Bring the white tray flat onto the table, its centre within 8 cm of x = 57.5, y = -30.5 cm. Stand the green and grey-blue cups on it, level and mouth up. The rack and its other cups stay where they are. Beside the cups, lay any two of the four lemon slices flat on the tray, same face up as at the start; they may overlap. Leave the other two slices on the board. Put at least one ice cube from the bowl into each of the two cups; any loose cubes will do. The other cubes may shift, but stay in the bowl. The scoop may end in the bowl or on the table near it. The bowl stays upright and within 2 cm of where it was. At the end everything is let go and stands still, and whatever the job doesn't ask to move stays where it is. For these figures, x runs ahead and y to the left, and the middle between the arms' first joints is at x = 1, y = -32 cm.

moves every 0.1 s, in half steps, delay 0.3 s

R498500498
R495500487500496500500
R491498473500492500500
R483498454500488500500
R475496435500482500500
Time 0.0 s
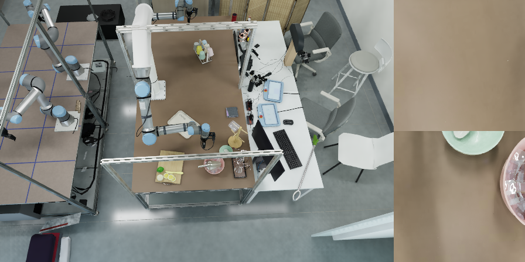C563 R515999514495600495499494400088 L478999919501599516487516402088

R465496416500478500500
R455496400500472500500
R445498385500468500500
R434498374500462500500
R423500364500458500500
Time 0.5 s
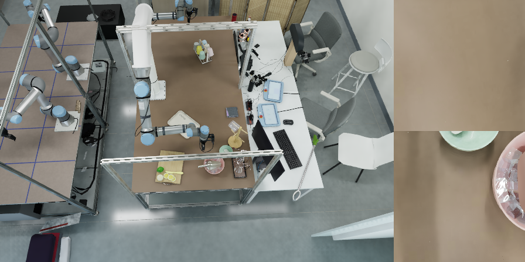C563 R511999505495600494507495400088 L478999919501599516487516402088

R413502357500456500500
R402506354502452500500
R390508353502450500500
R379512356502448502500
R371516359504448502500
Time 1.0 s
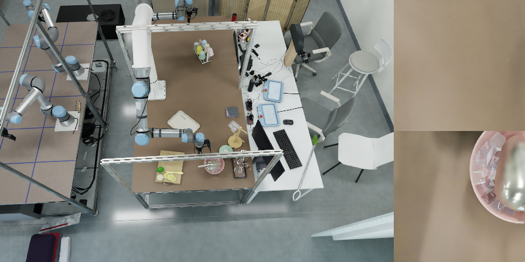C563 R501999486496600494527495404088 L478999919501599516487516402088

R362520366504446502500
R355524373504446500500
R350528380504446500500
R349532392506446501500
R348536402506448501500
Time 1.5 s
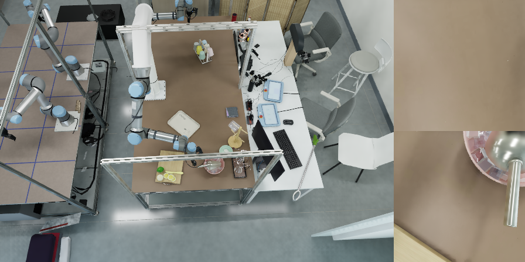C563 R482999465497600494552497415088 L478999919501599516487516402088

R351540415506448501500
R353542427506450499500
R360544438506452499500
R367544449506456499500
R378542458504460498500
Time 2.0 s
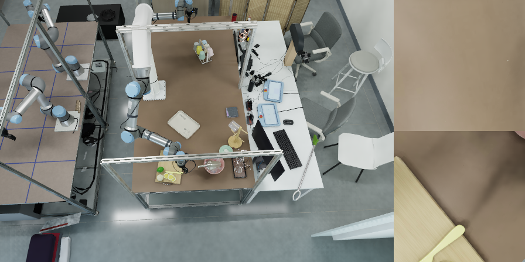C563 R460999450498600497574499432088 L478999919501599516487516402088

R389540467504464498500
R402536475504468498500
R418532481504472498500
R435526487504478498500
R453520491502484498500
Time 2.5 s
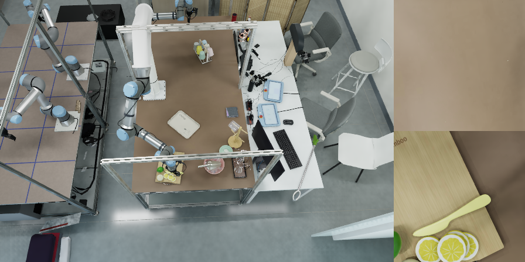C563 R441999443499600499586500450088 L478999919501599516487516402088

R470514495502490500500
R482508496
R490504499
R494502499
R496502500
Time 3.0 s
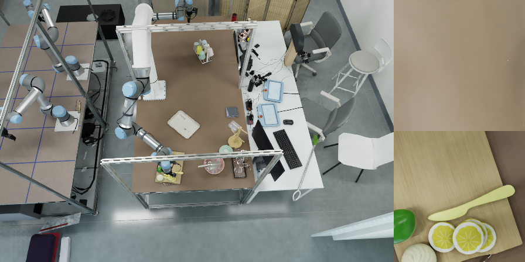C563 R433999441500600501591500458088 L478999919501599516487516402088

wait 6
R504510500
R506522503
R508532503
R509540505
R509544505
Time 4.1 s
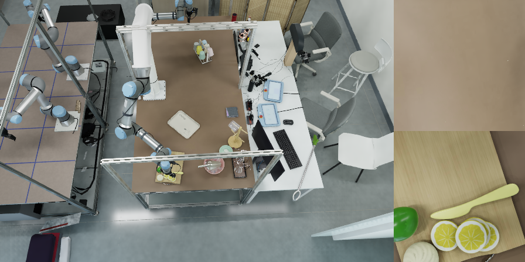C563 R432999441499600501591501459088 L478999919501599516487516402088

R509546505500502500500
R509548505
R511548505
R509542505
R510540503500500500494
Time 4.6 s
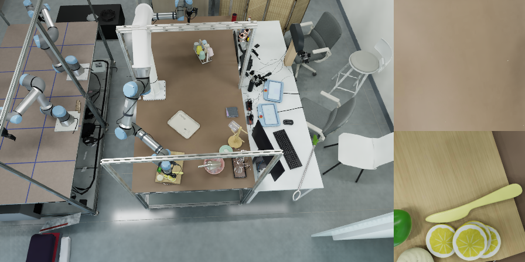C563 R434999441499600501591501458088 L478999919501599516487516402088

R508538503500500498494
R510536503500500498494
R510534503
R510530503
R508528503
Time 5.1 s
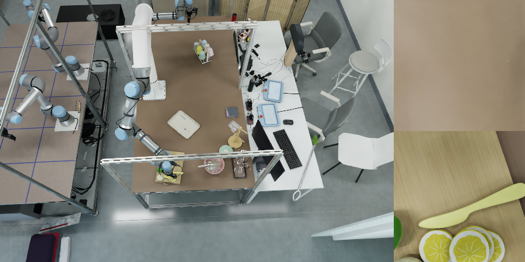C563 R435999442500600501591501458083 L478999919501599516487516402088

R508526503
R508522503
R508520503
R508518503
R506514503
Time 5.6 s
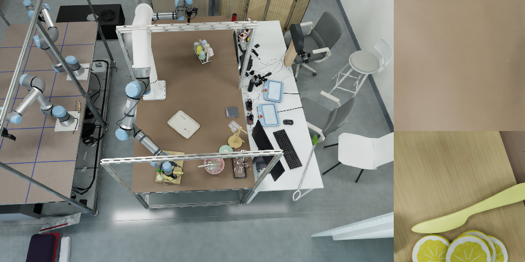C563 R435999442500600501590500457082 L478999919501599516487516402088

R506512503
R506512503
R504512502
R504510500
R504510500
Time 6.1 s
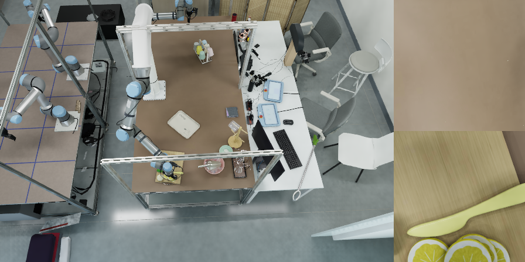C563 R436999442500600501590500457082 L478999919501599516487516402088

R504508500
R504508502
R504508502
R504508502
R506508503
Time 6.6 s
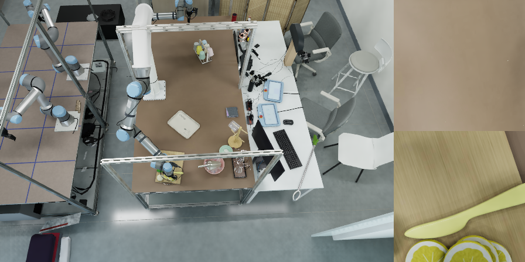C563 R436999442500600501590500457082 L478999919501599516487516402088

R506508501
R506508501
R504508500
R504508502
R504508502
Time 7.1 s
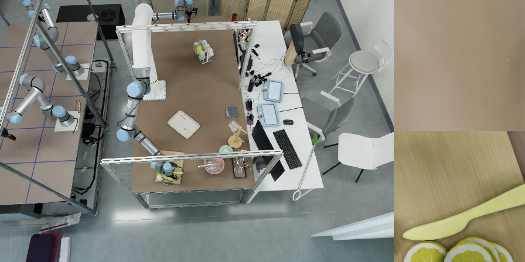C563 R436999442500600501591500457082 L478999919501599516487516402088

R504506502
R504504502
R504502502
R504500500
R504500500
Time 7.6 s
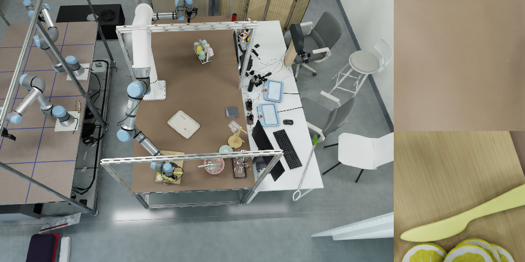C563 R436999442500600501591500457082 L478999919501599516487516402088

hold
hold
hold
hold
R500502500
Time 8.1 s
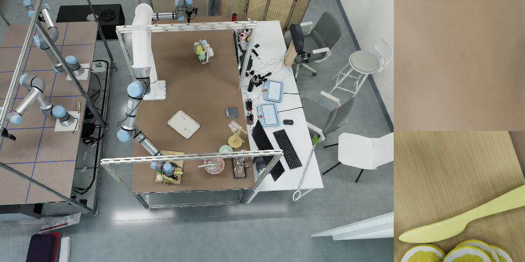C563 R436999442500600501591500458082 L478999919501599516487516402088

hold
hold
R500504500
hold
hold
R500504500
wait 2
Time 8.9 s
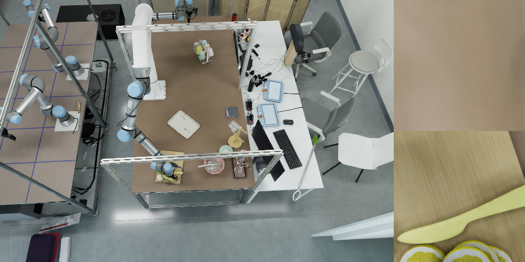C563 R436999442500600501591500458082 L478999919501599516487516402088

R500502500
R500502500
R500504500
hold
hold
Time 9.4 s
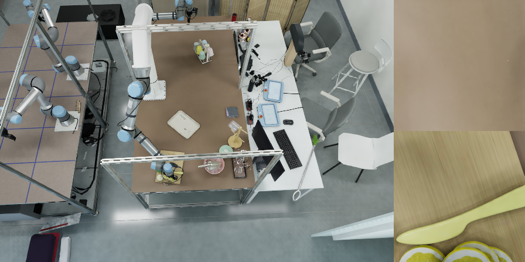C563 R436999442500600501591500458082 L478999919501599516487516402088

R500502500
R500502500
R500500500
hold
R500498500
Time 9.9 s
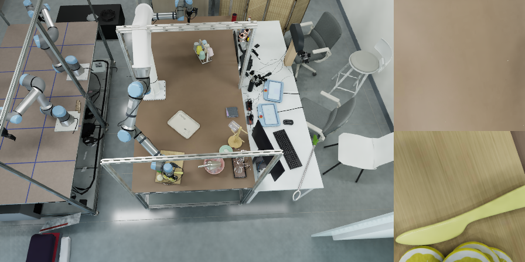C563 R436999442500600501591500458083 L478999919501599516487516402088

R498496500
R498494500
R498492498
R498492498
R498494498
R498490500
R496480504
R493476505
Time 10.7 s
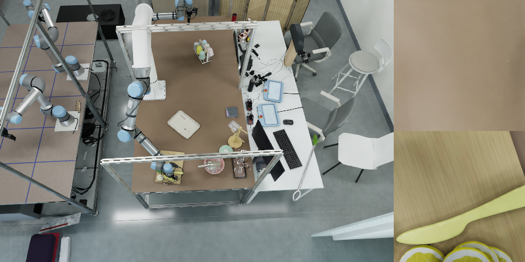C563 R436999442500600501591500458082 L478999919501599516487516402088

R494478503
R494484501
R496490502
R498494500
hold
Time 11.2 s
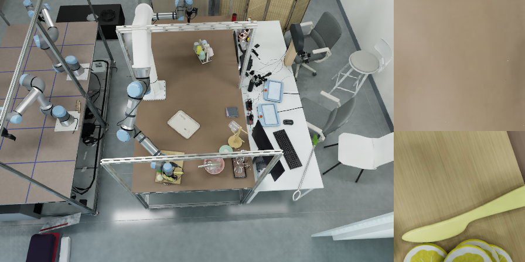C563 R436999443500600501591500458082 L478999919501599516487516402088

hold
hold
R498500500500500500460
R500502500500500500460
R500502500500500500460
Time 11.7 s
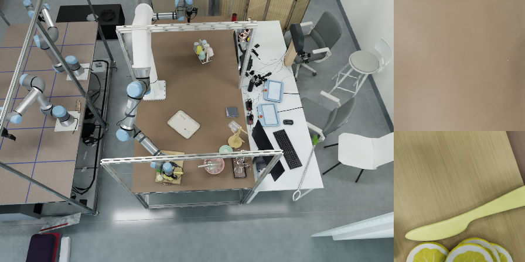C563 R436999443500600501591500458082 L478999919501599516487516402088

hold
R500502500500502500460
R500502500500502502460
R500502500500500502460
R500500500500500500460
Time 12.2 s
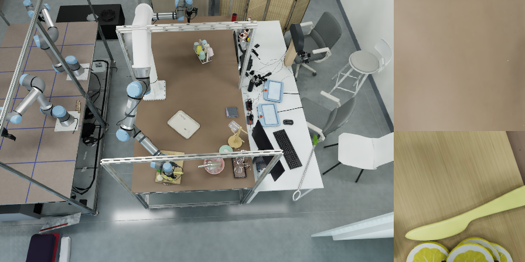C563 R435999443500600501591500458055 L478999919501599516487516402088

hold
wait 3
R500476500
R500452500
R493412509
R488380517
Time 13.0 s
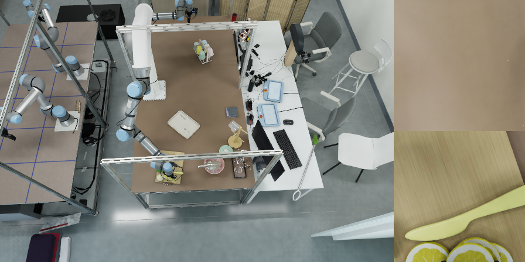C563 R435999443500600501590500457055 L478999919501599516487516402088

R483376524
R479380528
R483412522
R486442517
R493468509
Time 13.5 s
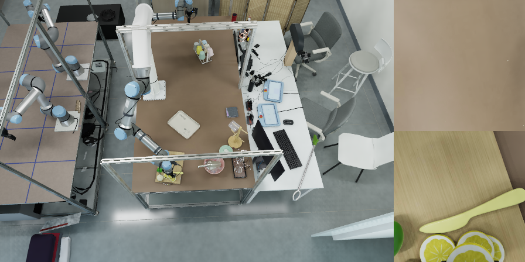C563 R435999444500600501590500457055 L478999919501599516487516402088

R495484506
R498492502
R498496502
hold
hold
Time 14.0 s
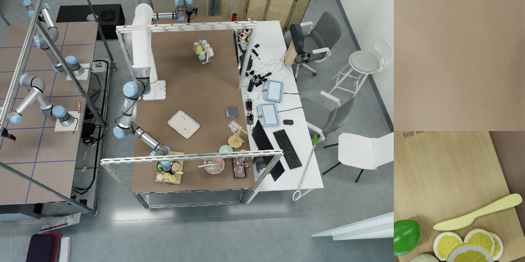C563 R433999446500600501590500457055 L478999919501599516487516402088

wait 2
R504500500
R516496504496498504490
R533492512491494505490
R558486523487488509490
R582482539483482510490
R606480558479478512490
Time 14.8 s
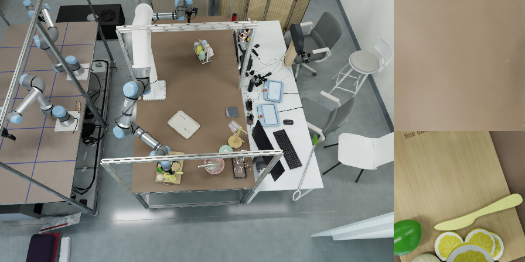C563 R433999447499600500591501458055 L478999919501599516487516402088

R628482583475472511490
R644486613473468511490
R655494646473462509490
R658506683473458505490
R654520723477456503490
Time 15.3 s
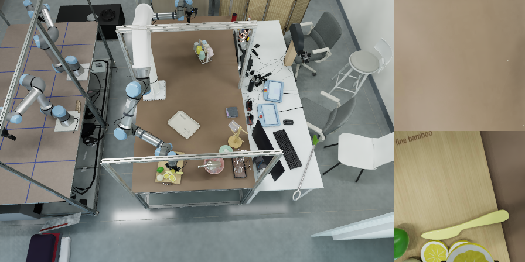C563 R447999455494599489594502467055 L478999919501599516487516402088

R616520684484464500490
R603532713488464499490
R584542741494462497490
R560536698496470498490
R546544737500466498490
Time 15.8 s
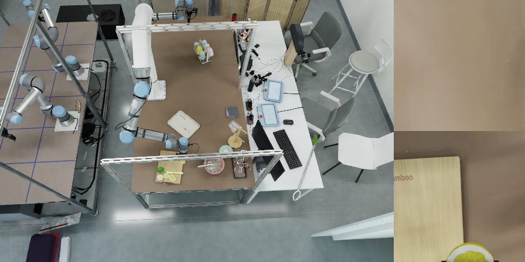C563 R469999481495597476599502487055 L478999919501599516487516402088

R524552766506464497490
R514542719506472499490
R492548751510470497490
R465548772516470500490
R465538719514476500490
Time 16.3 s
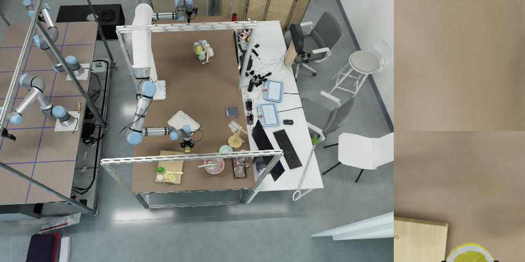C563 R477999516501597475600500505055 L478999919501599516487516402088

R443538741518476500490
R420534749522476502490
R429526697518482502490
R412522707522482504490
R399516702523484507490
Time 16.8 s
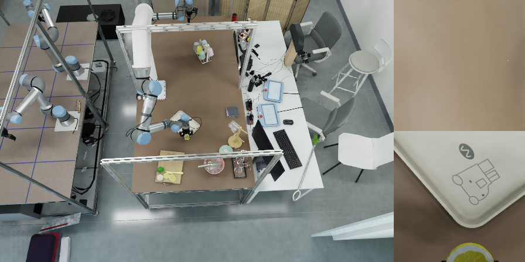C563 R472999551504598482598499518055 L478999919501599516487516402088

R389510701525484509490
R386506686523486509490
R396502655521490508490
R419498616515492508490
R445498574509496505490
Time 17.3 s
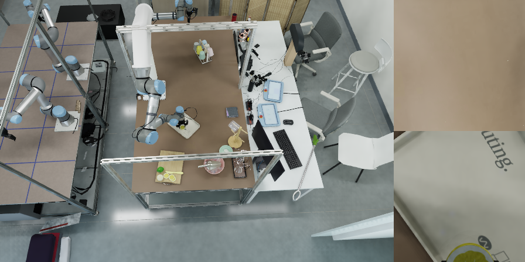C563 R458999582502600494596499527055 L478999919501599516487516402088

R469498545506498503490
R483500524
R492500513
R497500508
R497500506
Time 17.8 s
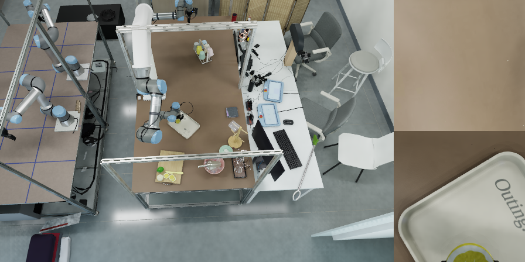C563 R448999595500600500596501530055 L478999919501599516487516402088

hold
hold
hold
hold
hold
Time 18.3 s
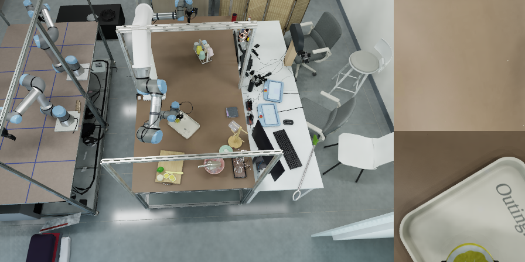C563 R447999596500600500595500530055 L478999919501599516487516402088

hold
R500512502
R499522508
R499528508
R499536510
R497540510
R497544510
R497548510
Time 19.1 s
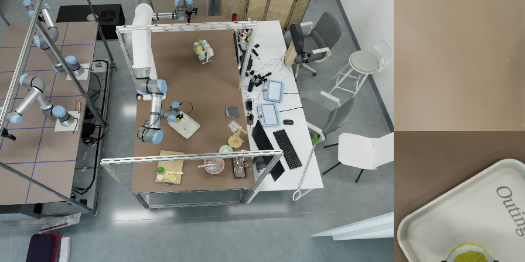C563 R447999598500600500595500530055 L478999919501599516487516402088

R497538508
R498540504
R500540502
R500538500
R500530500500500500518
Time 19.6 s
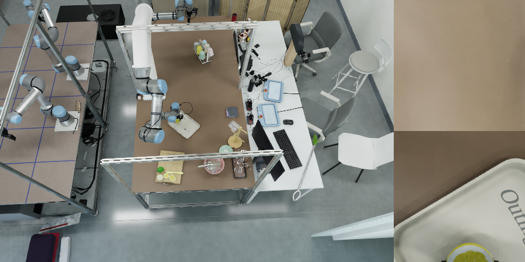C563 R447999599500600500595500530055 L478999919501599516487516402088

R500520498500500500518
R500512498500500500518
R500506498500500500518
R498504498500500500516
hold
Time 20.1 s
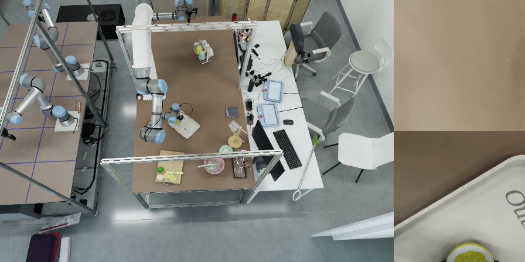C563 R447999600500600500595500530056 L478999919501599516487516402088

hold
hold
hold
hold
hold
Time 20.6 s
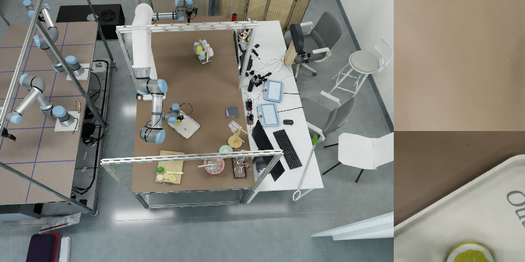C563 R447999599500600500595500530073 L478999919501599516487516402088

hold
R500482500
R502464500
R496430498
R491400495
R474382483
R457370473
R446370466
R436372461
R442390465
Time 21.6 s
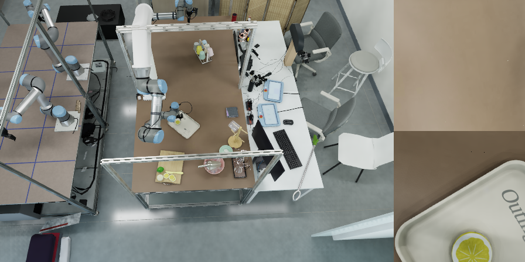C563 R445999598500600500595500530073 L478999919501599516487516402088

R447404470
R464434480
R477456489
R489476495
R494488499
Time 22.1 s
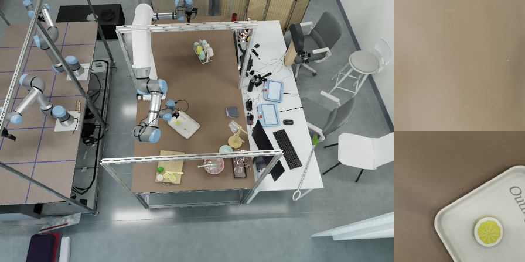C563 R436999592500600500595500530073 L478999919501599516487516402088

R498494502
R498496502
R500498502
hold
hold
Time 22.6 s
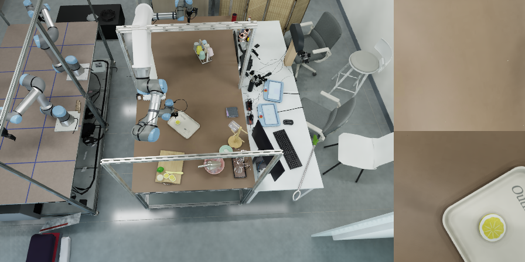C563 R435999591500600500595500530073 L478999919501599516487516402088

hold
R505502494
R519508476496502498500
R540518448490502497500
R565528409485506494500
R589538367479508492500
R610542325475512491500
R623542284471516491500
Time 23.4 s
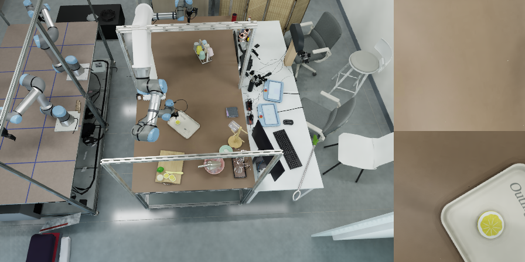C563 R438999588501600498596500529073 L478999919501599516487516402088

R599532322479514494500
R600528294476518495500
R595522265476522497500
R572516307482520498500
R570510270482524500500
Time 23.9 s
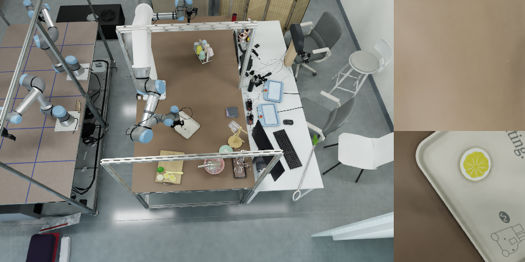C563 R454999562505599486597499523073 L478999919501599516487516402088

R558504239484530502500
R542502287488524503500
R530498256490530503500
R508496237494536503500
R500496289496530504500
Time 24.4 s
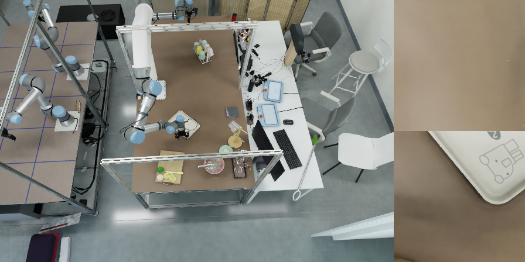C563 R465999527503597475599500511073 L478999919501599516487516402088

R482494267500534504500
R459494260506538503500
R436496247512542501500
R442498300512534501500
R425502308516536500500
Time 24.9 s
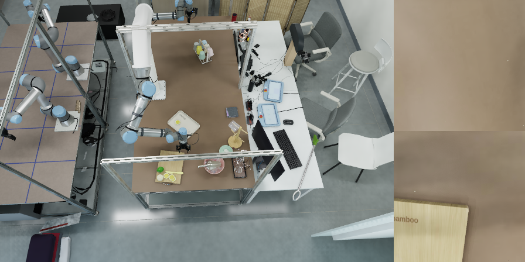C563 R466999496498596472600501497073 L478999919501599516487516402088

R411508323521534496500
R398512330525536495500
R389518343529536491500
R390522365530534487500
R398526390530530487500
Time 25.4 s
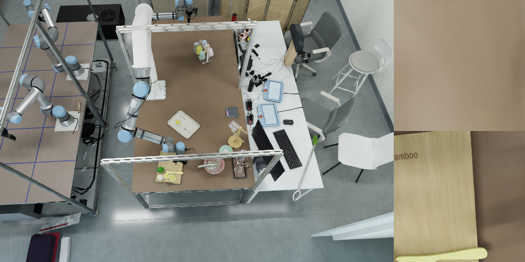C563 R455999461493598481597502476073 L478999919501599516487516402088

R411526413526526485500
R429524438522520486500
R448518458517514490500
R467512474511510493500
R481508486506506497500
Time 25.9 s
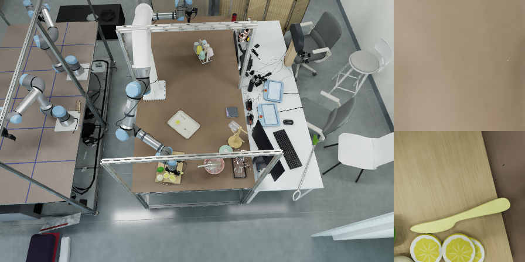C563 R440999443497600496592501461073 L478999919501599516487516402088

R491504493
R496502498
hold
hold
hold
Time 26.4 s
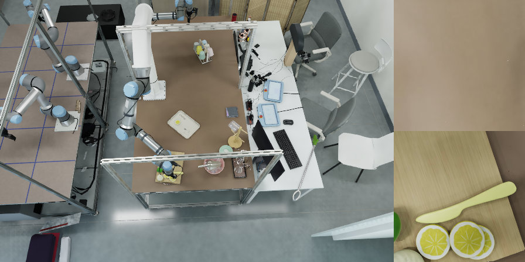C563 R436999440500600500590500457073 L478999919501599516487516402088

R502512504
R503522508
R507532511
R505528511
R503532510
R503532510
R503532510
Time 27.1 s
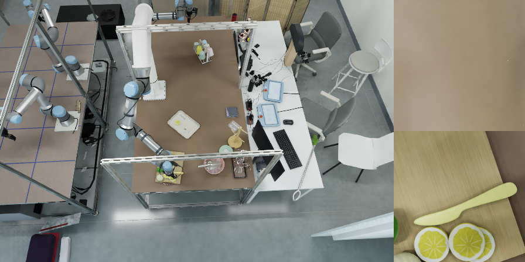C563 R437999440500600501590500457073 L478999919501599516487516402088

R503532510
R501532510
R501530508
R501526508
R501524506
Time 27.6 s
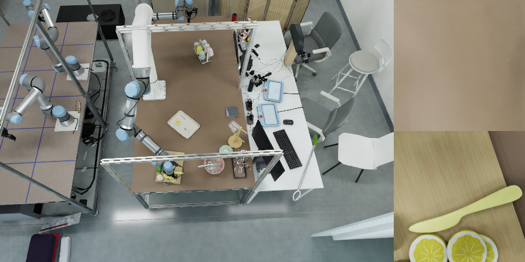C563 R438999442500600501590500457073 L478999919501599516487516402088

R501522506
R499518506
R500516504
R500514502
R500514502
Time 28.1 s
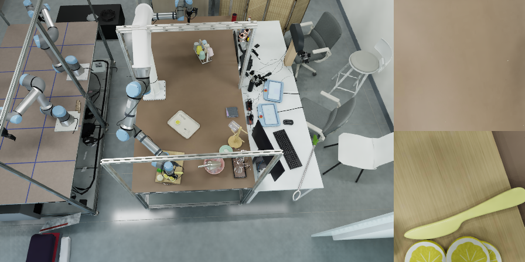C563 R438999443500600501590500457073 L478999919501599516487516402088

R500514502
R502512502
R500510500
R500510500
R500510500
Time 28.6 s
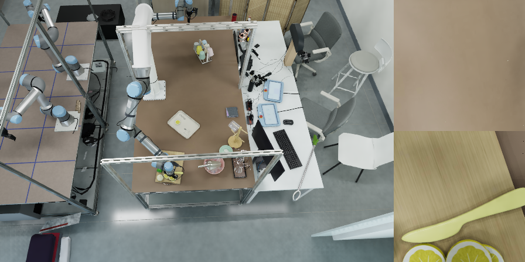C563 R438999443500600501590500457073 L478999919501599516487516402088

R500508500
R502508502
R502508502
R502508502
R500508500
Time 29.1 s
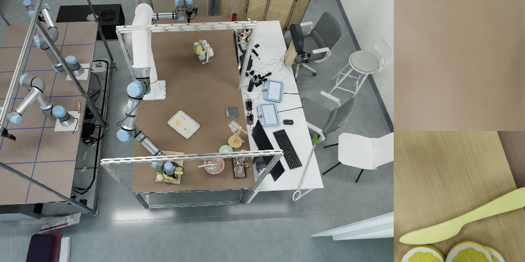C563 R438999443500600501590500457073 L478999919501599516487516402088

R500508500
R500508500
R500508500
R500506500
R500504502
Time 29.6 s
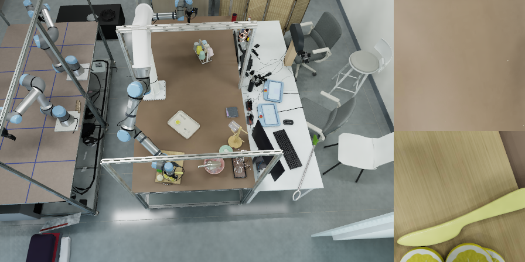C563 R438999443500600501590500457073 L478999919501599516487516402088

hold
hold
hold
hold
R500500500500502500460
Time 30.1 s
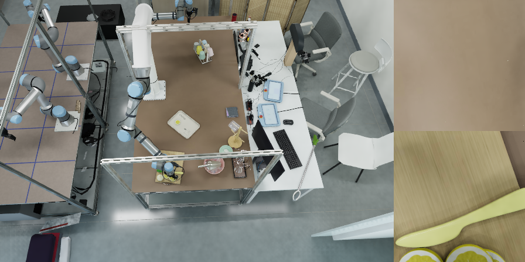C563 R438999443500600501590500457073 L478999919501599516487516402088

R500500500500502500460
R500500500500502500460
hold
R500500500500500500460
R500500500500500500460
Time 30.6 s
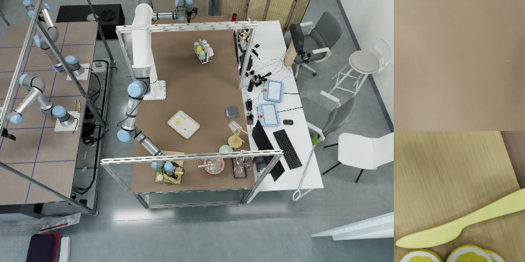C563 R438999443500600501590500457060 L478999919501599516487516402088

R500500500500500500460
R500500500500500500460
hold
hold
hold
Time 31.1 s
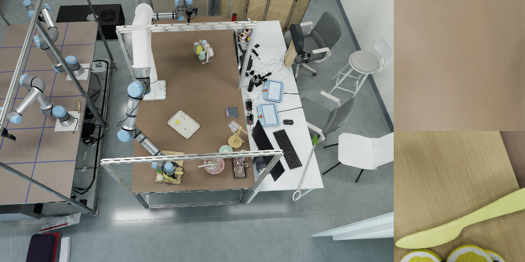C563 R438999443500600501590500456056 L478999919501599516487516402088

hold
R500474500
R500450500
R495406506
R488372513
R484366520
R479370526
R481404522
R486436517
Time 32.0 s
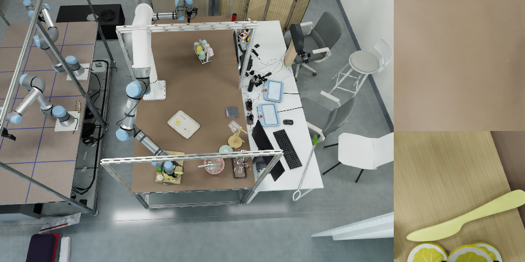C563 R438999444500600501590500456056 L478999919501599516487516402088

R491464509
R496482504
R498492502
R500496500
hold
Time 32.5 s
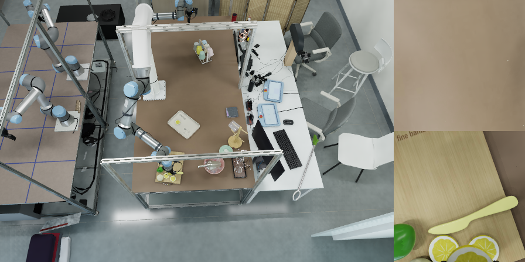C563 R435999447500600501590501456056 L478999919501599516487516402088

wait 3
R506500501
R519494506496496502490
R545488515493492505490
R575478529487486507490
R607472548483480508490
R639470574479476510490
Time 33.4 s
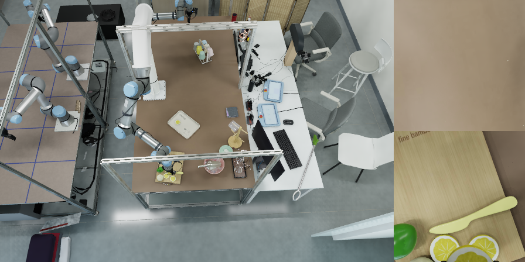C563 R436999447499600500590501457056 L478999919501599516487516402088

R663472605477470509490
R683480641475466509490
R694492685475460507490
R651498656481468506490
R649512692483466504490
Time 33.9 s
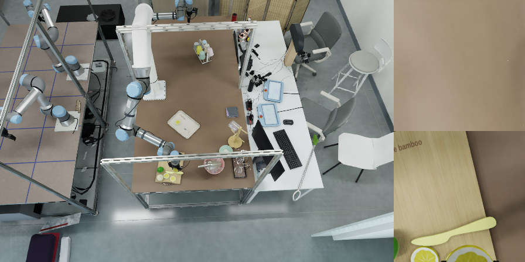C563 R455999457495599489595501468056 L478999919501599516487516402088

R641526731486462500490
R607524693490470501490
R602536741492466499490
R585548783496462498490
R562540736498470498490
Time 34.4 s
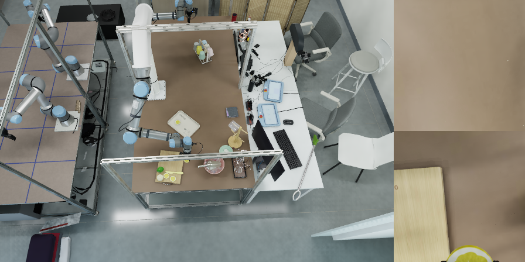C563 R479999485495598478599501486056 L478999919501599516487516402088

R543550781504466496490
R523538710504476498490
R503548756508472499490
R477554795512470499490
R472544744512476499490
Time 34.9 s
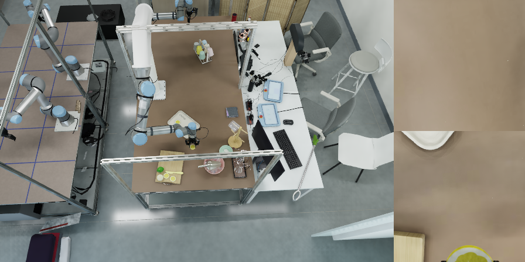C563 R489999522500597477600500502056 L478999919501599516487516402088

R447546776516474500490
R453532702514480502490
R428532729516480502490
R404530745520480504490
R417522698516484504490
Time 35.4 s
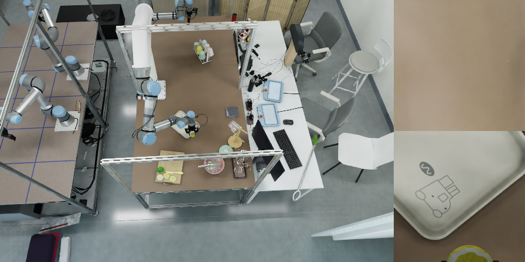C563 R486999560503598483599499516056 L478999919501599516487516402088

R398520708519484506490
R389514699519484506490
R384510690521486508490
R390504669519488506490
R413502629515492506490
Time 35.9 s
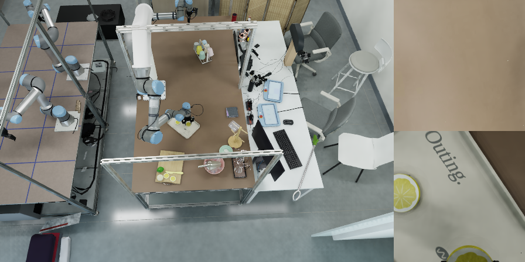C563 R475999588503600490597500524056 L478999919501599516487516402088

R440500584510494503490
R464500550506496503490
R481500526
R490500515
R495500508
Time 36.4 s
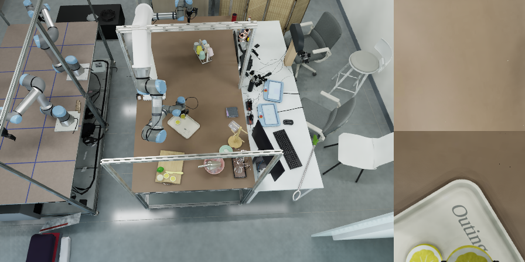C563 R461999610500600499596500529056 L478999919501599516487516402088

R497500506
hold
hold
hold
hold
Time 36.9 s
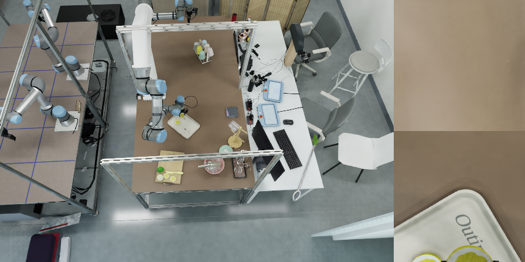C563 R459999613500600500595500530056 L478999919501599516487516402088

hold
R500512498
R498524498
R498528498
R498536496
R500540496
R500546496
R500548498
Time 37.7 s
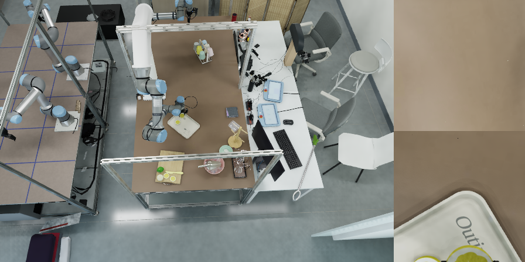C563 R459999613499600500595500530056 L478999919501599516487516402088

R500550498
R500550498
R500544498
R500532498500500500518
R502520498500500500518
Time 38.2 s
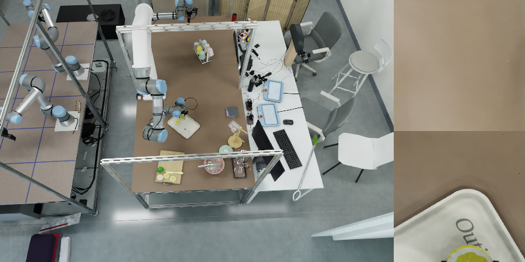C563 R459999613499600500595500530056 L478999919501599516487516402088

R502512498500500500518
R502506498500500500518
R500504498500500500516
hold
hold
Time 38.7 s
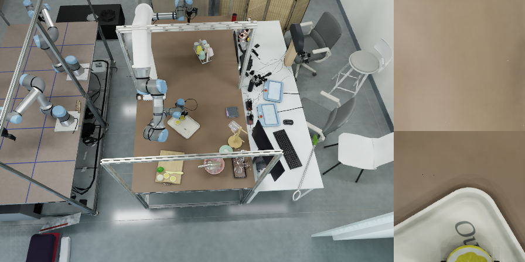C563 R459999613499600500595501530073 L478999919501599516487516402088

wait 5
R500480500
R500458500
R502422500
R502392500
R502388500
R502390500
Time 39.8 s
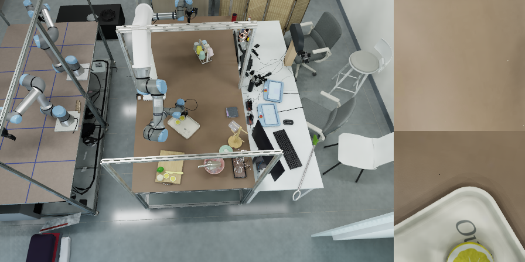C563 R459999613499600500595501530073 L478999919501599516487516402088

R500418502
R500446502
R500468502
R502484502
R502490500
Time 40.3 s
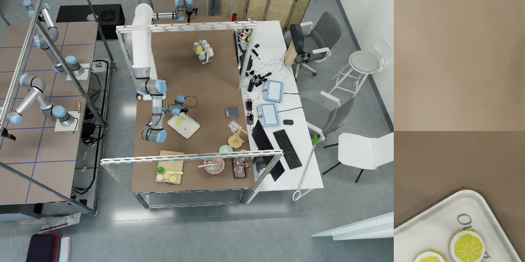C563 R459999613499600500595501530073 L478999919501599516487516402088

R502494500
R502496500
hold
hold
hold
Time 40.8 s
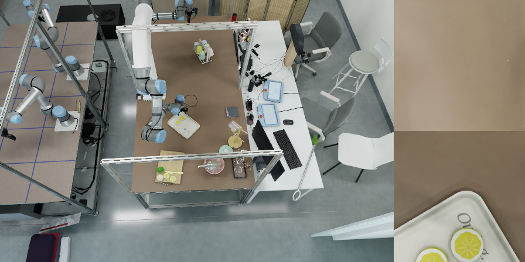C563 R459999613499600500595501530073 L478999919501599516487516402088

hold
R499504492500498500500
R498514466500488500500
R496524427500474500500
R493536382500458500500
R486540341500446500500
R477540310500436500500
R469534293500432500500
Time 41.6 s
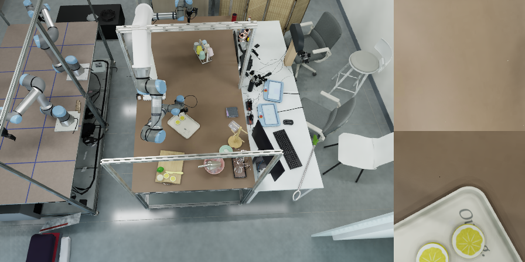C563 R459999608499600500593500536073 L478999919501599516487516402088

R463526295500432500500
R461516314500440500500
R466508355500452500500
R475504403500468500500
R484502442500482500500
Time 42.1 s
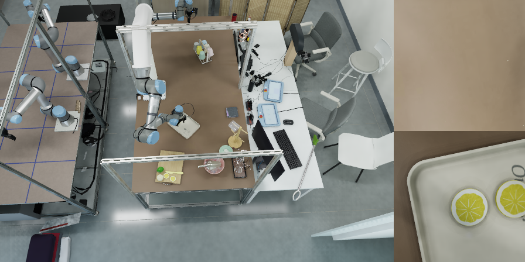C563 R455999580499600500576500565073 L478999919501599516487516402088

R491502469500490500500
R496502483
R497502492
R499502494
R498502496
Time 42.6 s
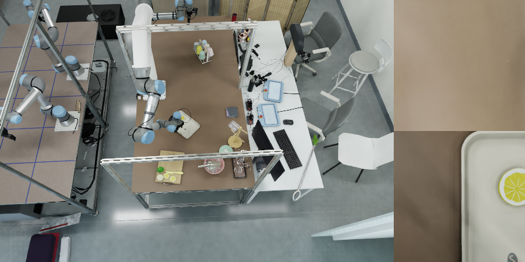C563 R452999568499600501567500575073 L478999919501599516487516402088

hold
hold
hold
hold
hold
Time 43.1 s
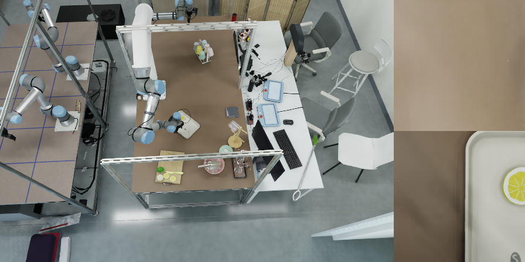C563 R452999567499600500566500575073 L478999919501599516487516402088

R500508502500502500460
R500516502500502500460
R500524502500500500460
R502526502
R502528502500500500472
R502526502500500500487
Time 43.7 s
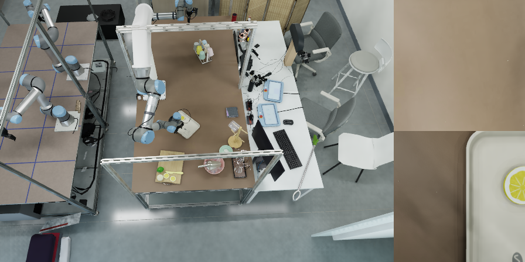C563 R452999567499600500567500575060 L478999919501599516487516402088

R502522502
R502520502
R502518502
R502518502
R500516502
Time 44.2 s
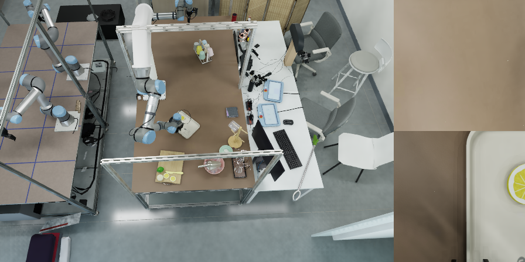C563 R452999567499600500567501575033 L478999919501599516487516402088

R500516502
R500514502
R502512502
R502510502
R502510502
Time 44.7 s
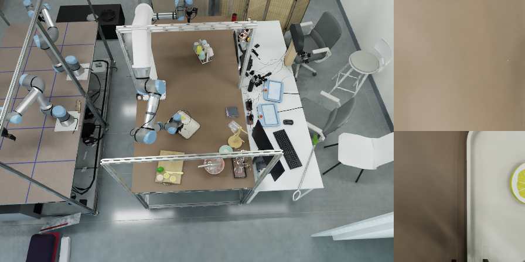C563 R452999567499600500567501574033 L478999919501599516487516402088

R502510504
R502510504
R502508504
R502508502
R502508502
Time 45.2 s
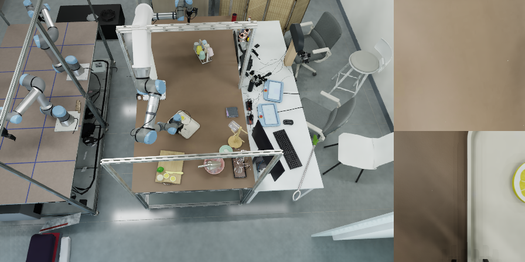C563 R452999567499600500567501574033 L478999919501599516487516402088

R502508502
R502508502
R502508502
R502508502
R502506502
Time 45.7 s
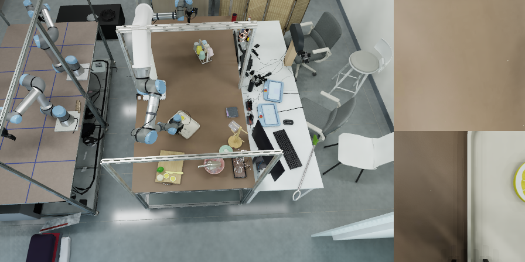C563 R452999567499600500567501574033 L478999919501599516487516402088

R502504502
R500502504
hold
hold
hold
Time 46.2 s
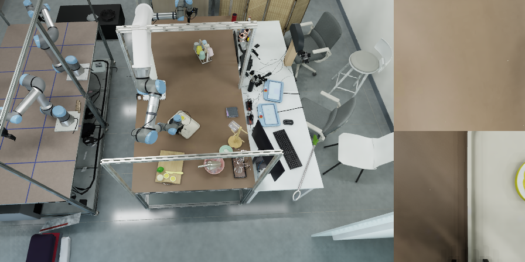C563 R452999567499600500567500575033 L478999919501599516487516402088

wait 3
R502500500500500500467
R502500500500500500467
R500500500500500500467
hold
R500500498500500500480
R500500498500500500493
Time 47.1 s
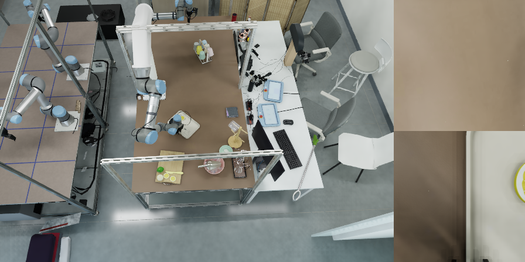C563 R452999568499600500567500575020 L478999919501599516487516402088

R500500498500500500493
R500500498500500500493
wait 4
R498494498
R498490498
R505490511
R509490523
R516492534
R514496534
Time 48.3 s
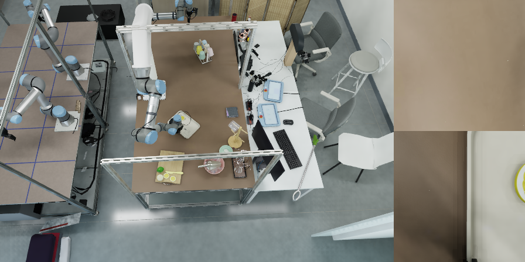C563 R452999567499600500567500575007 L478999919501599516487516402088

R516496538
R518498540
R519498544
R521498547
R523498549
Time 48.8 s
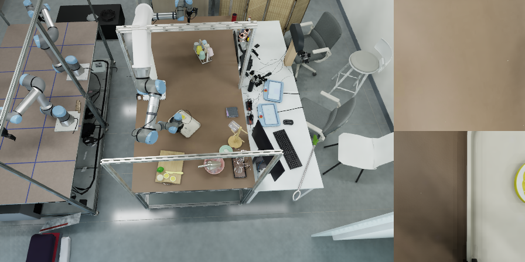C563 R454999571499600500567501575007 L478999919501599516487516402088

R522498551
R521498549
R521498549
R521498549
R521498549
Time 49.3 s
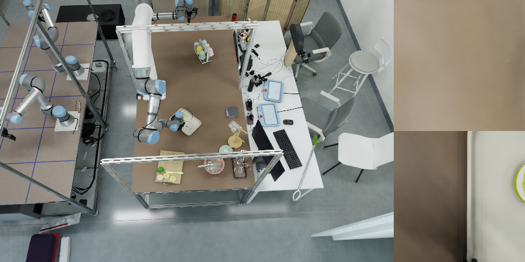C563 R457999577499600500567501575007 L478999919501599516487516402088

R523498549
R522496551
R522496551
R522496551
R519498544
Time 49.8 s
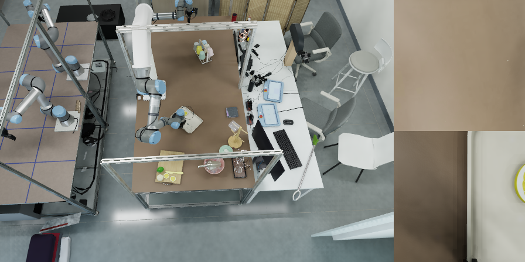C563 R459999584499600500567501575007 L478999919501599516487516402088

R519498544
R519498544
R521498547
R521498549
R523498549
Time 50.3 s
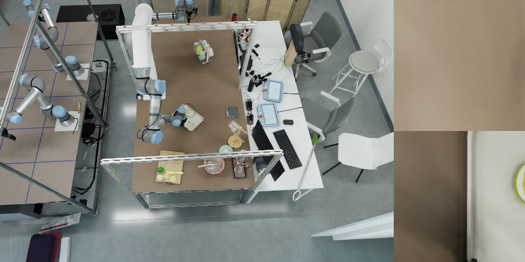C563 R462999590499600500567501575007 L478999919501599516487516402088

R523498549
R523498549
R519498542
R519500542
R519500542
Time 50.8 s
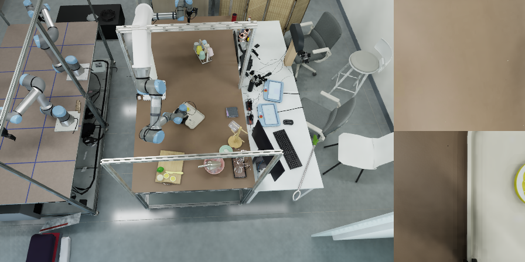C563 R465999597499600500567500575007 L478999919501599516487516402088

R519500544
R521498547
R521498547
R521498549
R521498549
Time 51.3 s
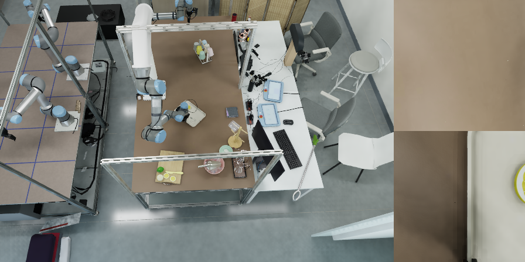C563 R468999603499600500567500575007 L478999919501599516487516402088

R519500542
R519500542
R519500542
R521498545
R521498545
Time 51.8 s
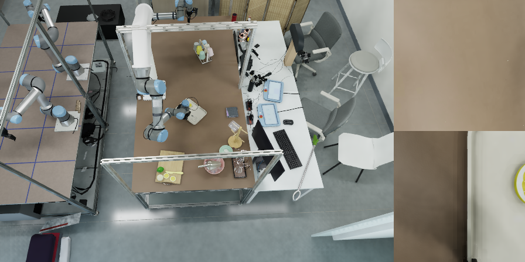C563 R471999610499600500567500575007 L478999919501599516487516402088

R521498547
R521498547
R521498547
R519500542
R519500542
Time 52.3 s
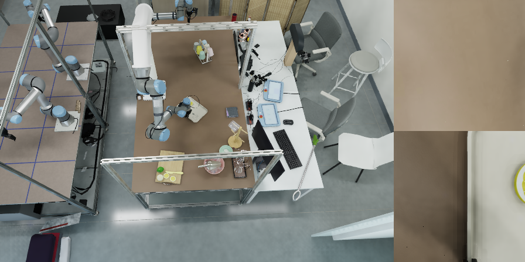C563 R474999616499600500567500575007 L478999919501599516487516402088

R519500542
R521498545
R521498547
R521498547
R521498547
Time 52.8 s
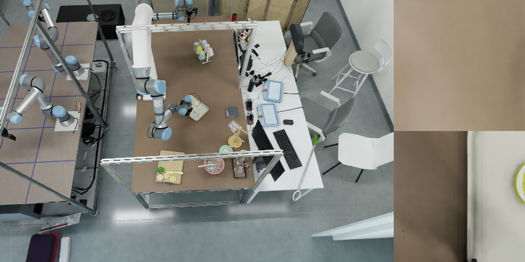C563 R477999622499600500567500575007 L478999919501599516487516402088

R523498547
R519498542
R519498542
R519498542
R519498544
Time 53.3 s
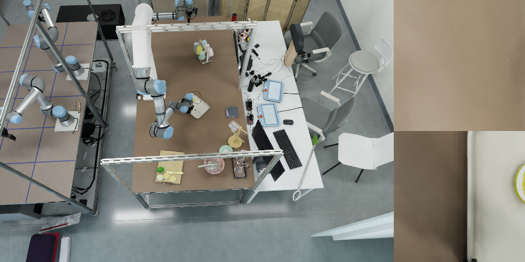C563 R480999629499600500567500575007 L478999919501599516487516402088

R521500547
R521500547
R523498547
R523498547
R520498540
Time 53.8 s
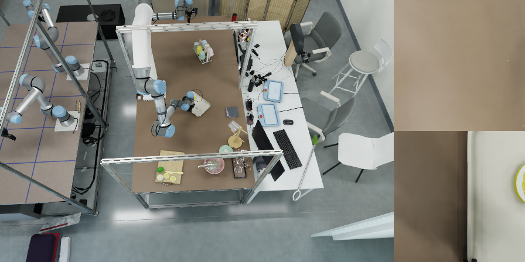C563 R483999635499600500567501575007 L478999919501599516487516402088

R519498542
R519498542
R519498544
R521498547
R521498547
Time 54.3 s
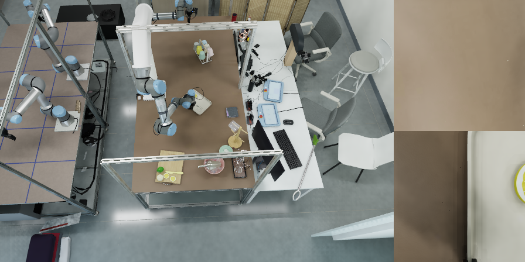C563 R486999641499600500567501575007 L478999919501599516487516402088

R521498547
R521498549
R519498542
R519498542
R519498542
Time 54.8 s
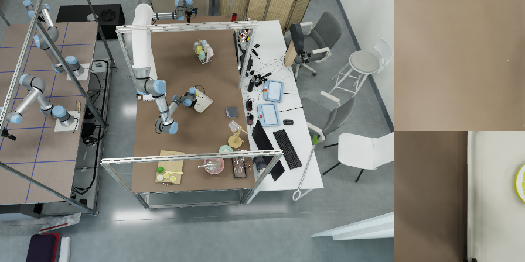C563 R489999648499600500567501575007 L478999919501599516487516402088

R521498545
R521498547
R521498547
R521498549
R523498549
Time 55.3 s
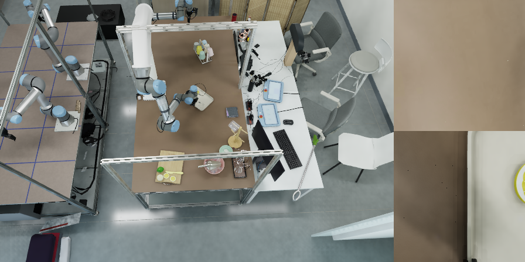C563 R491999654499600500567501575007 L478999919501599516487516402088

R519498542
R519498542
R519498542
R519498544
R521496547
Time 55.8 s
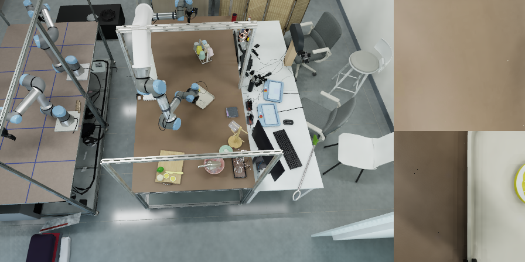C563 R494999660499600500567501575007 L478999919501599516487516402088

R521496547
R523496547
R523498547
R519498542
R519498542
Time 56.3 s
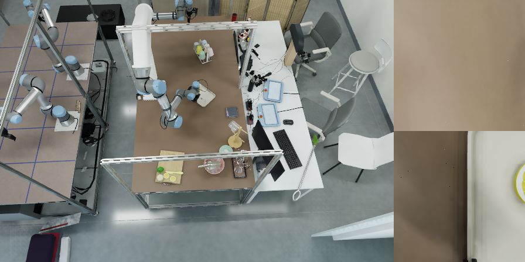C563 R497999666499600500567501575007 L478999919501599516487516402088

R519498542
R518498540
R518496540
R516496538
R516496534
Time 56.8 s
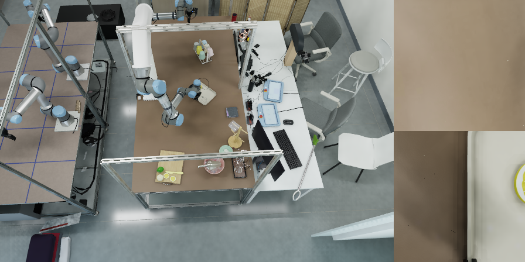C563 R500999673499600500567501575007 L478999919501599516487516402088

R515496532
R513498530
R513498528
R511498523
R509498523
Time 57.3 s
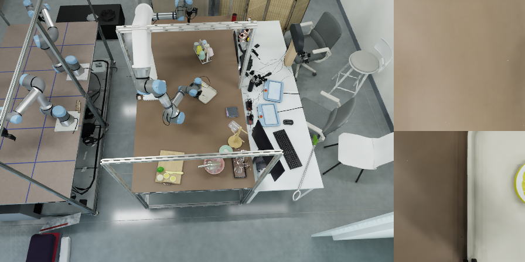C563 R502999677499600500567501575006 L478999919501599516487516402088

R508496517
R506496517
R506496515
R506496515
R506496515
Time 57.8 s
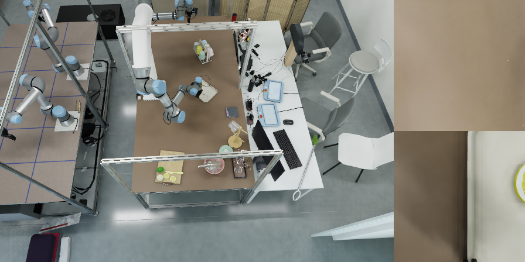C563 R504999680499600500567501575006 L478999919501599516487516402088

R506496515
R507498513
R507498513
R505498513
R505496513
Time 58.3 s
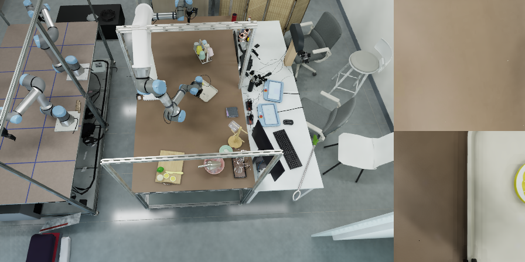C563 R504999682499600500567501575006 L478999919501599516487516402088

R505496513
R505496513
R505496511
R505498511
R505498511
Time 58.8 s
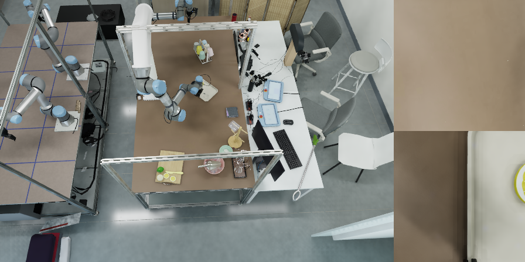C563 R505999683499600500567501575006 L478999919501599516487516402088

R505498511
R505496511
R503496510
R503496508
R503496506
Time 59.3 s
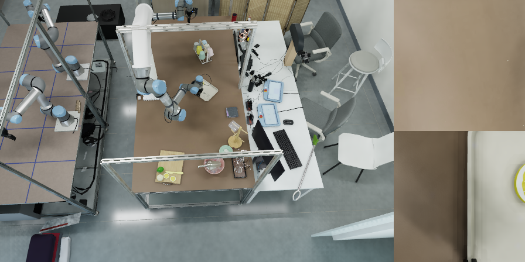C563 R505999684499600500567501575006 L478999919501599516487516402088

R502496504
R502498504
hold
hold
hold
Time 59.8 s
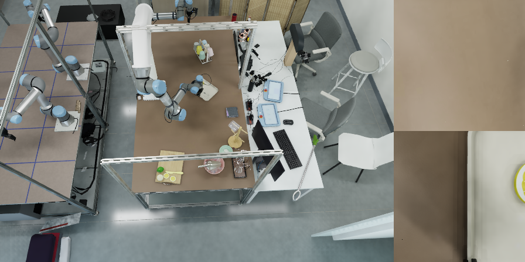C563 R506999685499600500567501575006 L478999919501599516487516402088

hold
R500500498500500500526
R500500498500500500526
R500500498500500500526
R500500498500500500526
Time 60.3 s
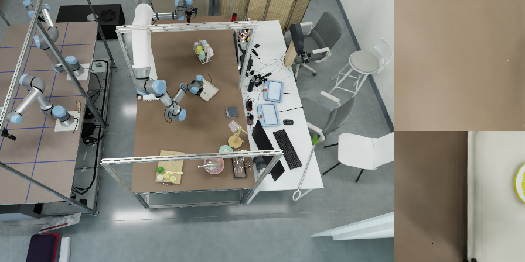C563 R506999685499600500567500575006 L478999919501599516487516402088

R500500498500500500516
hold
hold
hold
hold
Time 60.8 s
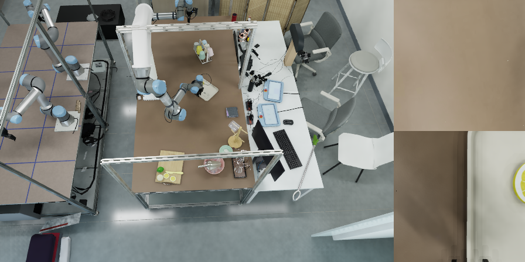C563 R506999685499600500567500575032 L478999919501599516487516402088

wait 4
R500476502
R500452502
R496420502506498497509
R494396503513496493509
R487388505528492487527
R483386506538490482527
R481388508549486479538
R477390509555486478536
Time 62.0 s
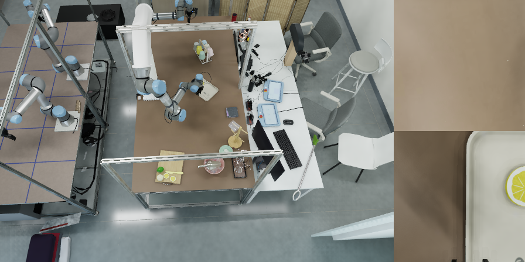C563 R505999685501600504566497575039 L478999919501599516487516402088

R477390509557484476535
R475390509559484476529
R475390509559482476516
R473390509559482476511
R473390509559480476500
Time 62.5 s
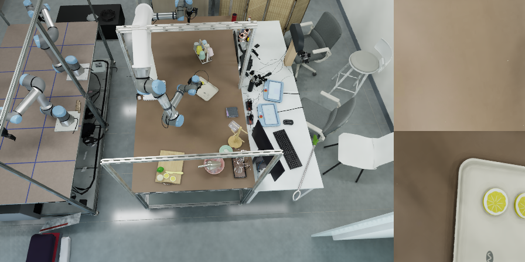C563 R503999687511595530558469575077 L478999919501599516487516402088

R473390509559480476500
R473388509559480476500
R473388507559480476500
R473388507559478478500
R471388507557476478500
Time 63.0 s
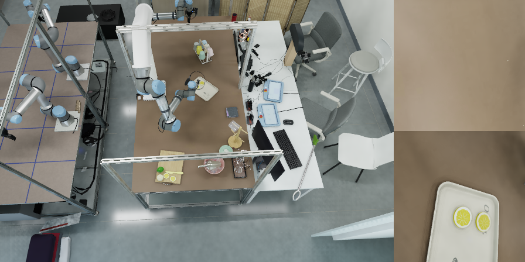C563 R499999688517579559545441567088 L478999919501599516487516402088

R473392505557476478500
R471392505557474478500
R473392505557474478500
R471392505557474478500
R471392505555472478500
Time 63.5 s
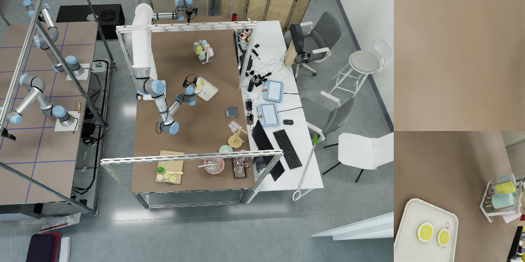C563 R495999690517555582530418549088 L478999919501599516487516402088

R471392507555472476500
R471392505555470476500
R471392505555470476500
R473396505551472478500
R475400505549472479500
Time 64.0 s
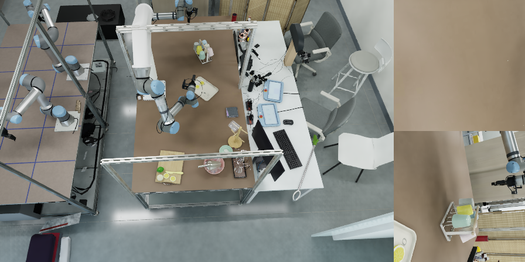C563 R490999690509528596514404526088 L478999919501599516487516402088

R481428504536480484500
R488452503523486491500
R494474501513492493500
R498488500506496497500
R500494500
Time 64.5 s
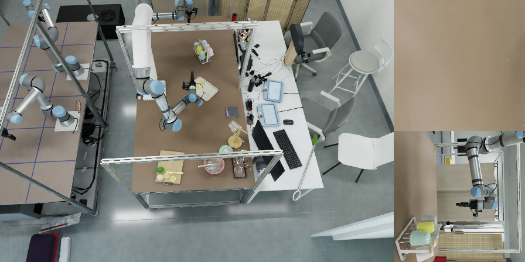C563 R487999691497503600501400503088 L478999919501599516487516402088

hold
hold
hold
hold
hold
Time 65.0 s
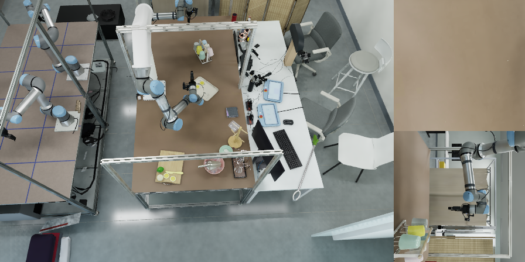C563 R486999691495500600499400500088 L478999919501599516487516402088

L502500498
L509500491500496500500
L521500478500492498500
L535502462500486498500
L548502445500480496500
L560504428500474496500
L571504409501468494500
L579506392501464494500
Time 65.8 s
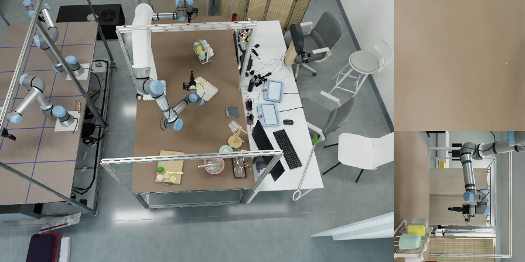C563 R487999691495501600500400501088 L480999916501599516491516402088

L587508375501460492500
L591510357501456492500
L590512343501452492500
L590514329499450492500
L585516316499448490500
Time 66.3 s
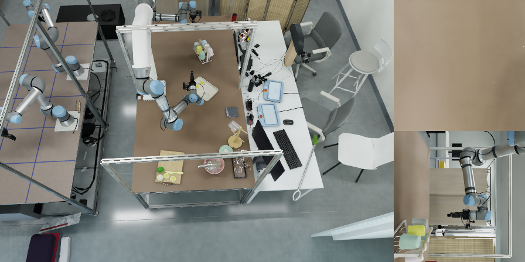C563 R486999691495501600500400501088 L492999901501599517509517402088

L580518306497446490500
L573520297497444490500
L564520290495444489500
L554520287495444491500
L544518286495446491500
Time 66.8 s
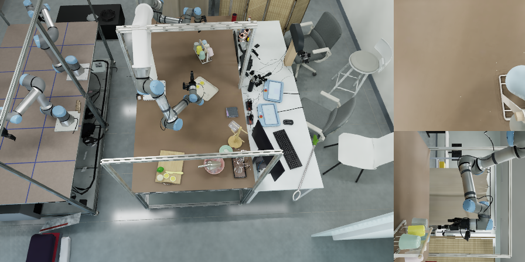C563 R486999691495501600500400501088 L505999875502599517535515408088

L536518289495448491500
L527516296493450493500
L518514305493452493500
L510512318492456495500
L504510335494458495500
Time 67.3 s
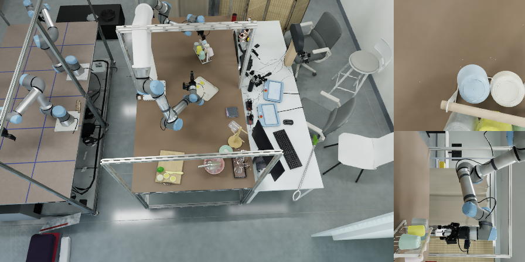C563 R486999691495501600500400501088 L512999844502599515561510421088

L498508353494464497500
L496508375496470498500
L495506399496476498500
L496504427496482498500
L497502453498488500500
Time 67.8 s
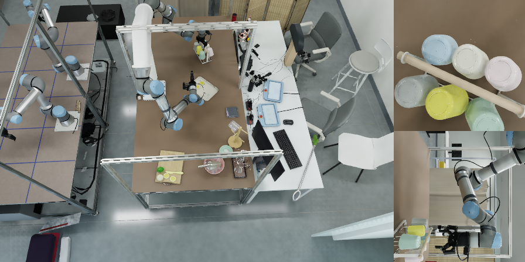C563 R486999691495501600500400501088 L514999819502599512577506436088

L497502473498494500500
L498502486
L499502492
L498502496
L500500496
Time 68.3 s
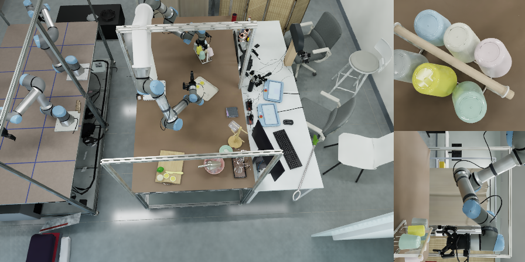C563 R486999691495501600500400501088 L513999810502599510581505442088

hold
hold
hold
hold
hold
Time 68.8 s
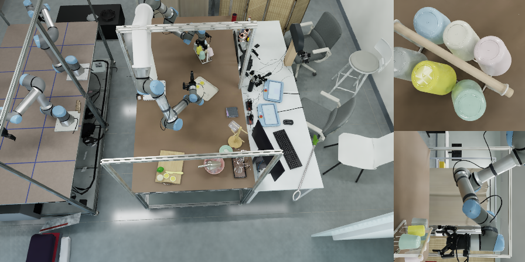C563 R486999691495501600500400501088 L513999809501599510581505442088

L502512504
L506524505
L507534507
L505532509502500500500
L507536511
L507538511
L507544511502502502500
L507546513
L507550513
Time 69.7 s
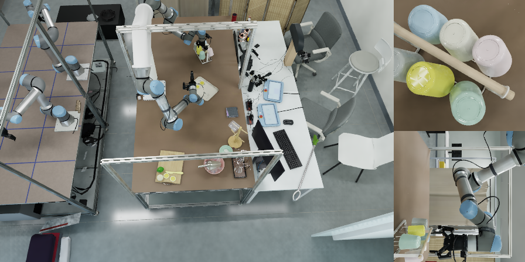C563 R486999691495501600500400501088 L514999810502599510581505441088

L507548513
L505548511
L503550510
L503550510
L501552510
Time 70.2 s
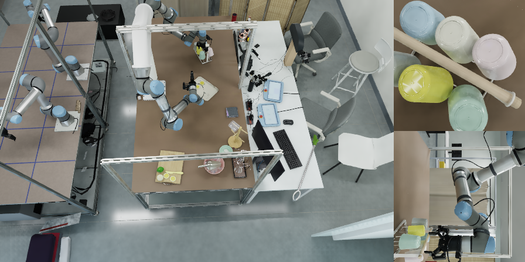C563 R486999691495501600500400501088 L515999811501599511580506440088

L501552510
L499550510
L499550510
L499550510
L499550510
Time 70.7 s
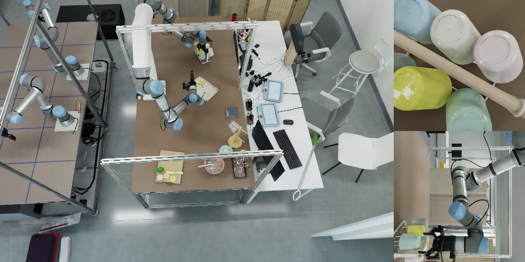C563 R486999691495501600500400501088 L516999812501599511580506440088

L499540508
L499528506502500500460
L497518506502500500460
L498510504502500500460
L498506504
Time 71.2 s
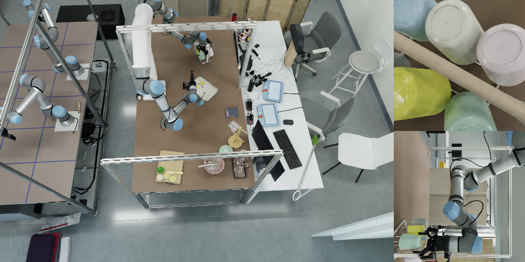C563 R486999691495501600500400501088 L516999813501599511580506440088

L498504504502500500460
L500502504502500500460
L500502504502500500460
L500502504500500500460
L500502504500500500460
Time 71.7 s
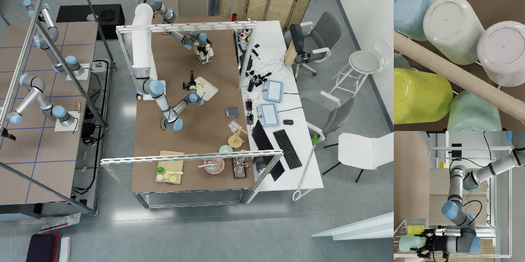C563 R486999691495501600500400501088 L516999813501599511580506440065

L500502504
L500502504
L500502504
L500502504
L498480502
L498460500
L498428496
L501400492
L504370486
L502346484
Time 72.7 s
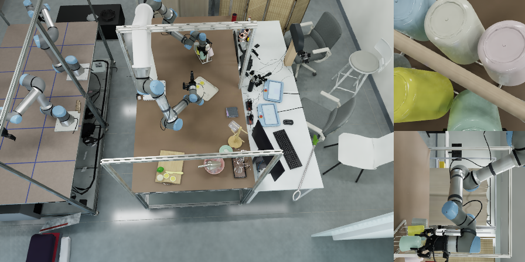C563 R486999691495501600500400501088 L515999813501599512580507440065

L502332482
L502324482
L502342484
L500360486
L499400490
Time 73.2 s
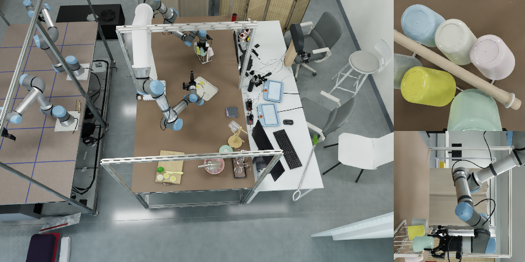C563 R486999691495501600500400501088 L516999811500599512580507440065

L501434494
L500462496
L502478498
L502486498
L502490500
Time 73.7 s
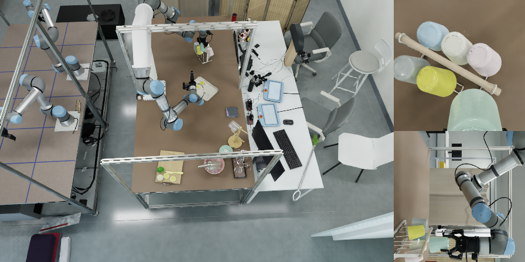C563 R486999691495501600500400501088 L515999809500599512580507440065

L502492500
L500496500
hold
hold
hold
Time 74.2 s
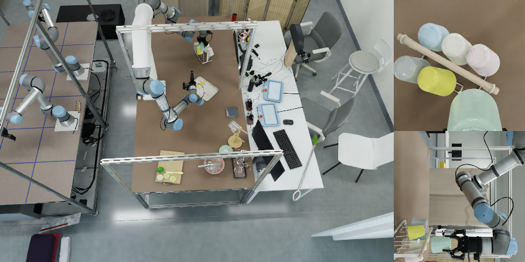C563 R486999691495501600500400501088 L516999809501599511580506440065

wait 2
L502502498
L505504491500506498490
L512508481496512496490
L522510466495522493490
L530514449491532489490
L536518434490542485490
L542518416486550480490
L545518400485558476490
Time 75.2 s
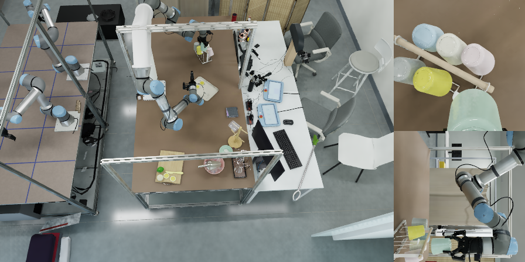C563 R486999691495501600500400501088 L518999807504599509576503436065

L547518387483566474490
L545516372481572470490
L540514360480578466490
L535508347478582463490
L526502338476586459490
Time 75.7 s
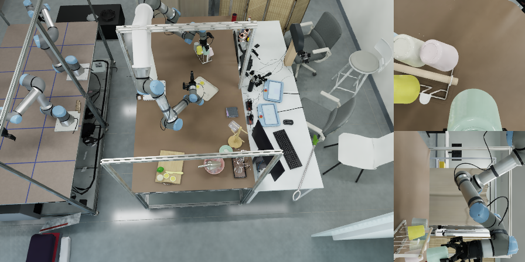C563 R486999691495501600500400501088 L524999793517599499555490417065

L515496331475588455490
L504488325473590451490
L490480322472592447490
L476474322472592445490
L461466327470590442490
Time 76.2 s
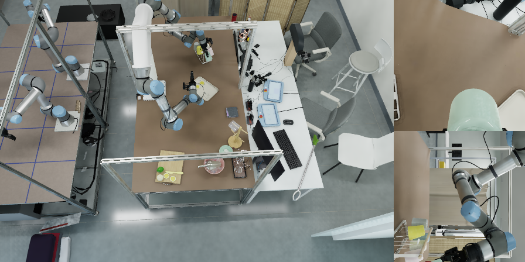C563 R486999691495501600500400501088 L529999769531592476511472405065

L448460333469588440490
L435452342467584438490
L422446352465580436490
L411442365463576435490
L403440380463572435490
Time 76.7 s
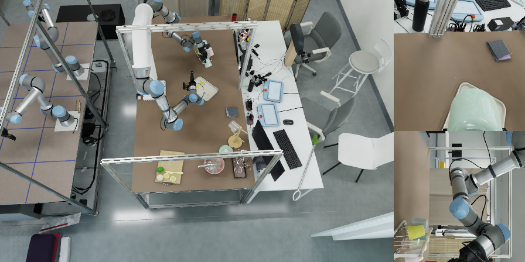C563 R486999691495501600500400501088 L525999743538575446457463418065

L397438396461566437490
L393438411461562437490
L391440427462556441490
L392442442462550443490
L396446454464544448490
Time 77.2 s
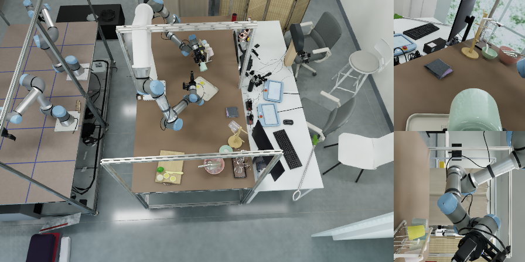C563 R486999691495501600500400501088 L511999724533550420419470449065

L401450465465538452490
L410456476468534458490
L419462483472528463490
L433470490475522469490
L446478494481518476490
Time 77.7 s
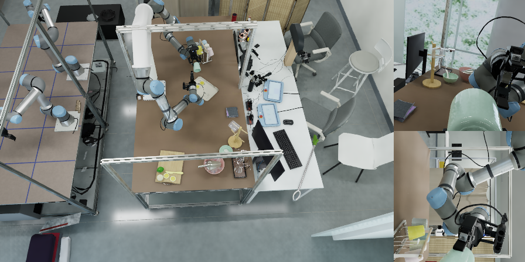C563 R486999691495501600500400501088 L496999716522525406404488474065

L460486496486512482490
L476492497491508489490
L486498498495504493490
L492500499
L496502498
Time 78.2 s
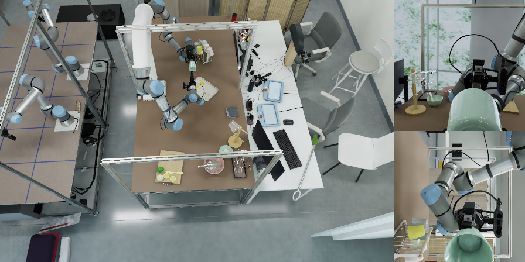C563 R486999691495501600500400501088 L487999715515512402401500485065

hold
hold
hold
hold
hold
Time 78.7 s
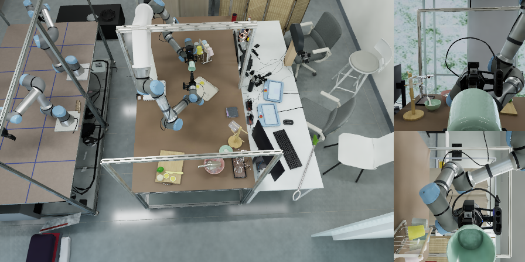C563 R486999691495501600500400501088 L486999715514510402401501486065

hold
R499500512
R499498524
R498496536
R498496538
R499496542
R499496542
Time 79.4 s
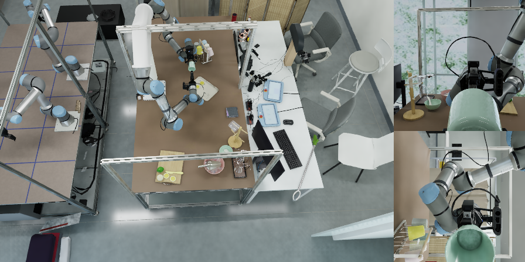C563 R486999692495501600500400501088 L486999715514510402401501486064

R499496542
R499496542
R499498540
R500498536
R498498532
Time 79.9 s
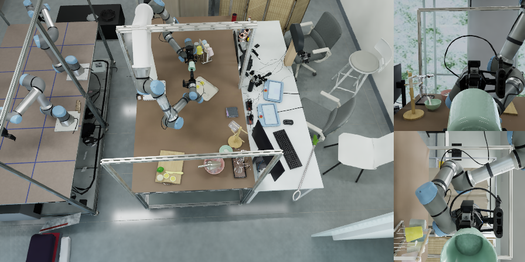C563 R486999699495501600500400501088 L486999715514510402401501486064

R499498530
R499500526
R499500524
R500500522
R500500520
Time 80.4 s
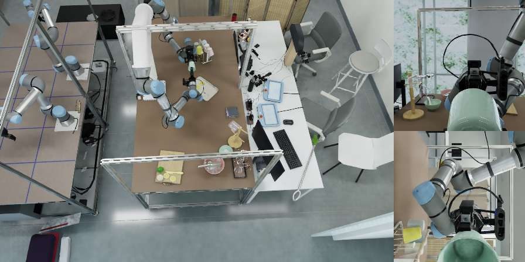C563 R486999703495501600500400501088 L486999715514511402401501486064

R500500518
R500500516
R500500514
R500500514
R501500512
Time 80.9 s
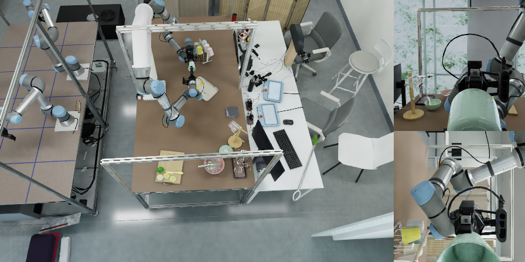C563 R486999706495501600500400501088 L486999715514510402401501486064

R501500512
R501502512
R501502510
R499502510
R499500510
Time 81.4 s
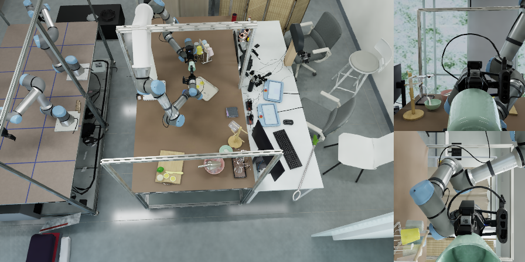C563 R486999708495501600500400501088 L486999715514510402401501486064

R499500510
R501500510
R501500510
R501500510
R501500510
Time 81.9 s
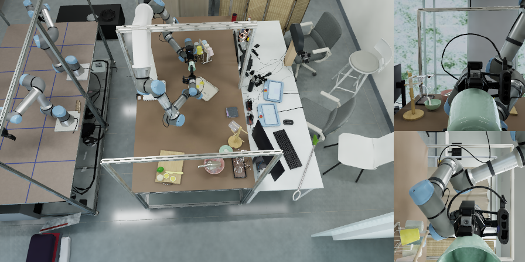C563 R485999709495501600500400501088 L486999715514510402401501486064

R501500508
R499502506500500500460
R500502504500500500460
R500502502500500500460
hold
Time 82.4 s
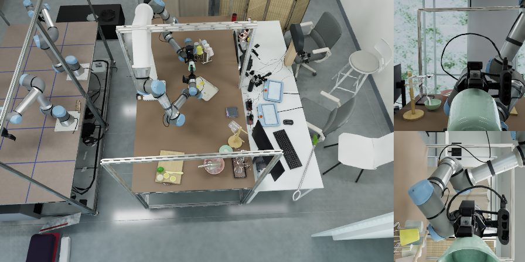C563 R486999711495501600500400501088 L486999715514510402401501486064

R500498502500500500460
R500498502500500500460
R500498502500500500460
hold
hold
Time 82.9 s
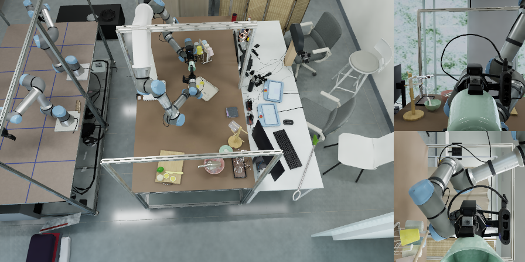C563 R486999711495501600500400501076 L486999715514510402401501486064

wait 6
L500502500502500500524
L500502500502500500524
L500502500502500500524
L500502500500500500524
L500500500500500500524
L498500500500500500510
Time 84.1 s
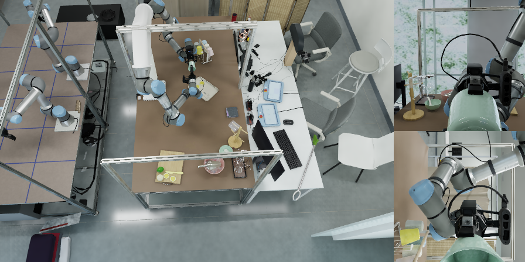C563 R486999711495501600500400501076 L486999715514511402401501486064

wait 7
L498488516
L498474532
L497450560
L501430585
L500426589
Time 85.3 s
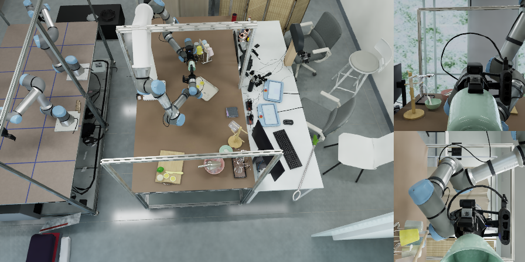C563 R485999711495501600500400501076 L486999716514511402401501486088

L500428587
L499446562
L499464542
L499478524
L501488512
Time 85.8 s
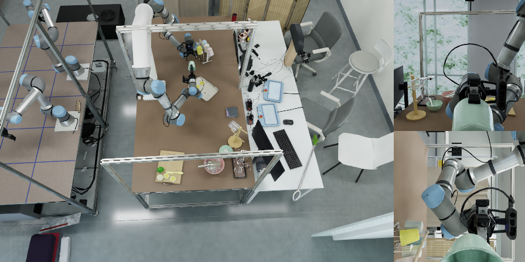C563 R485999711495501600500400501076 L485999727514511402401501486088

L501492508
L502496504
L502496504
L502498502
hold
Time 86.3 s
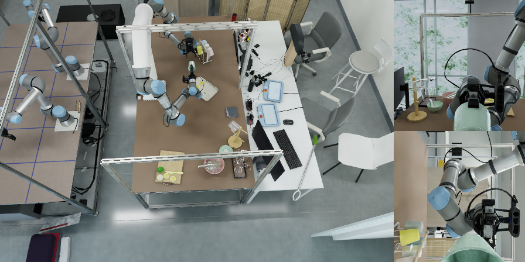C563 R485999711495501600500400501076 L485999730514511402401501486088

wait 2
R502502500
R509508507496502500490
R519518514492506497490
R531530526484508496490
R542542535479512494490
R556556543471514491490
R567570548463516488490
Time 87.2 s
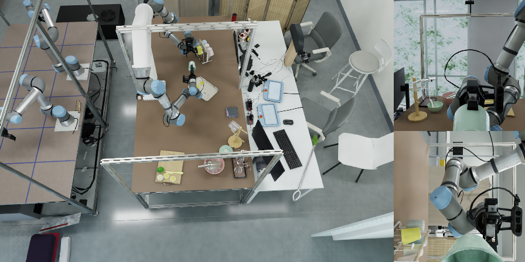C563 R487999712497503600499400503076 L485999730514511402401501486088

R577584551457518485490
R585598550451518484490
R590610544445518484490
R594622537439516485490
R594630527433514484490
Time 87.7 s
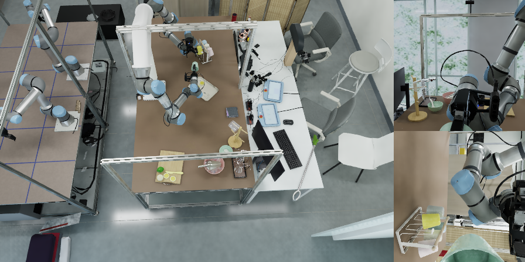C563 R496999719505520598494402521076 L485999730514511402401501486088

R593638515429512486490
R589642500427508488490
R582646485425506489490
R574644470422502491490
R565642455422498495490
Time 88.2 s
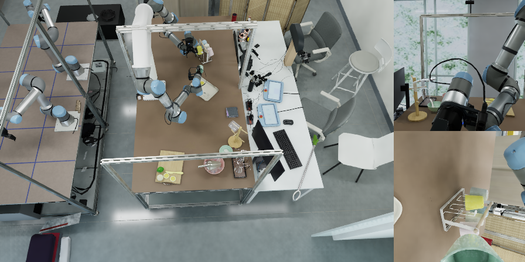C563 R510999723516550585490415552076 L485999730514511402401501486088

R555636442422496497490
R546626431423492501490
R533616419425490506490
R524604412427488508490
R513592407430488512490
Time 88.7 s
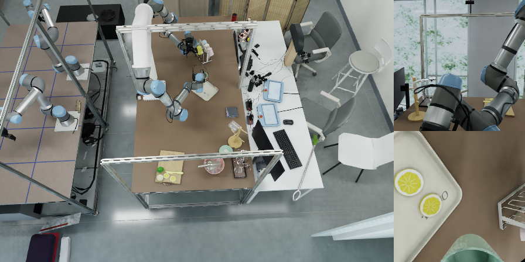C563 R521999718518579558487443581076 L485999730514511402401501486088

R503578406436488515490
R494566407440488515490
R490552410446488516490
R485542416452488517490
R484532424458490515490
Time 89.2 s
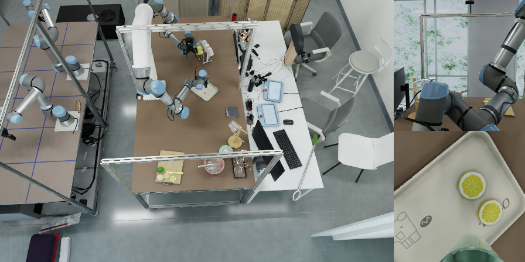C563 R524999704511596527484475596076 L485999730514511402401501486088

R485522436466490514490
R486514448474492513490
R490508465481494510490
R493504477489496507490
R495502489494498503490
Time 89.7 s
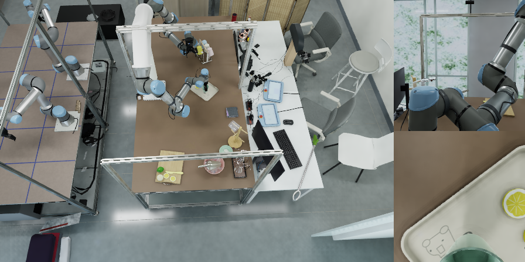C563 R522999693502600504480496598076 L485999730514511402401501486088

R498500496
hold
hold
hold
hold
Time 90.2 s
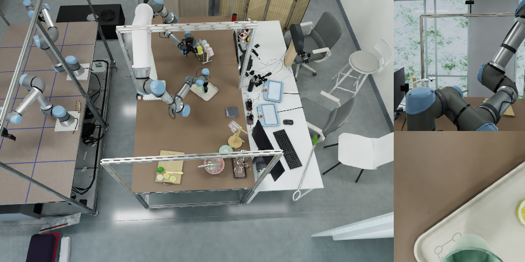C563 R521999690499600500478500598076 L485999730514511402401501486088

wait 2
R498508500498500502490
R498514498494500501490
R498520498492500503490
R496524498492500503490
R496524500492500503490
R496524500492500503490
R496520500494500503490
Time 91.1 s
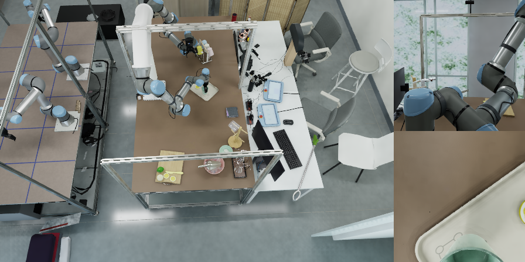C563 R521999690499600497478503598076 L485999730514511402401501486088

R496520500
R496518500
R496516500
R498516500
R498514502
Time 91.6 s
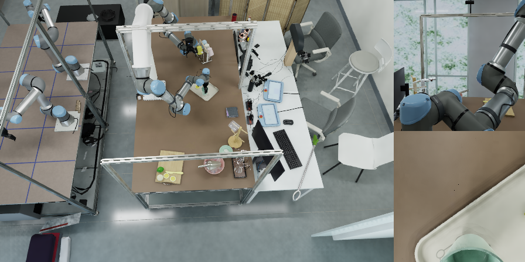C563 R521999689498600494479506598076 L485999730514511402401501486088

R498512502
R498512502
R496510502
R496510502498500500490
R496510502
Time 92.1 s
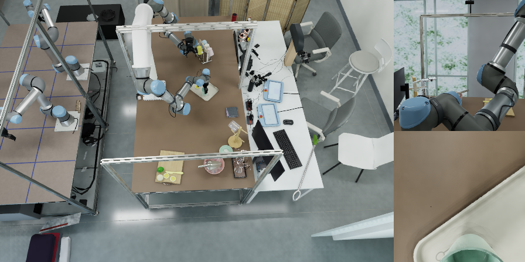C563 R521999689497600493479506597076 L485999730514511402401501486088

R498510502
R498510502
R498510502
R496510502
R496510502
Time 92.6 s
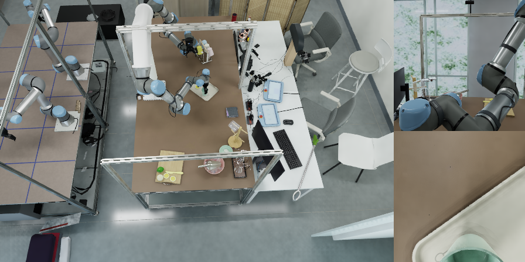C563 R521999689498600493479507597076 L485999730514511402401501486088

R496510502
R498510500
R498508500
R498506500
R496504500
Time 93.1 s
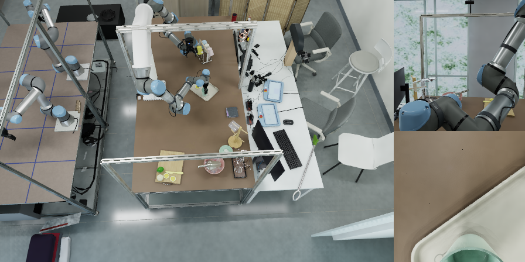C563 R521999689498600492479507597076 L485999730514511402401501486088

R496504500
R496502500
hold
R498502500500500502514
R500500500500500502512
R500500500500500502512
R500500500500500500512
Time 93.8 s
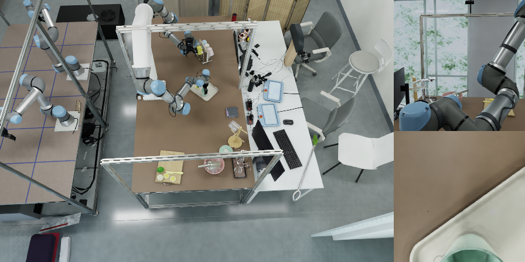C563 R521999689497600492479507597076 L485999730514511402401501486088

R502498502500500500511
R502498502
R502498500
hold
hold
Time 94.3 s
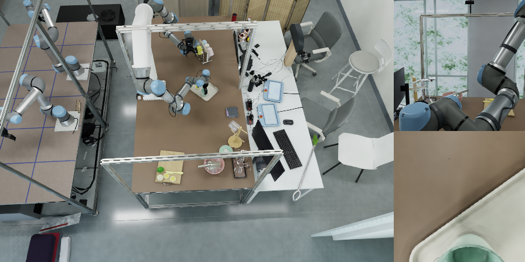C563 R520999689497600492478507597088 L485999730514511402401501486088

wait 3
R502474500
R500450500
R496414502504502498500
R490386503511502495500
R479382504525506491500
R472388501538510486500
R464398502548514481500
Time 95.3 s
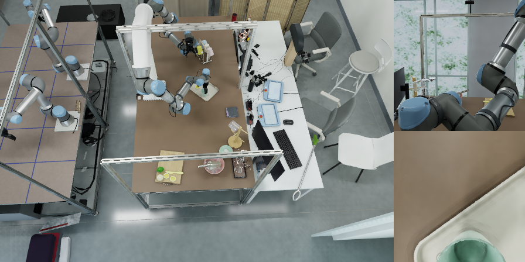C563 R521999690498600493479506598088 L485999730514511402401501486088

R459404503555516478500
R455406503559516478500
R453408505561516479500
R451408505564514483500
R451406505566512487500
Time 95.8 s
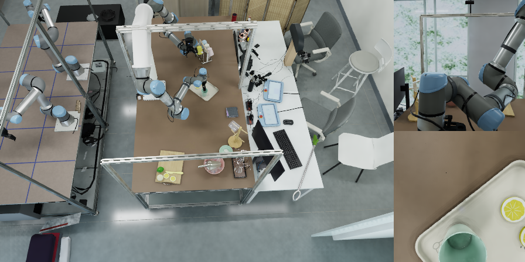C563 R516999690507599515485486598088 L485999730514511402401501486088

R451406503567512492500
R449406502569510494500
R449406502569508496500
R449406502569508496500
R449406502568504500500
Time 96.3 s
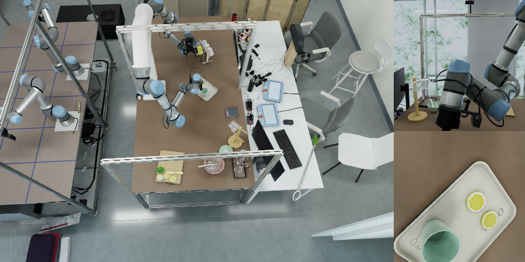C563 R510999691517587546489456589088 L485999730514511402401501486088

R449404502568500504500
R448404500568496506500
R448406500568494508500
R448408498567492510500
R448408498567492512500
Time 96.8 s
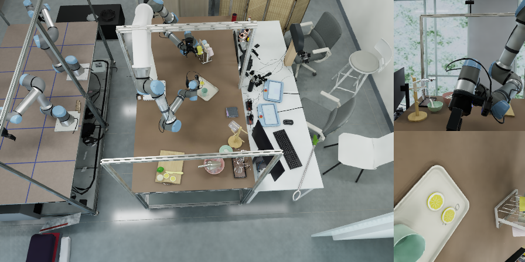C563 R503999691519566573491427568088 L485999730514511402401501486088

R448408498565486513500
R448408496565482515500
R448408496563478515500
R448406498562474517500
R448410498558474517500
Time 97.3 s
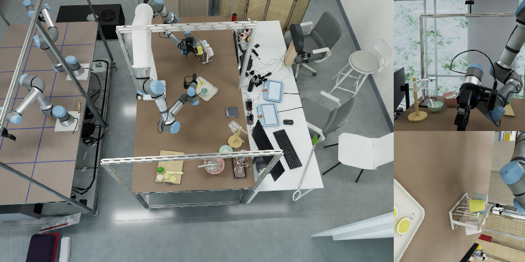C563 R495999691513537592493408538088 L485999730514511402401501486088

R450412496557474516500
R462436498543480513500
R474458497529486509500
R486478498515492506500
R492490499508496503500
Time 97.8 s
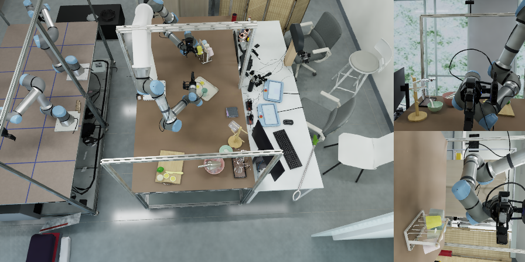C563 R488999691499507600498400507088 L485999730514511402401501486088

R496496502
hold
hold
hold
hold
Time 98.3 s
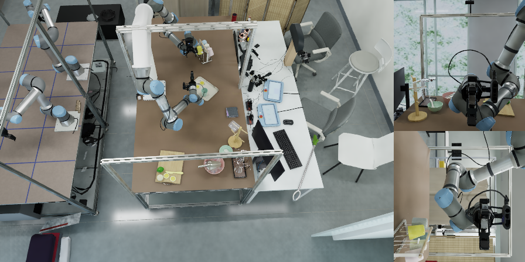C563 R487999691496500600500400500088 L485999730514511402401501486088

hold
L504504502
L513512508506496503500
L528526519513492506500
L546542535523486509500
L564560554533478512500
L580576575541472515500
L593592601548466518500
L600604626556462522500
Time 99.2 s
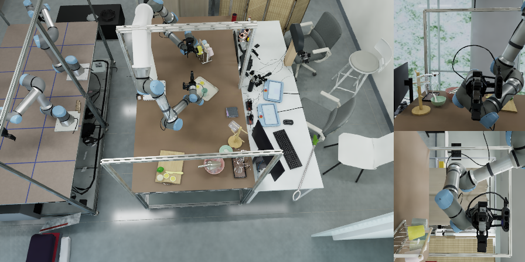C563 R487999691496500600500400500088 L489999733518517403402500482088

L603614655559458529500
L600620682563454533500
L593624710564450539500
L578622734564446543500
L553592687549458534500
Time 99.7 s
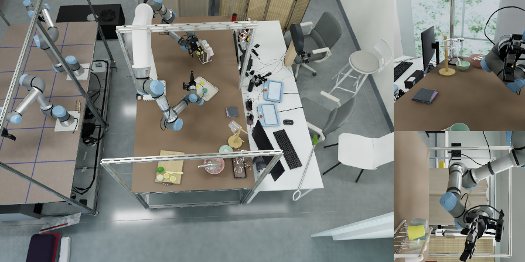C563 R486999691496500600500400500088 L504999750532545417407496463088

L538586701546456537500
L522582716546454539500
L507582740547450546500
L489580758547446552500
L483560703534456540500
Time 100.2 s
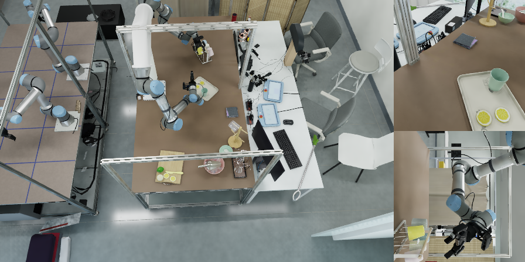C563 R486999691495500600500400500088 L514999781537573443420494440088

L467552702532456542500
L453544698528454541500
L439540702527452545500
L427534701525450545500
L421528686521452543500
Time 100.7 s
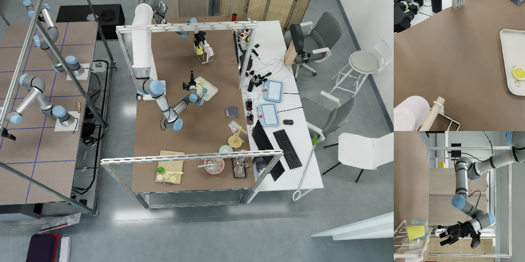C563 R486999691495500600500400500088 L513999814530590468440492421088

L419522664518456540500
L424516638512462534500
L436510607509468527500
L451506577506478519500
L467502547503486512500
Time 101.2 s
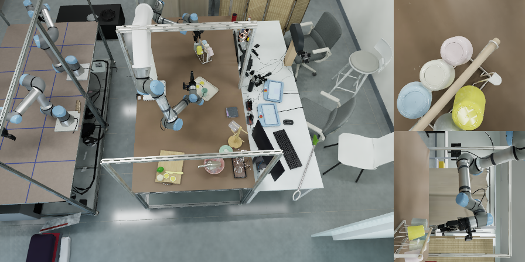C563 R486999691495500600500400500088 L502999843514598485463491407088

L481500526501492508500
L488500513
L495500506
hold
hold
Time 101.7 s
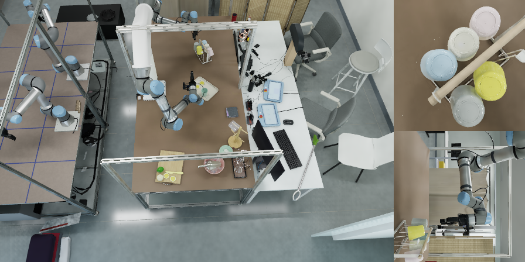C563 R486999691495500600500400500088 L497999852507599489473491404088

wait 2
L500510496
L503522492502498500500
L503534488
L506542487504496500489
L506546485504496498489
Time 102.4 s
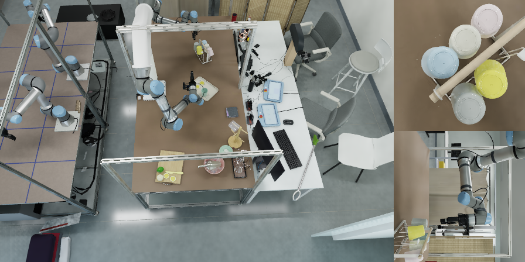C563 R486999691495500600500400500088 L496999852507599489473491404088

L506548485504496498489
L506550485
L506550485502496500493
L506548485
L506548487
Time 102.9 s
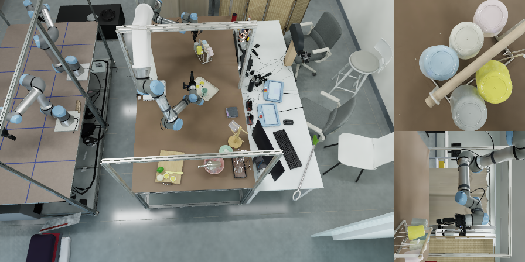C563 R486999691495500600500400500088 L497999851507599491476493403077

L505548489
L503548490
L503550490
L503550490
L503548490
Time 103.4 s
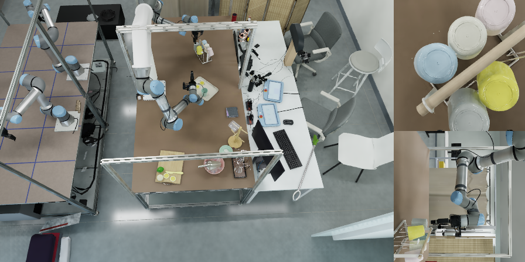C563 R486999691495500600500400500088 L498999849507599491477493403077

L503548492
L505548492
L505550492
L503538494500500500460
L503528494500500500460
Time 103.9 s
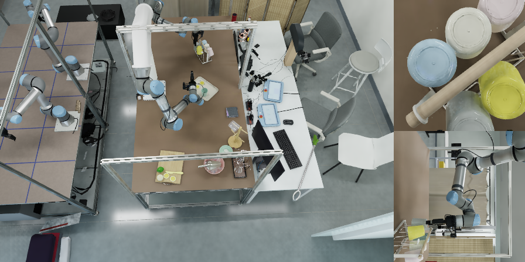C563 R486999691495500600500400500088 L498999848507599491477493403077

L500516496500500500460
L500510496
L500506496500500500460
L500504496500500500460
L500504496502500500460
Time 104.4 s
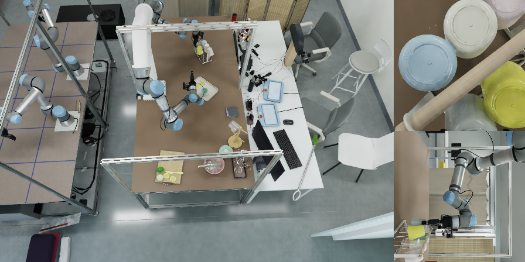C563 R486999691495500600500400500088 L498999848507599491477493403067

L500504496502500500460
L498504496
L498504496
L498504496
L498504496
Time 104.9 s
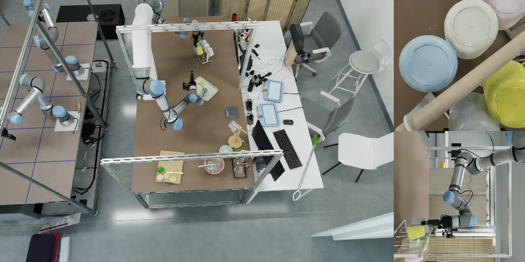C563 R486999691495500600500400500088 L499999848507599492477493403063

L498482498
L496462500
L494430503
L493404505
L491376511
L490352513
L488338513
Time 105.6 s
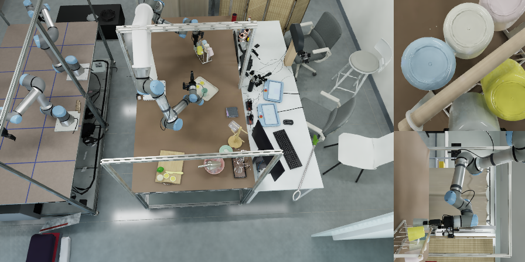C563 R486999691495500600500400500088 L498999848507599492477494403063

L488330513
L491346511
L491366509
L493406505
L496440502
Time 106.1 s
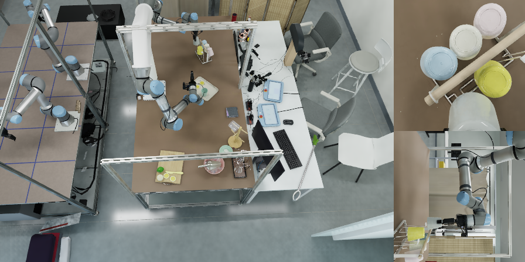C563 R486999691495500600500400500088 L497999850507599492478494403063

L498466500
L500482498
L500492498
hold
L502504498
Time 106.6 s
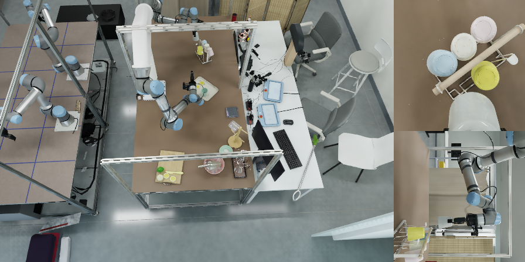C563 R486999691495500600500400500088 L496999851507599492478494403063

L502506500
L502506500
L500506500
L500506500
L500504500
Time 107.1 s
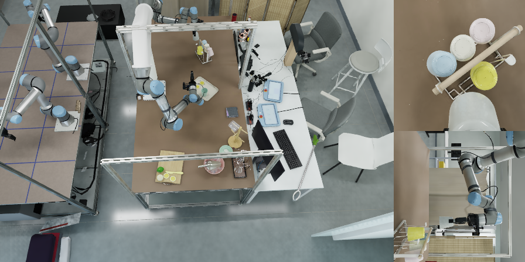C563 R486999691495500600500400500088 L496999851507599492477494403063

L498504502
hold
hold
hold
hold
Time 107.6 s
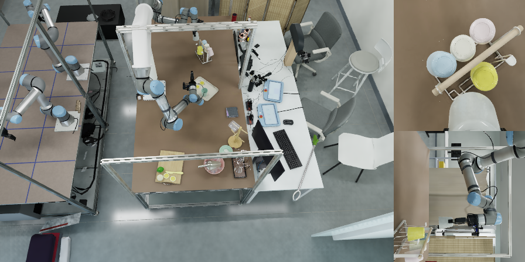C563 R486999691495500600500400500088 L496999851507599492477494403063

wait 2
L502498496498502498490
L511500489498506496490
L523502474499510492490
L535506458497516490490
L549510439496522485490
L564512417494528479490
L574512396493534475490
L581512374491538471490
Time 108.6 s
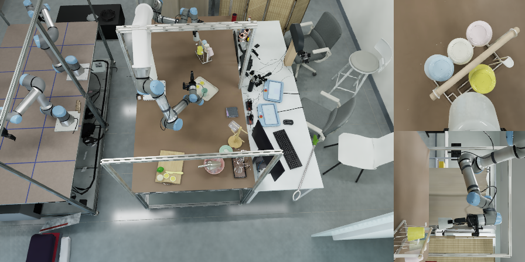C563 R486999691495500600500400500088 L498999848510599491473494404063

L585512351488542466490
L584510328484546464490
L580506308480550462490
L572502289476552459490
L560496273471554456490
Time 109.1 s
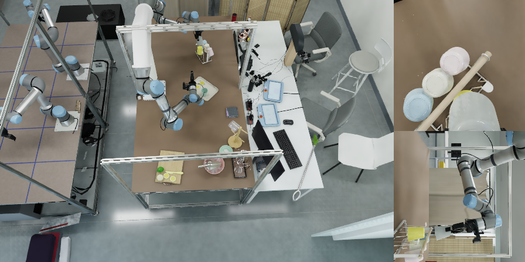C563 R486999691495500600500400500088 L510999831521596483454495411063

L545490258467554456490
L528482248461554455490
L511474242457554457490
L491466239452554458490
L471458243448554460490
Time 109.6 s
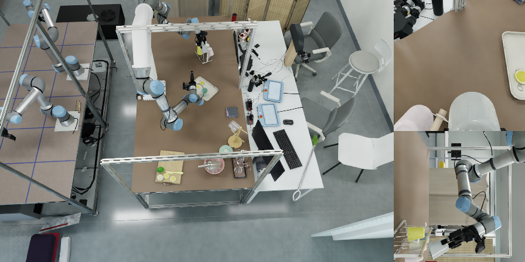C563 R486999691495500600500400500088 L520999798534586463431497428063

L452450249446552462490
L434442261444550465490
L421436276441548467490
L408432294441546471490
L400430314440542475490
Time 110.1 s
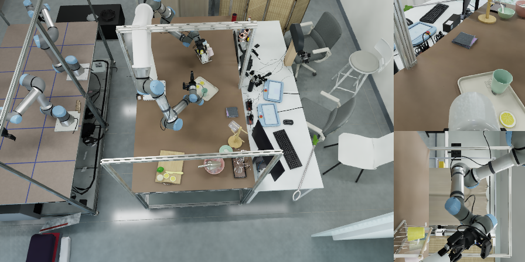C563 R486999691495500600500400500088 L517999760536565434413498451063

L394428335442540479490
L393430357444536482490
L397432378447534484490
L403438398451530488490
L413444416457526491490
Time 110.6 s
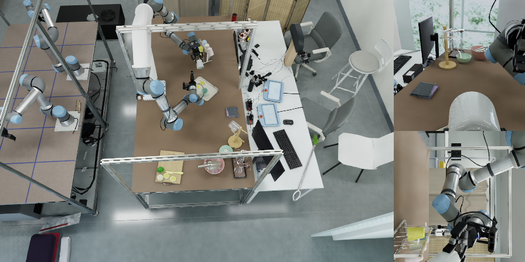C563 R486999691495500600500400500088 L503999731526537411404499472063

L423452433462522494490
L437462451470518495490
L454472465478512496490
L470482479486508496490
L483490486492504499490
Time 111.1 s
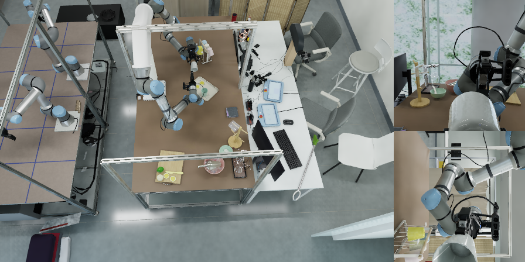C563 R486999691495500600500400500088 L490999718514514402401500486063

L491494491
L496498496
L498498496
hold
hold
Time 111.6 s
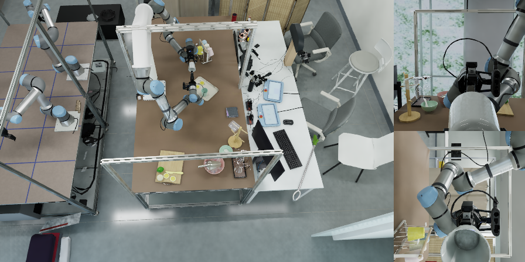C563 R486999691495500600500400500088 L486999716511509401401500489063

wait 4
R499502512
R499502524
R498502534
R500502536
R500502538
R499502540
R499500540
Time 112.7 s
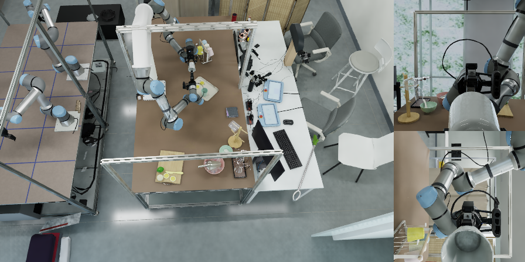C563 R486999694495500600500400500088 L486999715511508401401500489063

R500500538
R500500536
R500500534
R500502532
R501502528
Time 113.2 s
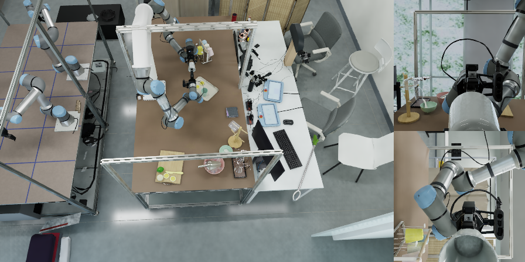C563 R486999699495500600500400500088 L486999715511508401401500489063

R501502526
R502500522
R500500520
R500500518
R500500516
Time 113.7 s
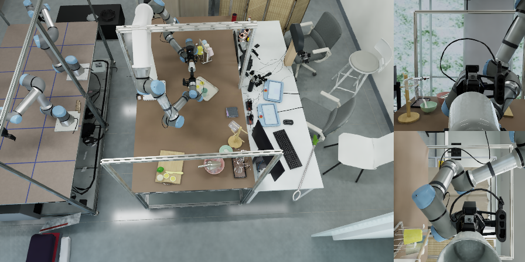C563 R486999704495500600500400500088 L486999715511508401401500489063

R500500516
R500500514
R501502512
R501502512
R501502510
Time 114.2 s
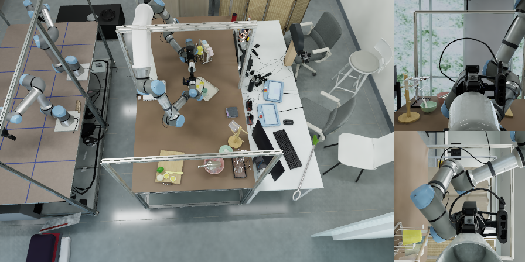C563 R486999706495500600500400500088 L486999715511508401401500489063

R501500510
R501500510
R501500510
R501500510
R501500510
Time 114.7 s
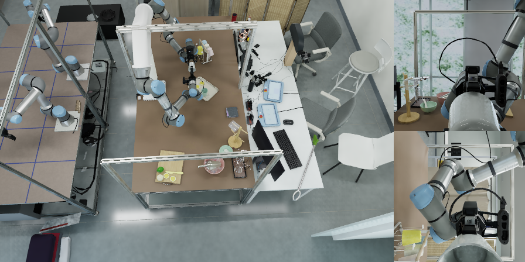C563 R486999708495500600500400500088 L486999715511508401401500489063

R501500508
R501500508
R501500508
R501502508
R499502506500500500460
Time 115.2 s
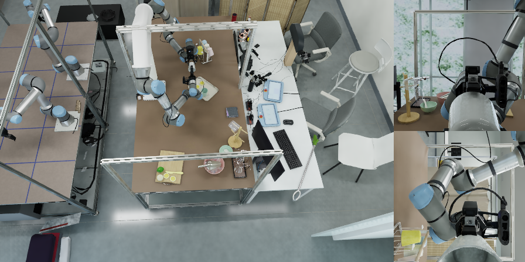C563 R486999709495500600500400500088 L486999715511508401401500489063

R499502506500500500460
R500500504500500500460
hold
R500500502500500500460
R500500502500500500460
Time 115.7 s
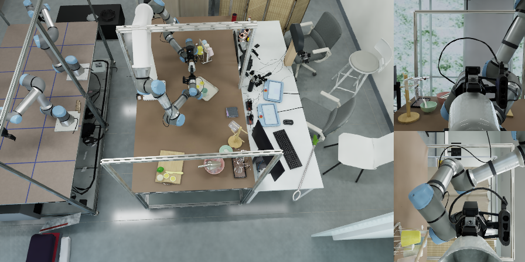C563 R486999710495501600500400501077 L486999715511508401401500489063

R500500502500500500460
R500498502
R500498502
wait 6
L500502500500500500526
L500502500500500500526
L500500500500500500526
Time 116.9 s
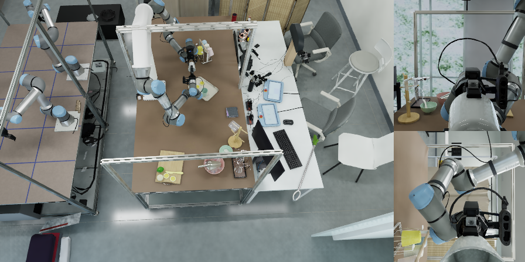C563 R486999710495501600500400501076 L486999715511508401401500489063

L500500500500500500526
L500502500500500500526
L500502500500500500512
hold
hold
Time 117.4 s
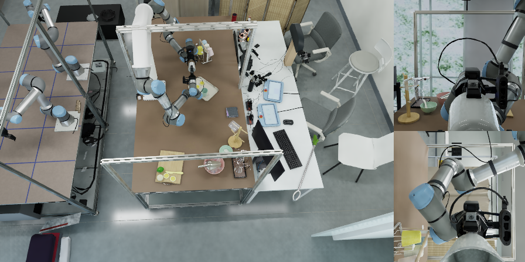C563 R486999710495501600500400501076 L486999715511508401401500489083

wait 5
L498488516
L498476534
L496454568
L497434598
L496418622
L495410636
L494406644
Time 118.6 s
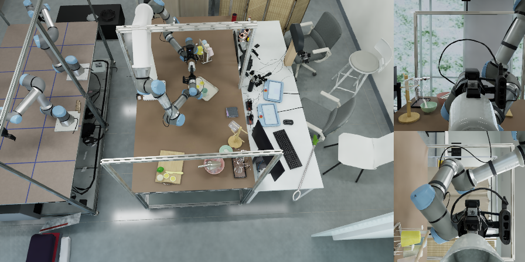C563 R486999710495501600500400501076 L486999720511508401401500489089

L494404646
L494416628
L493426612
L495448578
L496466550
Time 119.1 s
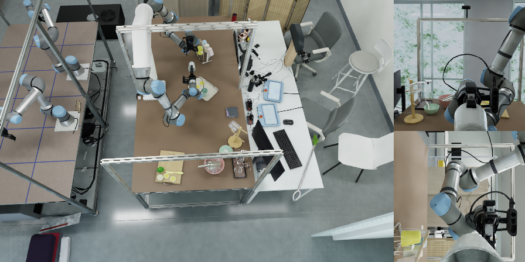C563 R486999710495501600500400501076 L485999738511508401401500489089

L499480528
L498488514
L499494506
hold
hold
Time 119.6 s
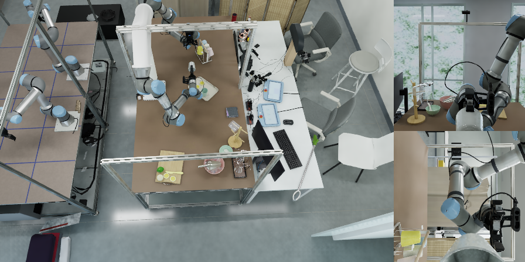C563 R486999710495501600500400501076 L484999750511508401401500489089

L500502496
L500504496
L500504496
L500504496
L500502496
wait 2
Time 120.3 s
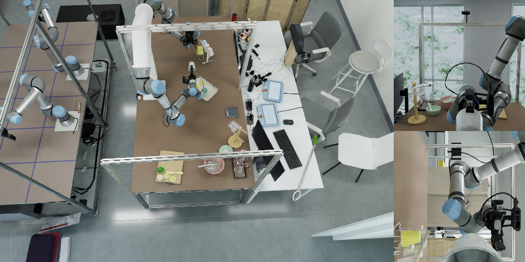C563 R486999710495501600500400501076 L484999750511508401401500489089

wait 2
R504504502
R513512510496504498490
R528524521491506495490
R544536537483510492490
R561554551475512491490
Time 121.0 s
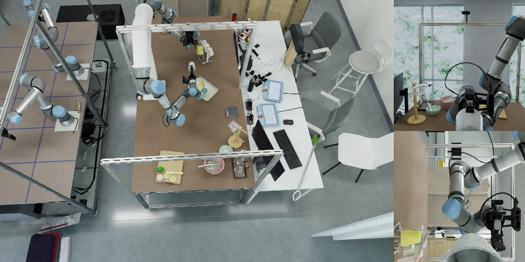C563 R486999710495501600500400501076 L484999750511508401401500489089

R579570563465516488490
R595588571457518485490
R611604573449520484490
R621618572444518482490
R627630567438518483490
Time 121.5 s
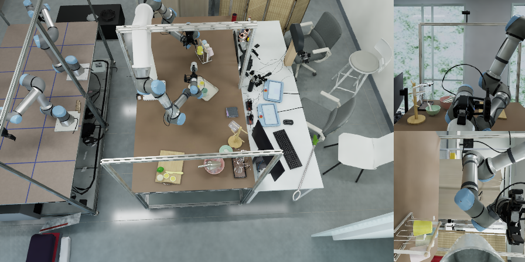C563 R493999716501511599497401511076 L484999750511508401401500489089

R632640559432516482490
R631648549425514484490
R629654535421510485490
R623654518419506487490
R615652501417502491490
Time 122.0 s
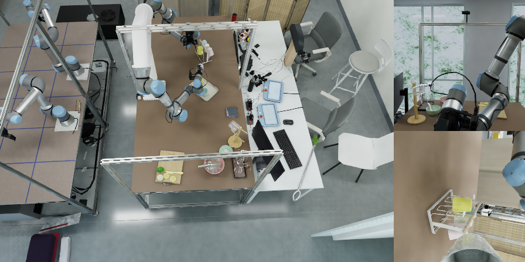C563 R512999728514542590490411544076 L484999750511508401401500489089

R604646484416498495490
R592636468416496499490
R578624454417492503490
R563610443421490505490
R550596435424488510490
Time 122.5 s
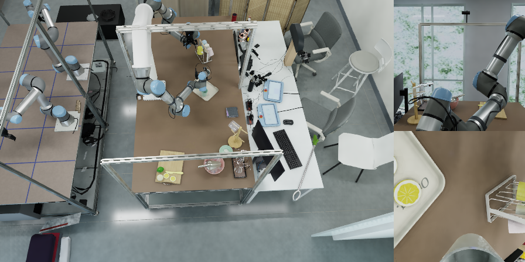C563 R530999730519575564487438577076 L484999750511508401401500489089

R536580428428488514490
R524564426434486517490
R514548425440488517490
R506534430448488518490
R499524436454490519490
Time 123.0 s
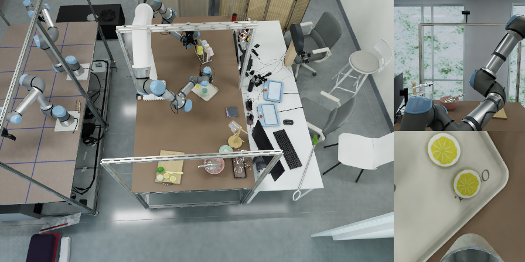C563 R538999721513595529484473595076 L484999750511508401401500489089

R496514443462490516490
R495508455470492515490
R498502468479494512490
R498500480487496507490
R501496488494498503490
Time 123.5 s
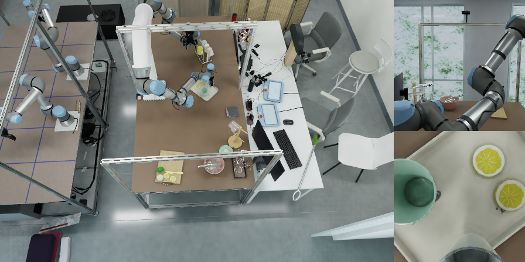C563 R538999711503600505480496598076 L484999750511508401401500489089

R503496494
R502496498
R504496500
R504494500
R504494500
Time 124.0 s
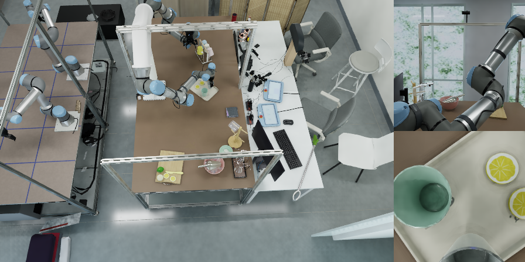C563 R537999708500600500478500598076 L484999750511508401401500489089

R502496500
hold
hold
hold
hold
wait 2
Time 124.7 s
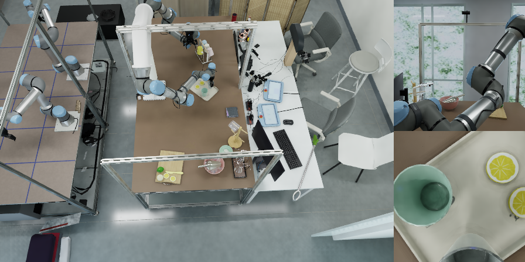C563 R538999708500600500478500598076 L484999750511508401401500489089

R500508500496500502490
R498514498492500501490
R498520498490500501490
R496522500488500499490
R494524501490500499490
R496522502490500499490
R496520502492500499490
R496518502494500499490
R496518502
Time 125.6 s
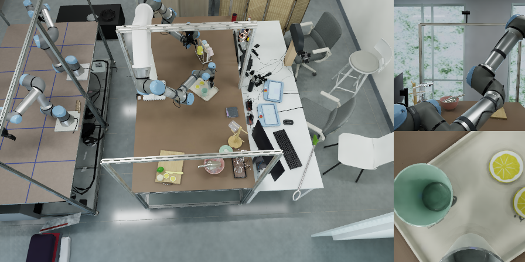C563 R538999708500600495479505598076 L484999750511508401401500489089

R496516502
R496516502
R496514502
R496512502
R498512502
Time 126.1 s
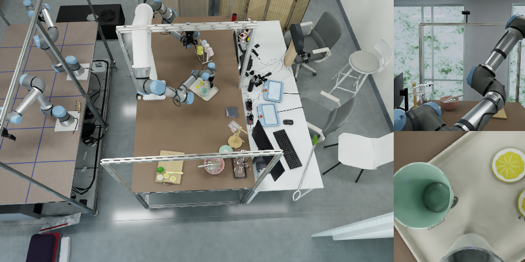C563 R538999708501600492479508597076 L484999750511508401401500489089

R498512502498500502490
R498512502
R498512502
R496512504
R496512504
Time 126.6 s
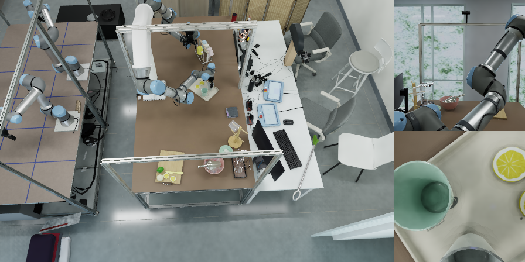C563 R538999708500600492479508597076 L484999750511508401401500489089

R496510504
R496510502
R498510502
R498508502
R498508502
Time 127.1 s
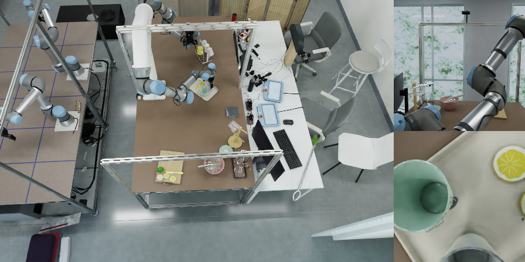C563 R538999708500600491479508597076 L484999750511508401401500489089

R498506504
R498504504
R496504504
R496502502
R496502502
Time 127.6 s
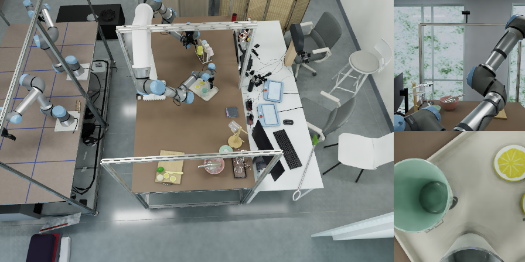C563 R538999708500600491479508597076 L484999750511508401401500489089

hold
R498502500500500500514
R500500500500500500512
R500500500500500500512
R500500500500500500512
R500500500500500500511
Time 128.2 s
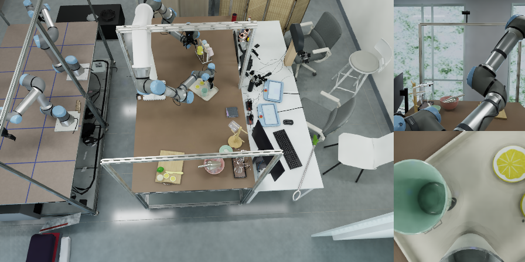C563 R537999708500600491479508597076 L484999750511508401401500489089

hold
hold
hold
hold
hold
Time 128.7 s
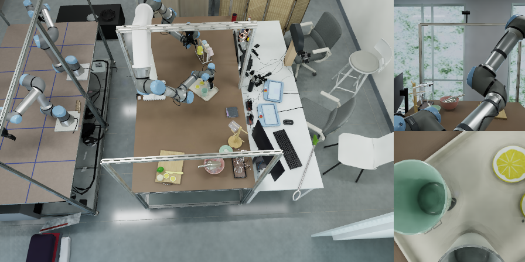C563 R537999708500600491479508597088 L484999750511508401401500489089

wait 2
R500478498
R500456498
R495418489500502500500
R493388477500506500500
R474380445500520498493
R457382417502532498493
R442388391502542498487
R432396376504548498487
R426400367504550498486
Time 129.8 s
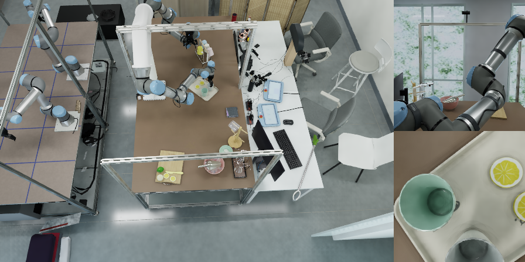C563 R535999705500600491483508598088 L484999750511508401401500489089

R441424397504540498488
R439426395504540498493
R438424392504542498488
R433418382504546498493
R428410371504550498489
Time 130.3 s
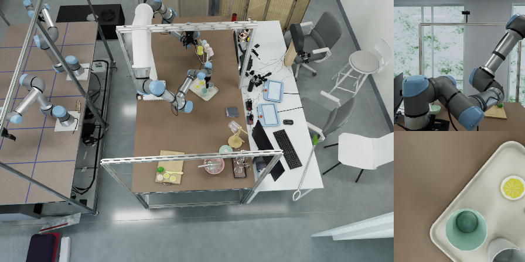C563 R525999688499600494506507600070 L484999750511508401401500489089

R424408367504552498488
R423406364504552498487
R441428395502540498488
R439426395502540498492
R440426393502542498488
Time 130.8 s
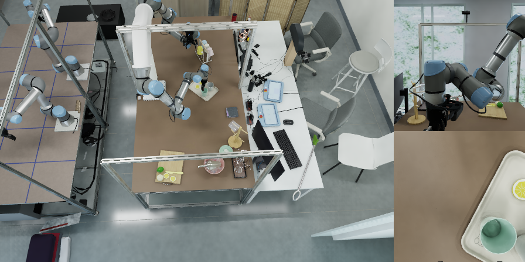C563 R515999671499600496530504595059 L484999750511508401401500489089

R433418382504546498493
R430414375504548498488
R428412373504550498489
R436422390504544498491
R444434405504538498492
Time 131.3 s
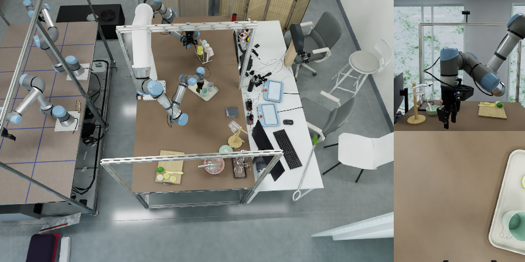C563 R505999654499600498550503586046 L484999750511508401401500489089

R461454435502526498500
R476470459502516500500
R489484477500510500500
R495492487
R499496494
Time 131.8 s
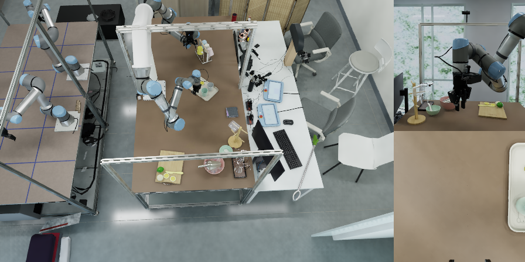C563 R497999640499600500566501575037 L484999750511508401401500489089

R500498496
hold
hold
hold
hold
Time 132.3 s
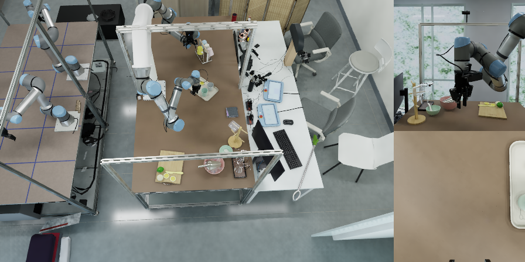C563 R496999639499600500568501573037 L484999750511508401401500489089

hold
R509504495
R539514474498504498500
R583530441494510495500
R635548394489518491500
R683566340483526488500
R655556358485524490500
R681568307483528488500
R632550348487522492500
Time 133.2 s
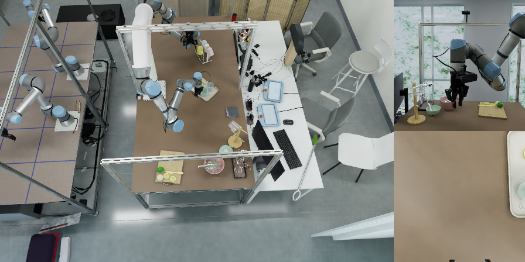C563 R507999631501600497572501570037 L484999750511508401401500489089

R659562283485528490500
R620548326489522493500
R643560250485530490500
R607546301489524493500
R620558218485532490500
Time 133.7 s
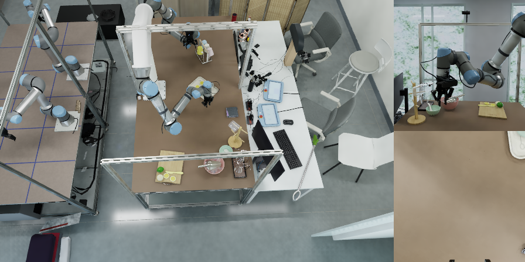C563 R529999607505599489580502560037 L484999750511508401401500489089

R588544276489524493500
R589556194485532492500
R561542259489526495500
R552552180487532494500
R532540250491526495500
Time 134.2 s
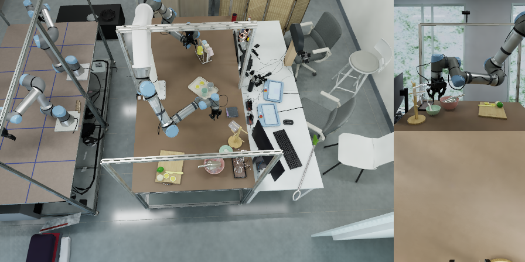C563 R549999569508598481588502547037 L484999750511508401401500489089

R516550182489532495500
R506538255491524495500
R482548198489530495500
R480536270492524497500
R455544225490528497500
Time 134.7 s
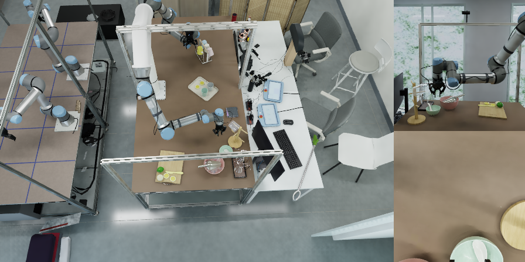C563 R555999527507596474594502533037 L484999750511508401401500489089

R459534292494522497500
R438540264492524497500
R422542260494526497500
R433534309494520499500
R429532325496518500500
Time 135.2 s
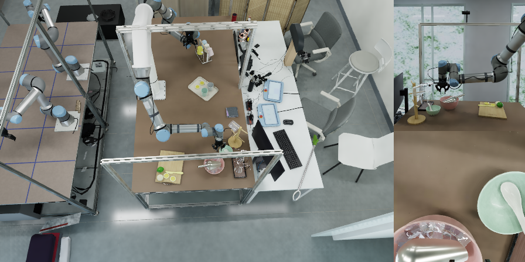C563 R551999490505595470598501520037 L484999750511508401401500489089

R443526367496514500500
R458518409498510500500
R472512443498506500500
R485508468
R492504485
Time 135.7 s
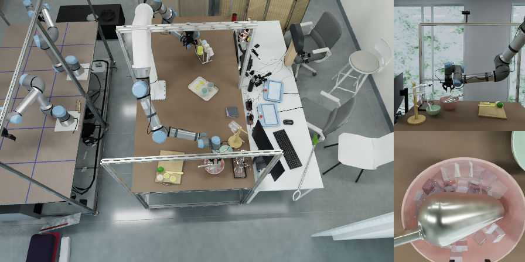C563 R541999463503594467599501510037 L484999750511508401401500489089

R495502491
R496502496
hold
hold
hold
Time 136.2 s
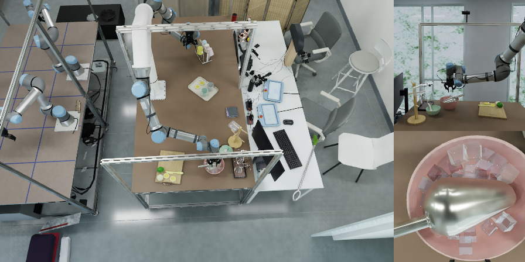C563 R539999459502594467600501509037 L484999750511508401401500489089

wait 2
R502510496
R501522492
R501532490
R503534490
R505538491
R505540489
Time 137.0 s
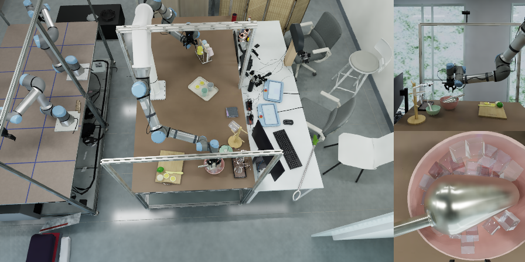C563 R539999458502594466600501509037 L484999750511508401401500489089

R505544489
R503544488
R504546486
R504546486
R503540488
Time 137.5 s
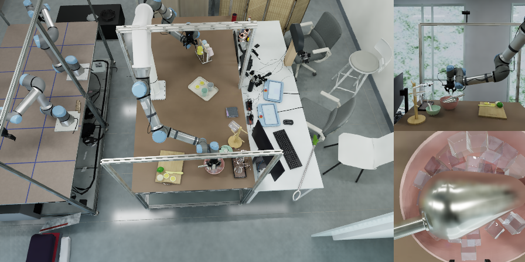C563 R539999456502594466600501509037 L484999750511508401401500489089

R505540491
R505540491
R505542489
R505538491
R505528492500500500463
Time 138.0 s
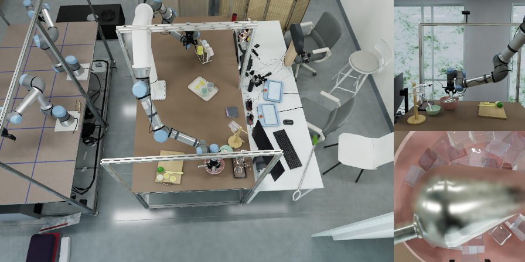C563 R539999453502594466600501509037 L484999750511508401401500489089

R504518496500500500463
R504510500500500500463
R504504502
R504502502500500500476
R504502502500500500477
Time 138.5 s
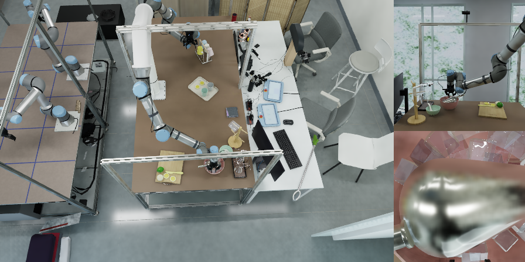C563 R539999452502594466600501508024 L484999750511508401401500489089

R504500504500500500477
R502500504
R502500504
R502500504
R502500504
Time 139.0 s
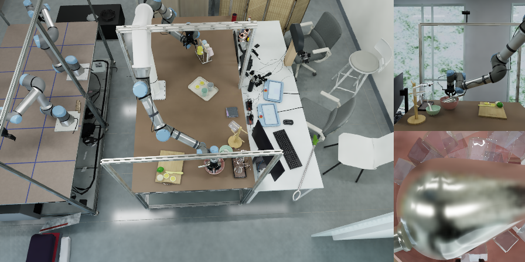C563 R539999452502594466600501508023 L484999750511508401401500489089

R501478512
R500458520
R496424538
R488394551
R477382578
R467378599
R457380618
R449384629
R445388635
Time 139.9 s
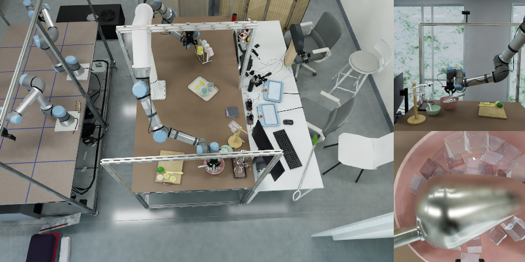C563 R539999459502594466600501508023 L484999750511508401401500489089

R456416606
R456418608
R456418608
R453412615
R456418608
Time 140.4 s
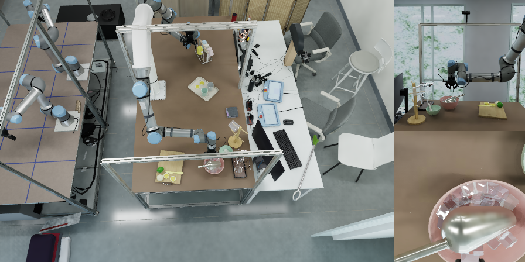C563 R532999477502594466600501508023 L484999750511508401401500489089

R461426596
R470448569
R481466544
R487480525
R492490513
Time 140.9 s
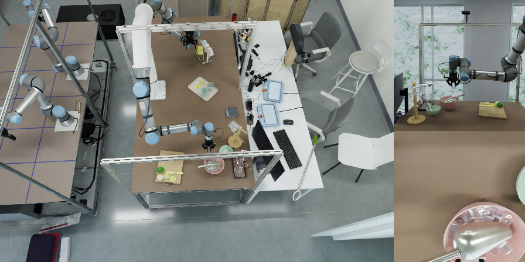C563 R526999492502594466600501508023 L484999750511508401401500489089

R495494508
R496496504
R498498502
hold
hold
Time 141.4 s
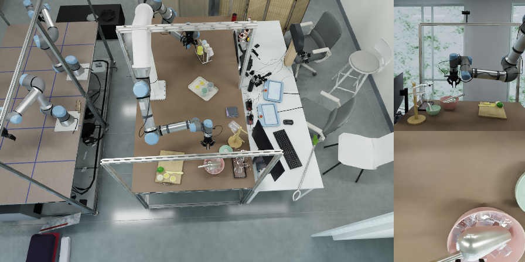C563 R525999495502594466600501508023 L484999750511508401401500489089

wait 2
R514504520500498498490
R550514576502492498490
R602530668504482498490
R649552788508472499490
R628548758508476501490
R594538704506482501490
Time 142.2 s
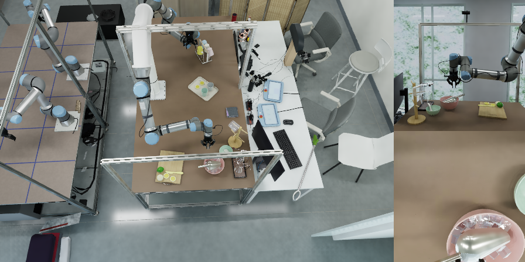C563 R528999500503594467599500510023 L484999750511508401401500489089

R595554782510476501490
R567544723508482501490
R576570859514472504490
R553558794512478503490
R536544730508482503490
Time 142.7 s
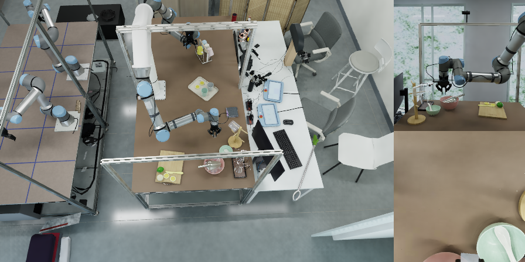C563 R545999538507595471598500522023 L484999750511508401401500489089

R517562834514476504490
R506548764512482503490
R502540714510486503490
R471554827517480506490
R470544762513484506490
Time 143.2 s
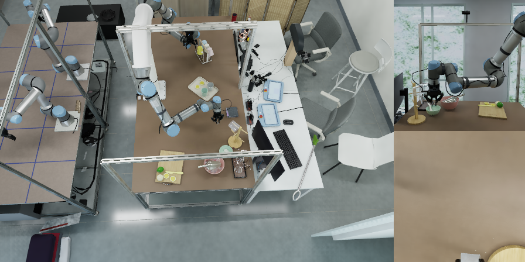C563 R552999581508597477594500533023 L484999750511508401401500489089

R474534714511486505490
R433544812517480508490
R442534747513484508490
R449526700511488505490
R408530777517484510490
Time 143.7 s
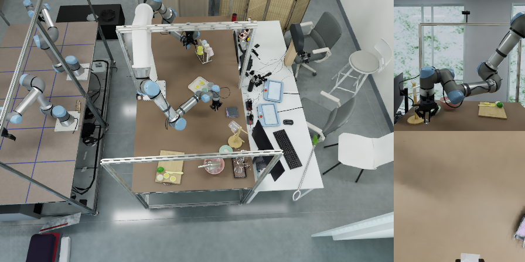C563 R549999619507599485591500541023 L484999750511508401401500489089

R423522719513488508490
R380524792517484510490
R402516728513488510490
R382512744515486510490
R395508703513488510490
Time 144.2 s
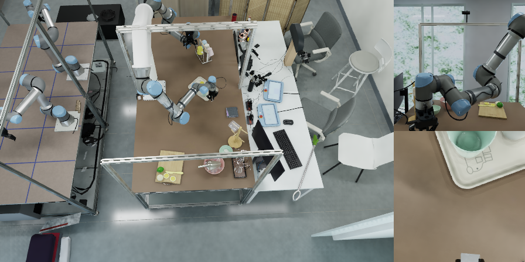C563 R538999656504600493588500548023 L484999750511508401401500489089

R419504650509492507490
R447502597508494505490
R470502555
R485502528
R492502515
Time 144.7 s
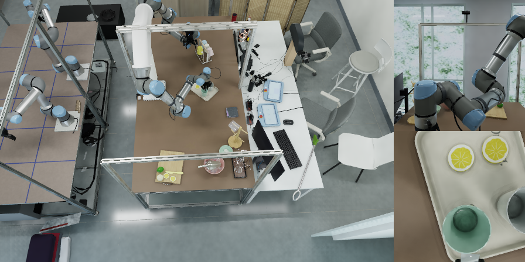C563 R523999687500600499585501553023 L484999750511508401401500489089

R497500508
R497500506
hold
hold
hold
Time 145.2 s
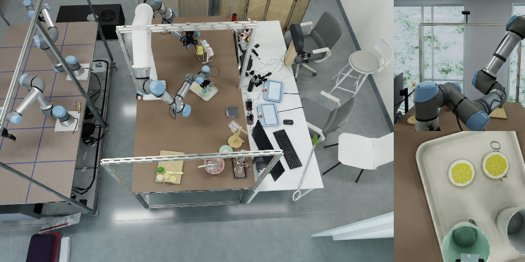C563 R522999690499600500584500554023 L484999750511508401401500489089

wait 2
R502526498
R502586498
R498644498
R495662493
R493632493
R495590493
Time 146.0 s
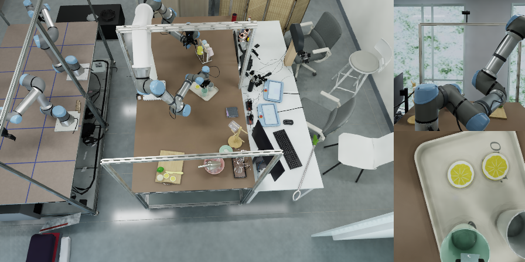C563 R522999691499600501584500554023 L484999750511508401401500489089

R495550493
R499526494
R498514496
R498508496
R500504496
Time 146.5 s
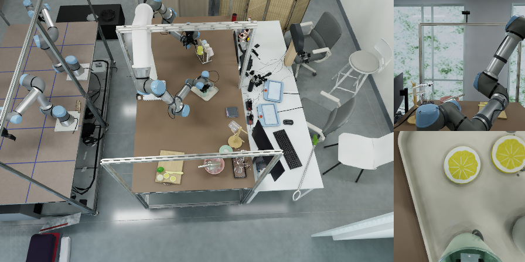C563 R521999690499600501584500554023 L484999750511508401401500489089

hold
hold
hold
hold
hold
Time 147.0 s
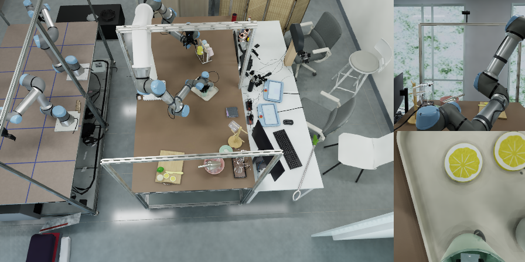C563 R521999690499600500584500554023 L484999750511508401401500489089

R500498500500500500514
R500498500500500500505
R500498502500500500505
R500498502500500500505
hold
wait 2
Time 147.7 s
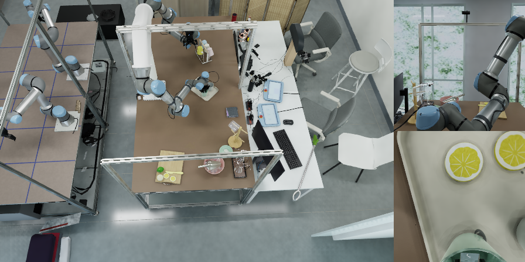C563 R521999690499600500584501554030 L484999750511508401401500489089

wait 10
R500476500
R500452500
R497408492
R494370485
R476364449500494500500
R460368413500488500500
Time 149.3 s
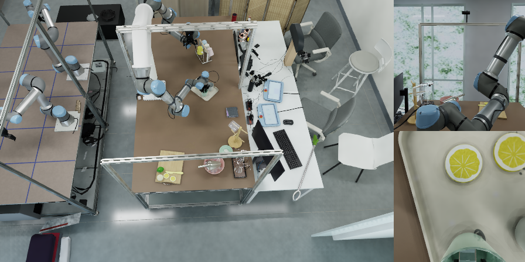C563 R521999690499600500584501554028 L484999750511508401401500489089

R445378383500484500500
R453410400500486500500
R448416389500484500500
R445418383500482500505
R438412370500480500505
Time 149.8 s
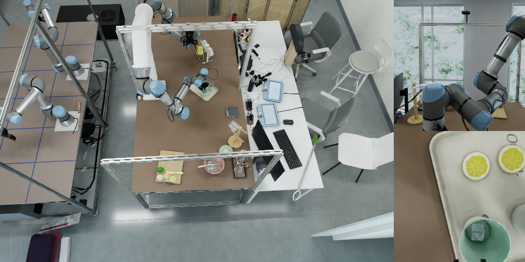C563 R516999680499600500582500558028 L484999750511508401401500489089

R434404358500480500507
R446424389500484500507
R445422385500484500500
R443422383500484500500
R438416372500482500500
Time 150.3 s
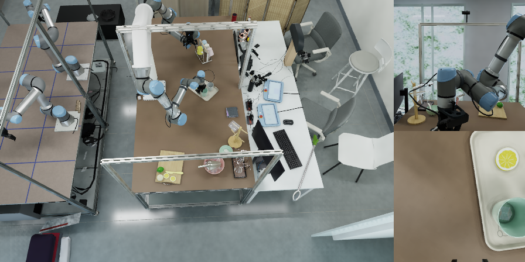C563 R508999662499600500576500565033 L484999750511508401401500489089

R443420381500482500500
R448428393500484500500
R462448423500488500500
R475466451500494500500
R485482472
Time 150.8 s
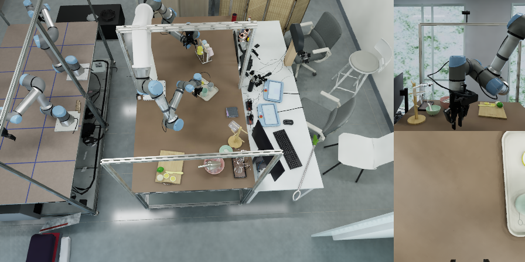C563 R499999645500600500570500571035 L484999750511508401401500489089

R491490487
R495496493
R496498496
hold
hold
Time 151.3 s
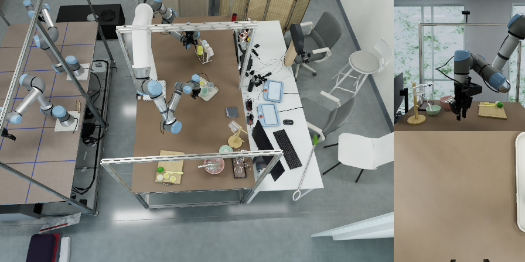C563 R497999639500600500568500573035 L484999750511508401401500489089

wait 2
R513504495
R541512476498496498500
R587526445497492494500
R638542403493488489500
R690556350489484487500
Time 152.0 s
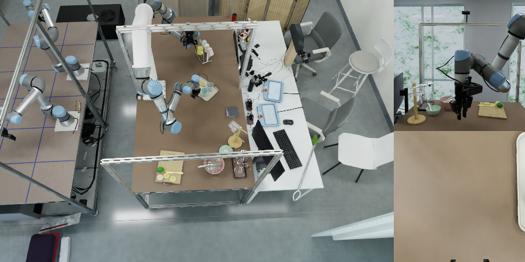C563 R496999638500600500568500573035 L484999750511508401401500489089

R662548367491486489500
R688554318489482487500
R639540357491488491500
R668546296489484489500
R627536337491488491500
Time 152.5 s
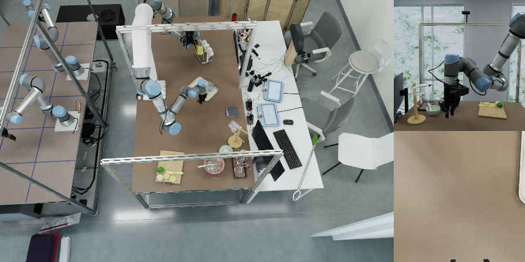C563 R518999622505600496563500578035 L484999750511508401401500489089

R655542264487484488500
R618532312489488491500
R637536234487484488500
R600526288489488491500
R609530210485484490500
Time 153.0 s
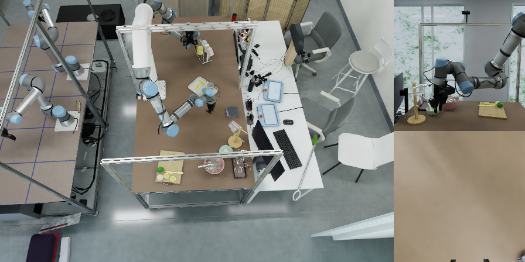C563 R541999594511599492557501582035 L484999750511508401401500489089

R578522271489488493500
R576526199485484492500
R553520264489488495500
R542522199487486494500
R526518267490488497500
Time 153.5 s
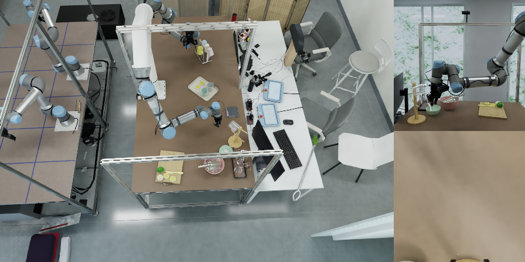C563 R556999558516598487551503586035 L484999750511508401401500489089

R510520211487486494500
R501516279490490497500
R482518234488488497500
R480514299490492497500
R464516270490490497500
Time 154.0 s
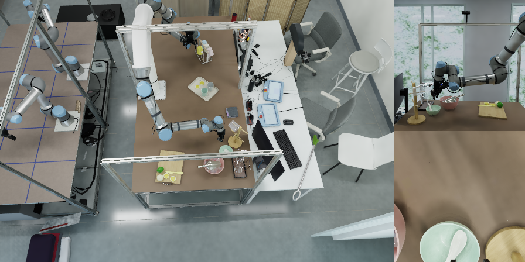C563 R562999518520596482544507589035 L484999750511508401401500489089

R452518267490490499500
R445518276490490499500
R448516317492492499500
R460512373494494499500
R474508425
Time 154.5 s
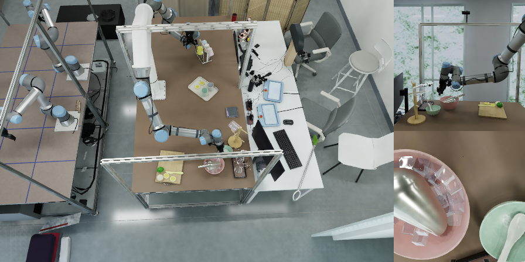C563 R557999484522595478540511591035 L484999750511508401401500489089

R486504460
R492502479
R497502490
R499502494
hold
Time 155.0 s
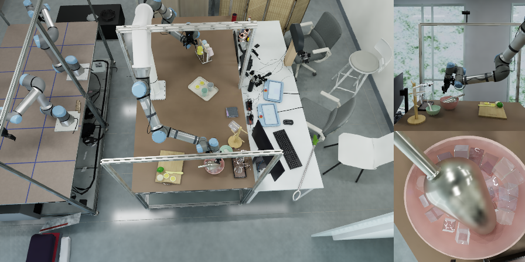C563 R553999469523594477537513592035 L484999750511508401401500489089

hold
hold
R502498504
R502498504
R502498504
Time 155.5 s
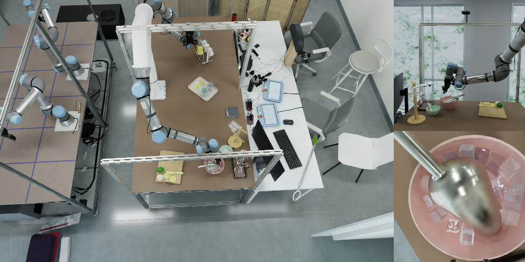C563 R552999468523594477538514592035 L484999750511508401401500489089

R502498504
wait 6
R500514496
R503524494
R505536491
R507542491
R507534491
R507536491
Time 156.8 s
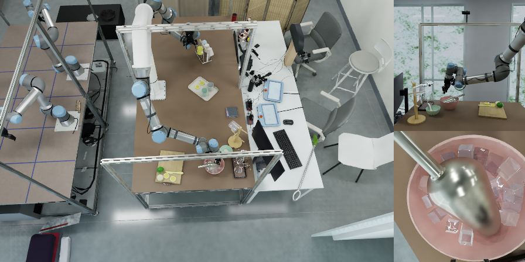C563 R552999468523594477537513592035 L484999750511508401401500489089

R507538491
R509542489
R509544489
R509546489
R509546489
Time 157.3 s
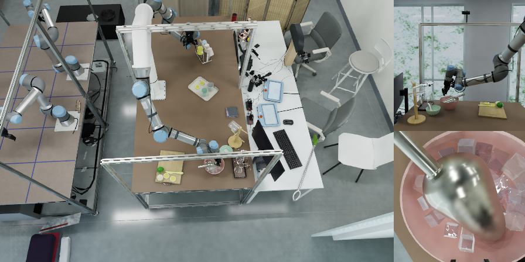C563 R553999466523594477537513592035 L484999750511508401401500489089

R510546487
R509540489
R509540489
R511540489
R511542489
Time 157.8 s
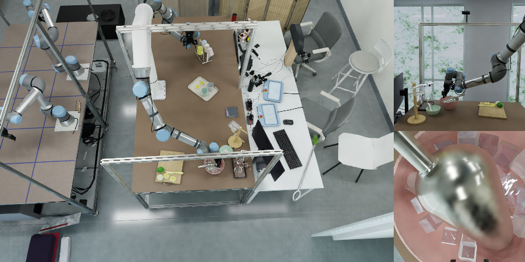C563 R554999465523594477537513592035 L484999750511508401401500489089

R511544489
R511538491
R507526493500502500465
R505516494500502500465
R504508496500500500465
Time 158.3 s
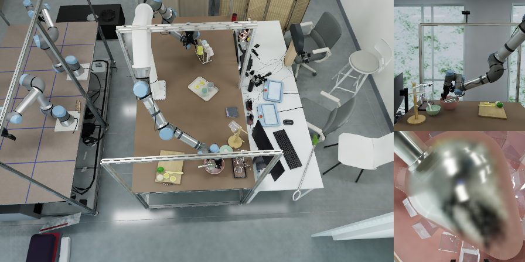C563 R556999463523594477537513592035 L484999750511508401401500489089

R502502498
R502500500498500500475
R502500500498500500475
R502500500498500500475
hold
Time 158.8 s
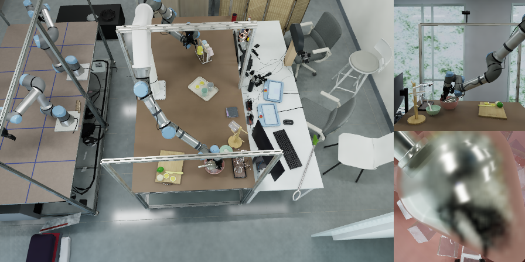C563 R556999463523594477538513592025 L484999750511508401401500489089

hold
hold
hold
R493478505
R487456511
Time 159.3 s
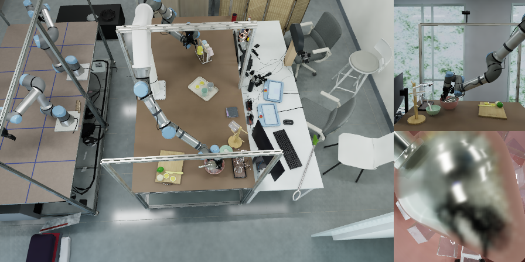C563 R557999463523594476538514592025 L484999750511508401401500489089

R473420525
R460390536
R439376558
R423372576
R409374590
R425404574
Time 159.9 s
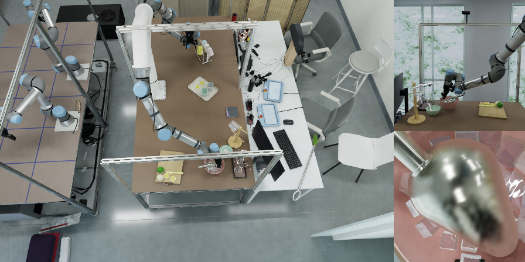C563 R554999466523594476538514591025 L484999750511508401401500489089

R421406578
R418406581
R412398589
R405392594
R402390598
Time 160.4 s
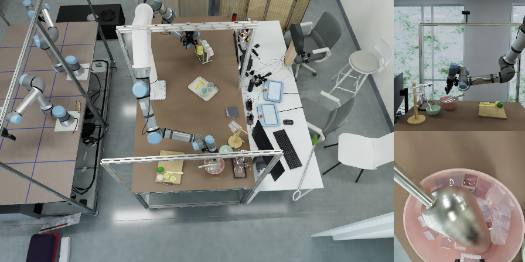C563 R542999478523594476538514591025 L484999750511508401401500489089

R412402587
R423416576
R448440552
R466462534
R482478518
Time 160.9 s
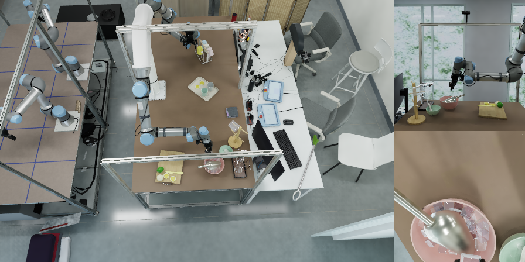C563 R528999491523594476538514591025 L484999750511508401401500489089

R491490509
R496494504
hold
hold
hold
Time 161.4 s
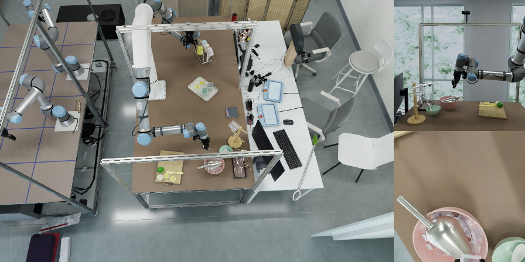C563 R524999495523594476538514591025 L484999750511508401401500489089

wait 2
R511504509
R538510537502500500490
R577522583504500500490
R623536645508502503490
R663552716509502505490
R636546688508502505490
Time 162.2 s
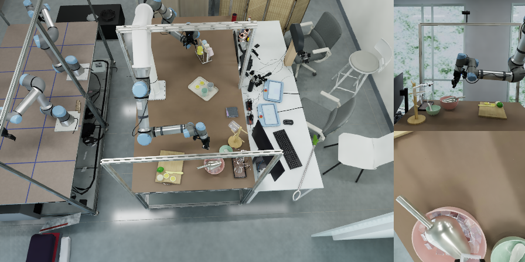C563 R526999497523594476538514592025 L484999750511508401401500489089

R651558749509502505490
R609546693508502505490
R623560767509504507490
R591548712508502505490
R601564801511504507490
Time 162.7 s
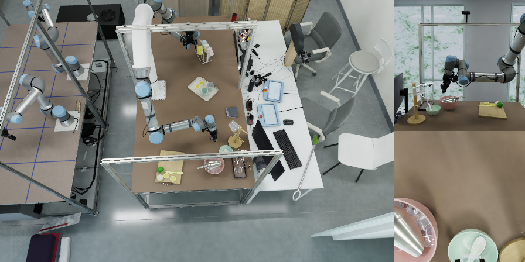C563 R548999526521596480538510592025 L484999750511508401401500489089

R574550740508502505490
R573566834511504509490
R549552765509504507490
R532540701505502507490
R521550780509504509490
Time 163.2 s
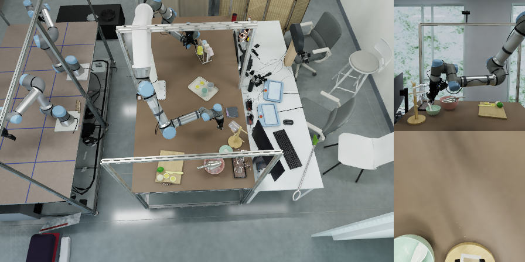C563 R562999564518597485540507592025 L484999750511508401401500489089

R511538721507502507490
R494552835511504509490
R490540771509504507490
R487530708505504507490
R462534780509504509490
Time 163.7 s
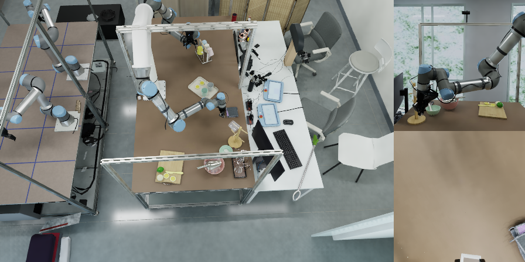C563 R567999602514598489541505591025 L484999750511508401401500489089

R465526717505504507490
R433530812509504511490
R442522749507504509490
R409522810509506513490
R425514737507504509490
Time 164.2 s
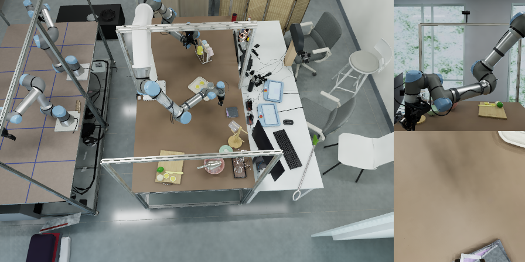C563 R563999640510599493543502590025 L484999750511508401401500489089

R399510774509504511490
R419506704507504509490
R400502722507504511490
R398498710505504511490
R409498681505504509490
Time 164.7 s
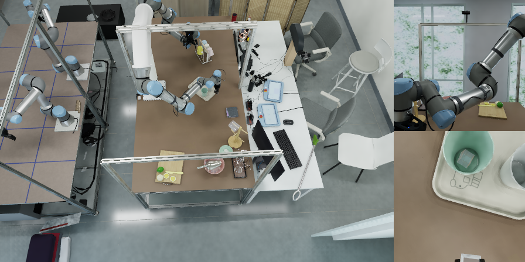C563 R552999680504600497545501589025 L484999750511508401401500489089

R431498631503502506490
R455498581
R475500545
R485500523
R492502513
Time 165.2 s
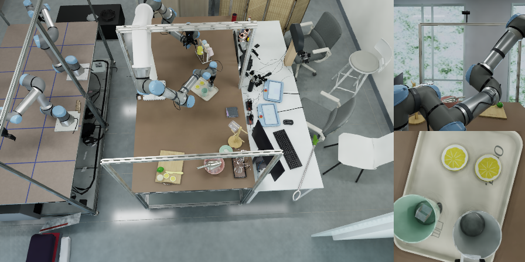C563 R540999706500600500546500589025 L484999750511508401401500489089

R495502508
R497502506
hold
hold
hold
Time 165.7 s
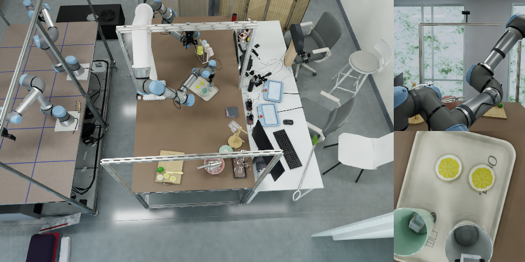C563 R538999709499600500546500589025 L484999750511508401401500489089

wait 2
R502526500
R502586502
R498644502
R496658502
R494628499
R494586499
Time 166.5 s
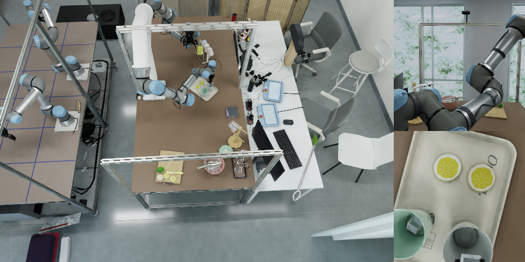C563 R538999709499600500546500589025 L484999750511508401401500489089

R496548500
R498524500
R500510500
R500504500
hold
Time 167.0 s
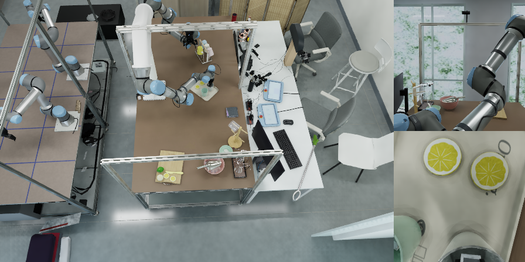C563 R538999709499600500546500589025 L484999750511508401401500489089

hold
hold
hold
R500498500500500500514
R500498500500500500505
R500498500500500500505
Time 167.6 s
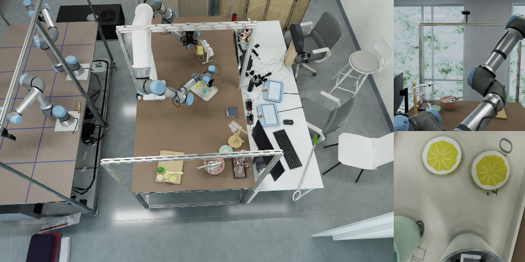C563 R538999709499600500546500589025 L484999750511508401401500489089

R500498500500500500505
hold
hold
hold
hold
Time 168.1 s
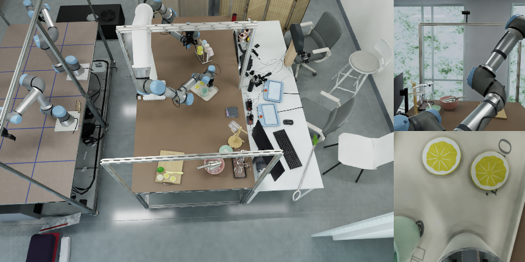C563 R538999709499600500546500589030 L484999750511508401401500489089

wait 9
R500476500
R500452500
R498410496
R495374491
R478360463500500500518
R461354437500500500518
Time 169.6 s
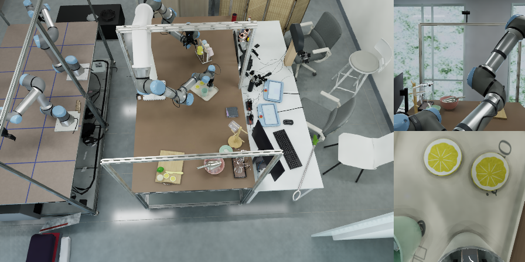C563 R537999709499600500546501589030 L484999750511508401401500489089

R443358413500500500535
R431362396500500500535
R443398415500500500538
R442400411500500500532
R442402409500500500520
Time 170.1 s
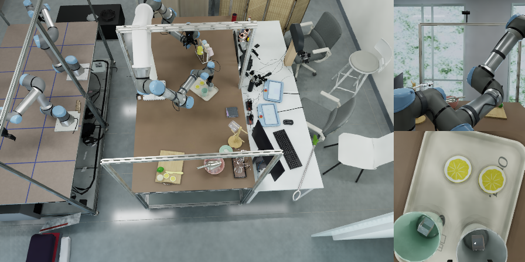C563 R533999702499600500546501589048 L484999750511508401401500489089

R445406413500500500523
R449414420500500500512
R462436441500500500509
R474458463500500500509
R486476480
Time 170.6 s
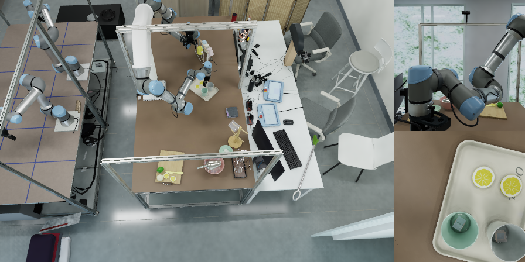C563 R524999688499600500546501589080 L484999750511508401401500489089

R493488489
R496494496
hold
hold
hold
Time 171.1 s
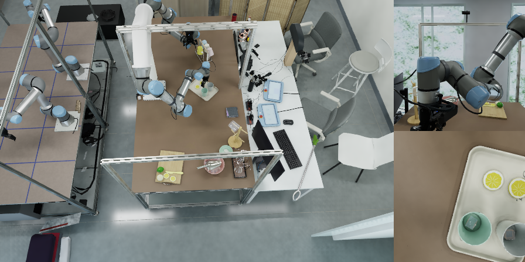C563 R521999684499600500546501589088 L484999750511508401401500489089

hold
hold
hold
hold
hold
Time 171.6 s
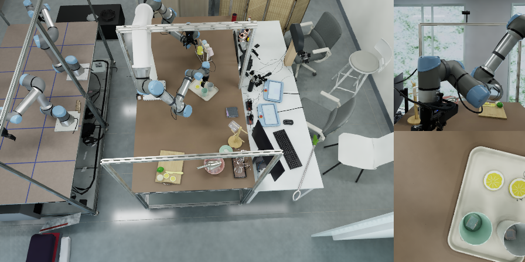C563 R521999683499600500546501589088 L484999750511508401401500489089

hold
hold
hold
hold
hold
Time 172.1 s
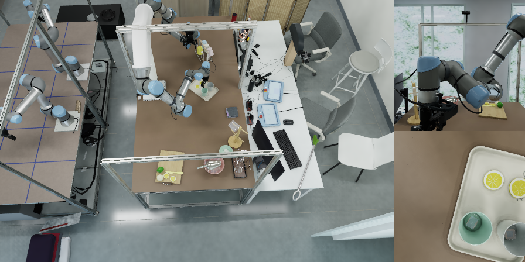C563 R521999684499600500546501589088 L484999750511508401401500489089

hold
hold
hold
hold
hold
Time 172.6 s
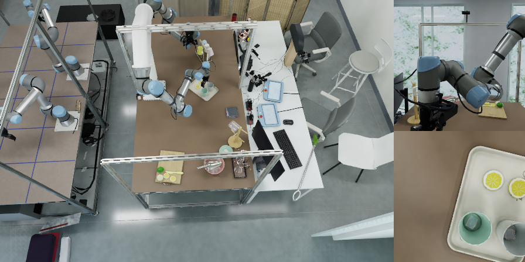C563 R521999684499600500546501589088 L484999750511508401401500489089

done
